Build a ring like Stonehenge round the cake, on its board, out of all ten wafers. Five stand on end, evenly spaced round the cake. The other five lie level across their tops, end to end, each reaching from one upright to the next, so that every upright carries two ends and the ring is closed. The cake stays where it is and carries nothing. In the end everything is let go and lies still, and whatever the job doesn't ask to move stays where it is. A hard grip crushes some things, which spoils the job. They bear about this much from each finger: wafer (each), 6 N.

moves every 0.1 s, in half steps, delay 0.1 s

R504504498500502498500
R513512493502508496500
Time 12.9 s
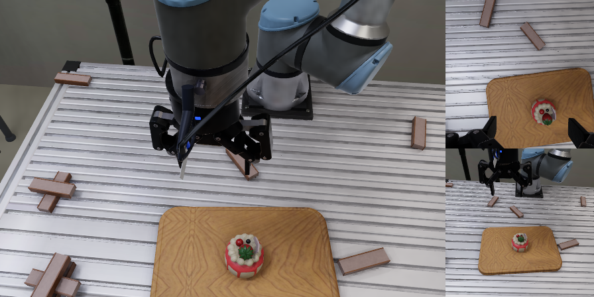C552 R500604322506600504599495485088

R529526485503516490500
R546542477504524483500
R562554472506530477500
R575562468510536475500
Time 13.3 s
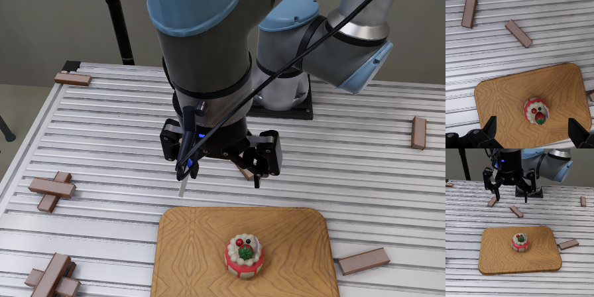C552 R506609319513599504596489474088

R585566467515542472500
R593568469519548472500
R602570472525550469500
R606570475529552469500
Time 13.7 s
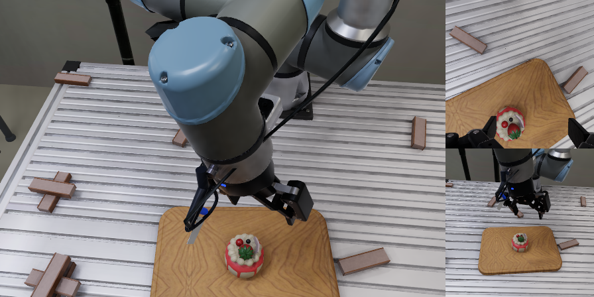C552 R521621313531595508582477448088

R608566479533550471500
R607562483535550472500
R605556488538548474500
R598552490540546476500
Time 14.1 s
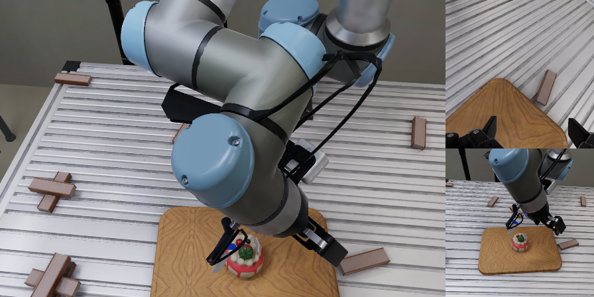C552 R540633309551585513556478420088

R588544493538540480500
R576538496535534485500
R562528500529526487500
R548522499523520492500
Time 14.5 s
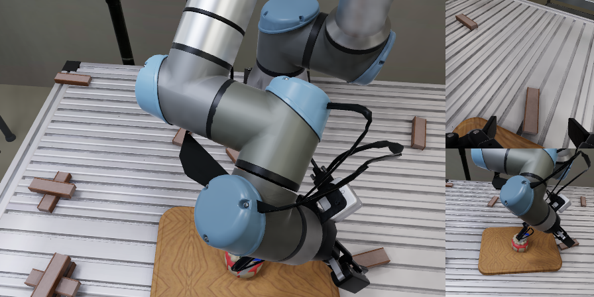C552 R555640308565575517533493406088

R530514501516512494500
R514506501508506497500
R504502502
hold
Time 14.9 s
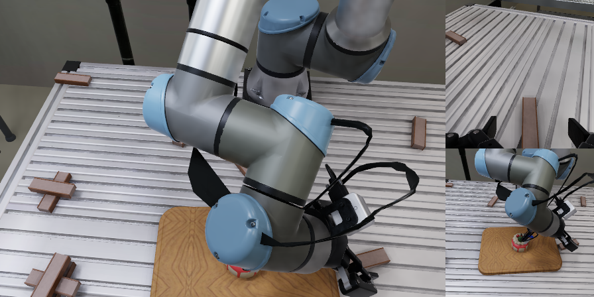C552 R560643308568571518526500403088

hold
hold
R508510501500500500460
R514518503500500500460
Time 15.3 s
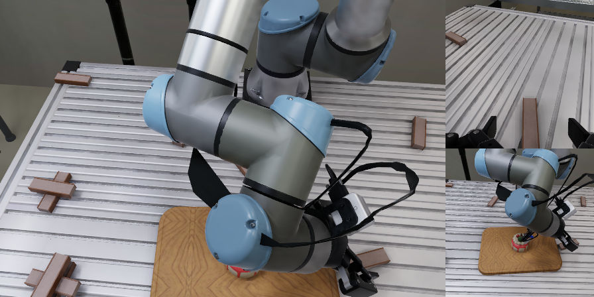C552 R561643308569571518526500403088

R520524504500500500460
R515516505500500500466
R515516505500500500482
R515516505500500500491
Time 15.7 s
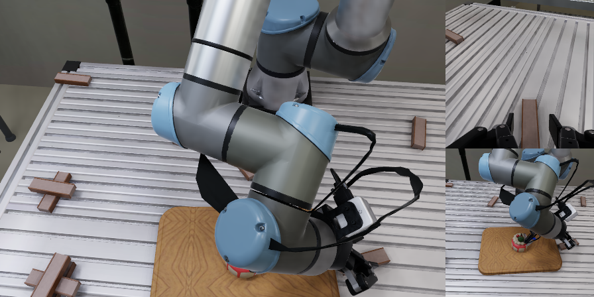C552 R563646308568571518525500403043

R517518504
R514516503
R510514503
R510514501
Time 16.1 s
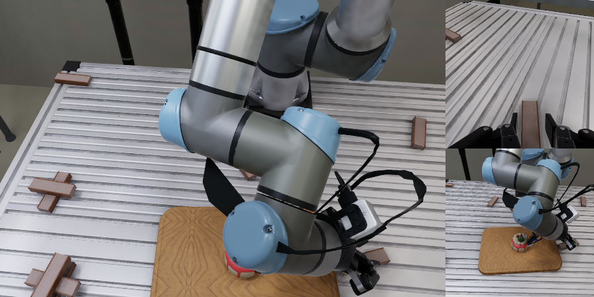C552 R566649309568571518525500403038

R508514503
R508514501
R506512503
R504510502
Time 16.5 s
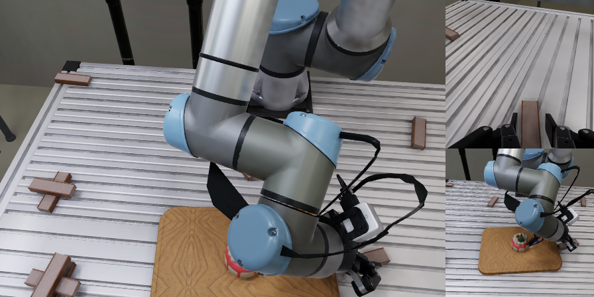C552 R567651309568571518525500403038

R502510502
R502510500
R502510502
R502508502
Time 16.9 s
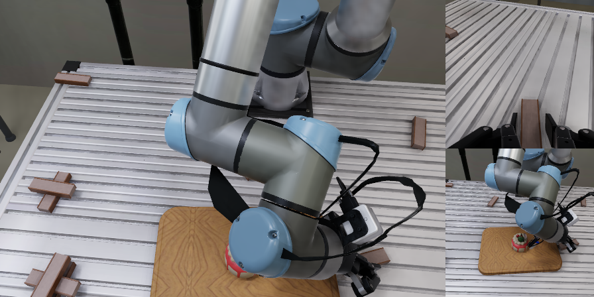C552 R567653309568571518525500403038

R502506502
R502506500
R502506500
R502506502
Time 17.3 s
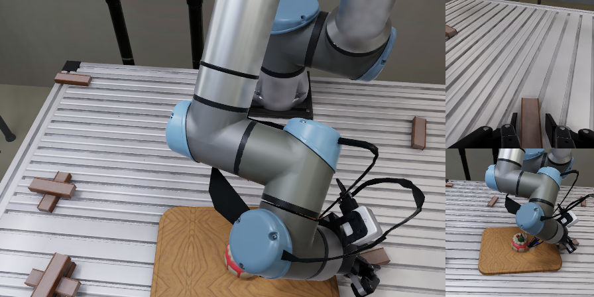C552 R567654309568571518525500403038

R500506502
R500506502
R500506500
R500506500
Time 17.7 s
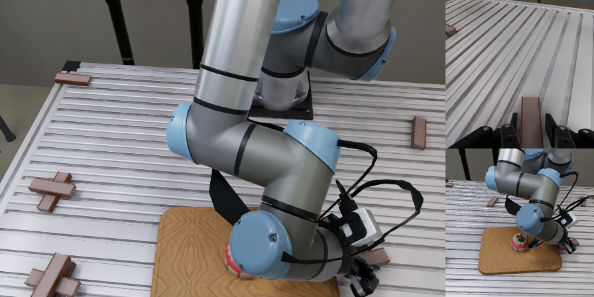C552 R567655309569571518525500403038

R500504500
R500504502
R500504502
R500506502
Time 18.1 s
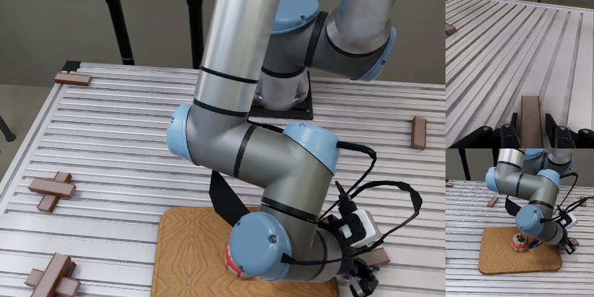C552 R567656309569571518525500403038

R500504500500500500487
R500504500500500500487
R500502500500500500487
hold
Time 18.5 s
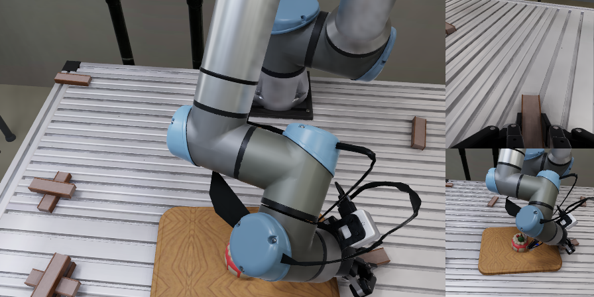C552 R567656309569571518525500403026

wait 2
R500490500
R500480500
R500468500
R500466498
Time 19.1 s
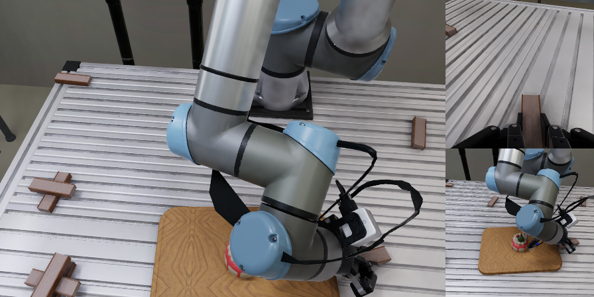C552 R568655310569570518525500403025

R500464498
R500476498
R500488498
hold
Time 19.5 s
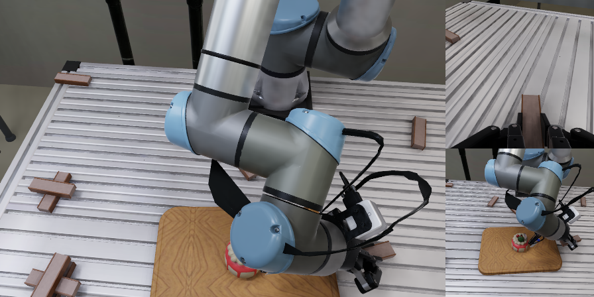C552 R568650310569570518525500403025

hold
R498498500502500504500
R490494505511500511500
R481490512522500524500
R472482517532502535500
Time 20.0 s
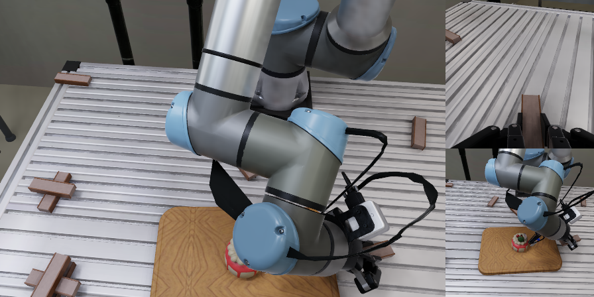C552 R567649310566572521525505403025

R464476520535504547500
R456466518536508555500
R449456515532510561500
R447448511528512562500
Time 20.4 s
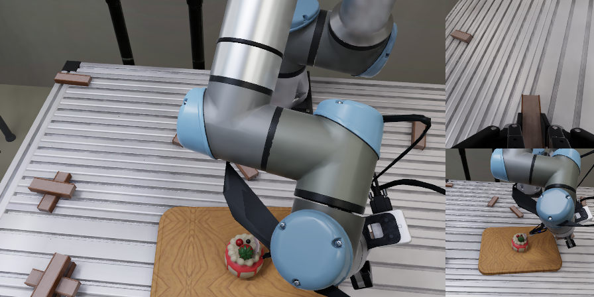C552 R560645314544582536516532407025

R448444505522510560500
R454446503515510553500
R464452500508508543500
R476468500505506526500
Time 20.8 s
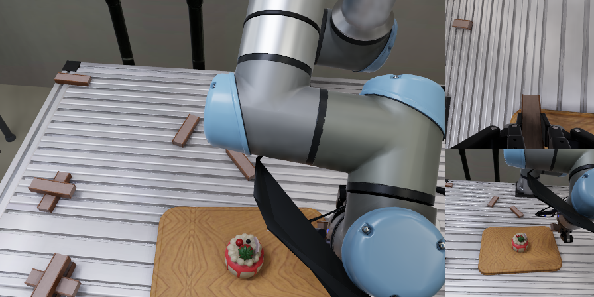C552 R551635315515588546496547412025

R490484499501502512500
R496496498
hold
hold
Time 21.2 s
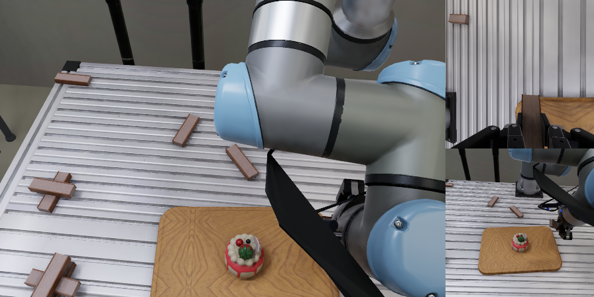C552 R549632314509588546490547412025

hold
R496502500500500504500
R487510495502504516500
R475520488503506530500
R462530480501510546500
R453532470498512557500
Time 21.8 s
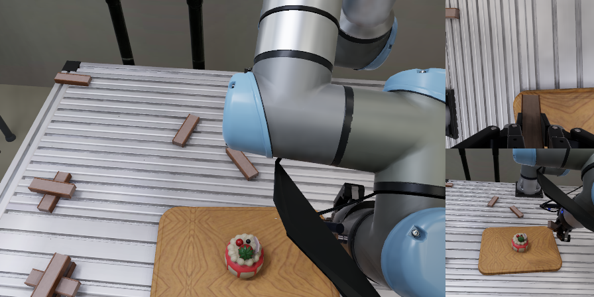C552 R546634313499588547482546413025

R448530461492514565500
R449526453487514568500
R455520448480514566500
R463516447476512561500
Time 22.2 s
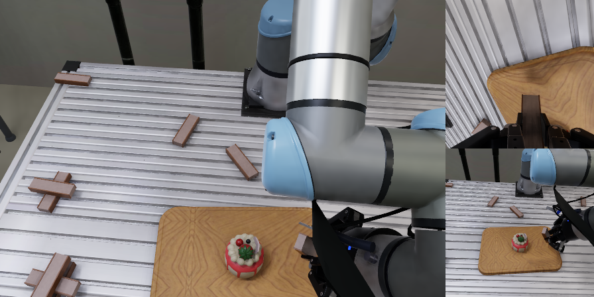C552 R537639306468584543459529414025

R471510449475510553500
R480504458480508540500
R489502471486504525500
R495500486493502511500
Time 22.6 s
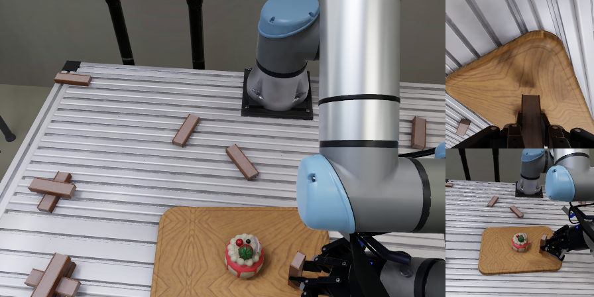C552 R531641298446576535449503414025

hold
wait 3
R500504500
R500508500
R500510500
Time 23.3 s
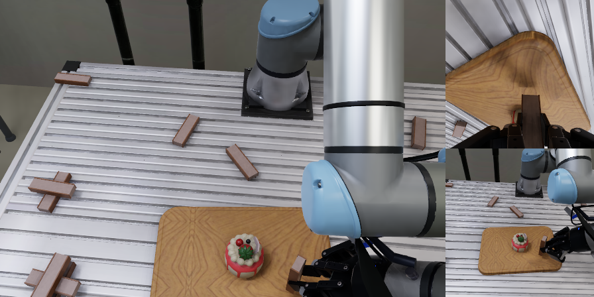C552 R531641297443575533448499414025

R498510500
R498508500
R498508500
R500508500
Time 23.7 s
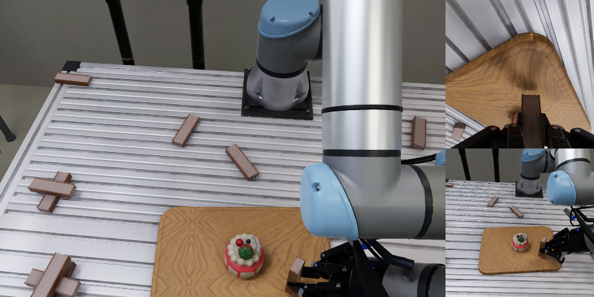C552 R531642297443575533448499414025

R500508500
R500508500
R500508500
R500508500
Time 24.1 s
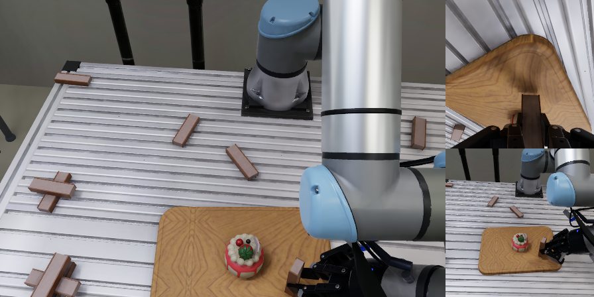C552 R531643296443575533448499414025

R500508500
R500508500
R500508500
R500508502
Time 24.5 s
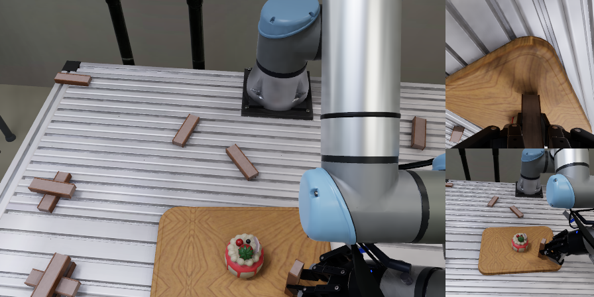C552 R531644296443575533448499414025

R500508502
R500506502
hold
hold
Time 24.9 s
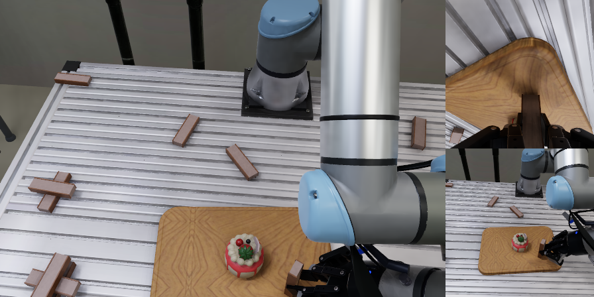C552 R531645296443575533448499414025

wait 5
R500500500500500498515
R500500500500500498515
R500488500500500498540
R498472498500500500540
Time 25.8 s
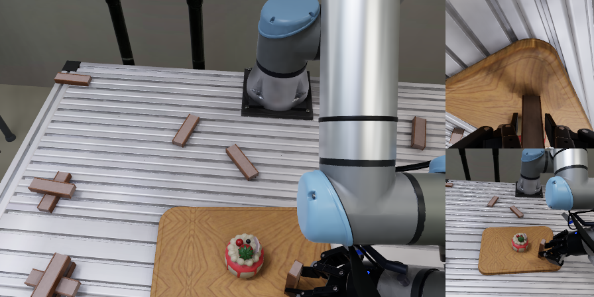C552 R531646297444576534448500414039

R498462498500500500540
R498462498498500500536
R500464498498500500522
R500464498498500500510
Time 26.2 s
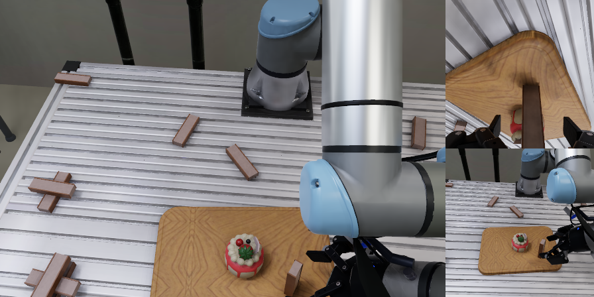C552 R531640297444576534448500414083

R500470498
R500468498
R500466498
R500462496
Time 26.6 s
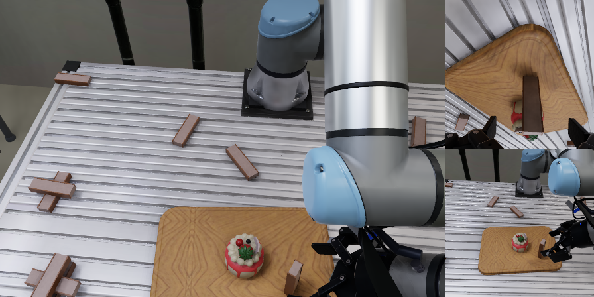C552 R531635297444576533448500414088

R500464498
R500464498
R500462498
R500474498
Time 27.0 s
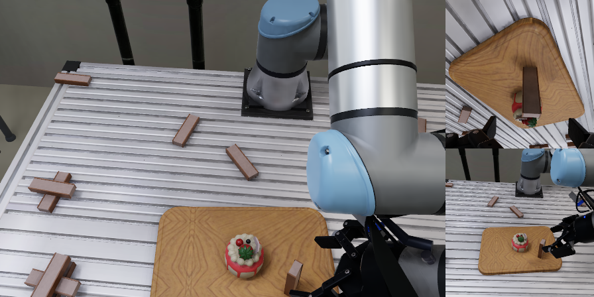C552 R531629297444576533448500414088

R500486498
hold
hold
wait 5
R488502505500504500500
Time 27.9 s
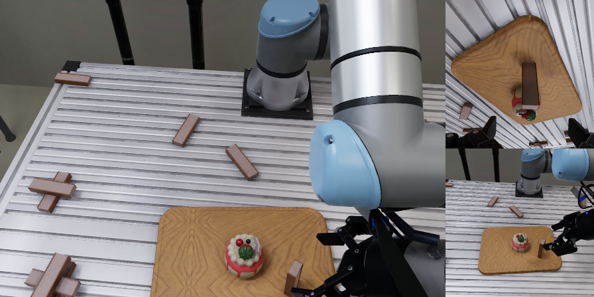C552 R531627296444576533448499414088

R458506522500514500500
R414514549502530500500
R375522581502546500500
R352528611502558500500
R343530642502568500500
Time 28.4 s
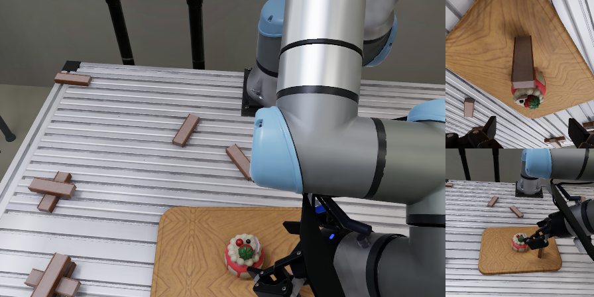C552 R515629306452576544432500427088

R350532668502576500500
R366534688504580502500
R391536700504582502500
R421536701506582501500
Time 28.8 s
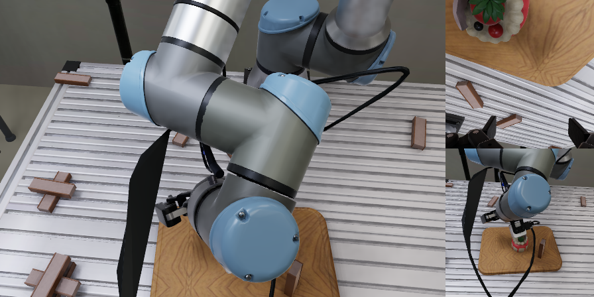C552 R488635337477574563406500466088

R451532694504580500500
R478530679506576499500
R499526653504566500500
R512522623504556500500
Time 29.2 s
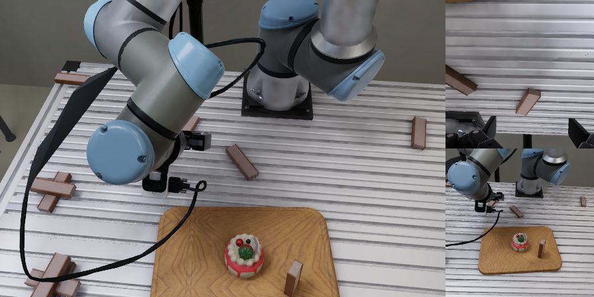C552 R479640371510572569401500514088

R517516589502542500500
R513510555502526500500
R508506523502512500500
R505502506
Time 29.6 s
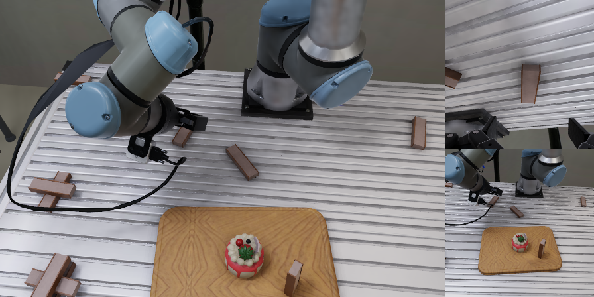C552 R482643386526571565407500538088

hold
hold
hold
R502514502500500498460
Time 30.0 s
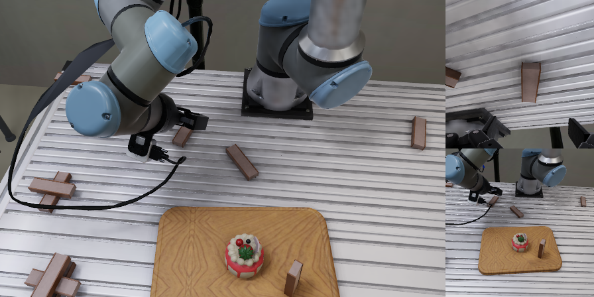C552 R482643386527571566408499538088

R502522504500500498460
R503530508500500500460
R503518506500500500466
R503518506500500500482
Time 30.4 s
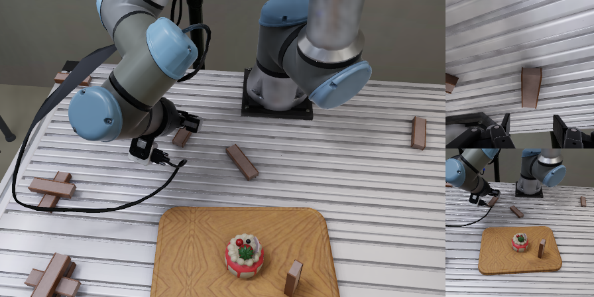C552 R482646387527571565408500538052

R502516504500500500491
R503522506
R503518506
R503518506
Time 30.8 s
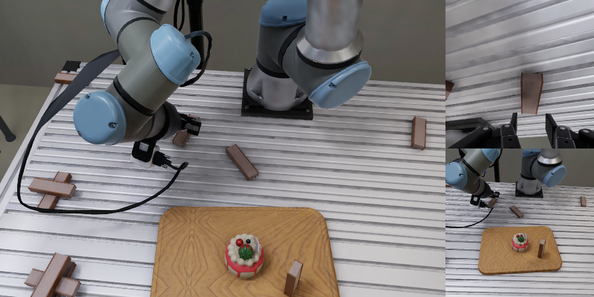C552 R482649387527571565408499538039

R502516504
R502514504
R502512504
R502512504
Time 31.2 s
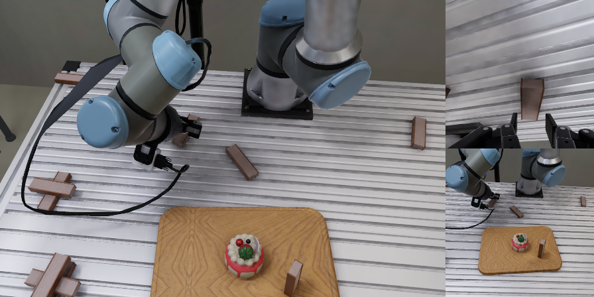C552 R482651388527571565408499538039

R502512502
R500510502498498498500
R500508502
R502508502
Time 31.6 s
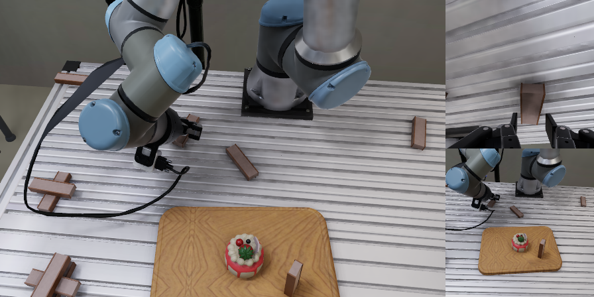C552 R482653388527571565407500538039

R502508500
R502508500
R502506500
R502506502
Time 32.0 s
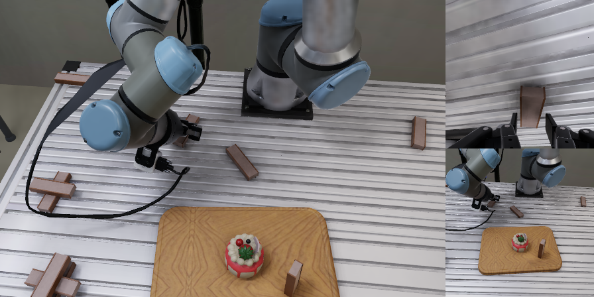C552 R482654388527571565407500538039

R502506502
R502508502
R502506500
R502508502
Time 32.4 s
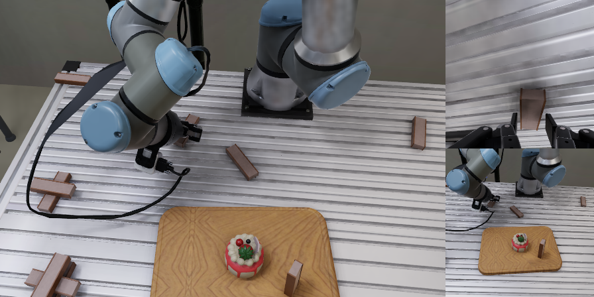C552 R482655388527571565407500538039

R502506502
R502506502
R502506500
R502506500
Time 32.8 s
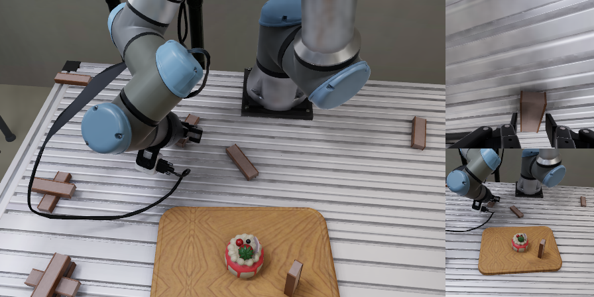C552 R482656388527571565407500538039

R502504500500500500487
R502502502500500500487
R502502502500500500487
hold
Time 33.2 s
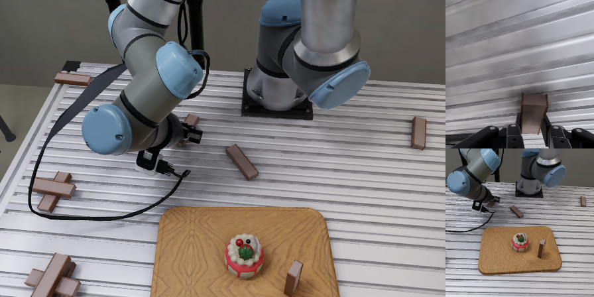C552 R483657388527571565407500538026

hold
hold
R500488500
R500476500
R500472500
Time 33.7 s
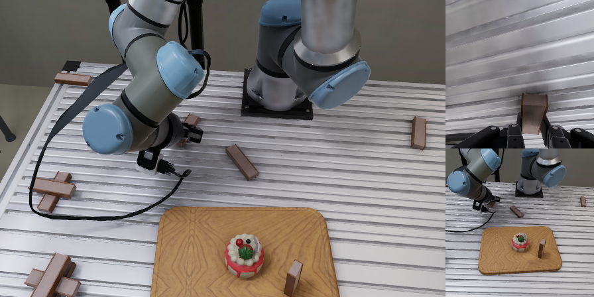C552 R483656388527571565407500538026

R498472500
R498470498
R498466498
R498466498
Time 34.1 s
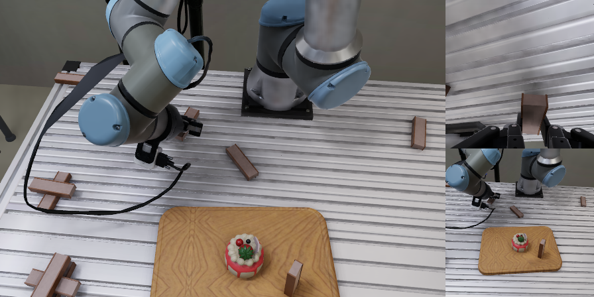C552 R483651388527571565407500538026

R500472500
R498482498
R500494500
hold
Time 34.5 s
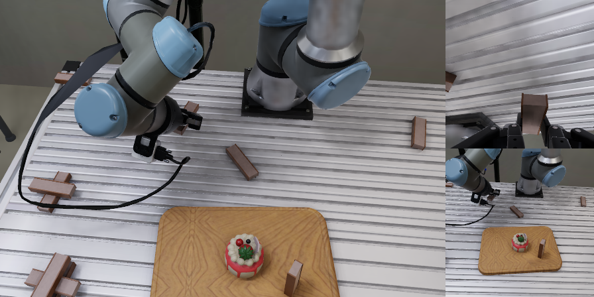C552 R483646388527571565407500538026

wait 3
R498500498
R497498494500496498500
R495498488497492494500
R492496483495486488500
R490496477492484485500
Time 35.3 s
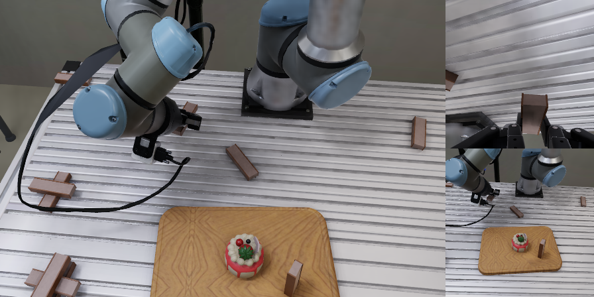C552 R482646387526571565406502535026

R489496469492478483500
R488496463492474481500
R488494459490470477500
R486494455487468473500
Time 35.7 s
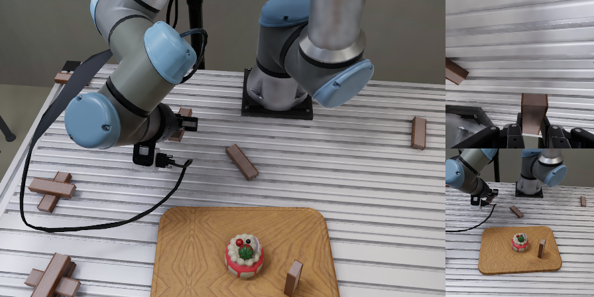C552 R480645382525572565403514521026

R487494449487464469500
R486494443487462467500
R488492439487458465500
R488492435485456465500
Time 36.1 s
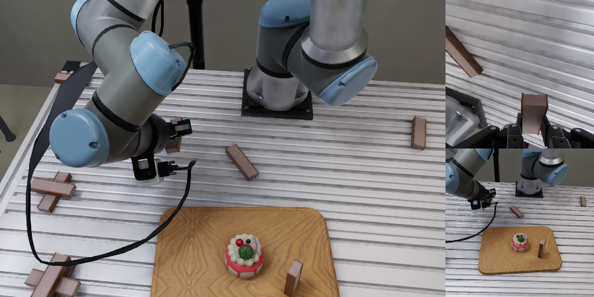C552 R478644372524573564406533497026

R491492431484452463500
R493492428484452461500
R497492426484450459500
R500492422484448457500
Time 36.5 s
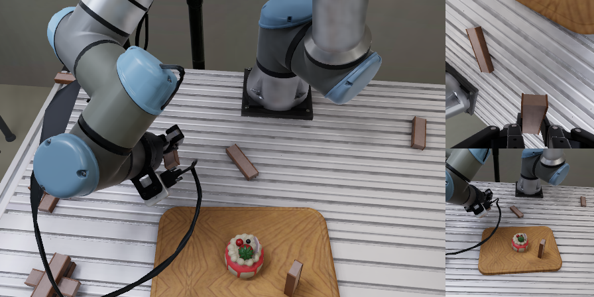C552 R476642360522574564421552467026

R502494419484446457500
R506494417486444455500
R510494417486444455500
R514494414486444455500
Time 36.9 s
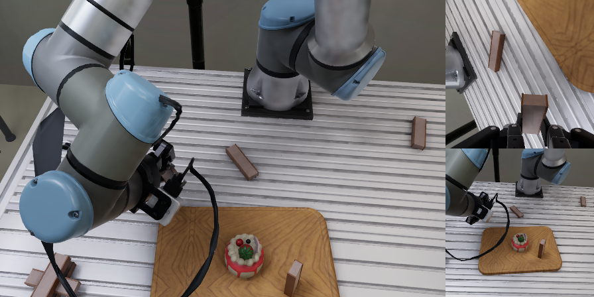C552 R476641345520575564454564439026

R518494416484444455500
R520496416486444455500
R524496417485444453500
R528498417488444455500
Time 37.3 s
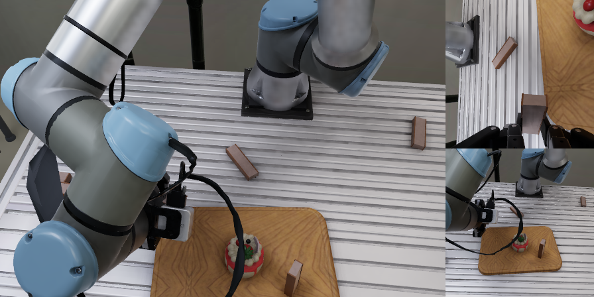C552 R479639330519575563497565424026

R532498420488446455500
R534498420488446457500
R537498424488448457500
R539500428490448459500
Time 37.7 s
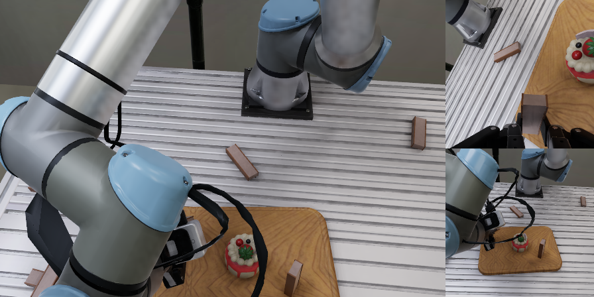C552 R485639315518575563540553425026

R541500432490450461500
R540500436490452463500
R542500440490456463500
R541502444492458465500
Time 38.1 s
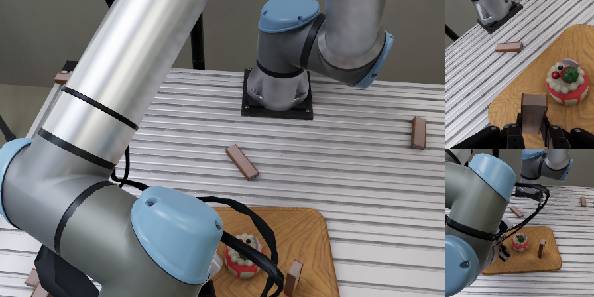C552 R492638303517575564572535440026

R541502448495460468500
R538502454495464470500
R538502458495468472500
R535504464496472476500
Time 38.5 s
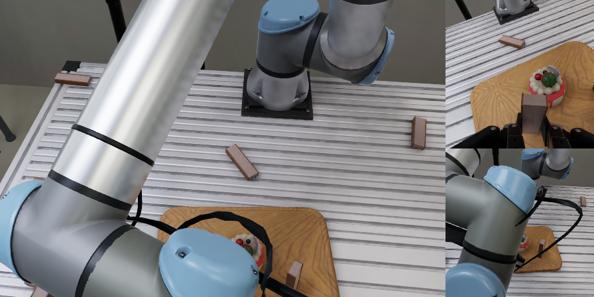C552 R499638294516575565590516459026

R531504469496474480500
R526504475496478482500
R520502480496482484500
R517502484499488490500
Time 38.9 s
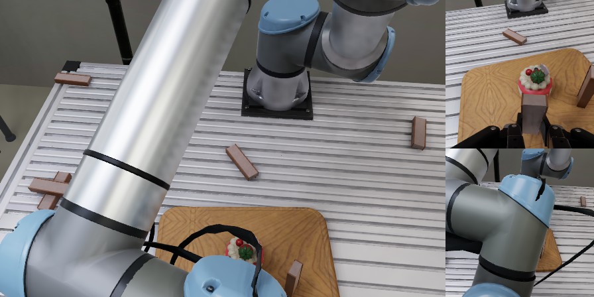C552 R504639289515575565596503473026

R509502491499492494500
R506502495
hold
hold
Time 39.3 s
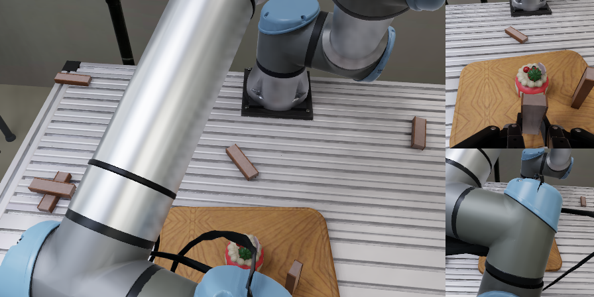C552 R506639287515574565598500478026

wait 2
R500506500
R500510500
R500514500
R500514500
R500512500
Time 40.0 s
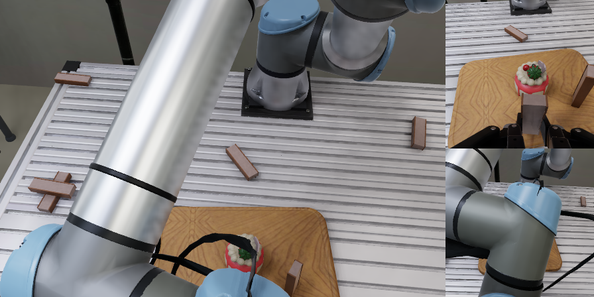C552 R506640287515574565598500478026

R500508500
R502508502
R502508502
R500508500
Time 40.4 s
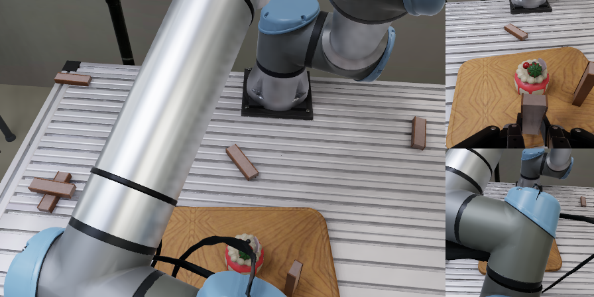C552 R506642287515574565598500478026

R500508500
R500508500
R500508500
R500506500
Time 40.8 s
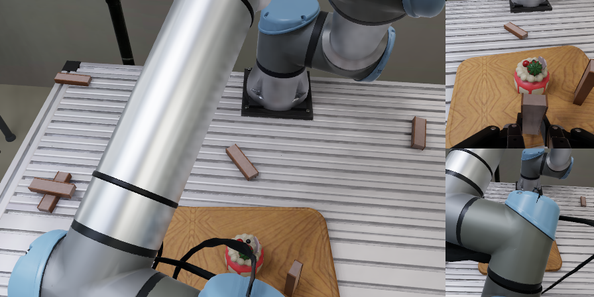C552 R506643287515574565598500478026

R500506500
R500506500
R500506500
R500506500
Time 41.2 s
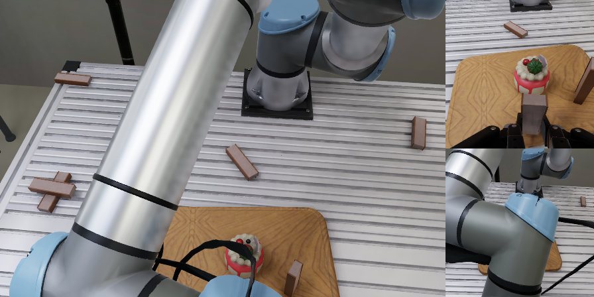C552 R506644287515574565598500478026

R500508500
R500506500
R500506502
R500506502
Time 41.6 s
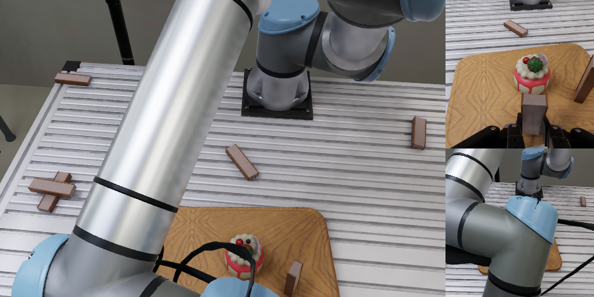C552 R506645287515574565598500478026

R500506500
hold
hold
hold
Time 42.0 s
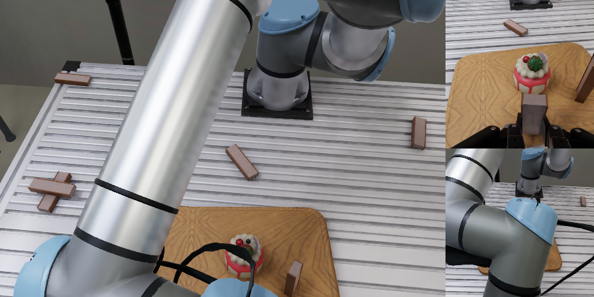C552 R506645287515574565598499478026

hold
R500500500500500500515
R500500500500500500515
R497490494500500500540
R497480488500500500540
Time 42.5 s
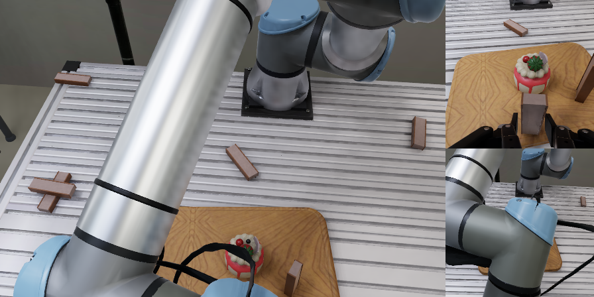C552 R506645287515574565598499478039

R497478486500500500540
R497478486500500500535
R496476484500500500522
R496472482500500500510
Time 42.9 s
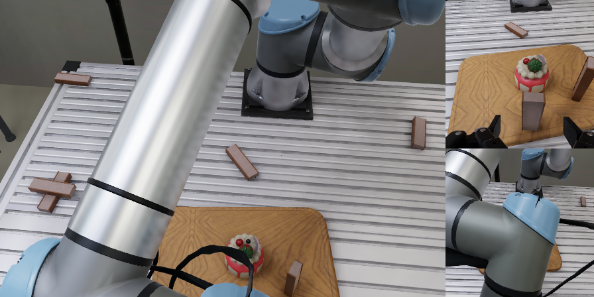C552 R505641284515574565598499478083

R496472482
R496472484
R497478486
R499488494
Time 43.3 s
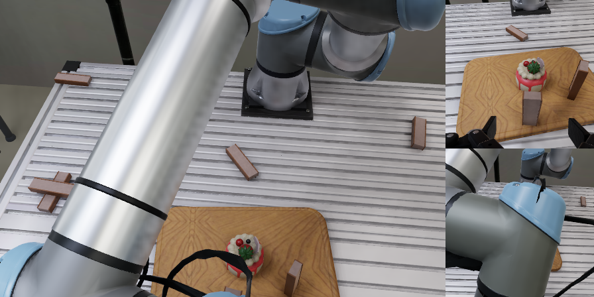C552 R504636281515574565598499478088

hold
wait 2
R501498506
R504494518500494500500
R508486535498486500500
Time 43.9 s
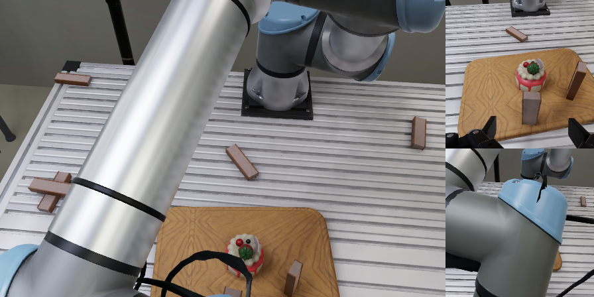C552 R504636281515574565598499478088

R510478557498478502500
R514474577498474502500
R516474597498468500500
R519474611498464500500
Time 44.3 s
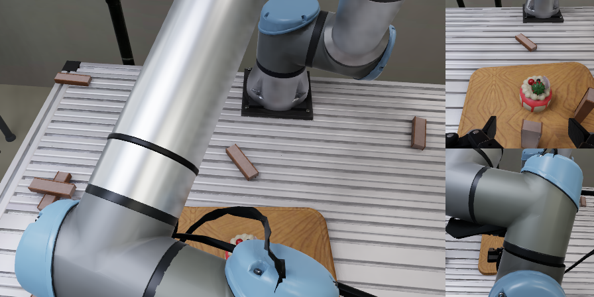C552 R507632292506575566600500491088

R520478625500460500500
R521480635500460502500
R520488645502460502500
R521494649502460502500
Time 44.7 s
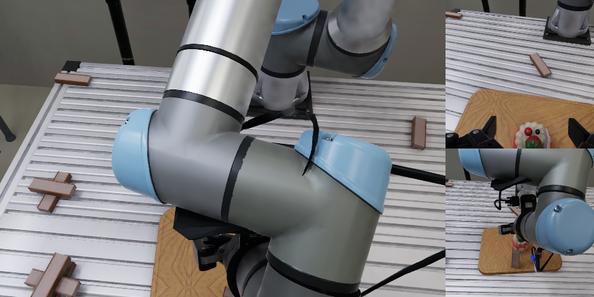C552 R511629315490575566599500516088

R519500647504460502500
R516506639504462502500
R513510629504466504500
R509514616504472502500
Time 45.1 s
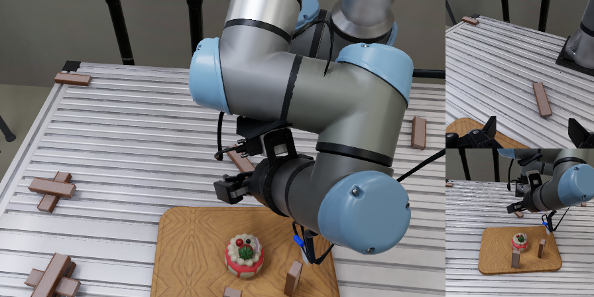C552 R514629341473573563592500539088

R508512598504476502500
R505512574504482502500
R502506544502488502500
R500502518
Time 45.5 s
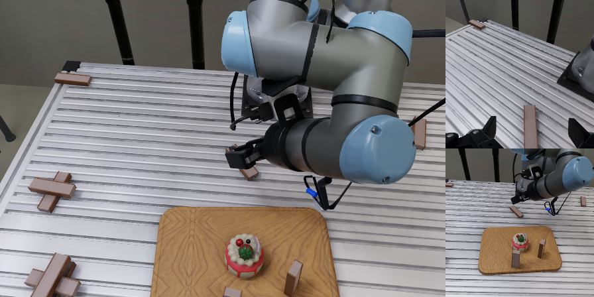C552 R516632358464571561586500552088

hold
hold
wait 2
R500530498
R500586498
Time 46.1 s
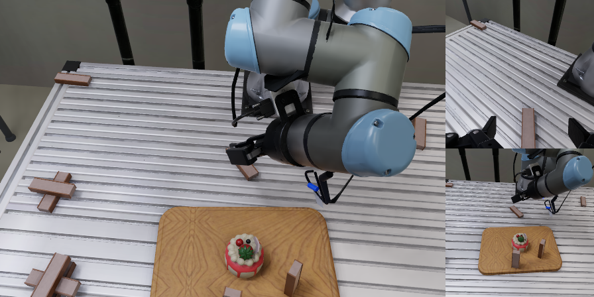C552 R515632359463571560585500553088

R500610502
R500574504
R500522504
hold
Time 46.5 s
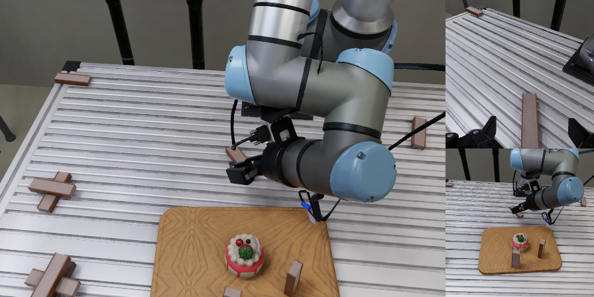C552 R515646359463571560585500553088

hold
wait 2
R497506508500500500460
R491512515500500500460
R488516519500500500460
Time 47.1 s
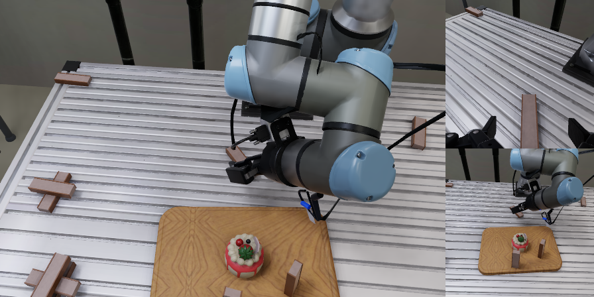C552 R515647360463571560585500553080

R491510511500500500466
R493508511500500500482
R493510509500500500491
R491512513
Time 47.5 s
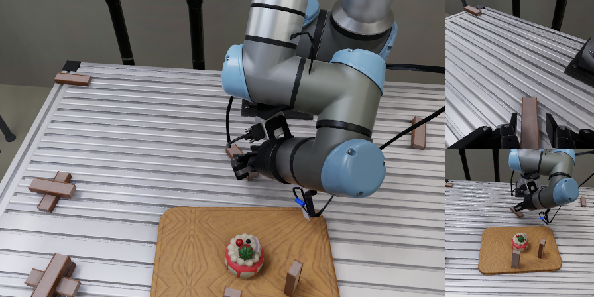C552 R514649363463571560585500553039

R493510511
R495512511
R497512506
R496512504
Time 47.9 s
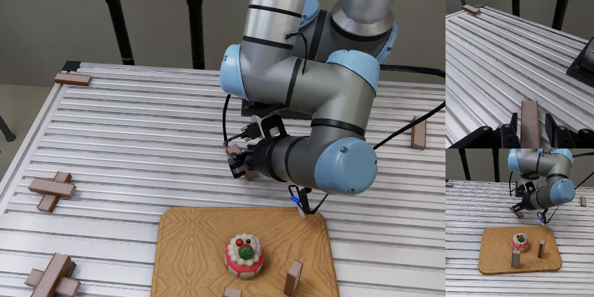C552 R512651365463571560585500553038

R498510504
R498510504
R498510502
R498510500
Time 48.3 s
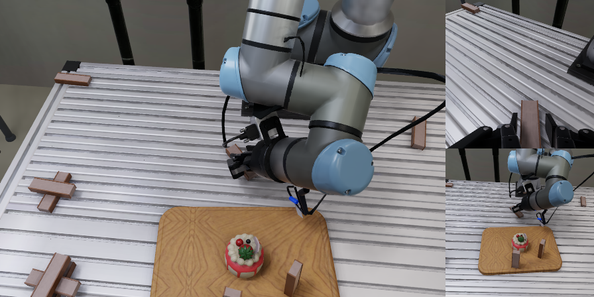C552 R512653366463571560585500553038

R500508500
R500508500
R500508500500502502500
R500508500
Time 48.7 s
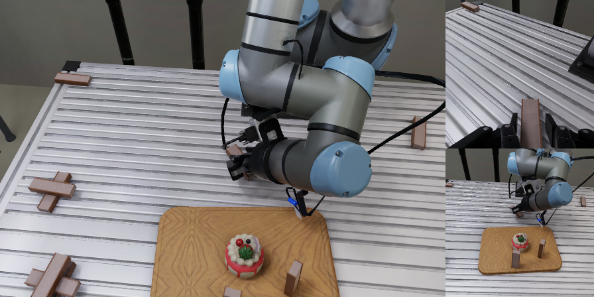C552 R512654366463571560585500553038

R500506500
R500504498
R500506500
R500506500
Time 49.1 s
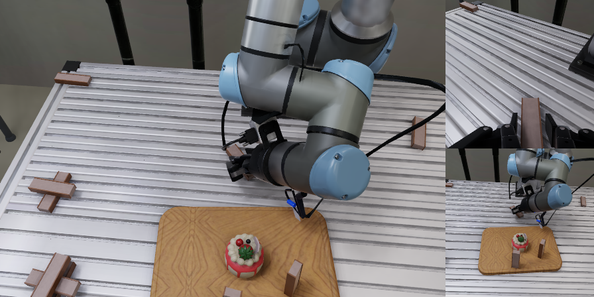C552 R512655366463570561585500552038

R502506500
R502506500
R502504500
R500506500
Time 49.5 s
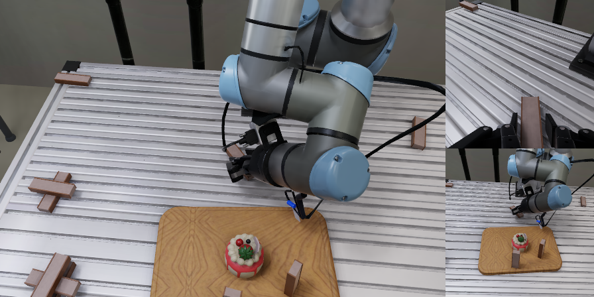C552 R512656366463570561585500552038

R500506500
R500506500
R500504500500500500487
R500502500500500500487
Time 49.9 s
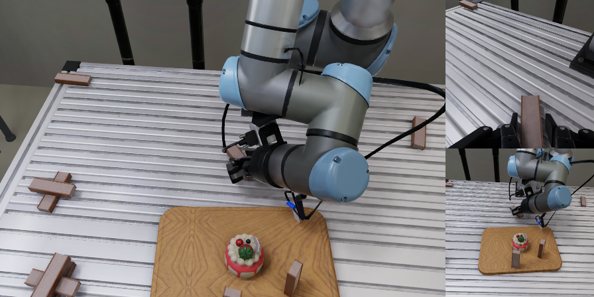C552 R512656366463570561585501552038

R500502500500500500487
hold
hold
hold
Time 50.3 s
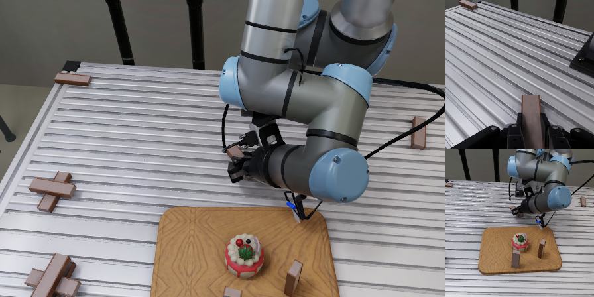C552 R512657366463570560585501552025

R500490500
R500480500
R500470498
R500466496
R500466496
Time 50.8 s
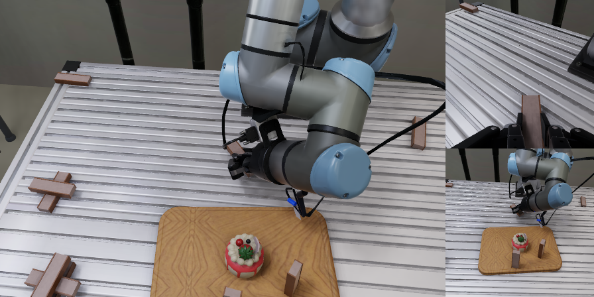C552 R512653366463570561585500552025

R500478498
R500490498
hold
hold
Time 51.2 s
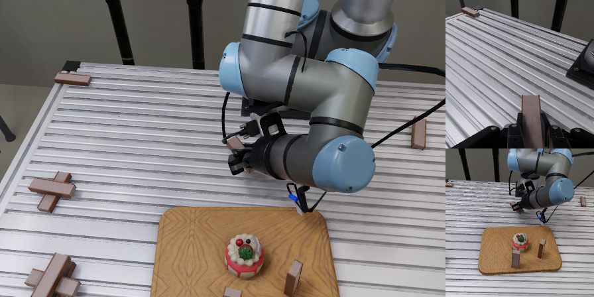C552 R512650366463570561585500552025

R502498502498502496500
R509500507497506486500
R520500516495514472500
R532500521492522459500
R542496518483528447500
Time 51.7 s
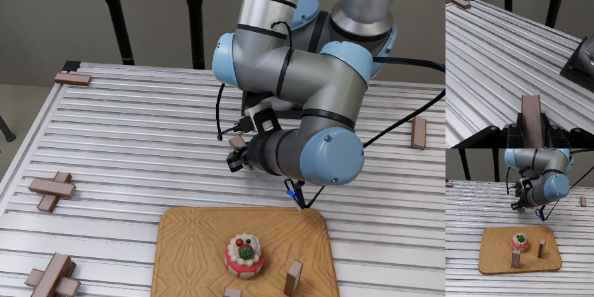C552 R514650367474575561588492548025

R551492507474530442500
R555484489464530439500
R553476469456528442500
R545466451447528447500
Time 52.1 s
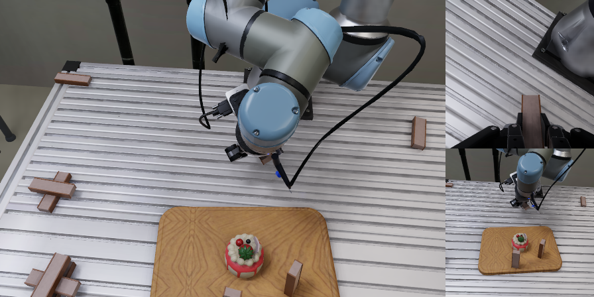C552 R523648368514587548588467535025

R534458438441526456500
R521452430438524464500
R507452429441520474500
R498454436448518483500
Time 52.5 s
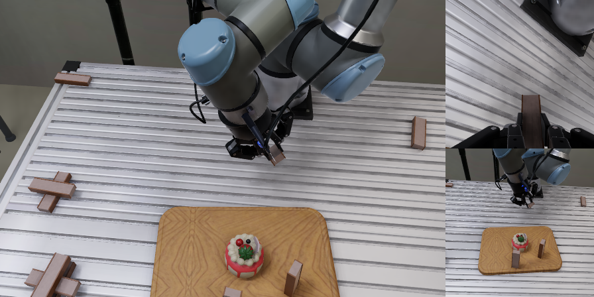C552 R528640357543590510582456536025

R491462451461514490500
R493474469476508496500
R497488486490502499500
R500496496
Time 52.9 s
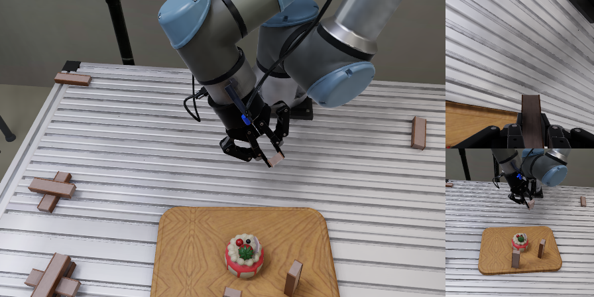C552 R527634348548587487583460539025

hold
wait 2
R495504492494502499500
R483518472480508498500
R463534447462514498500
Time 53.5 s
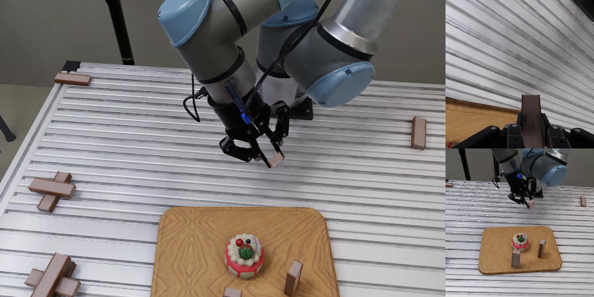C552 R527634347548586484583461540025

R443542429444518502500
R426536425435522508500
R417524430431524515500
R416510444438524520500
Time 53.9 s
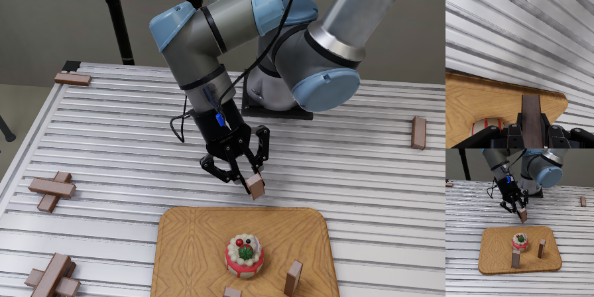C552 R516641335542576451588477541025

R428500463450520521500
R452496479468516517500
R477496492485508508500
R496498496
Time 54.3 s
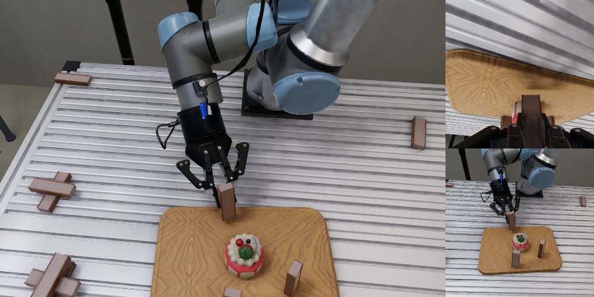C552 R505641329528563427594498534025

R500500500
hold
hold
hold
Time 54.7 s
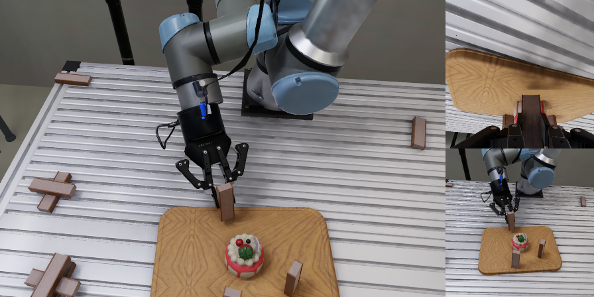C552 R504641329527561426594499533025

hold
R500504500
R500506500502500502500
R502510500
R504510500
R504510500
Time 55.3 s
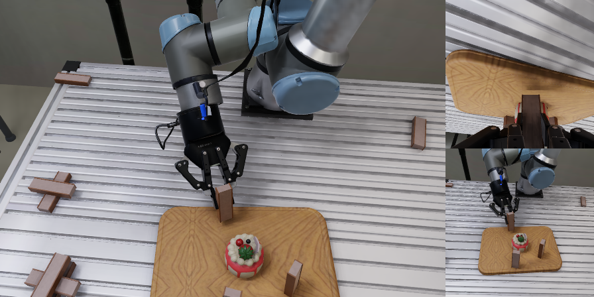C552 R504642329526562426594500533025

R504508500
R502508500502498500500
R504508502
R502508502
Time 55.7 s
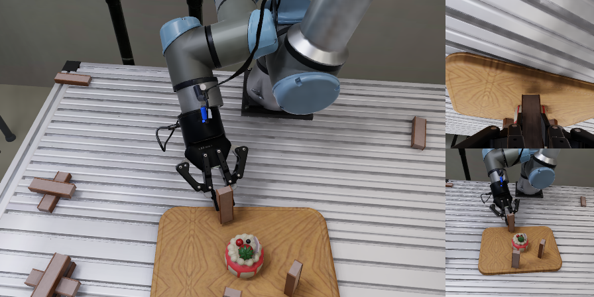C552 R504643328526563426594500533025

R502506500
R502506500
R502506500
R502508502
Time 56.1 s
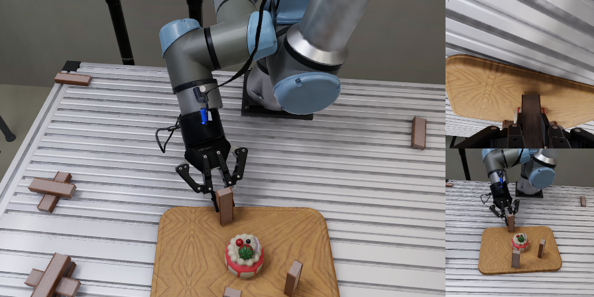C552 R504644328526563427594500534025

R502506502
R504506502
R502506500
R502508500
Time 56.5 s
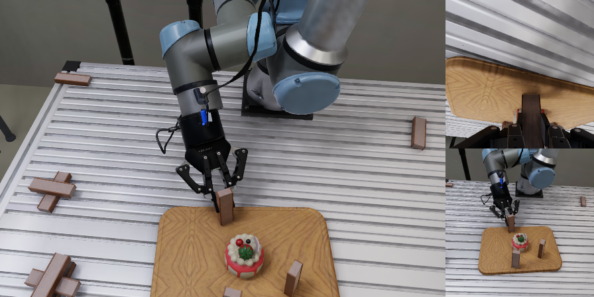C552 R504645329526563427594500534025

R502504500
R504502500
hold
hold
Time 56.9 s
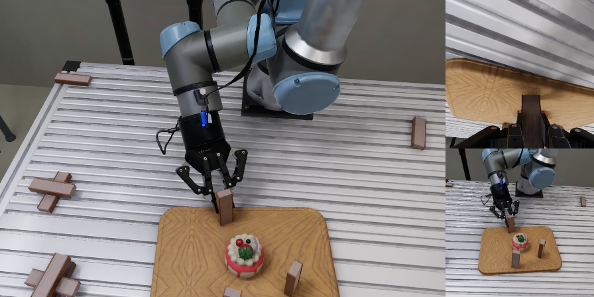C552 R504646329526563427594500534025

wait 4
R500500500500500500515
R500500500500500500515
R498488504500500500540
R499476506500500500540
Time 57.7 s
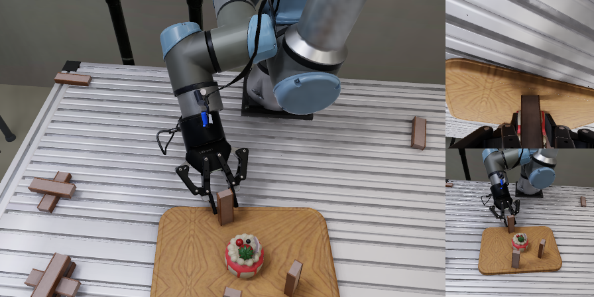C552 R504646329527563427594499534039

R495472507500500502540
R495472507500500502536
R493472507500500500523
R493466509500500500510
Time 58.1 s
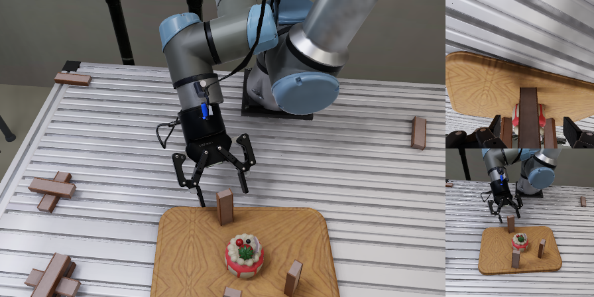C552 R504641330527563427594499534083

R493466507
R495466509
R495470507
R494482505
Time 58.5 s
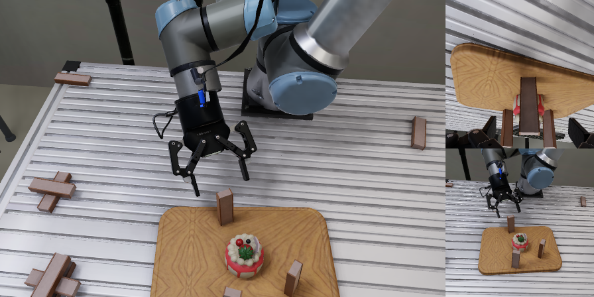C552 R504635331527563427594499534088

R496492500
hold
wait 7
R496498502502502500500
R485496508506506495500
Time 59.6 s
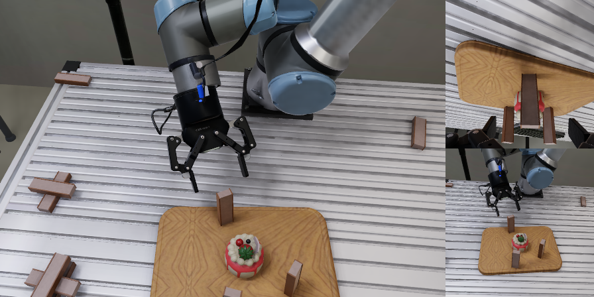C552 R503634331527563427594499534088

R469494515511510487500
R450492523516514478500
R437490530521518472500
R422488540527522467500
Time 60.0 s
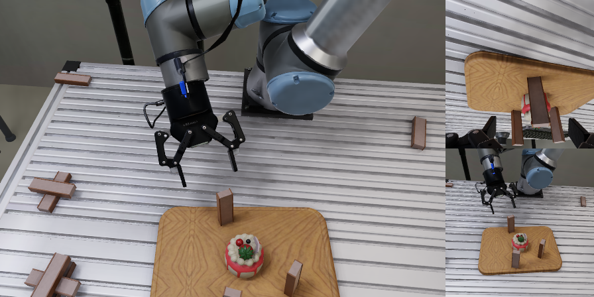C552 R497632334528566430596489527088

R408488549530526463500
R397488558534530460500
R388490567540536456500
R381494578544538453500
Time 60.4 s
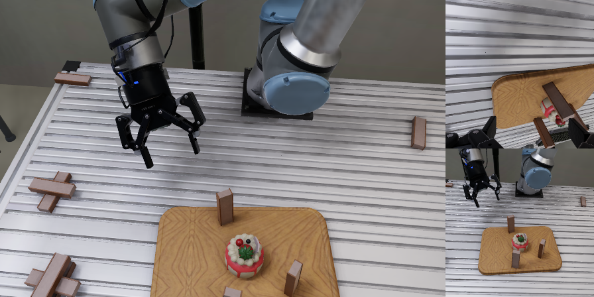C552 R480630343532572438593464506088

R374498589546540453500
R371502597548542453500
R372504605552544453500
R371510613554544452500
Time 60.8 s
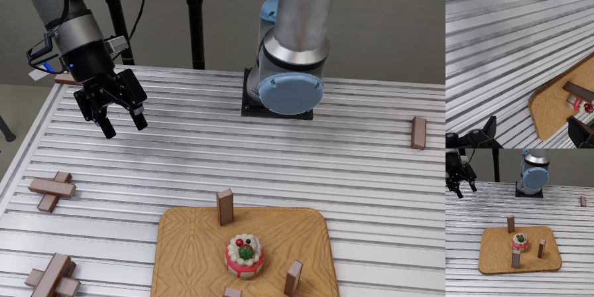C552 R457629359540578451576442470088

R375514621554544454500
R378520625554544456500
R386524628556544460500
R392530627557542462500
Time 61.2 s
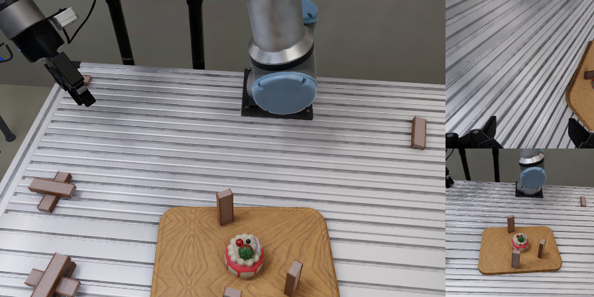C552 R434632381550579465545442432088

R402532626555538466500
R412536623551536469500
R421536620549532471500
R431538613548530475500
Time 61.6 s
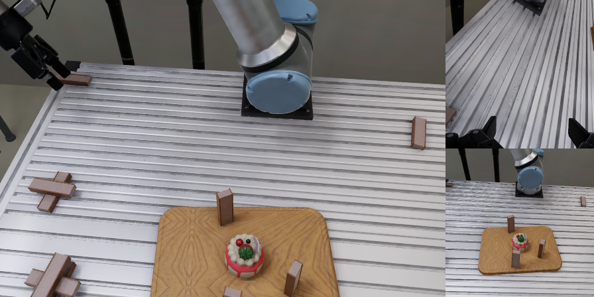C552 R416637403560577479516463408088

R440536602544526478500
R453534591538524482500
R462530578533520485500
R472526565527514487500
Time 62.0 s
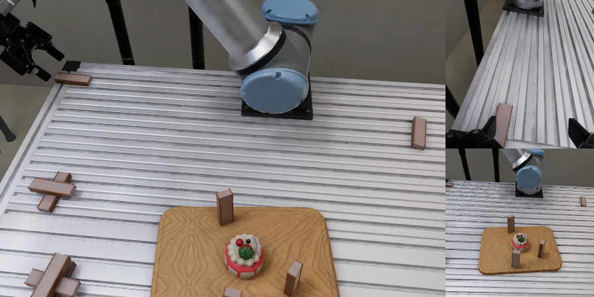C552 R405643421567573489496488401088

R480520546519510490500
R489514529512506495500
R497508512506504497500
R501504506
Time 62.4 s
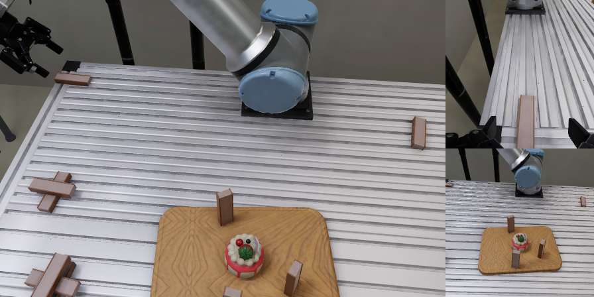C552 R401646429570571493490499401088

hold
hold
hold
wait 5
R510506499498500500460
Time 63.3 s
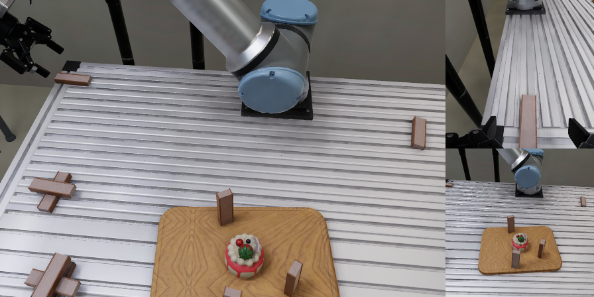C552 R402646430570571493489501401088

R518512498498502500460
R522516498500502500460
R512508499500502502466
R512506499500502500482
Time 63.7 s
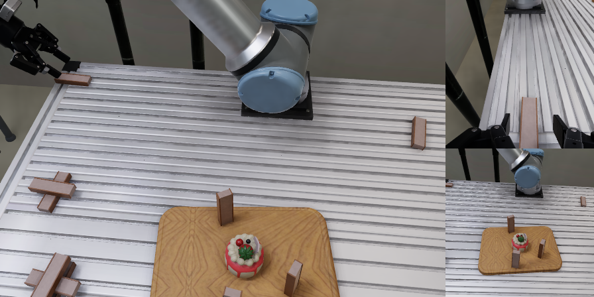C552 R404649429571570492489500401052

R512506499500502500491
R514508499
R512508499
R510508499
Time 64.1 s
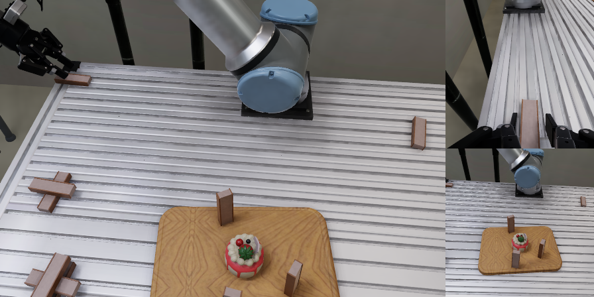C552 R407651429571570491488500401039

R508508499500502502500
R504508500
R504508500
R502506500
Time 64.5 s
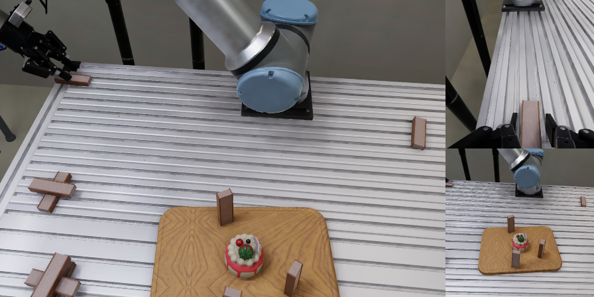C552 R408653429570570491487500401039

R504508500500502500500
R500506500
R502508498
R500508498
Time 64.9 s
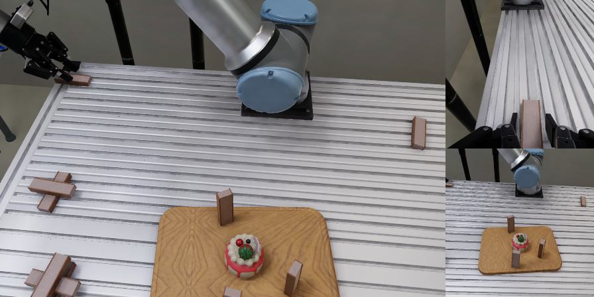C552 R408654429570570490486500401039

R500508498
R500506498
R500504498
R502506498
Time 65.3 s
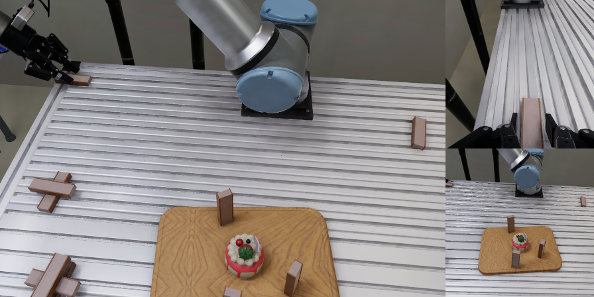C552 R408655429570571490486500401039

R502508498
R500506498
R500506500
R500506500
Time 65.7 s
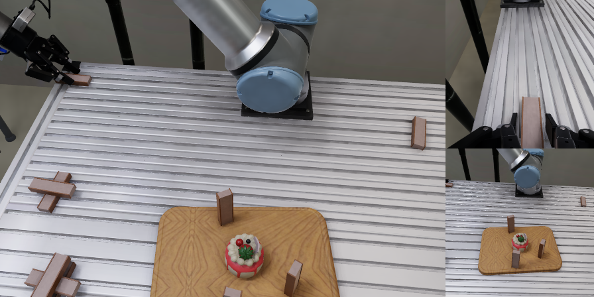C552 R408656429570570490486500401039

R500506500
R500506500
R500504500
R500502500500502500487
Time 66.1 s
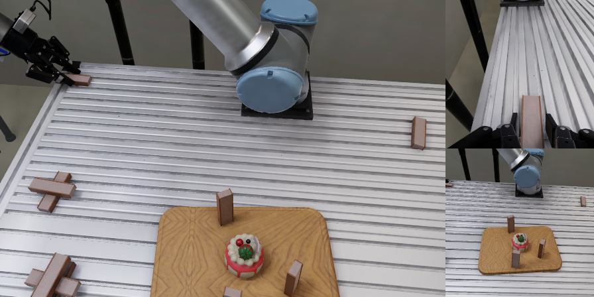C552 R408657429570570490486500401039

R500502500500502500487
R500500498500500500487
hold
hold
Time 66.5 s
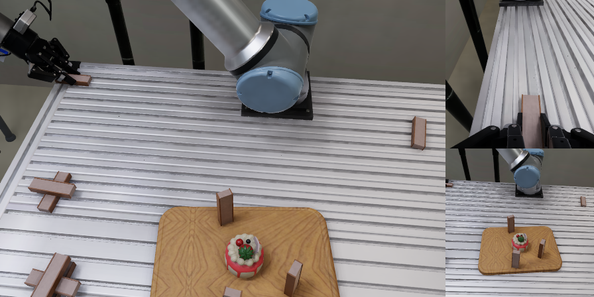C552 R408657429570570490485500401026

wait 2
R500488500
R500476500
R500472500
R498468500
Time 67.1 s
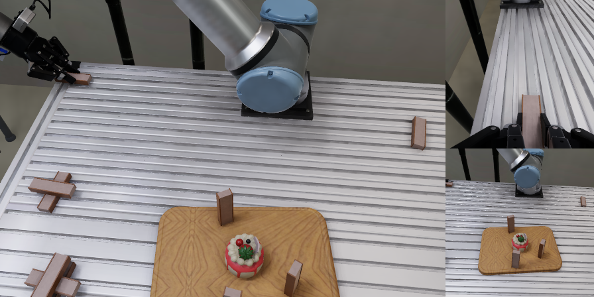C552 R409655429571570490486500401026

R498468500
R496462500
R498464500
R498468500
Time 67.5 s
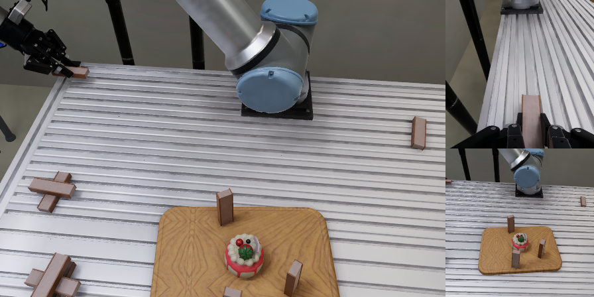C552 R409650429571570490486500401026

R498482500
R496492500
R498496500
hold
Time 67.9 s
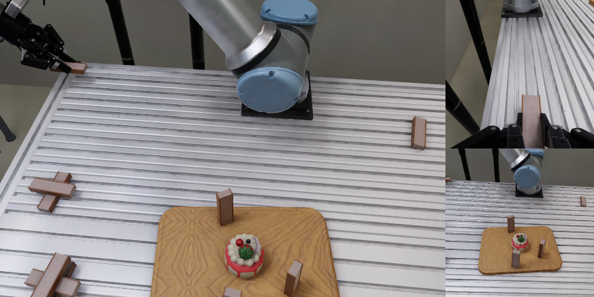C552 R408647429570570490486500401026

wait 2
R500498498
R499498492496496500500
R500500480492492501500
R501500466486486503500
R501498454482480504500
R505498445479476506500
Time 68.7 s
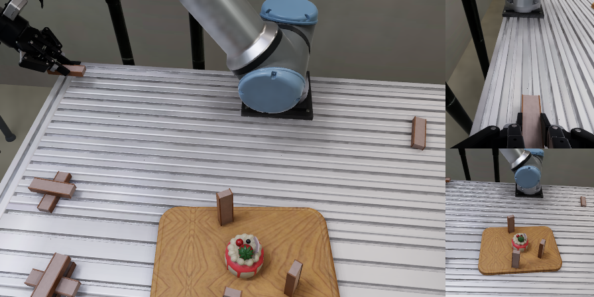C552 R408647426570570490490496401026

R506498435474470505500
R509500427471468507500
R510498417466462505500
R515498410465460508500
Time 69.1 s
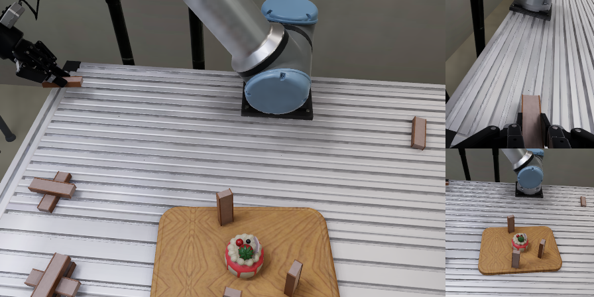C552 R410646413570571492511478403026

R517498404462454506500
R522498399461452508500
R528498395456450506500
R535496390454448507500
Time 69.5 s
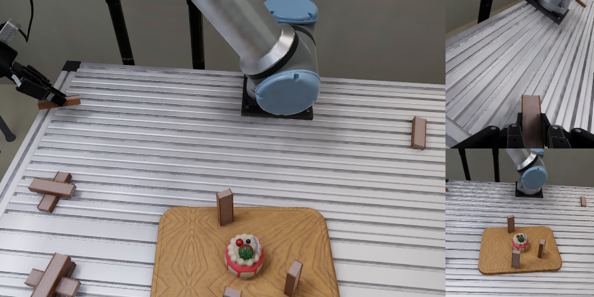C552 R413646396568573494538458418026

R539496388454444505500
R545496385452442507500
R551496384452442505500
R557496384450440505500
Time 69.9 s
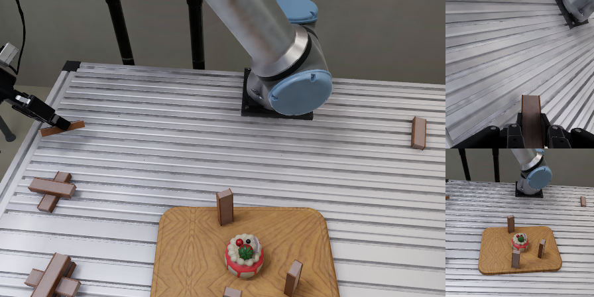C552 R420645375567574497563440451026

R561496385450438505500
R567496389448438503500
R572494392448438503500
R576494396450438501500
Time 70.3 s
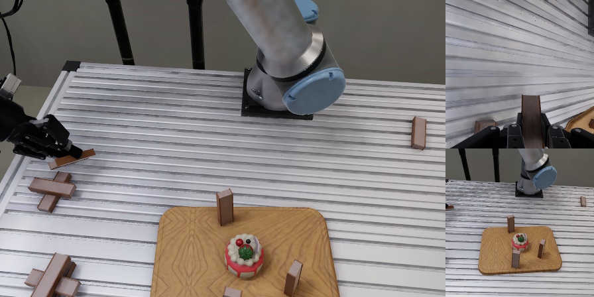C552 R432644355566575499575434499026

R581494400450438503500
R585494403452440501500
R587494409452440501500
R588494415452442499500
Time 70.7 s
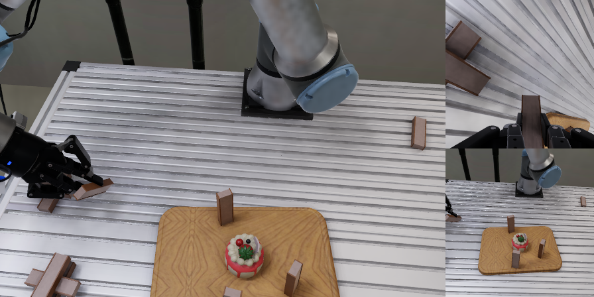C552 R447643337566575501566442547026

R587494423454442499500
R587492429456446498500
R586492435458448500500
R583494442460452500500
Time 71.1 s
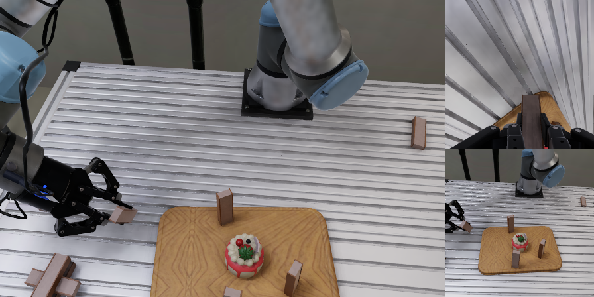C552 R462642323565576503542460581026

R579494448462454498500
R574494455466458497500
R570494461468460497500
R563496468472466499500
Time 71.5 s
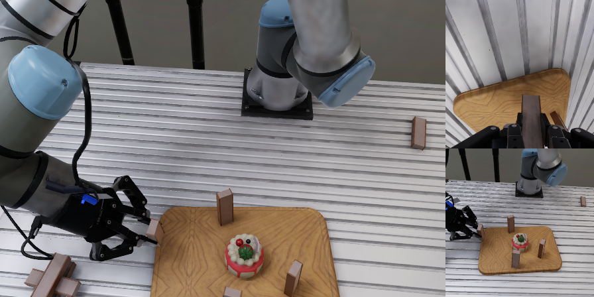C552 R477640314565576504516481597026

R556496474476470498500
R546496479480476498500
R538496482484480498500
R527498487488484499500
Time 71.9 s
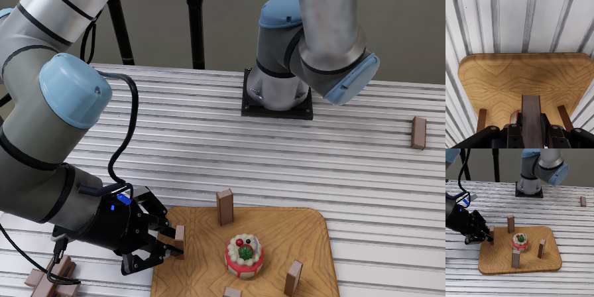C552 R486639309565576505498496600026

R517500492492490501500
R508500497
hold
hold
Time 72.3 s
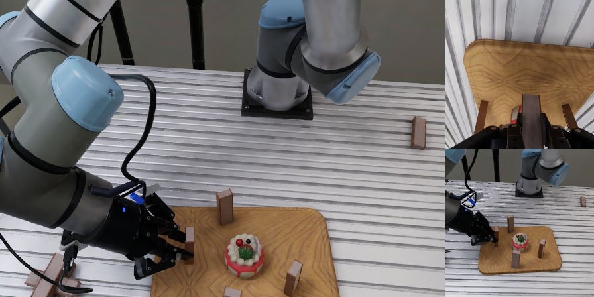C552 R489639308565576505492500600026

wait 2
R500506500
R498510500
R498514500502500498500
R500514500
R500512500
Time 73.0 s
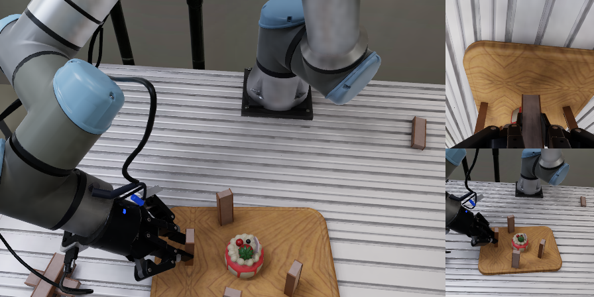C552 R489641308565576505492500600026

R498510500
R500512500
R500512502
R500510502
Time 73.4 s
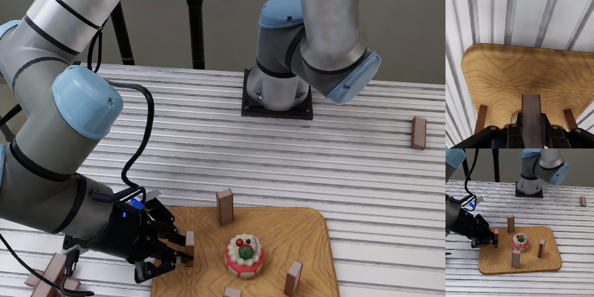C552 R489642308566575505492500600026

R500508502
R500508500500500498500
R500508500
R500508500
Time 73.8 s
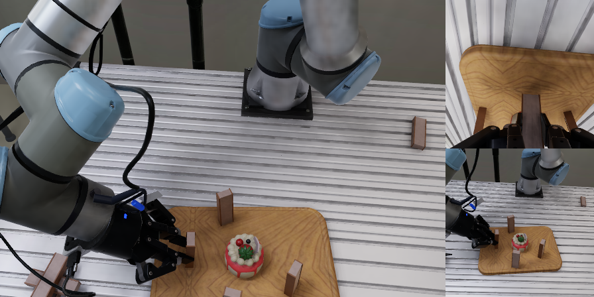C552 R489643308566575505492500600026

R498508502
R498508502
R498508502
R500508500
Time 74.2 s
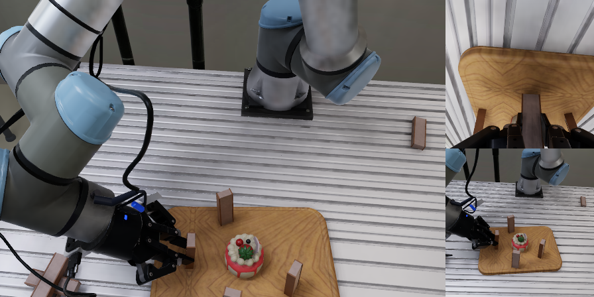C552 R489644308566575505492500600026

R500506500
R500506500
R500508502
R500508502
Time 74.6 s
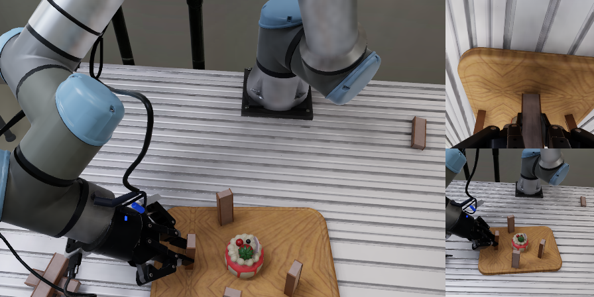C552 R489645308566575505492500600026

R500506502
hold
hold
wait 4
R500500500500500500515
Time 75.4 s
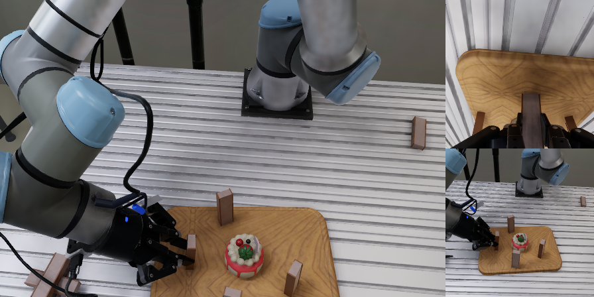C552 R489646308566575505492500600026

R500500500500500500515
R498488500500500500540
R496476498500500500540
R494466499500500500540
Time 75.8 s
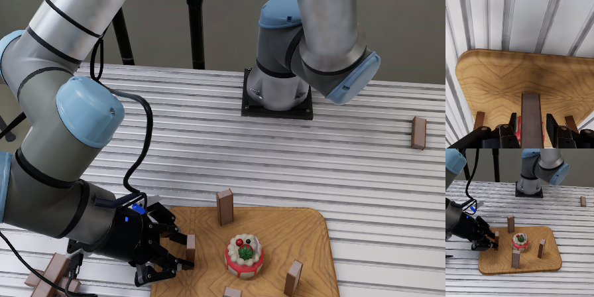C552 R489645308566575505492500600047

R494464499500498500535
R494464501500498500522
R494464499500500500509
R494464499
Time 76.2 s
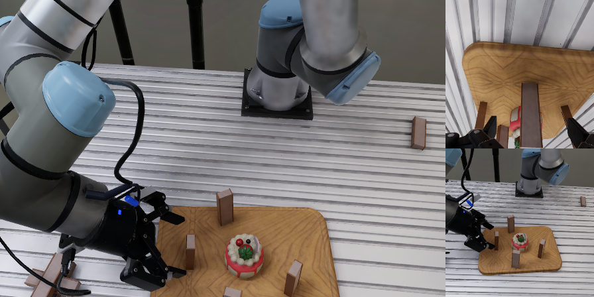C552 R488639308567574506491500600087

R494464499
R494464499
R496470498
R494468499
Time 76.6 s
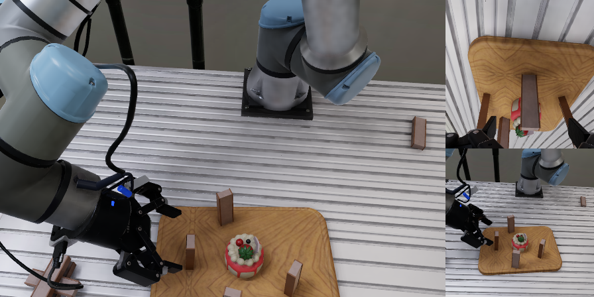C552 R488634308567574506492500600088

R494466499
R494462499
R496464498
R494464499
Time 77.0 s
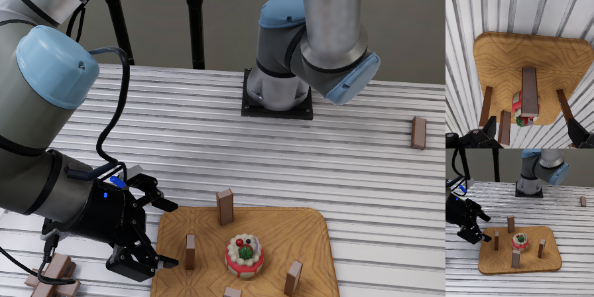C552 R487628308567574506492500600088

R494464499
R494464499
R496470498
R496480500
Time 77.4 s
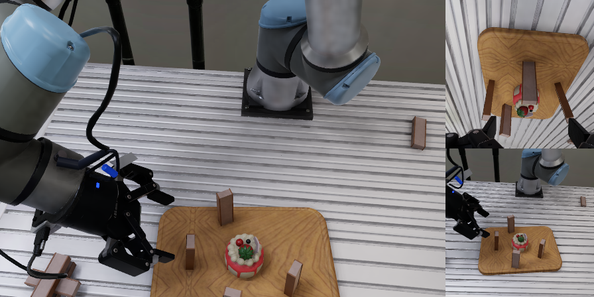C552 R486622308567574506492500600088

R498490500
R500496500
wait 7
R512500497500498500500
R543504492500492500500
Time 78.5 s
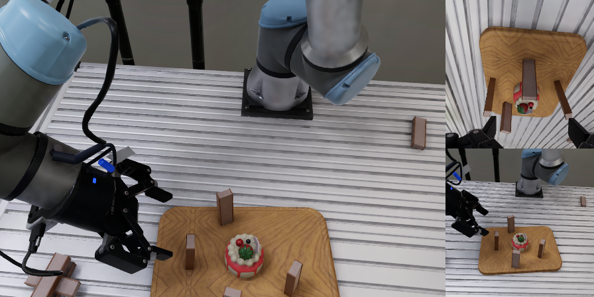C552 R486621308567574506492500600088

R593510483500482500500
R643518480500474498500
R687524485500466498500
R721528502500460498500
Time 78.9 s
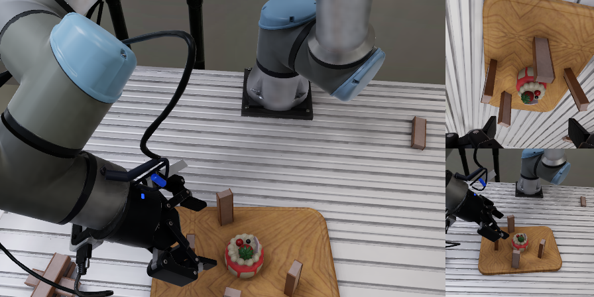C552 R504623305566574513480500598088

R750532526500452498500
R763534554502450498500
R768538588502446498500
R759538623502446498500
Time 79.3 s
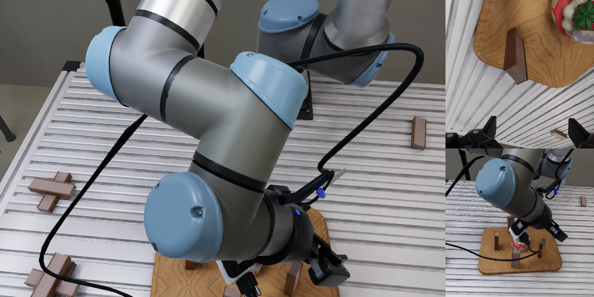C552 R549629311560573533452500588088

R740538653502444498500
R715538678502446498500
R684536691502446498500
R648534698502450498500
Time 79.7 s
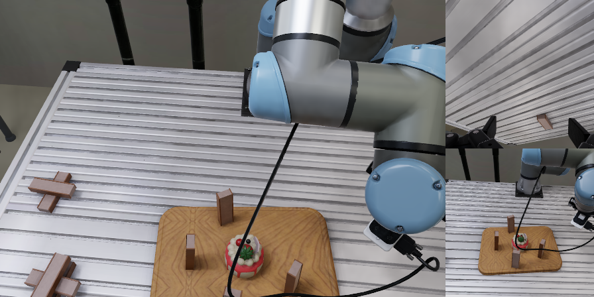C552 R591635339546572552425500566088

R613530692502454498500
R582528675502462500500
R557524647502468500500
R535518613502476500500
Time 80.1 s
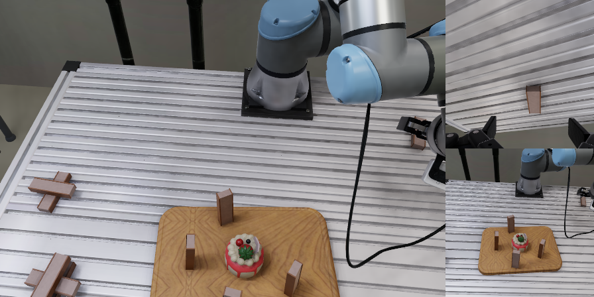C552 R611641372530571564410500543088

R519510570502484500500
R507504531500494500500
R501502506
hold
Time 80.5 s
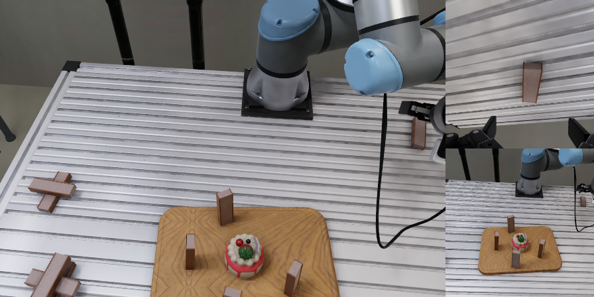C552 R615643384524571566406500534088

hold
hold
hold
R500512504500500500460
R503522506500500500460
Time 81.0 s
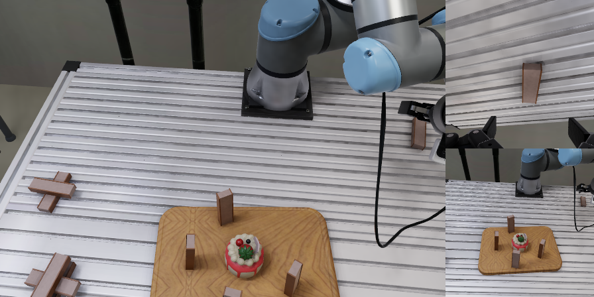C552 R615643384524571566406500535088

R503528508500500500460
R503516506500500500466
R501514506500500500482
R502516504500500500491
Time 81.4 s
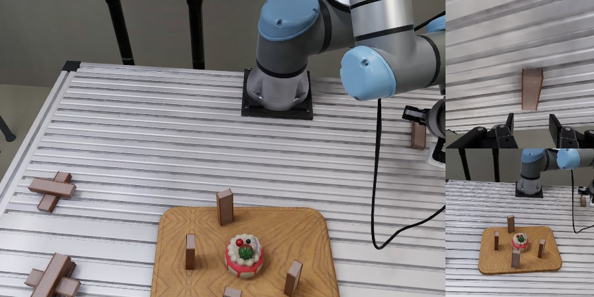C552 R615647385524571566406500535044

R503520506
R503518506
R500516504
R500514502
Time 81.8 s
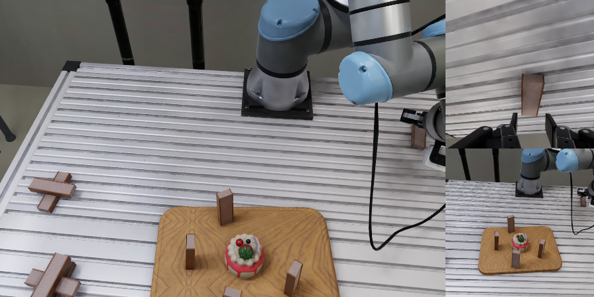C552 R615650386524571566406500535038

R500514502
R500512504
R500512502
R502510502
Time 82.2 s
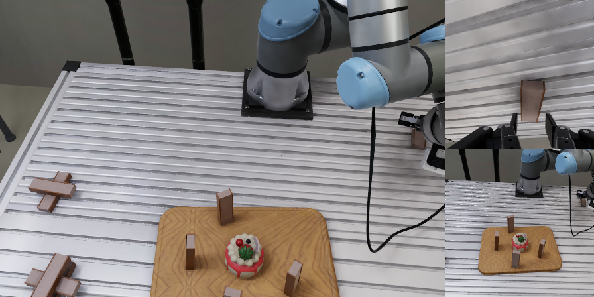C552 R615652386524571566406500535038

R502508502
R502508502
R500506502
R500508500
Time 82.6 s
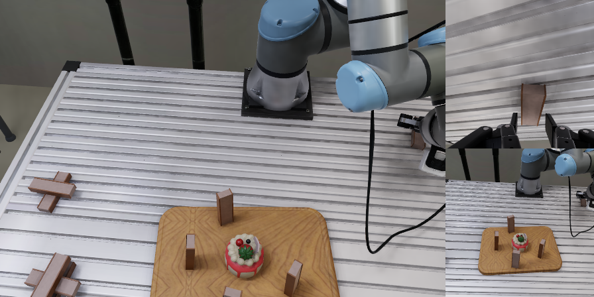C552 R615654386524571566406500535038

R500506502
R500506500
R500504502
R500504500
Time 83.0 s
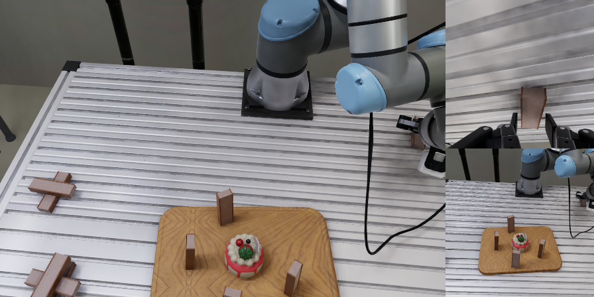C552 R615655386524571566406500535038

R500506500
R500506500
R500506500
R500504502
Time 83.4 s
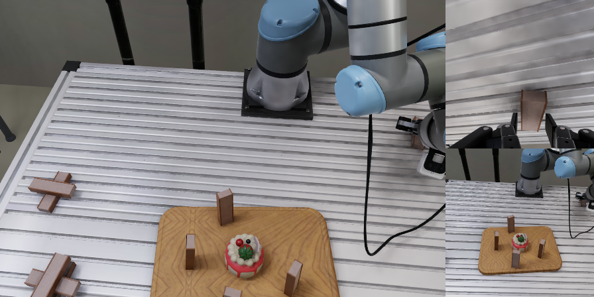C552 R615655386524571566406500535038

R500504502
R500506502
R500506500
R500504500500500500487
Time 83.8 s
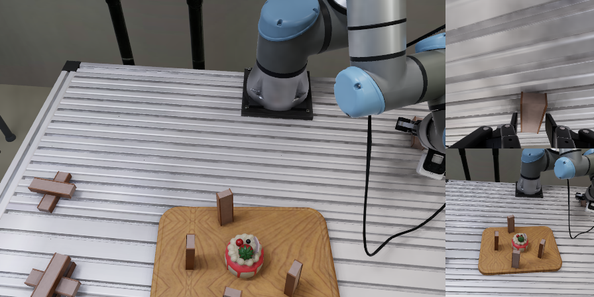C552 R615656386524571566406500535038

R500502500500500500487
R500500500500500500487
hold
hold
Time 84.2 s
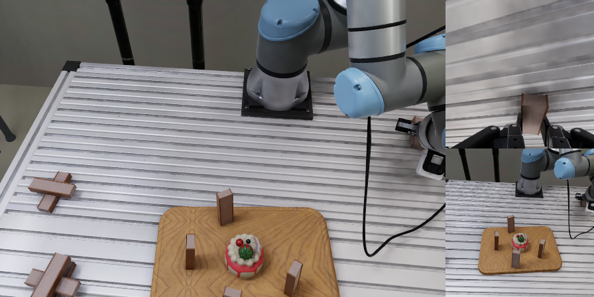C552 R615657386524571566406500535025

hold
R500490500
R500480500
R500470500
R502466498
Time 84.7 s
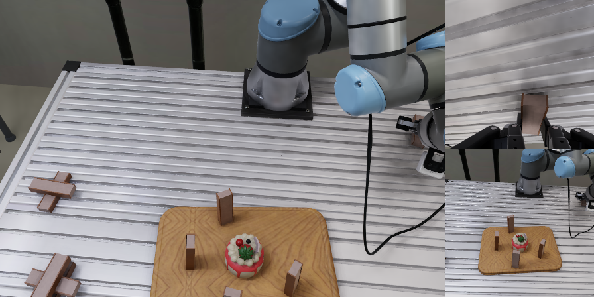C552 R615655386524571566406500535025

R502466498
R502478498
R500490500
hold
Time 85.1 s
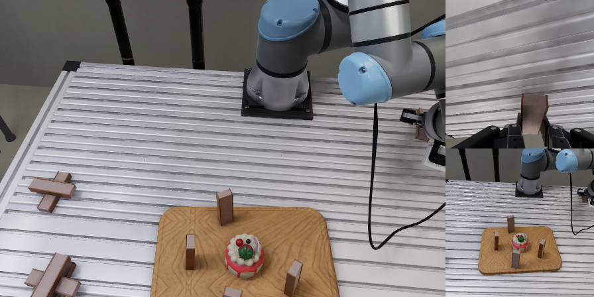C552 R615650386524571566406500535025

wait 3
R490500483494500503500
R462502441475500509500
R420500381447500517500
R375486330424504528500
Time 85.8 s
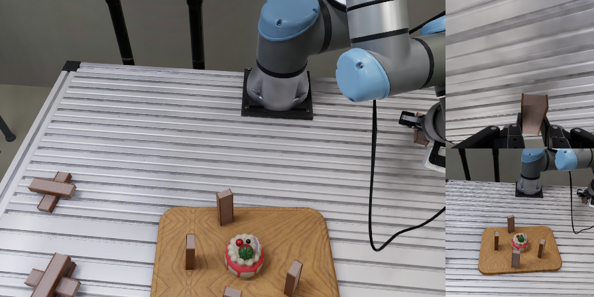C552 R611650380522578559406500534025

R340460301413510539500
R317428299412520547500
R316404325418526548500
R336400369434526541500
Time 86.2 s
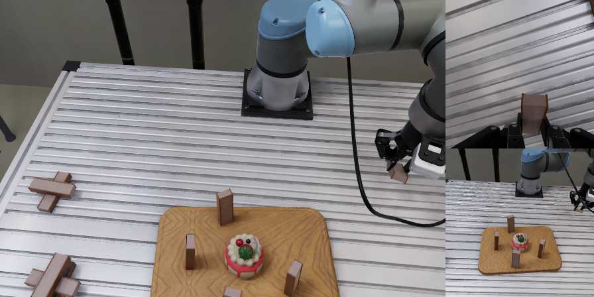C552 R583641346502599511409497542025

R388424423456518526500
R447464467481508512500
R487492493494502503500
hold
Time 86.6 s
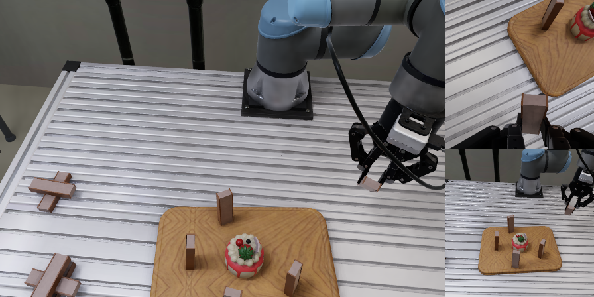C552 R565629332486598486415496552025

hold
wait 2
R498502496
R491508489496502502500
R480516480493504507500
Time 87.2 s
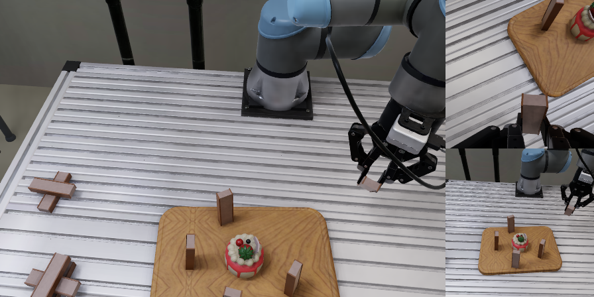C552 R564630332486598485415496552025

R469524473489506509500
R458530466487508509500
R450534465483510512500
R442534466481512514500
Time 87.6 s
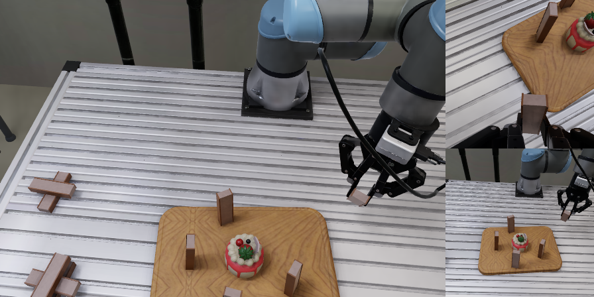C552 R559634327481596479417496556025

R439532470479514516500
R435530474479514514500
R434526482477516516500
R435520490477516516500
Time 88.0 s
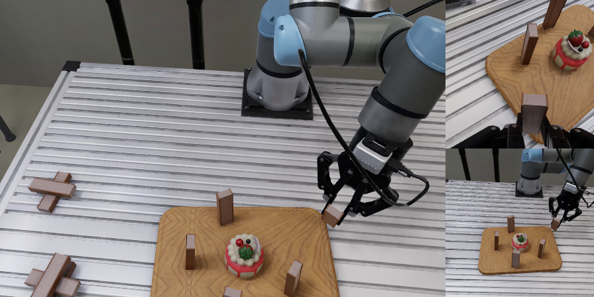C552 R549639322471591470422496562025

R438512498479516516500
R440508504481514514500
R447502509483514512500
R453500513483512512500
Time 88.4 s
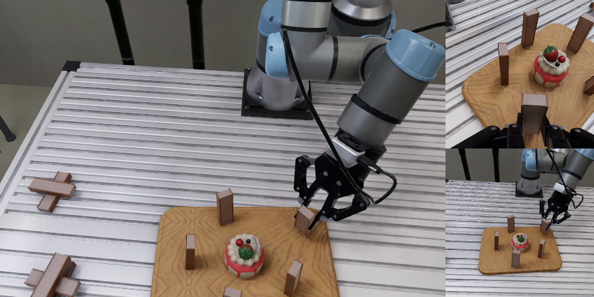C552 R537641321458582460429498571025

R463496514487512509500
R471498513491508507500
R483498508494506505500
R490500505
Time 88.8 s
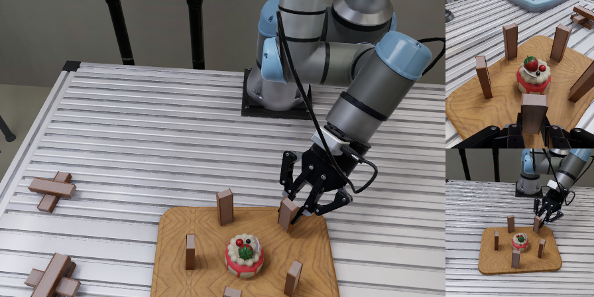C552 R530641323451576457434500575025

hold
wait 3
R500504500
R500506500
R500510500
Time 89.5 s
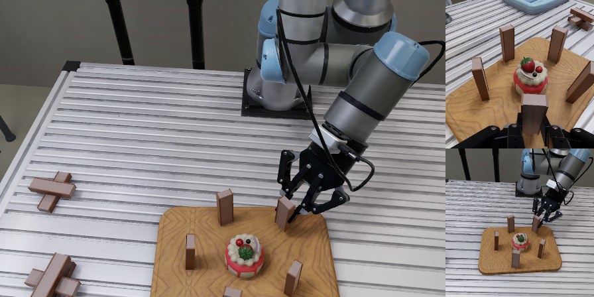C552 R529641323450575457434500576025

R500508500
R500510500
R498508500
R498508500
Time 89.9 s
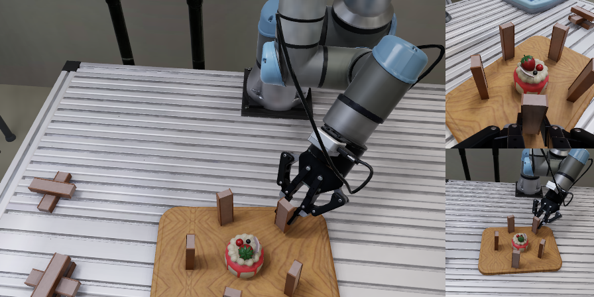C552 R529643323450575457434500576025

R498506500
R500506500
R500506500
R500506500
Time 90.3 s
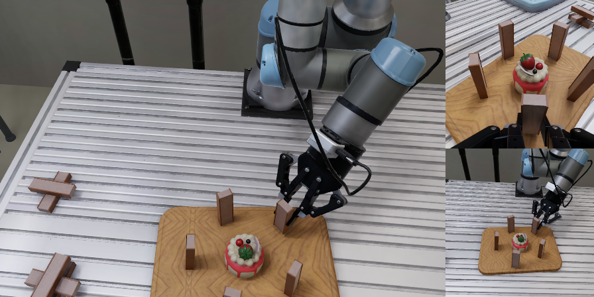C552 R529644323450575457435500576025

R500508500
R500508500
R500506500
R500504500
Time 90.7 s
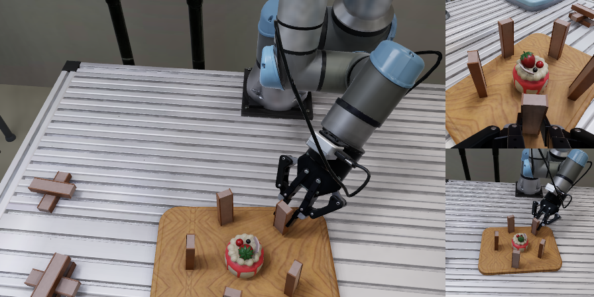C552 R529645323450575457435500576025

R500504502
R500506502
R500504500
hold
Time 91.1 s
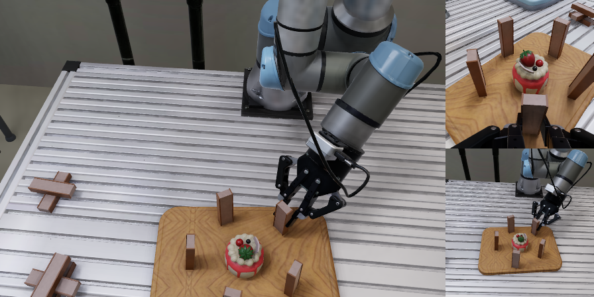C552 R529645323450575457434500576025

hold
hold
R500500500500500500515
R500500500500500500515
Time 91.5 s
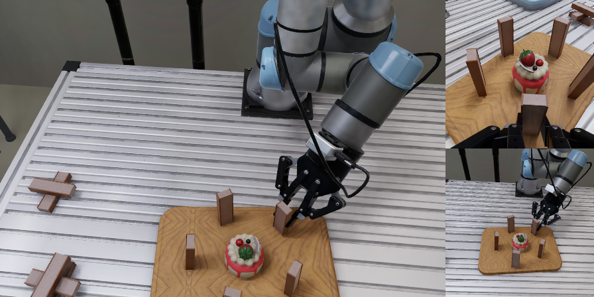C552 R529645323450575457434500576025

R502488500500500500540
R502476500500500500540
R502472500500500500540
R502472502500500500536
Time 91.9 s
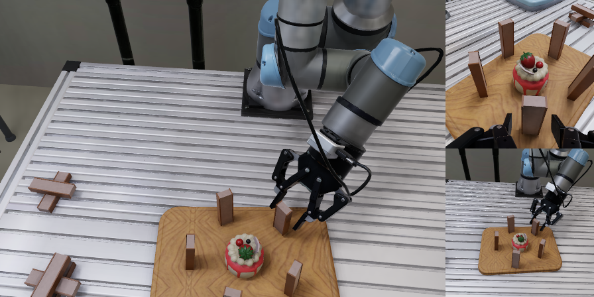C552 R529644323450575457434500576053

R502470502500500500523
R502464502498500500510
R502464500
R502464500
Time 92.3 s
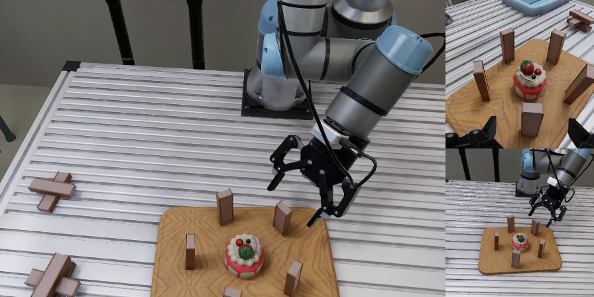C552 R530638324450575457434500576088

R502466500
R502468502
R502468502
R502464502
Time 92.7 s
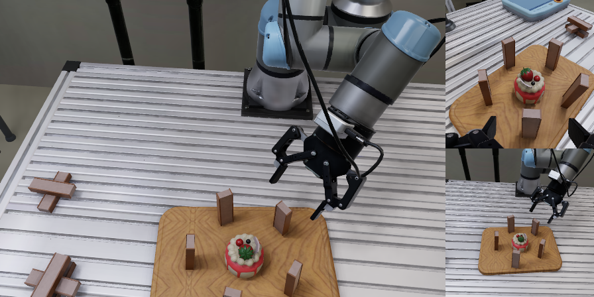C552 R530632324450575457434500576088

R502464502
R502464502
R502464500
R502464500
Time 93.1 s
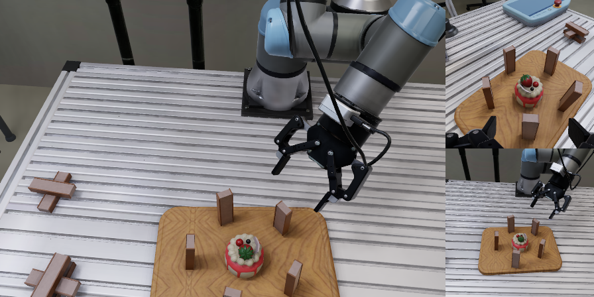C552 R530626324450575457434500576088

R502474500
R502474502
R502472502
R502464502
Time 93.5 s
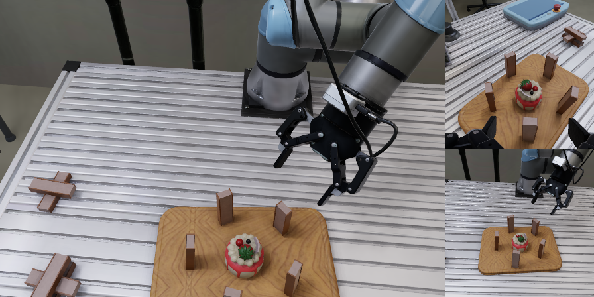C552 R531621324450575457434500576088

R502466502
R502466502
R502464500
R502464500
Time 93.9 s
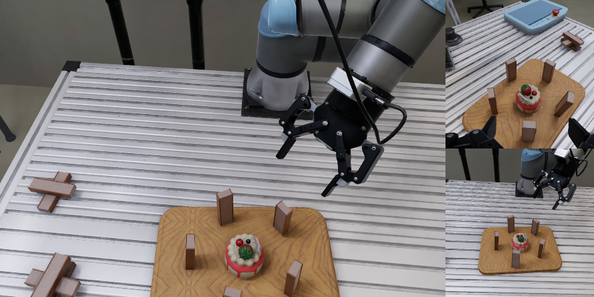C552 R531616325450575457434500576088

R502476500
R500490502
hold
hold
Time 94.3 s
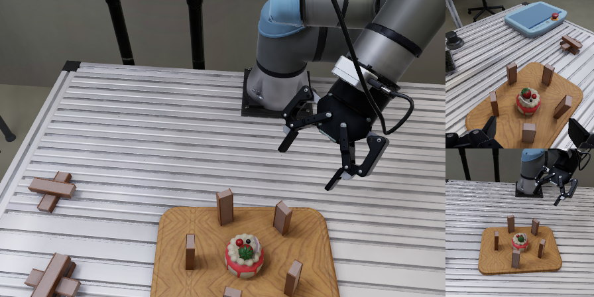C552 R531612325450575457434500576088

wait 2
R494500497502502498500
R477504486504506496500
R449510473509514493500
R418520462513522489500
R385526457519530484500
R357534460520534478500
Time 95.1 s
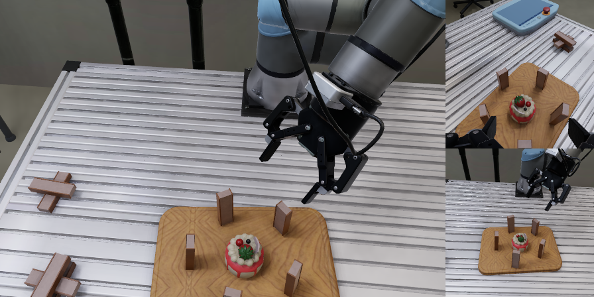C552 R521614320451580466442499582088

R330540467520540474500
R309548481517544470500
R291554499515546466500
R279558524513548465500
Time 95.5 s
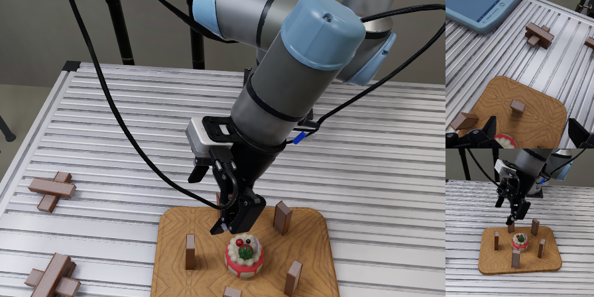C552 R490622315459590488464496593088

R276562548508548463500
R282562570502550464500
R298562586498548464500
R319560596497544468500
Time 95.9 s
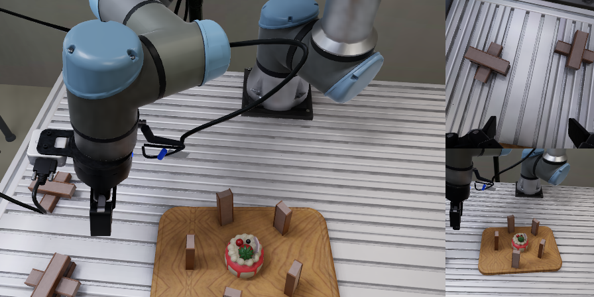C552 R450633324480598501493497600088

R345554600495538472500
R375546593494532477500
R407534576494526482500
R444522548497516490500
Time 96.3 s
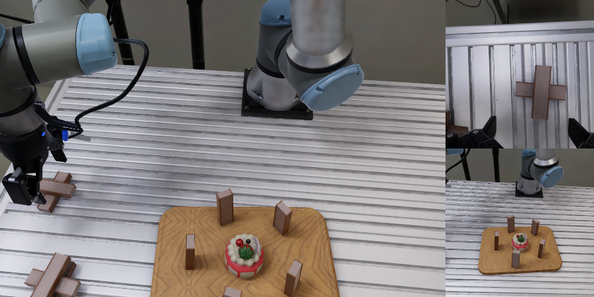C552 R423642341497600501517499599088

R476510520498506496500
R494504505
hold
hold
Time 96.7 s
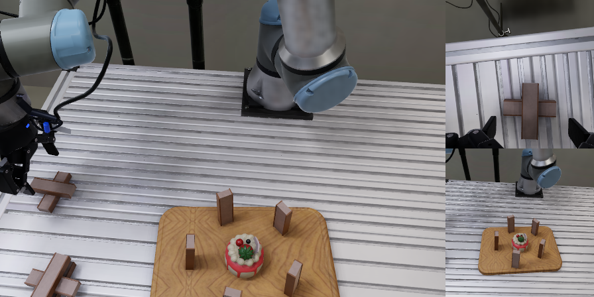C552 R418644345500600500521500598088

hold
R500510500500500500460
R500516500500500500460
R500520500502500500460
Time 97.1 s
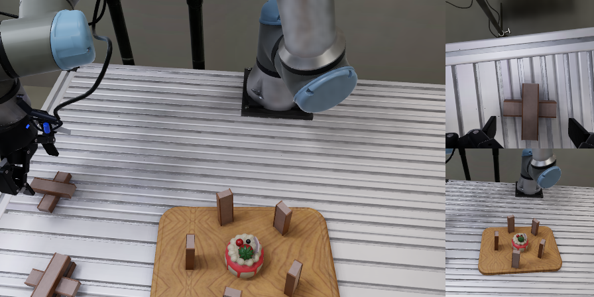C552 R418645345500600500521500598080

R502518500502500500466
R502518500502500500482
R502516500500500500491
R502516500
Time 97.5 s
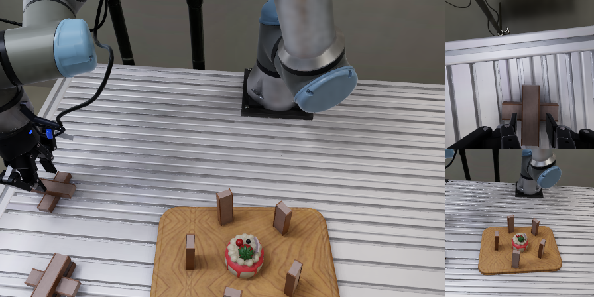C552 R418648345500600500521500598039

R502514500
R502512500
R502512500
R502510500
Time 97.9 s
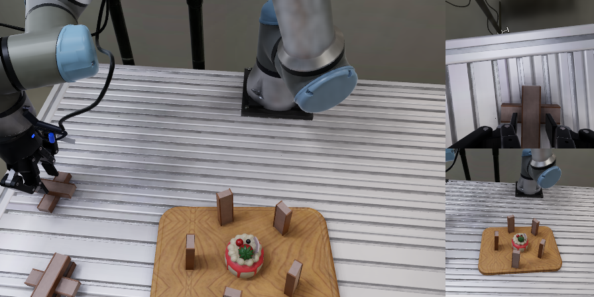C552 R418650345500600500521500598039

R502510500
R502508502
R502510502
R502508500
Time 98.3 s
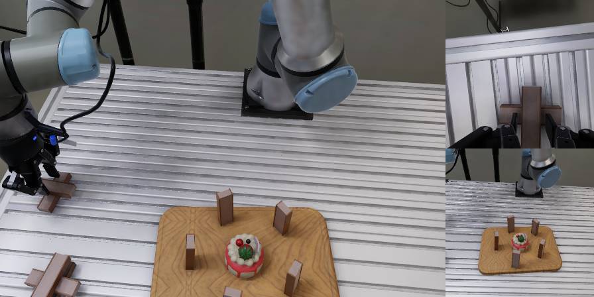C552 R418651345500600500521500598039

R502506500
R502506500
R502506500
R502508500
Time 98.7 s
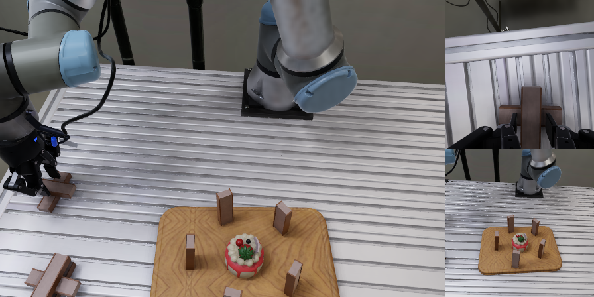C552 R418652345500600500521500598039

R502508500
R502508500
R502506500
R502506500
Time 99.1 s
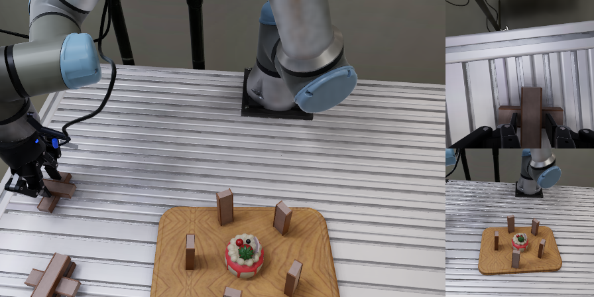C552 R418653345500600500521500598039

R502506500
R502506500
R502504500500500498487
R502504500500500498487
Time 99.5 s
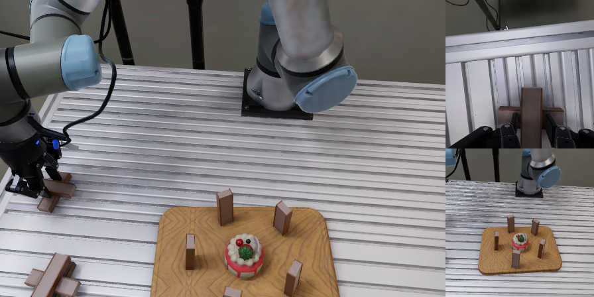C552 R418654345500600500521500598039

R502502500500500498487
hold
hold
hold
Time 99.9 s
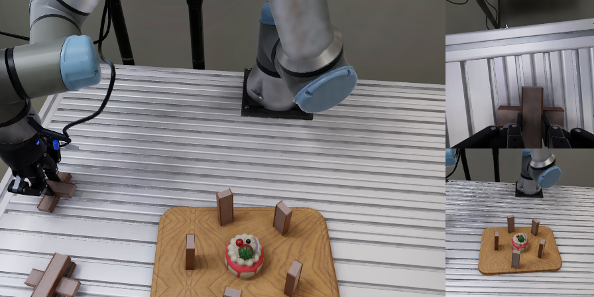C552 R418654345501600500521500598026

R500490500
R500480500
R498468500
R498464500
R498464500
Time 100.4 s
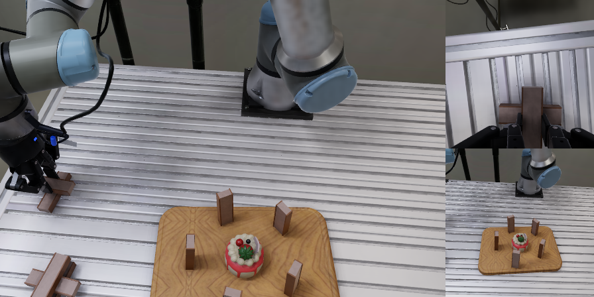C552 R418651346501600500521499598026

R500476500
R500488500
hold
hold
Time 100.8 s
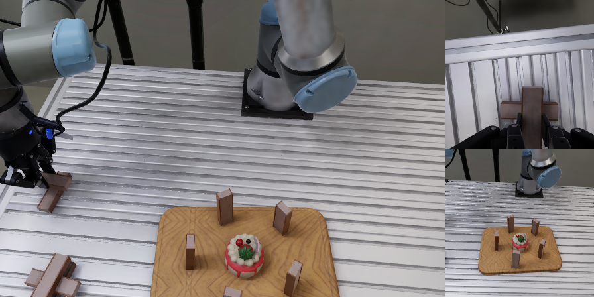C552 R418647345501600500521500598026

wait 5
R513494489
R554478460
R615456424502500502500
R679436400
R727426397
R761426412502502502500
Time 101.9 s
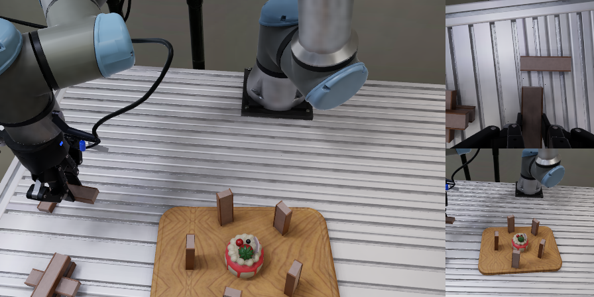C552 R441639332500600501521499598026

R775432439
R773444473500502504500
R750456503
R712470525500502504500
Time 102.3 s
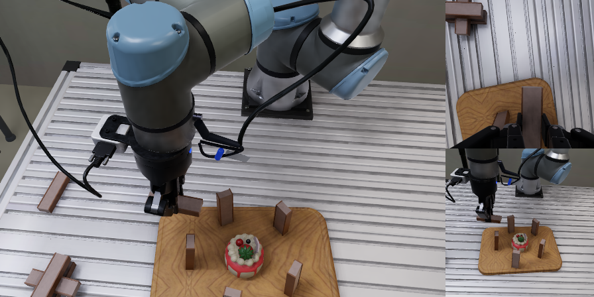C552 R489627322499600501522499598026

R660480530
R599490524
R543496512
R511500505
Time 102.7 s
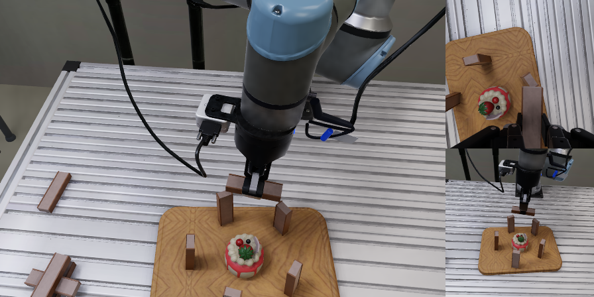C552 R516623327497600502523499597026

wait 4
R500508500
R500514500
R500518500
R500514500
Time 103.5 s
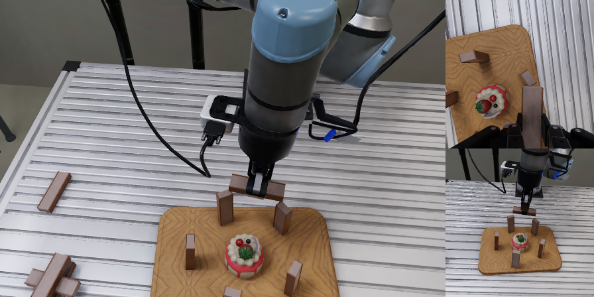C552 R517625327497600502523499597026

R500514500
R500512500
R500512500
R500510500
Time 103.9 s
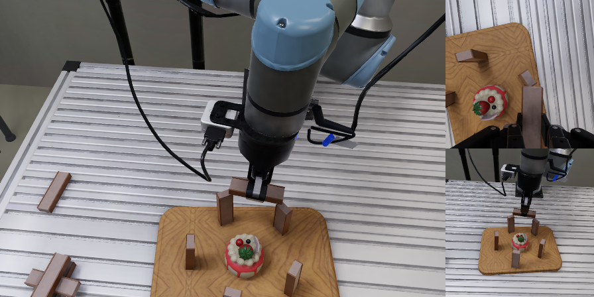C552 R517627327497600502523499597026

R500510498
R500508500
R500508498
R500508500
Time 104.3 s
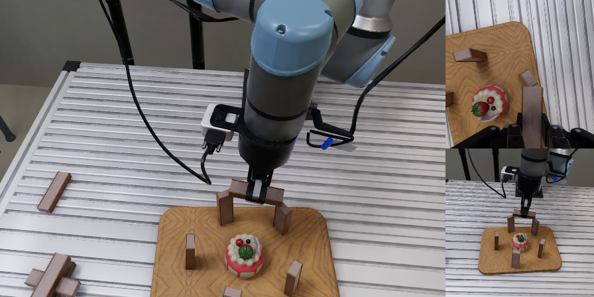C552 R517629327497600502523499597026

R498506498
R500506500
R500506500
R500506500
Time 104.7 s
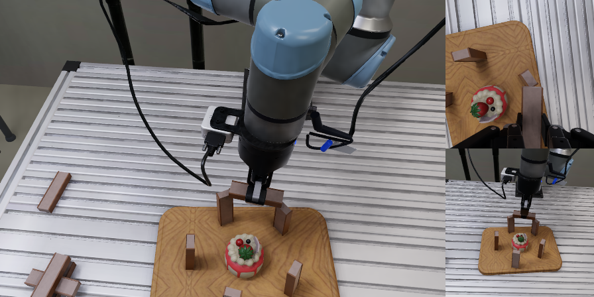C552 R517630327497600502523499597026

R498504500
R498504500
R498506500
R500508498
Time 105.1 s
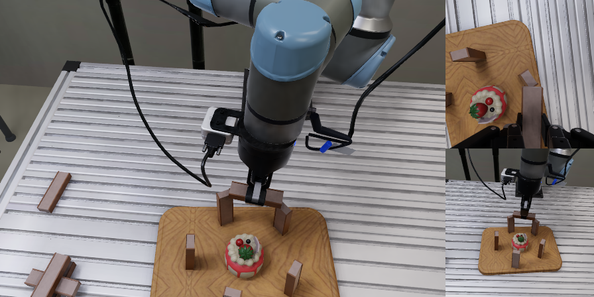C552 R517630327497600502523499597026

R500506498
R500506500
R500504500
R500504500
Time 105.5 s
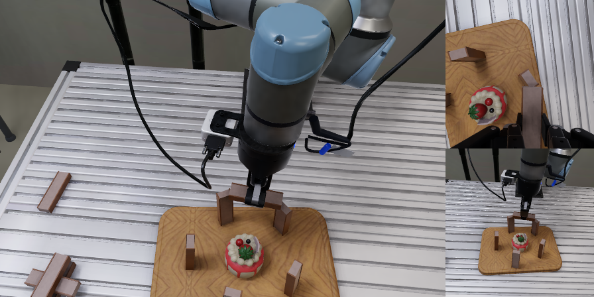C552 R517631327497600502523499597026

hold
hold
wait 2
R500500500500500500515
R500500500500500500515
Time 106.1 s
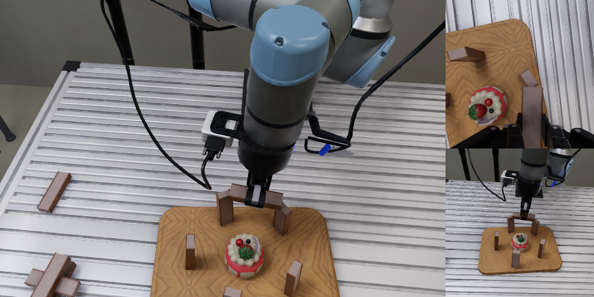C552 R517632327497600502523499597026

R500488500500500500540
R500476500500500500540
R500472498500500500540
R498470498498500500536
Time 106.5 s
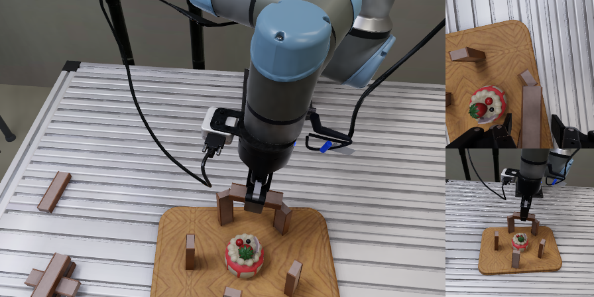C552 R517630327497600502523499597059

R500470498498500500522
R500464500498500500510
R500464498
R500462498
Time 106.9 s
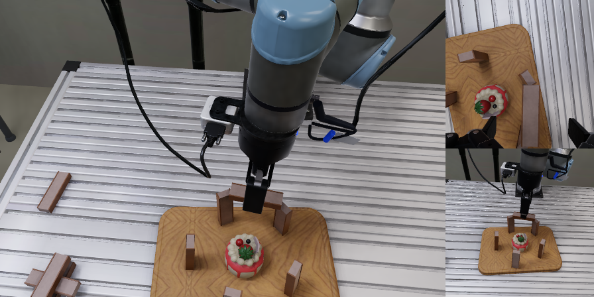C552 R517625327497600502523499597088

R500470498
R500482500
R500492500
R500496498
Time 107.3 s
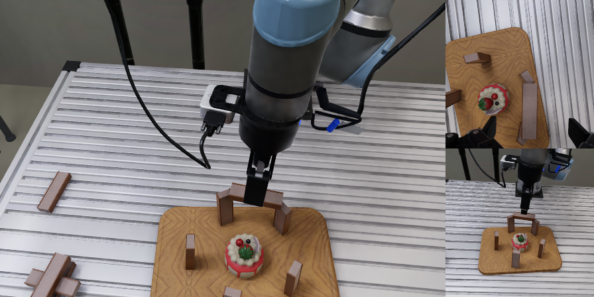C552 R517620327497600502523499597088

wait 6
R488502497500506500500
R452506487500522500500
R401512476500548500500
R348522469500572500500
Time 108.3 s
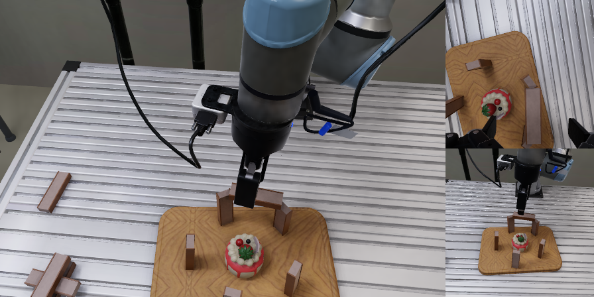C552 R512620326497600501531499595088

R305534477498590500500
R270548495498600500500
R249560521498608498500
R243572547498610498500
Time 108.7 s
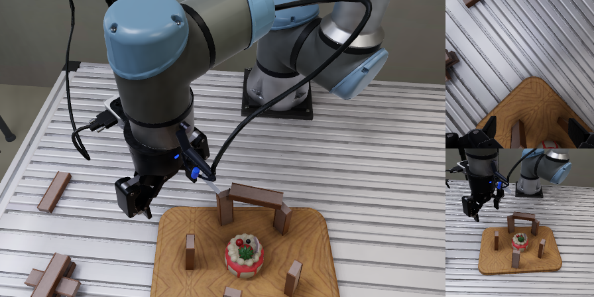C552 R476627323498600502577500564088

R252580573498608498500
R276582591498600500500
R312574595498586500500
R360562586498566500500
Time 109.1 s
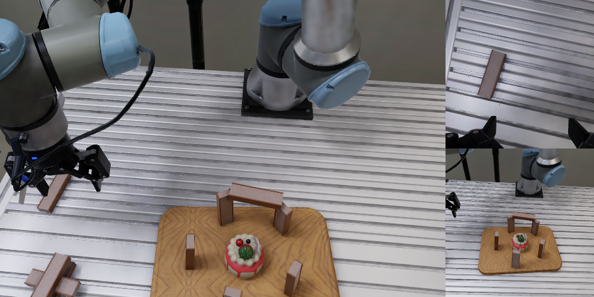C552 R433641336500600501600500503088

R413540559498542500500
R463520528500518500500
R493506507
hold
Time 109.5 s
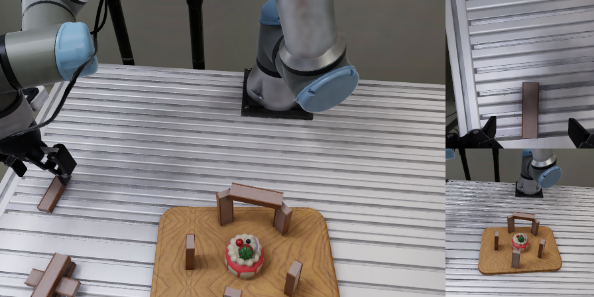C552 R418647345500600500598500479088

hold
hold
R502510500500500500460
R502518502500500500460
R502522502500500500460
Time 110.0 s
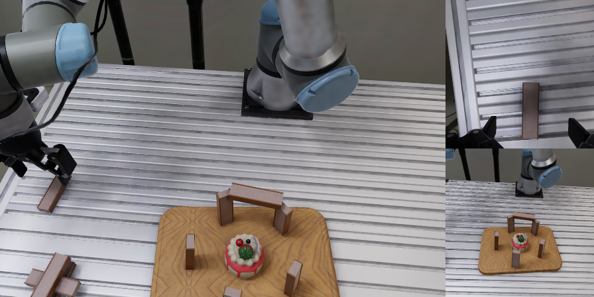C552 R418648345500600500598500479080

R502520502500500498466
R500516500500500498482
R500516500500500500491
R498514500
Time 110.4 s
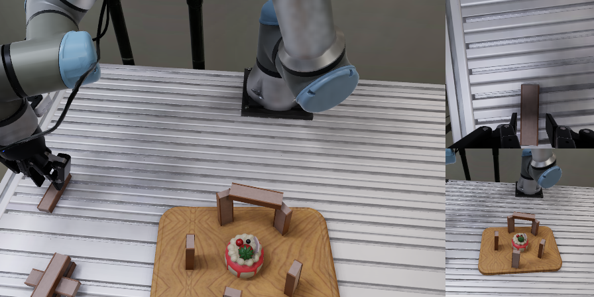C552 R418651345500600500598500479039

R500514502
R500512500
R500510500
R500510500
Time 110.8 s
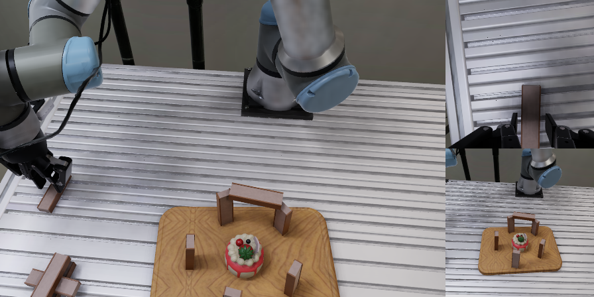C552 R418653345500600500598500479038

R500510500
R502510502
R502508500
R500506500
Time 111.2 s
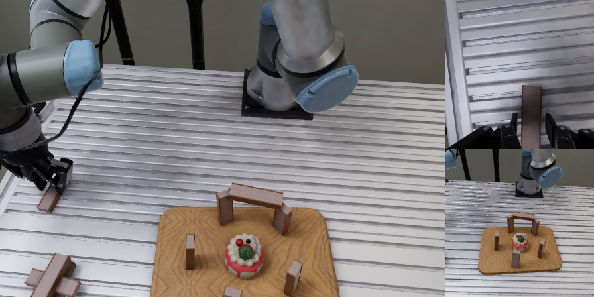C552 R418655345500600500598500479038

R500506500
R500506500
R500506500
R500508502
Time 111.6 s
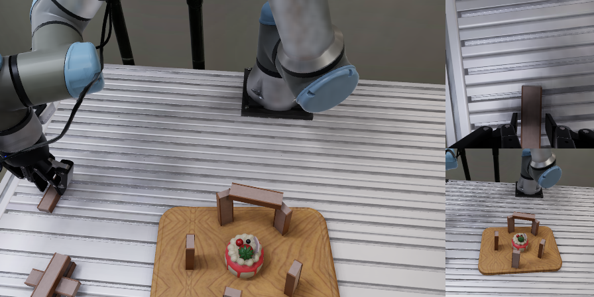C552 R418656345500600500598500479038

R500508502
R500508502
R500506500
R500506500
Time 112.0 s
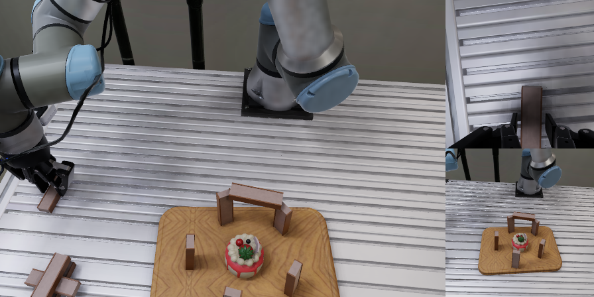C552 R418657345500600500598500479038

R500506500
R500504500
R500504502500500500487
R502502502500500500487
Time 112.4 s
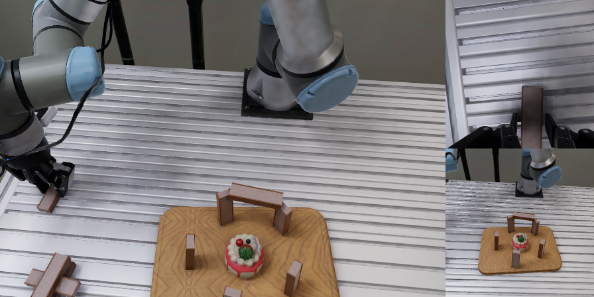C552 R418657345500600500598500479038

R500502502500500500487
hold
hold
hold
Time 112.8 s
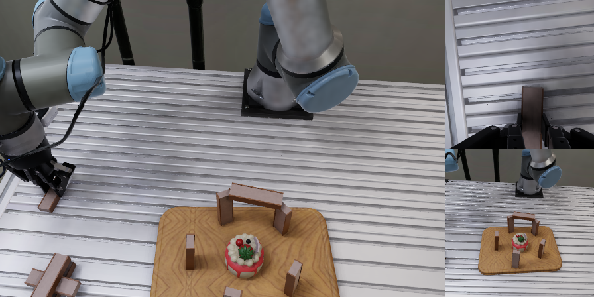C552 R418658345500600500598500479025

R500490500
R500480500
R500470500
R498466498
R498464498
R498474498
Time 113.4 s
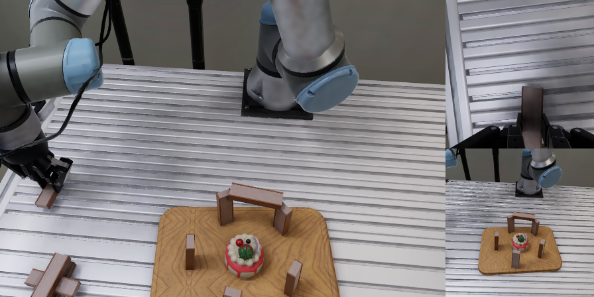C552 R418653345500600500598500479025

R500486500
hold
hold
hold
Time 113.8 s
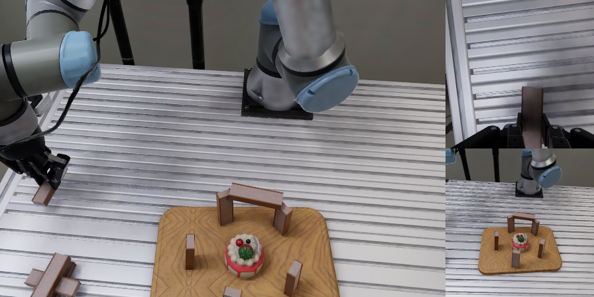C552 R418651345500600500598500479025

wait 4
R516492482
R560472438500494500500
R627444383500488500500
R692420348500482500500
R738408348500482500500
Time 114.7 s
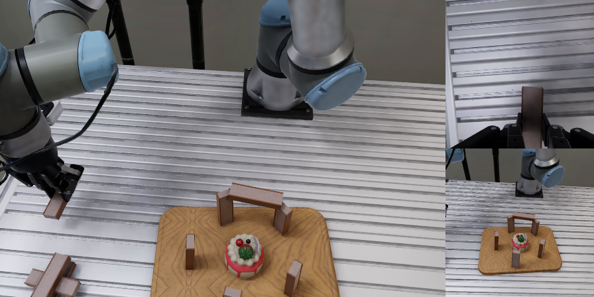C552 R432644332500600500599500483025

R760408370500480500500
R754418405500482500500
R713434441500484502500
R640458472500490502500
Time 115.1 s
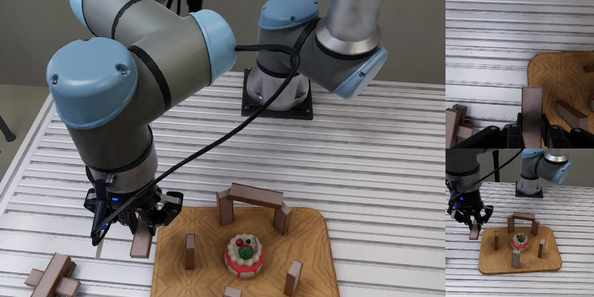C552 R477629310500600500600500495025

R563482490
R516498498
hold
hold
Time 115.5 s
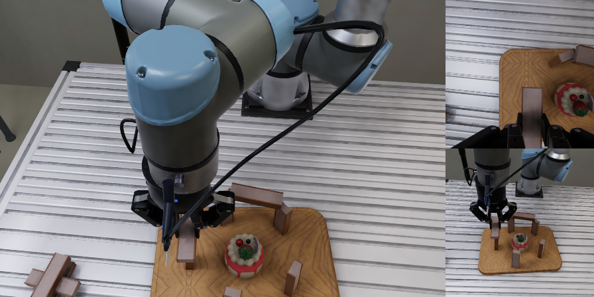C552 R490625308499600500600501498025

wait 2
R524500496
R586500492500494500500
R660500494500488500500
R706502506498484500500
R695502519498486500500
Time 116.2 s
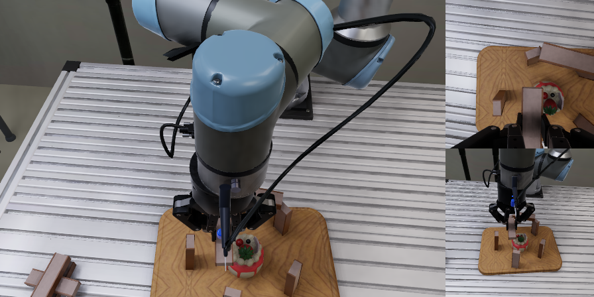C552 R508625307499600500600501503025

R637502521498490500500
R565500512
R517500504
hold
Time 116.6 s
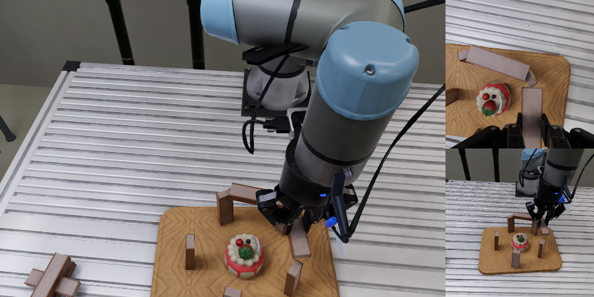C552 R530625310499600499600501508025

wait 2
R500504500
R500510502
R498512502
R498514502
R498512500
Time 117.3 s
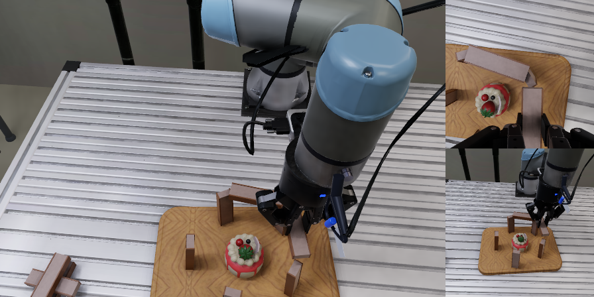C552 R530627310499600499600501508025

R500512500
R500508500
R500508500
R500508500
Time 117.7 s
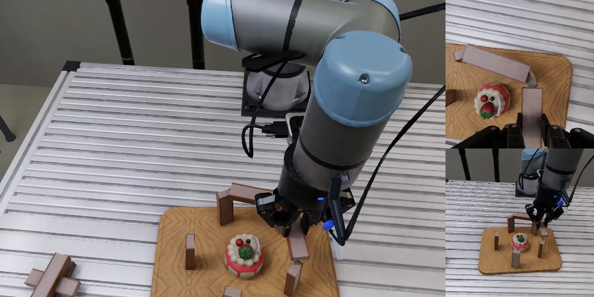C552 R530628310499600499600501508025

R500508500
R500508500
R500506500
R500506500
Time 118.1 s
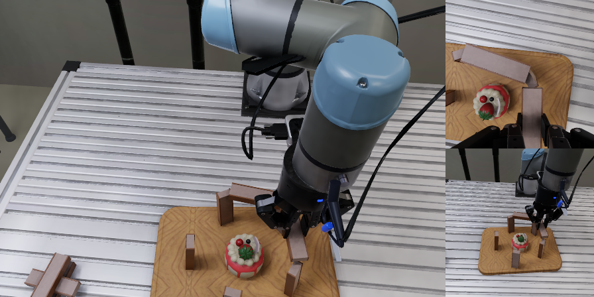C552 R530629310499600499600501508025

R500506500
R500508500
R500508500
R500506500
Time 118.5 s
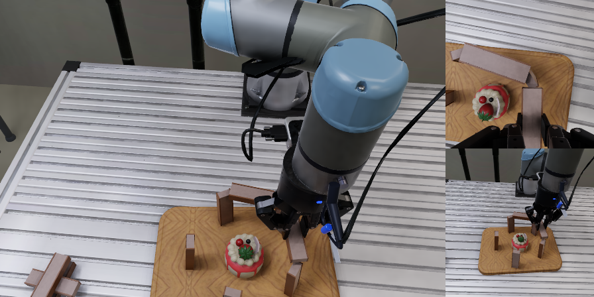C552 R530630310499600499600501508025

R500506500
R500506500
R500506502
R500504502
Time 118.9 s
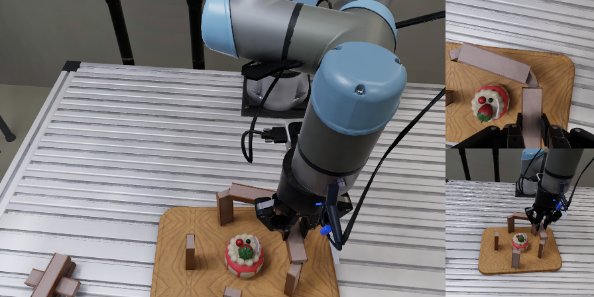C552 R530631310499600499600501508025

hold
hold
hold
R500500500502502500515
R500500500502502500515
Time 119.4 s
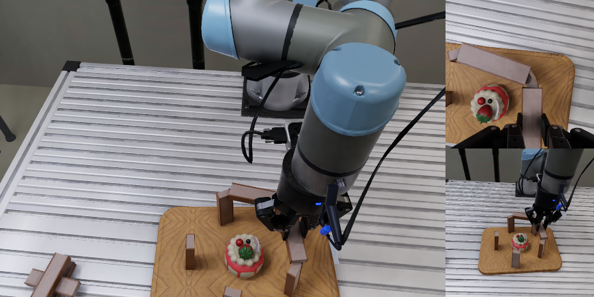C552 R530631310499600499600501508025

R500490500500502500540
R500480498500500500540
R500468498500500500540
R500466498500500500536
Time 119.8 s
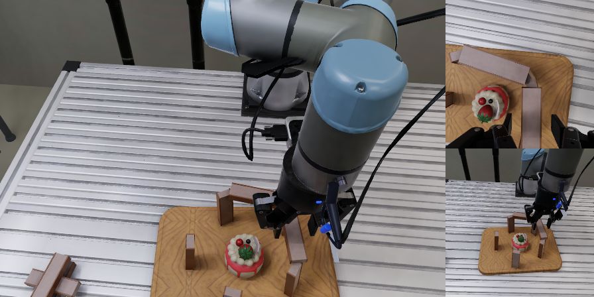C552 R530630310499600500600501508059

R500464500498500500523
R500466500500500500510
R500476498
R500490498
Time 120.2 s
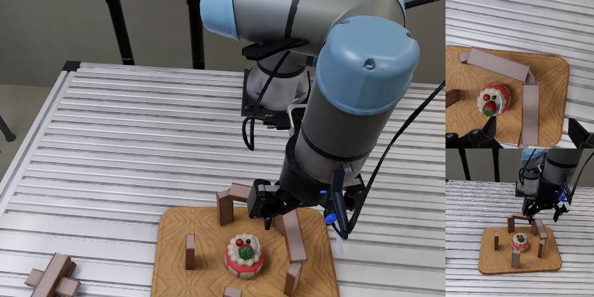C552 R530624310499600499600501508088

hold
hold
R479500488500502500500
R415502456500510500500
R323510419500520500500
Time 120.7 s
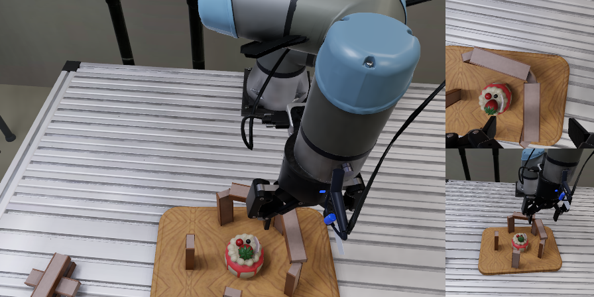C552 R528623309499600500600501507088

R233526404500528500500
R307522439500520500500
R275536458500522500500
R235550482500524498500
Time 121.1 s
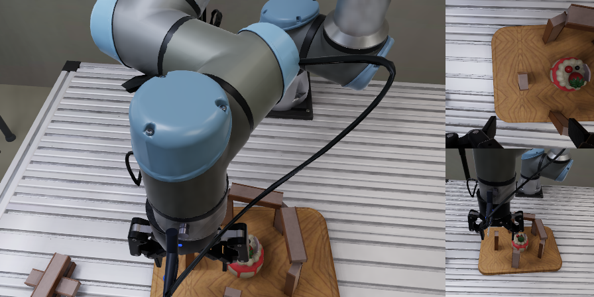C552 R491627295499600500600501493088

R262546487500522498500
R287552517500520498500
R312550529500518500500
R303552536500518500500
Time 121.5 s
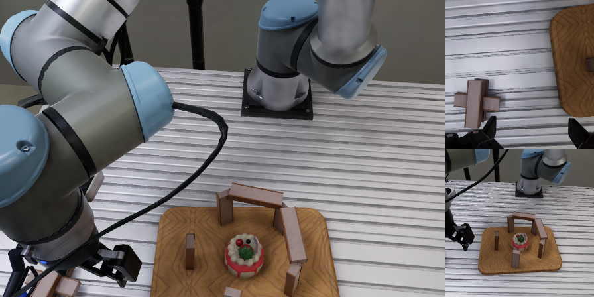C552 R449635295500600500598500480088

R412526521502508500500
R479508506
hold
hold
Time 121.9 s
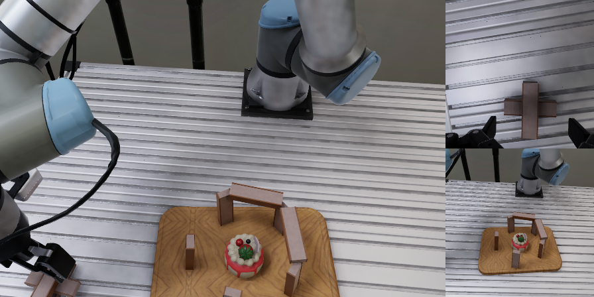C552 R431640298500600500597500474088

hold
R500510500500500500460
R500516500500500500460
R500520500500500500460
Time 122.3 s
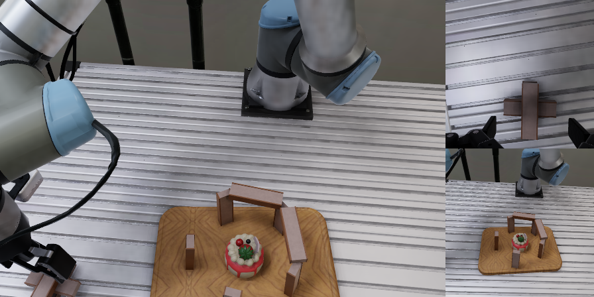C552 R431641298500600500597500474080

R500518502500500500466
R500518502500500500482
R500516502500500500491
R500516502
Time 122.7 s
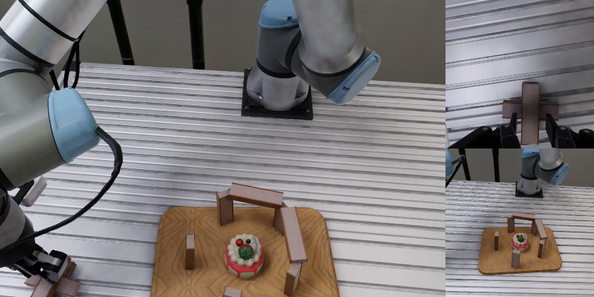C552 R431644298500600500597500474039

R500514502
R500514502
R500512500
R500510500
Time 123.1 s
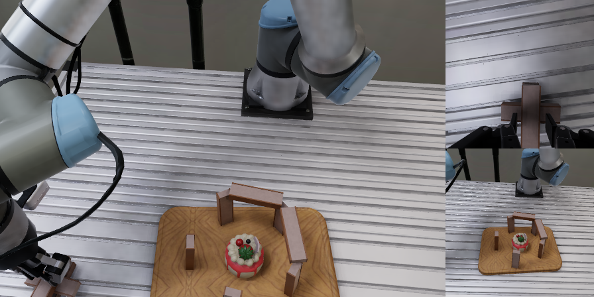C552 R431646298500600500597500474039

R500510500
R500508502
R500508502
R500506502
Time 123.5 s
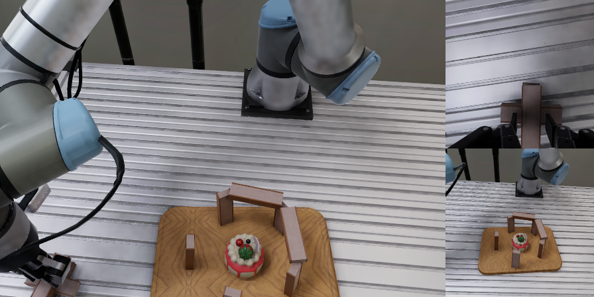C552 R431648298500600500597500474039

R500506502
R500506502
R500508502
R500508500
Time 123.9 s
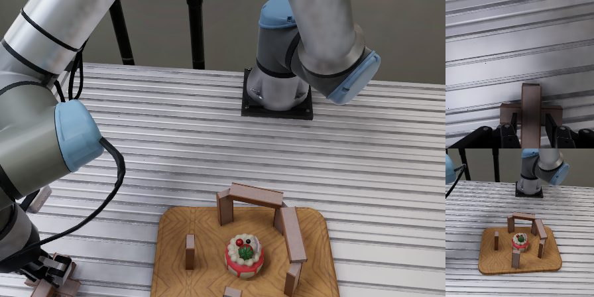C552 R431648298500600500597500474039

R500508502
R500506502
R500506502
R500506500
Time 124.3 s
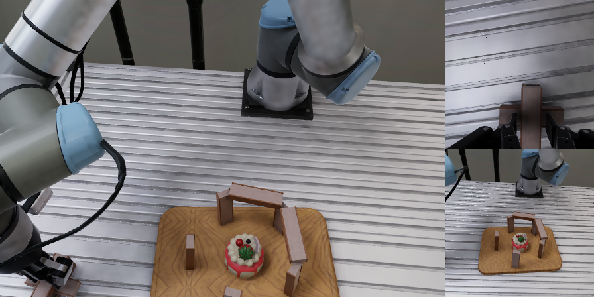C552 R431650298500600500597500474039

R500506500
R500506500
R500504502500500498487
R500504502500500498487
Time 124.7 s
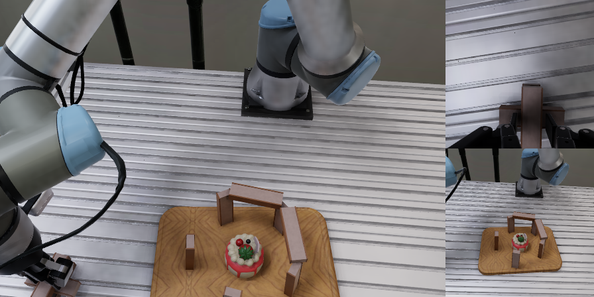C552 R431650298500600500597500474039

R500502502500500498487
hold
hold
hold
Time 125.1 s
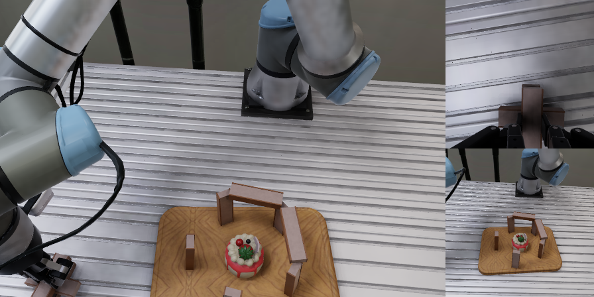C552 R431651298501600500597499474026

hold
R500490500
R500480500
R500468500
R500462498
R500462498
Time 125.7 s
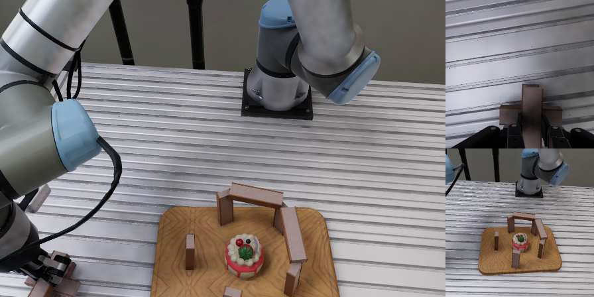C552 R432648299501600500597499474026

R500476498
R500488500
R500496500
R500496500
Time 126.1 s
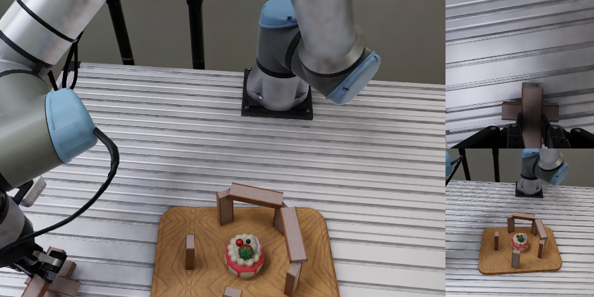C552 R431644299501600500597499474026

hold
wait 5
R518490500500502500500
R567468507500508500500
R635440521500518500500
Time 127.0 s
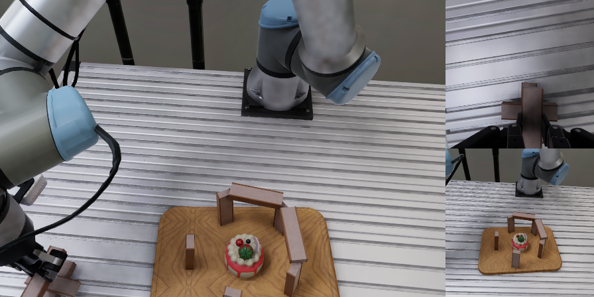C552 R433643299501600500596499474026

R695424539500526500500
R725424560498530500500
R733438577500530498500
R713458585500528498500
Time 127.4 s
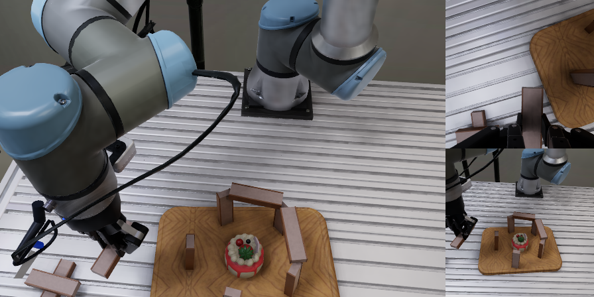C552 R467630307501600499591499459026

R672476577500524498500
R610490555500516500500
R549496527500508500500
R513500507
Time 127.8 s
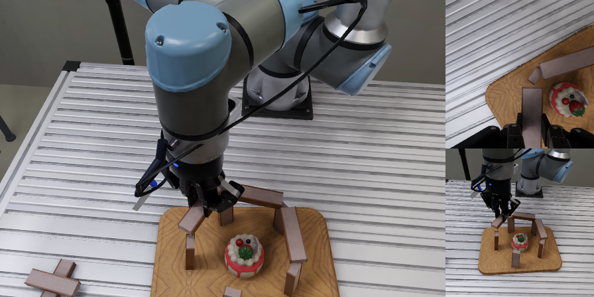C552 R495625319501600499585498447026

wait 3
R500506500
R500510500
R500514500
R500514500500500498500
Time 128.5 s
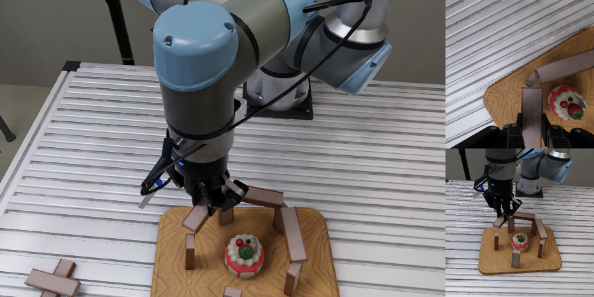C552 R496626319501600499584498446026

R500512502
R500510502
R500510500
R498510500
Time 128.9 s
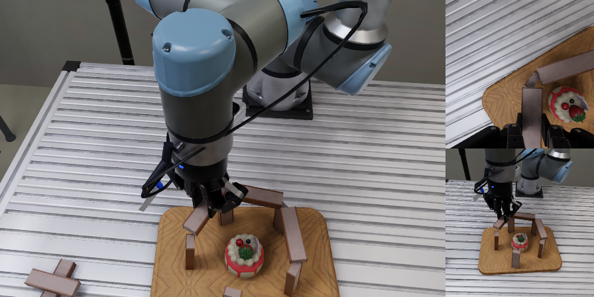C552 R496628319502600499584498446026

R500508500
R500506500
R500506500
R500506500
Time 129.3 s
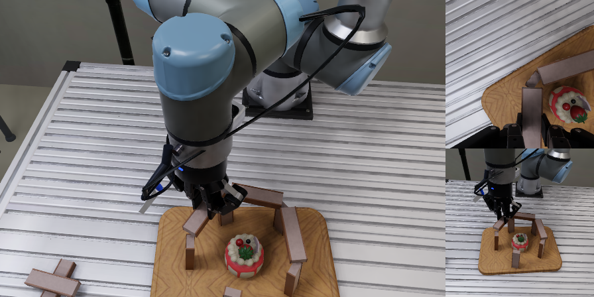C552 R496629319502600499584498446026

R500508502
R500508500
R500508500
R500506500
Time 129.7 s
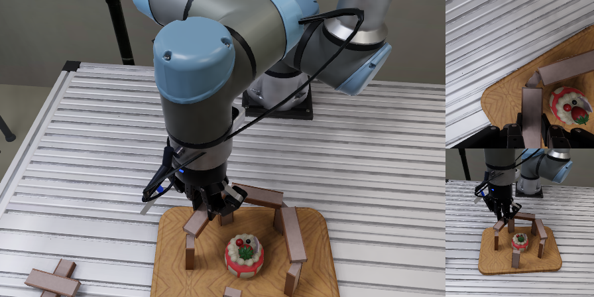C552 R496630319502600499584498446026

R500506500
R500508500
R500508500
R500506502
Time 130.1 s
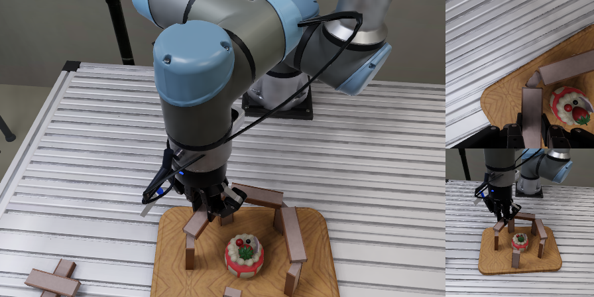C552 R496631319502600499584498446026

hold
hold
hold
hold
R500500500500498498515
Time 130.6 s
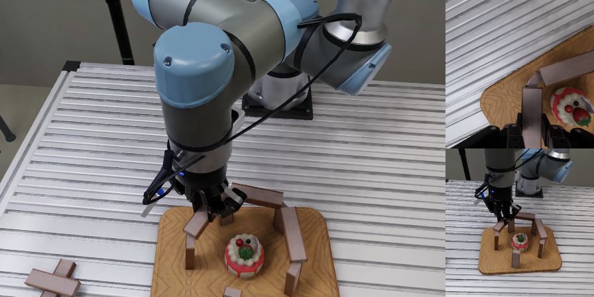C552 R496632320502600499584498446026

R500500500500498498515
R500490500500500500540
R500478498500500500540
R500468498500500500540
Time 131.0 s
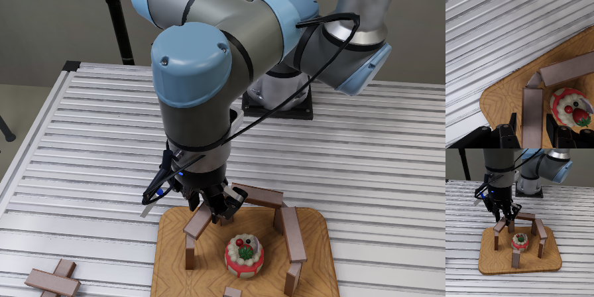C552 R496631320503600499585497447047

R500466498500500500536
R500464500500500500522
R500464500500500500510
R500476500
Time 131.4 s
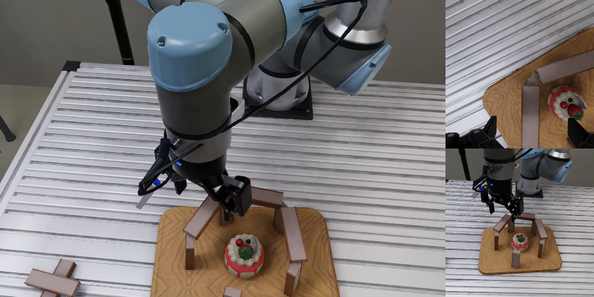C552 R496625320503600499584497446088

R500490498
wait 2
R494498497500502500500
R479500488500512500500
R457502476500526500500
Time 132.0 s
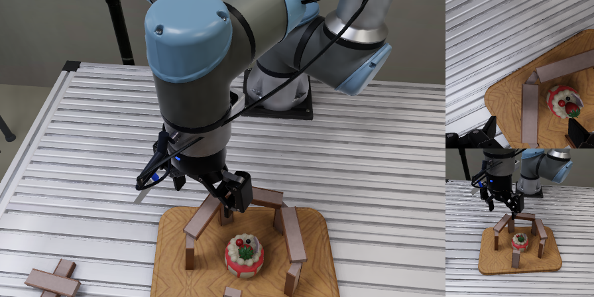C552 R495623319503600499584497446088

R432506465500540502500
R411510457500552502500
R395518452502560502500
R380524450502568500500
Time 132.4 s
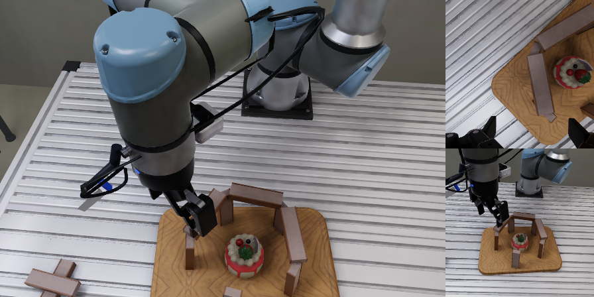C552 R483625313502600499567498426088

R372532450502572500500
R365540455502574500500
R366548461502574502500
R368552467502570502500
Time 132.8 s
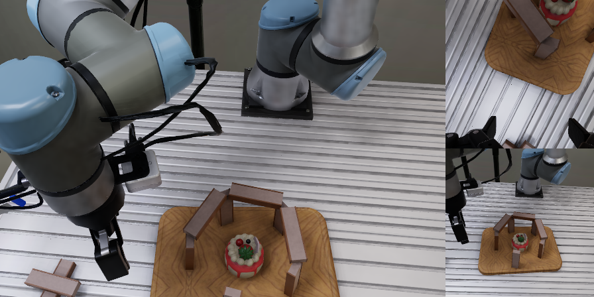C552 R460631304501600499528499404088

R379552474500566502500
R392550481500558500500
R408546487500550500500
R431536489502538500500
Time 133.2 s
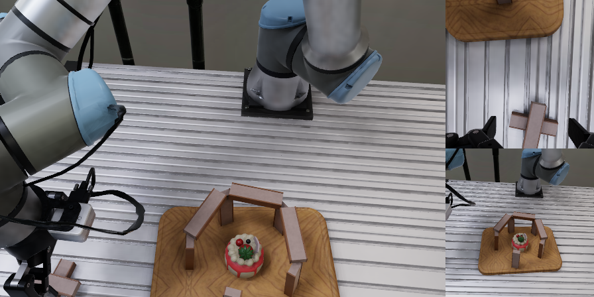C552 R439640300500600500488500401088

R457524494500524500500
R482510498500510500500
R494504501
hold
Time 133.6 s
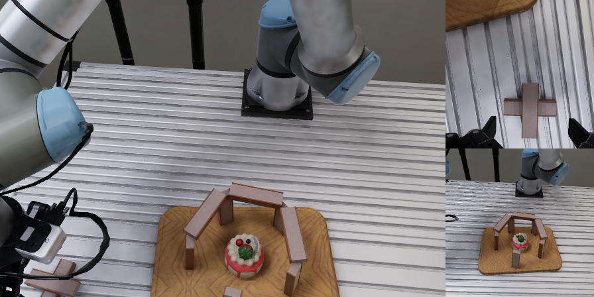C552 R431644298500600500474500403088

hold
hold
hold
R500508500500500500460
R500516500500500500460
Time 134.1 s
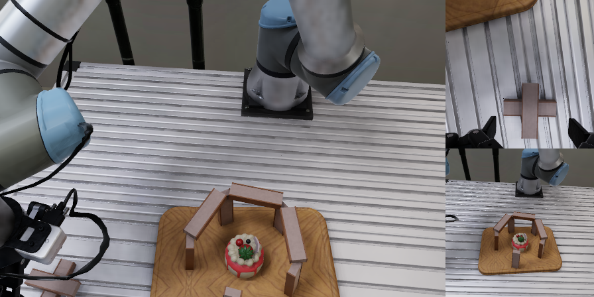C552 R431644298500600500474500403088

R500520500500500500460
R502520500500500500466
R502518500500500500482
R502516500500500500491
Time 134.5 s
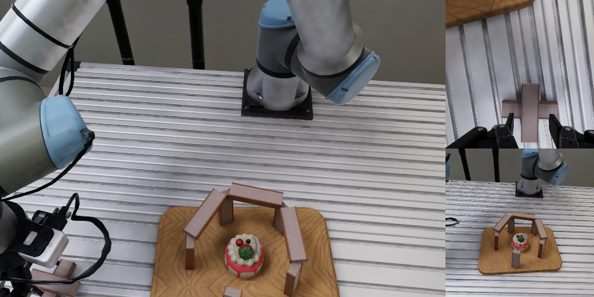C552 R431647298500600500474500403043

R502516500
R502514500
R502514500
R502510500
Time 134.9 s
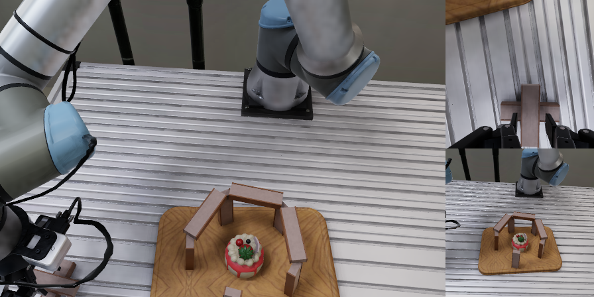C552 R431649298500600500474500403038

R502510502
R502510502
R502510500
R502508500
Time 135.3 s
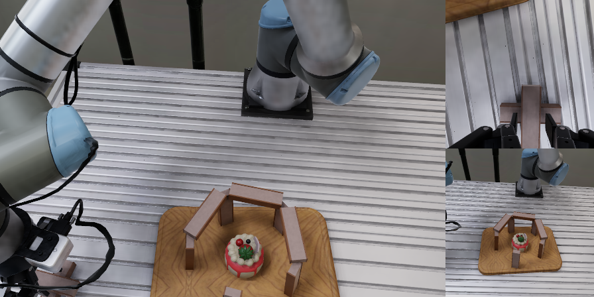C552 R431651298500600500474500403038

R502508500
R502506500
R502506500
R502506500
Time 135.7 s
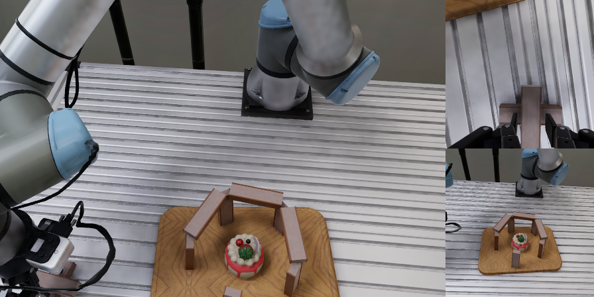C552 R431652298500600500474500403038

R502508500
R502508500
R502506500
R502504500
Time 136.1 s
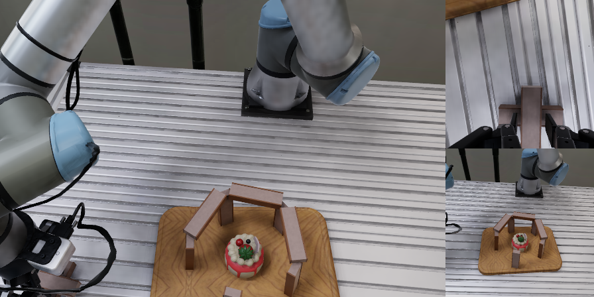C552 R431653298500600500474500403038

R500504500
R500506500
R500506500
R500504500500500500487
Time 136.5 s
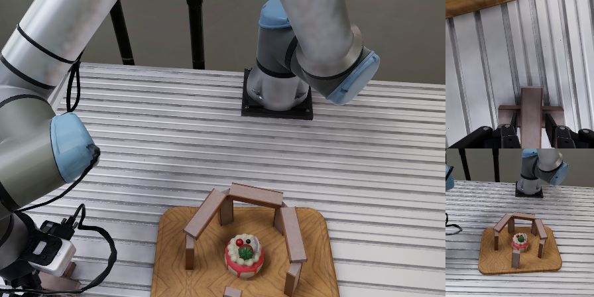C552 R431654298500600500474500403038

R502502500500500500487
R502500500500500500487
hold
hold
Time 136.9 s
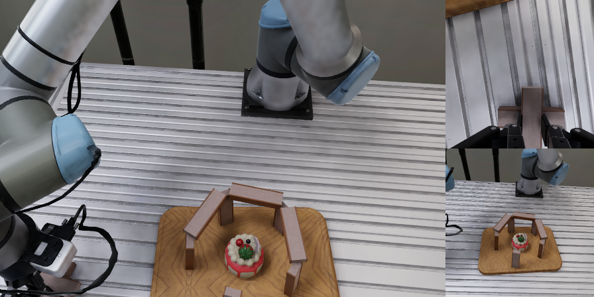C552 R431654298500600500474500403025

hold
R500486500
R500474500
R498470500
R498470498
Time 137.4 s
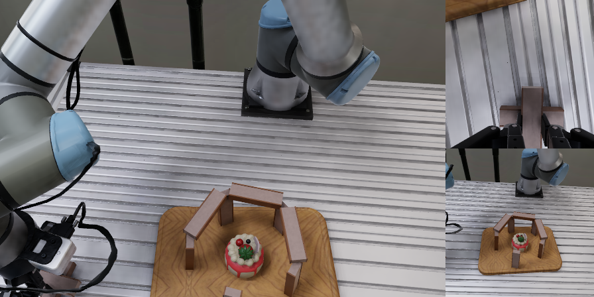C552 R432652298500600500474500403025

R498468500
R498464500
R498462498
R498468498
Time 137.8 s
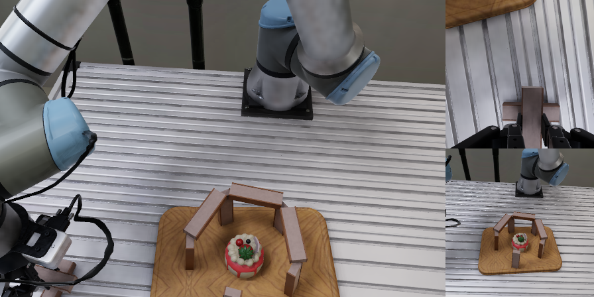C552 R432647299500600500474500403025

R496480498
R498492500
R498496498
hold
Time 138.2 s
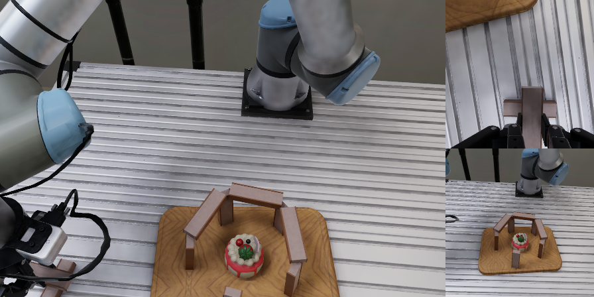C552 R432644298500600500474500403025

hold
R521488490500494500500
R587464465500482502500
R677434438500464502500
R759410432500450502500
R801402450498442502500
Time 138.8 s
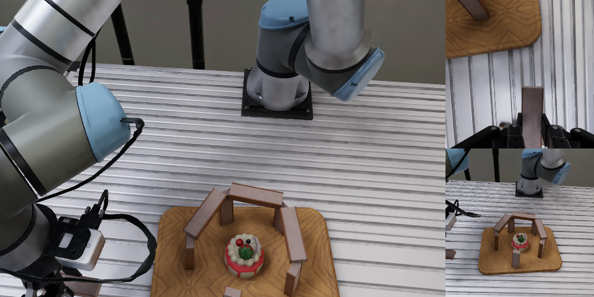C552 R452636291500600500488500401025

R703436478498462502500
R699442500498460502500
R699446519500460500500
R736438533500452500500
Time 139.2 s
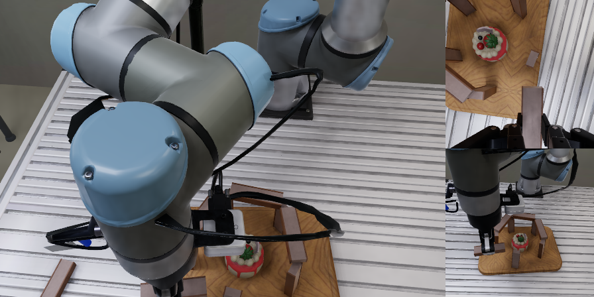C552 R493623287499600499516499401025

R650462531500470500500
R568484517500486500500
R517498504
hold
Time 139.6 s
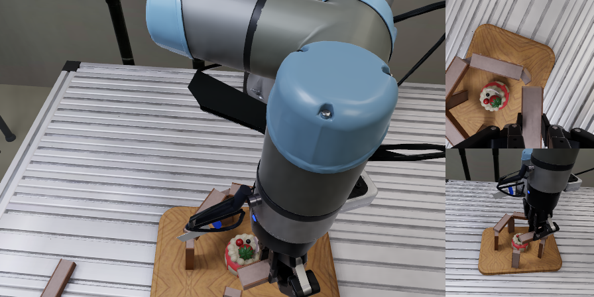C552 R519617291499600498533499406025

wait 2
R500514500
R500524500
R500532502
R500520500500498500500
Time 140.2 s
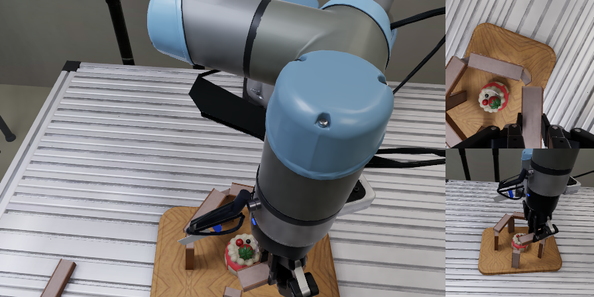C552 R519619291499600498533498406025

R500518500
R498518500
R498524502
R498522500
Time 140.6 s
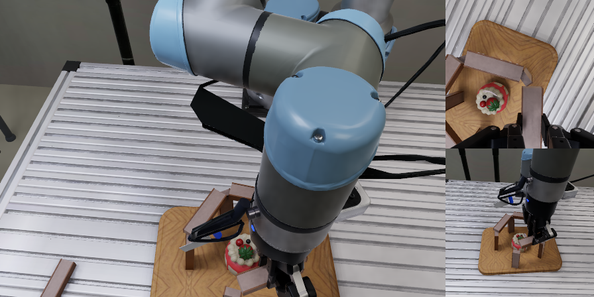C552 R519622291499600498534498406025

R500518500
R500516500
R500516502500498500500
R500516500
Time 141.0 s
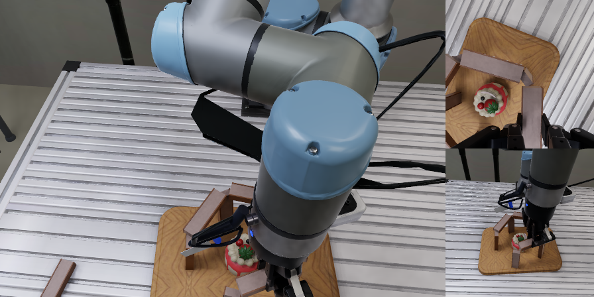C552 R518626291499600498534498406025

R500514500
R500508500
R500508502
R500508500
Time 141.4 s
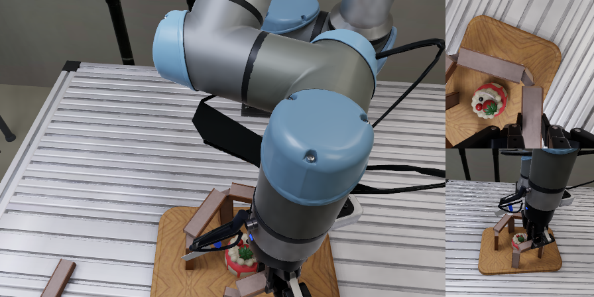C552 R518627291499600498535498406025

R500510500
R500510500
R500508502
R500508500
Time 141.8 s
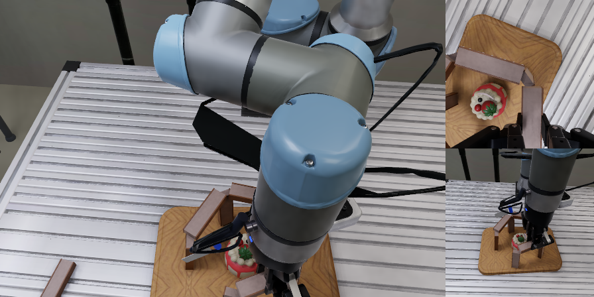C552 R518629291499600498535498406025

R500506500
R500508500
R500508502
R500508500
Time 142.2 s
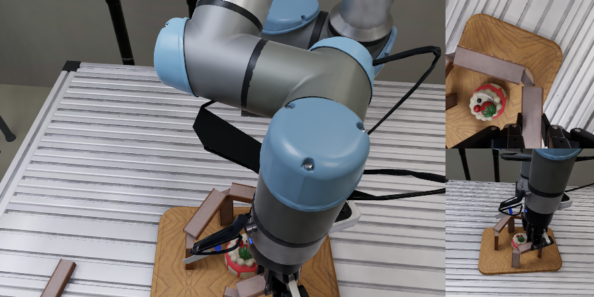C552 R518630291499600498535498406025

R500506500
R500506500
R500506500
R500508502
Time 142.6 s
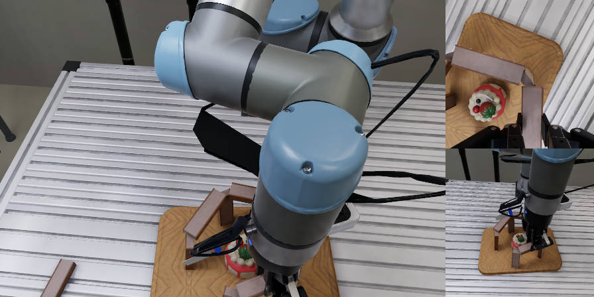C552 R518631291499600498535498406025

R500506500
R500506500
R500504500
hold
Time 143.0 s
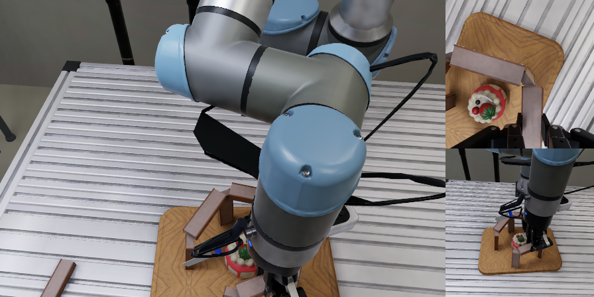C552 R518632291499600498535498406025

hold
hold
R500500500500500500515
R500500500500500500515
R500490500500500500540
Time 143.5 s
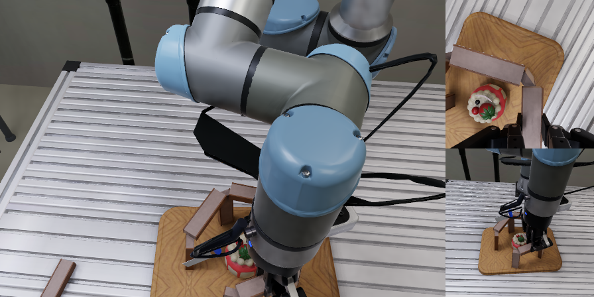C552 R518632291499600498535498406031

R500480500500500500540
R500468500500500500540
R500464498500500500536
R500462498500500500523
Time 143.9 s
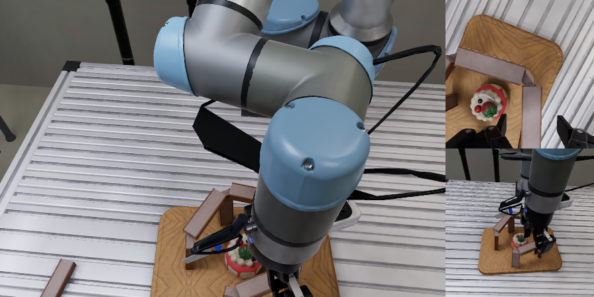C552 R518629291499600498535499406065

R500464498498500500510
R500476500
R500488500
hold
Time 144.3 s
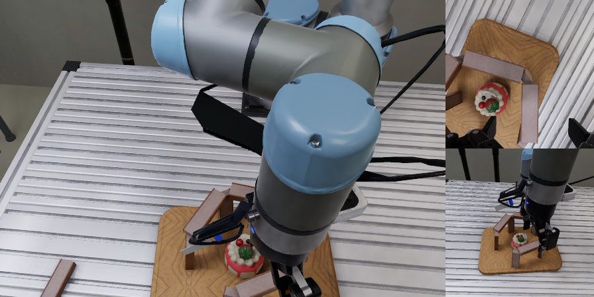C552 R519624291499600498535498406088

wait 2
R496498498500498500500
R483502496500494500500
R467506491502488500500
R448512487502484500500
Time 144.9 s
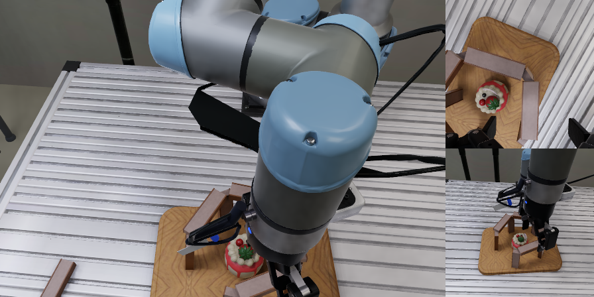C552 R517623291499600498537498407088

R432516485502478500500
R416520486500474500500
R404524485500470502500
R392526487500466502500
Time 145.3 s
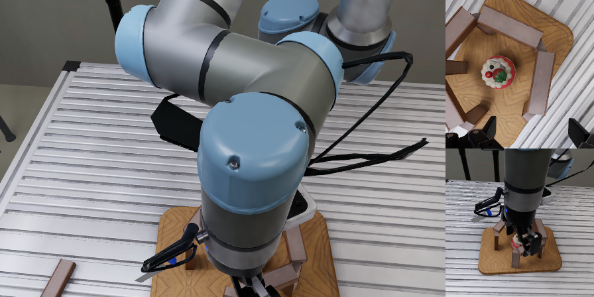C552 R504626289499600498550499413088

R383530492502464500500
R373532496502460500500
R369536501502460500500
R368538507502458500500
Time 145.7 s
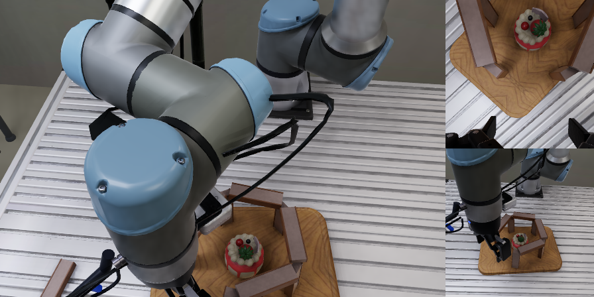C552 R483631287499600499569499427088

R367538513502460500500
R369538519500460500500
R374538523500462500500
R382540528500464500500
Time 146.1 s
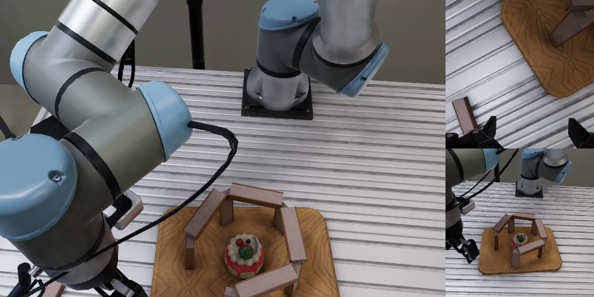C552 R459638290500600499585500447088

R392538529502468500500
R402534530502470500500
R416530528502474500500
R430526527500478500500
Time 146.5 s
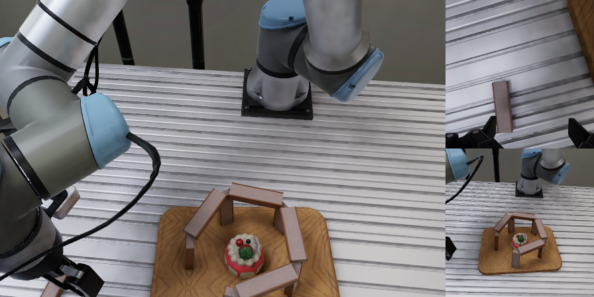C552 R440644295500600500594500466088

R450520521500484500500
R469512513500490500500
R486506505
R496504500
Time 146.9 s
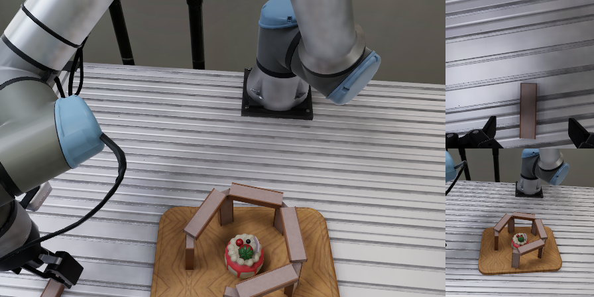C552 R432647298500600500597500474088

hold
hold
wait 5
R500508500500500500460
R500516500500500500460
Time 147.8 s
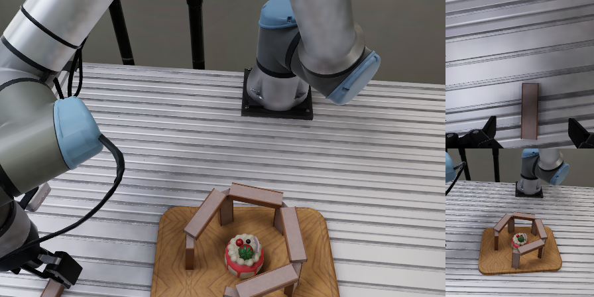C552 R432647298500600500597500475088

R500522500500500500460
R502520502500500500466
R502518502500500500482
R502516502500500500491
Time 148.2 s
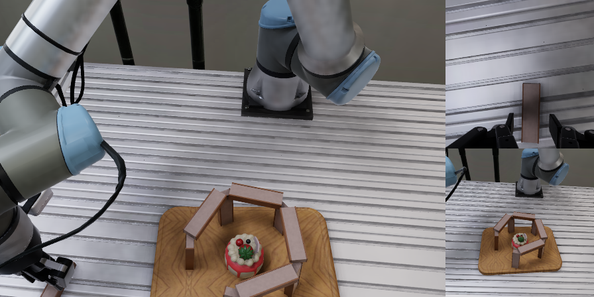C552 R431650298500600500597500475044

R500516502
R502514502
R502514502
R502512502
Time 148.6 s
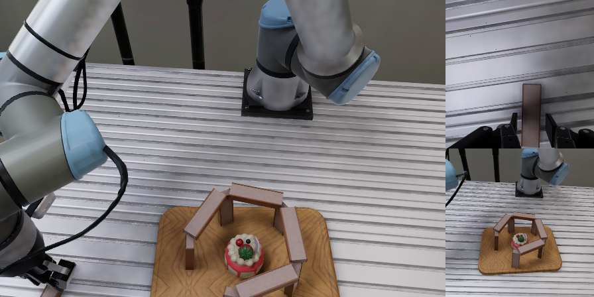C552 R431653298500600500597500475039

R502512502
R502510502
R502510502
R500508502
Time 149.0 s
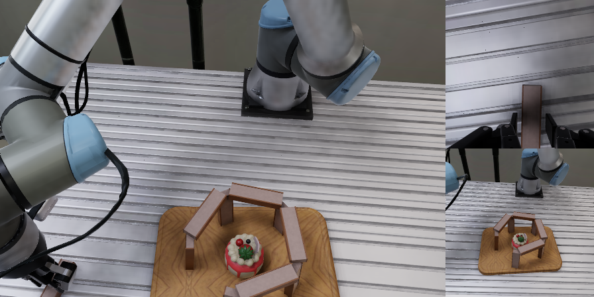C552 R431654298500600500597500475039

R502508502
R502506502
R502506502
R502508502
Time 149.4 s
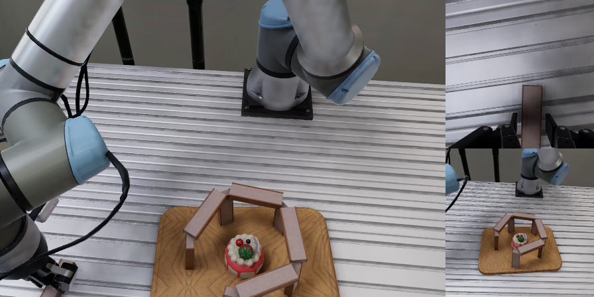C552 R431655298500600500597500475039

R502508502
R502508502
R502506502
R502506502
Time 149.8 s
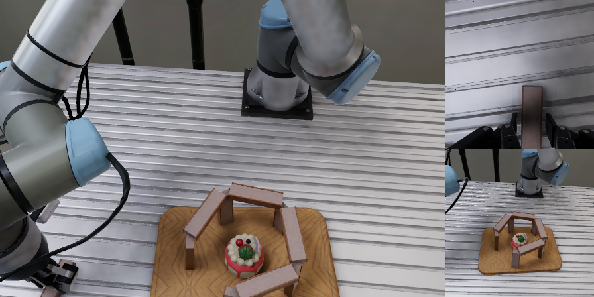C552 R431656298500600500597500475039

R502506502
R500508502
R502508502
R502506502500502498487
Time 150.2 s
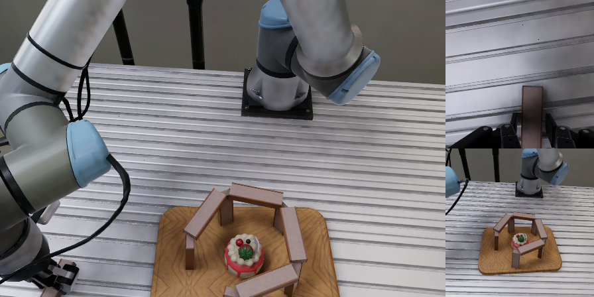C552 R431657298500600500597500475039

R502502502500502498487
R502502502500500498487
hold
hold
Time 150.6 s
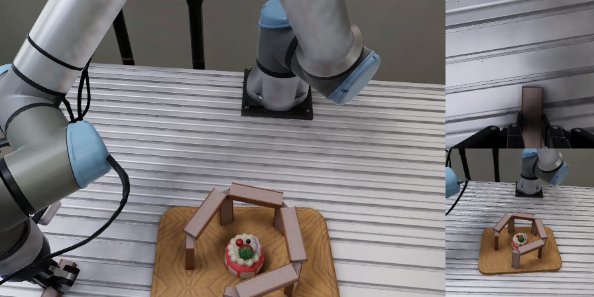C552 R432658298500600499597500474026

hold
hold
R500490500
R500480500
R500468500
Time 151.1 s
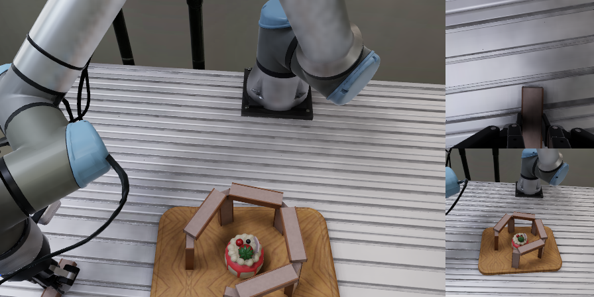C552 R432657298501600500597499475026

R498464498
R498462498
R498474498
R498486498
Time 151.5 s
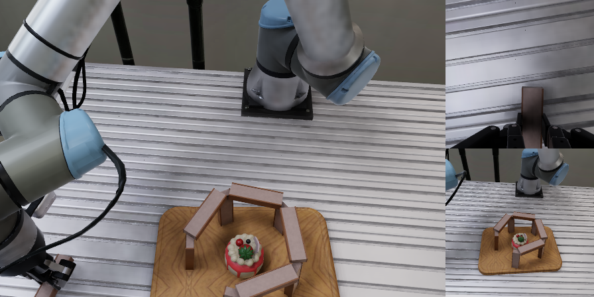C552 R432652299501600500597499475026

R498496498
R498496498
R498496498
R498496498
R498496500
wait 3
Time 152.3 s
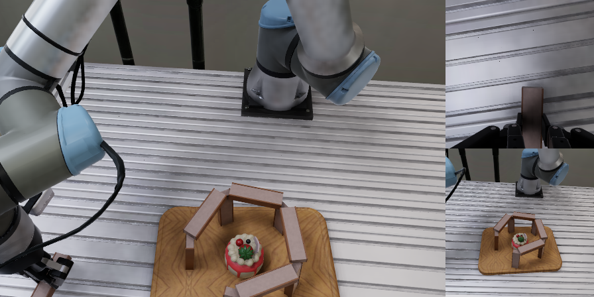C552 R431651298500600499597499475026

hold
R518492494500494500500
R566468481500474500500
R634440469500446500500
R694416467500422500500
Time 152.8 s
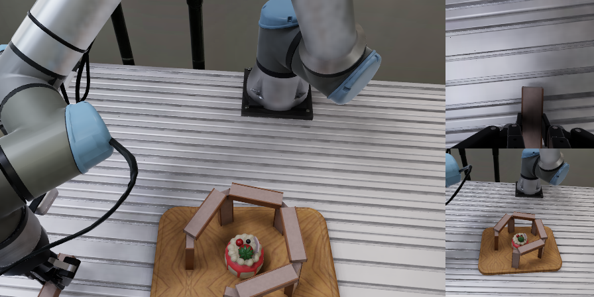C552 R438647297500600499599500484026

R727410480500408498500
R737414499502404498500
R720426514500410498500
R679446524500426500500
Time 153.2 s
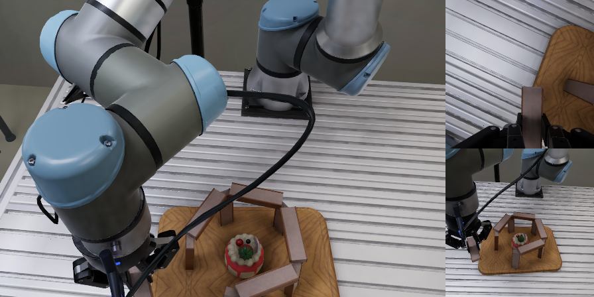C552 R477632293501600500592499539026

R617466521500452500500
R554488513502478500500
R513498505
R500502502
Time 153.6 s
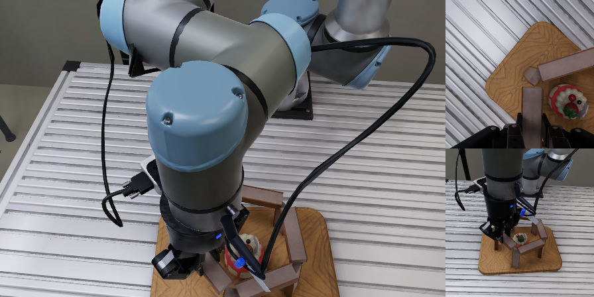C552 R497626296501600500578499563026

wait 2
R500508502
R500512502
R500514502
R500512502
R500512502
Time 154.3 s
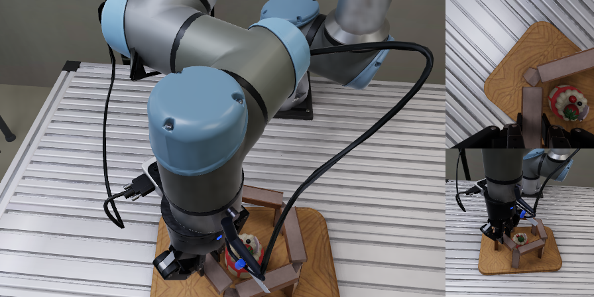C552 R497627297501600500578499563026

R500508502
R500508500
R500506500498500498500
R500508500
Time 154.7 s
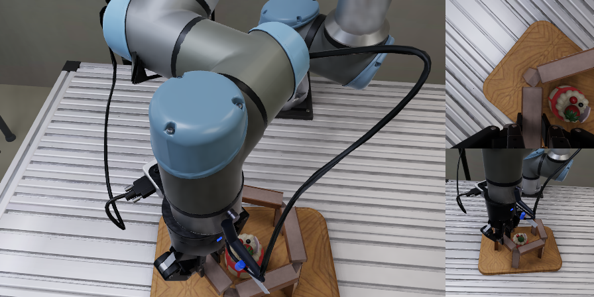C552 R497628297501600500578499563026

R500508502
R500506500
R500508500
R500506500
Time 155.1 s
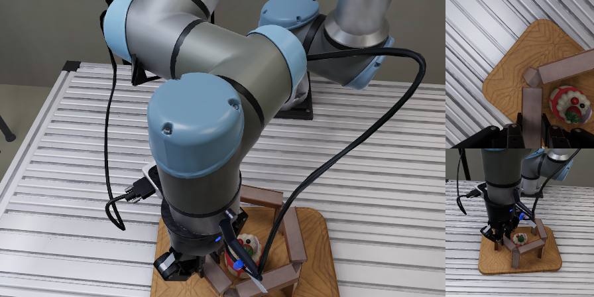C552 R497629297502600499578499563026

R500506502
R500506502
R500508500
R502508500
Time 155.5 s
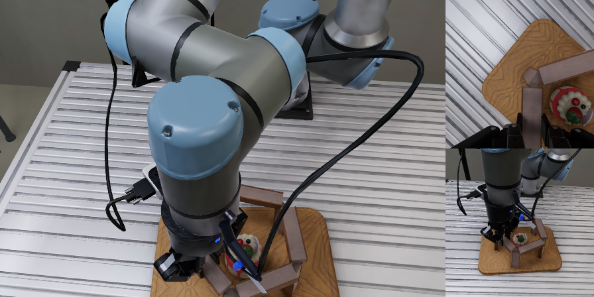C552 R497630297502600499578499563026

R502508500
R502506500
R500506500
R502506500
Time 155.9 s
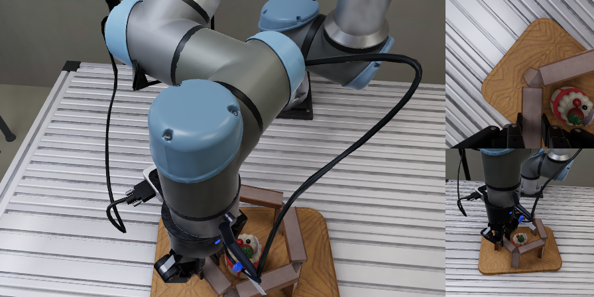C552 R497631297502600499578499563026

R502504500
hold
hold
hold
R502502500500500500515
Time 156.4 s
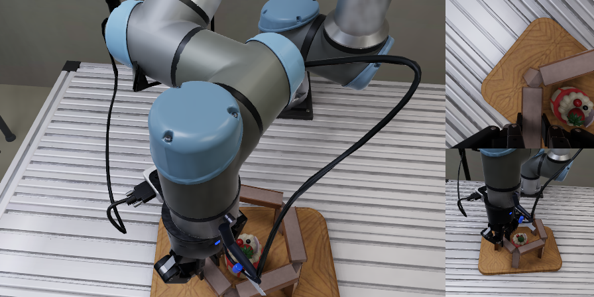C552 R497632297502600499578499563026

R500502500500500500515
R500490500500500500540
R500478500500500500540
R500466500500500500540
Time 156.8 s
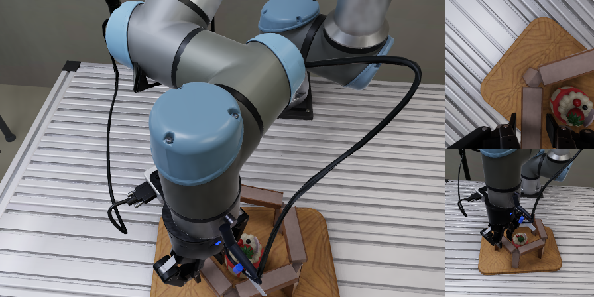C552 R497631297502600500578498563047

R498464500500500500535
R498462498500500500522
R498462498500500502510
R498472498
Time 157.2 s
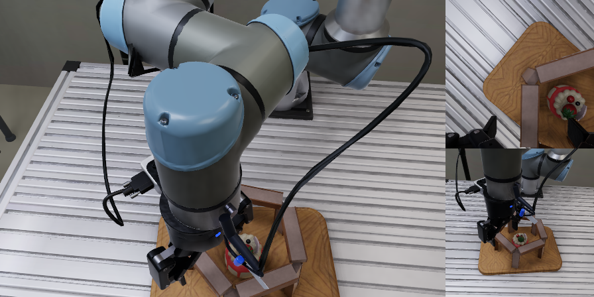C552 R497626297503600500578498563087

R498474500
R500472500
R498462500
R498462500
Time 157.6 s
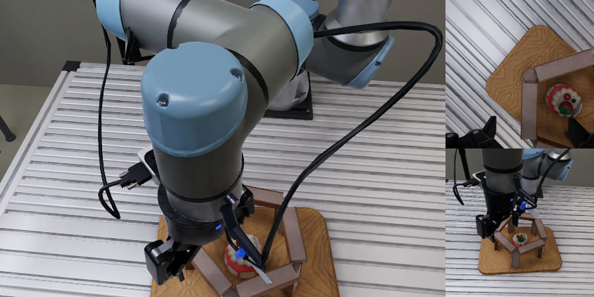C552 R497621297502600500578498563088

R498462498
R498468498
R498480498
R498490500
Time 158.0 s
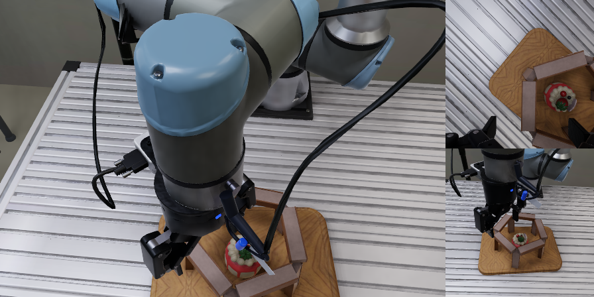C552 R497615297502600500578498563088

R498496500
R498496500
hold
hold
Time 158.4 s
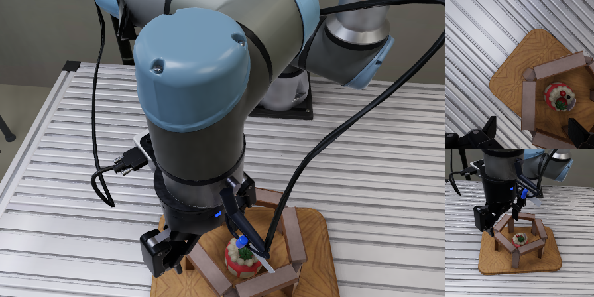C552 R497615297502600500578499563088

hold
hold
hold
hold
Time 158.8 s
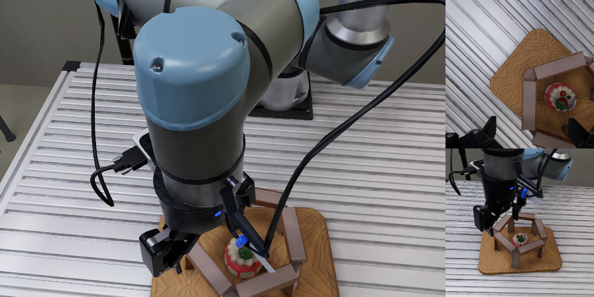C552 R497615297502600500578499563088

hold
hold
hold
hold
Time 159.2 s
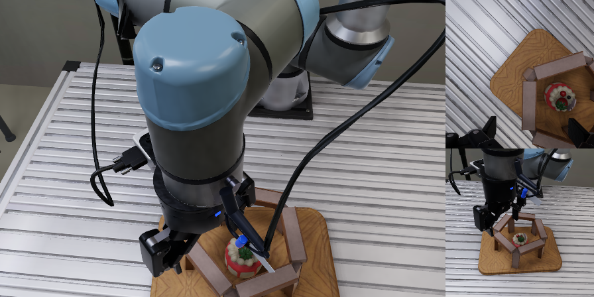C552 R497615297502600500578499563088

hold
hold
hold
hold
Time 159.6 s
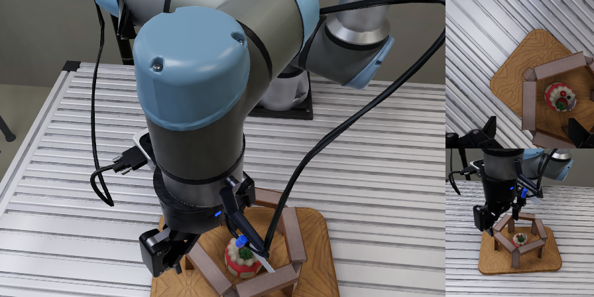C552 R497615297502600500578499563088

done
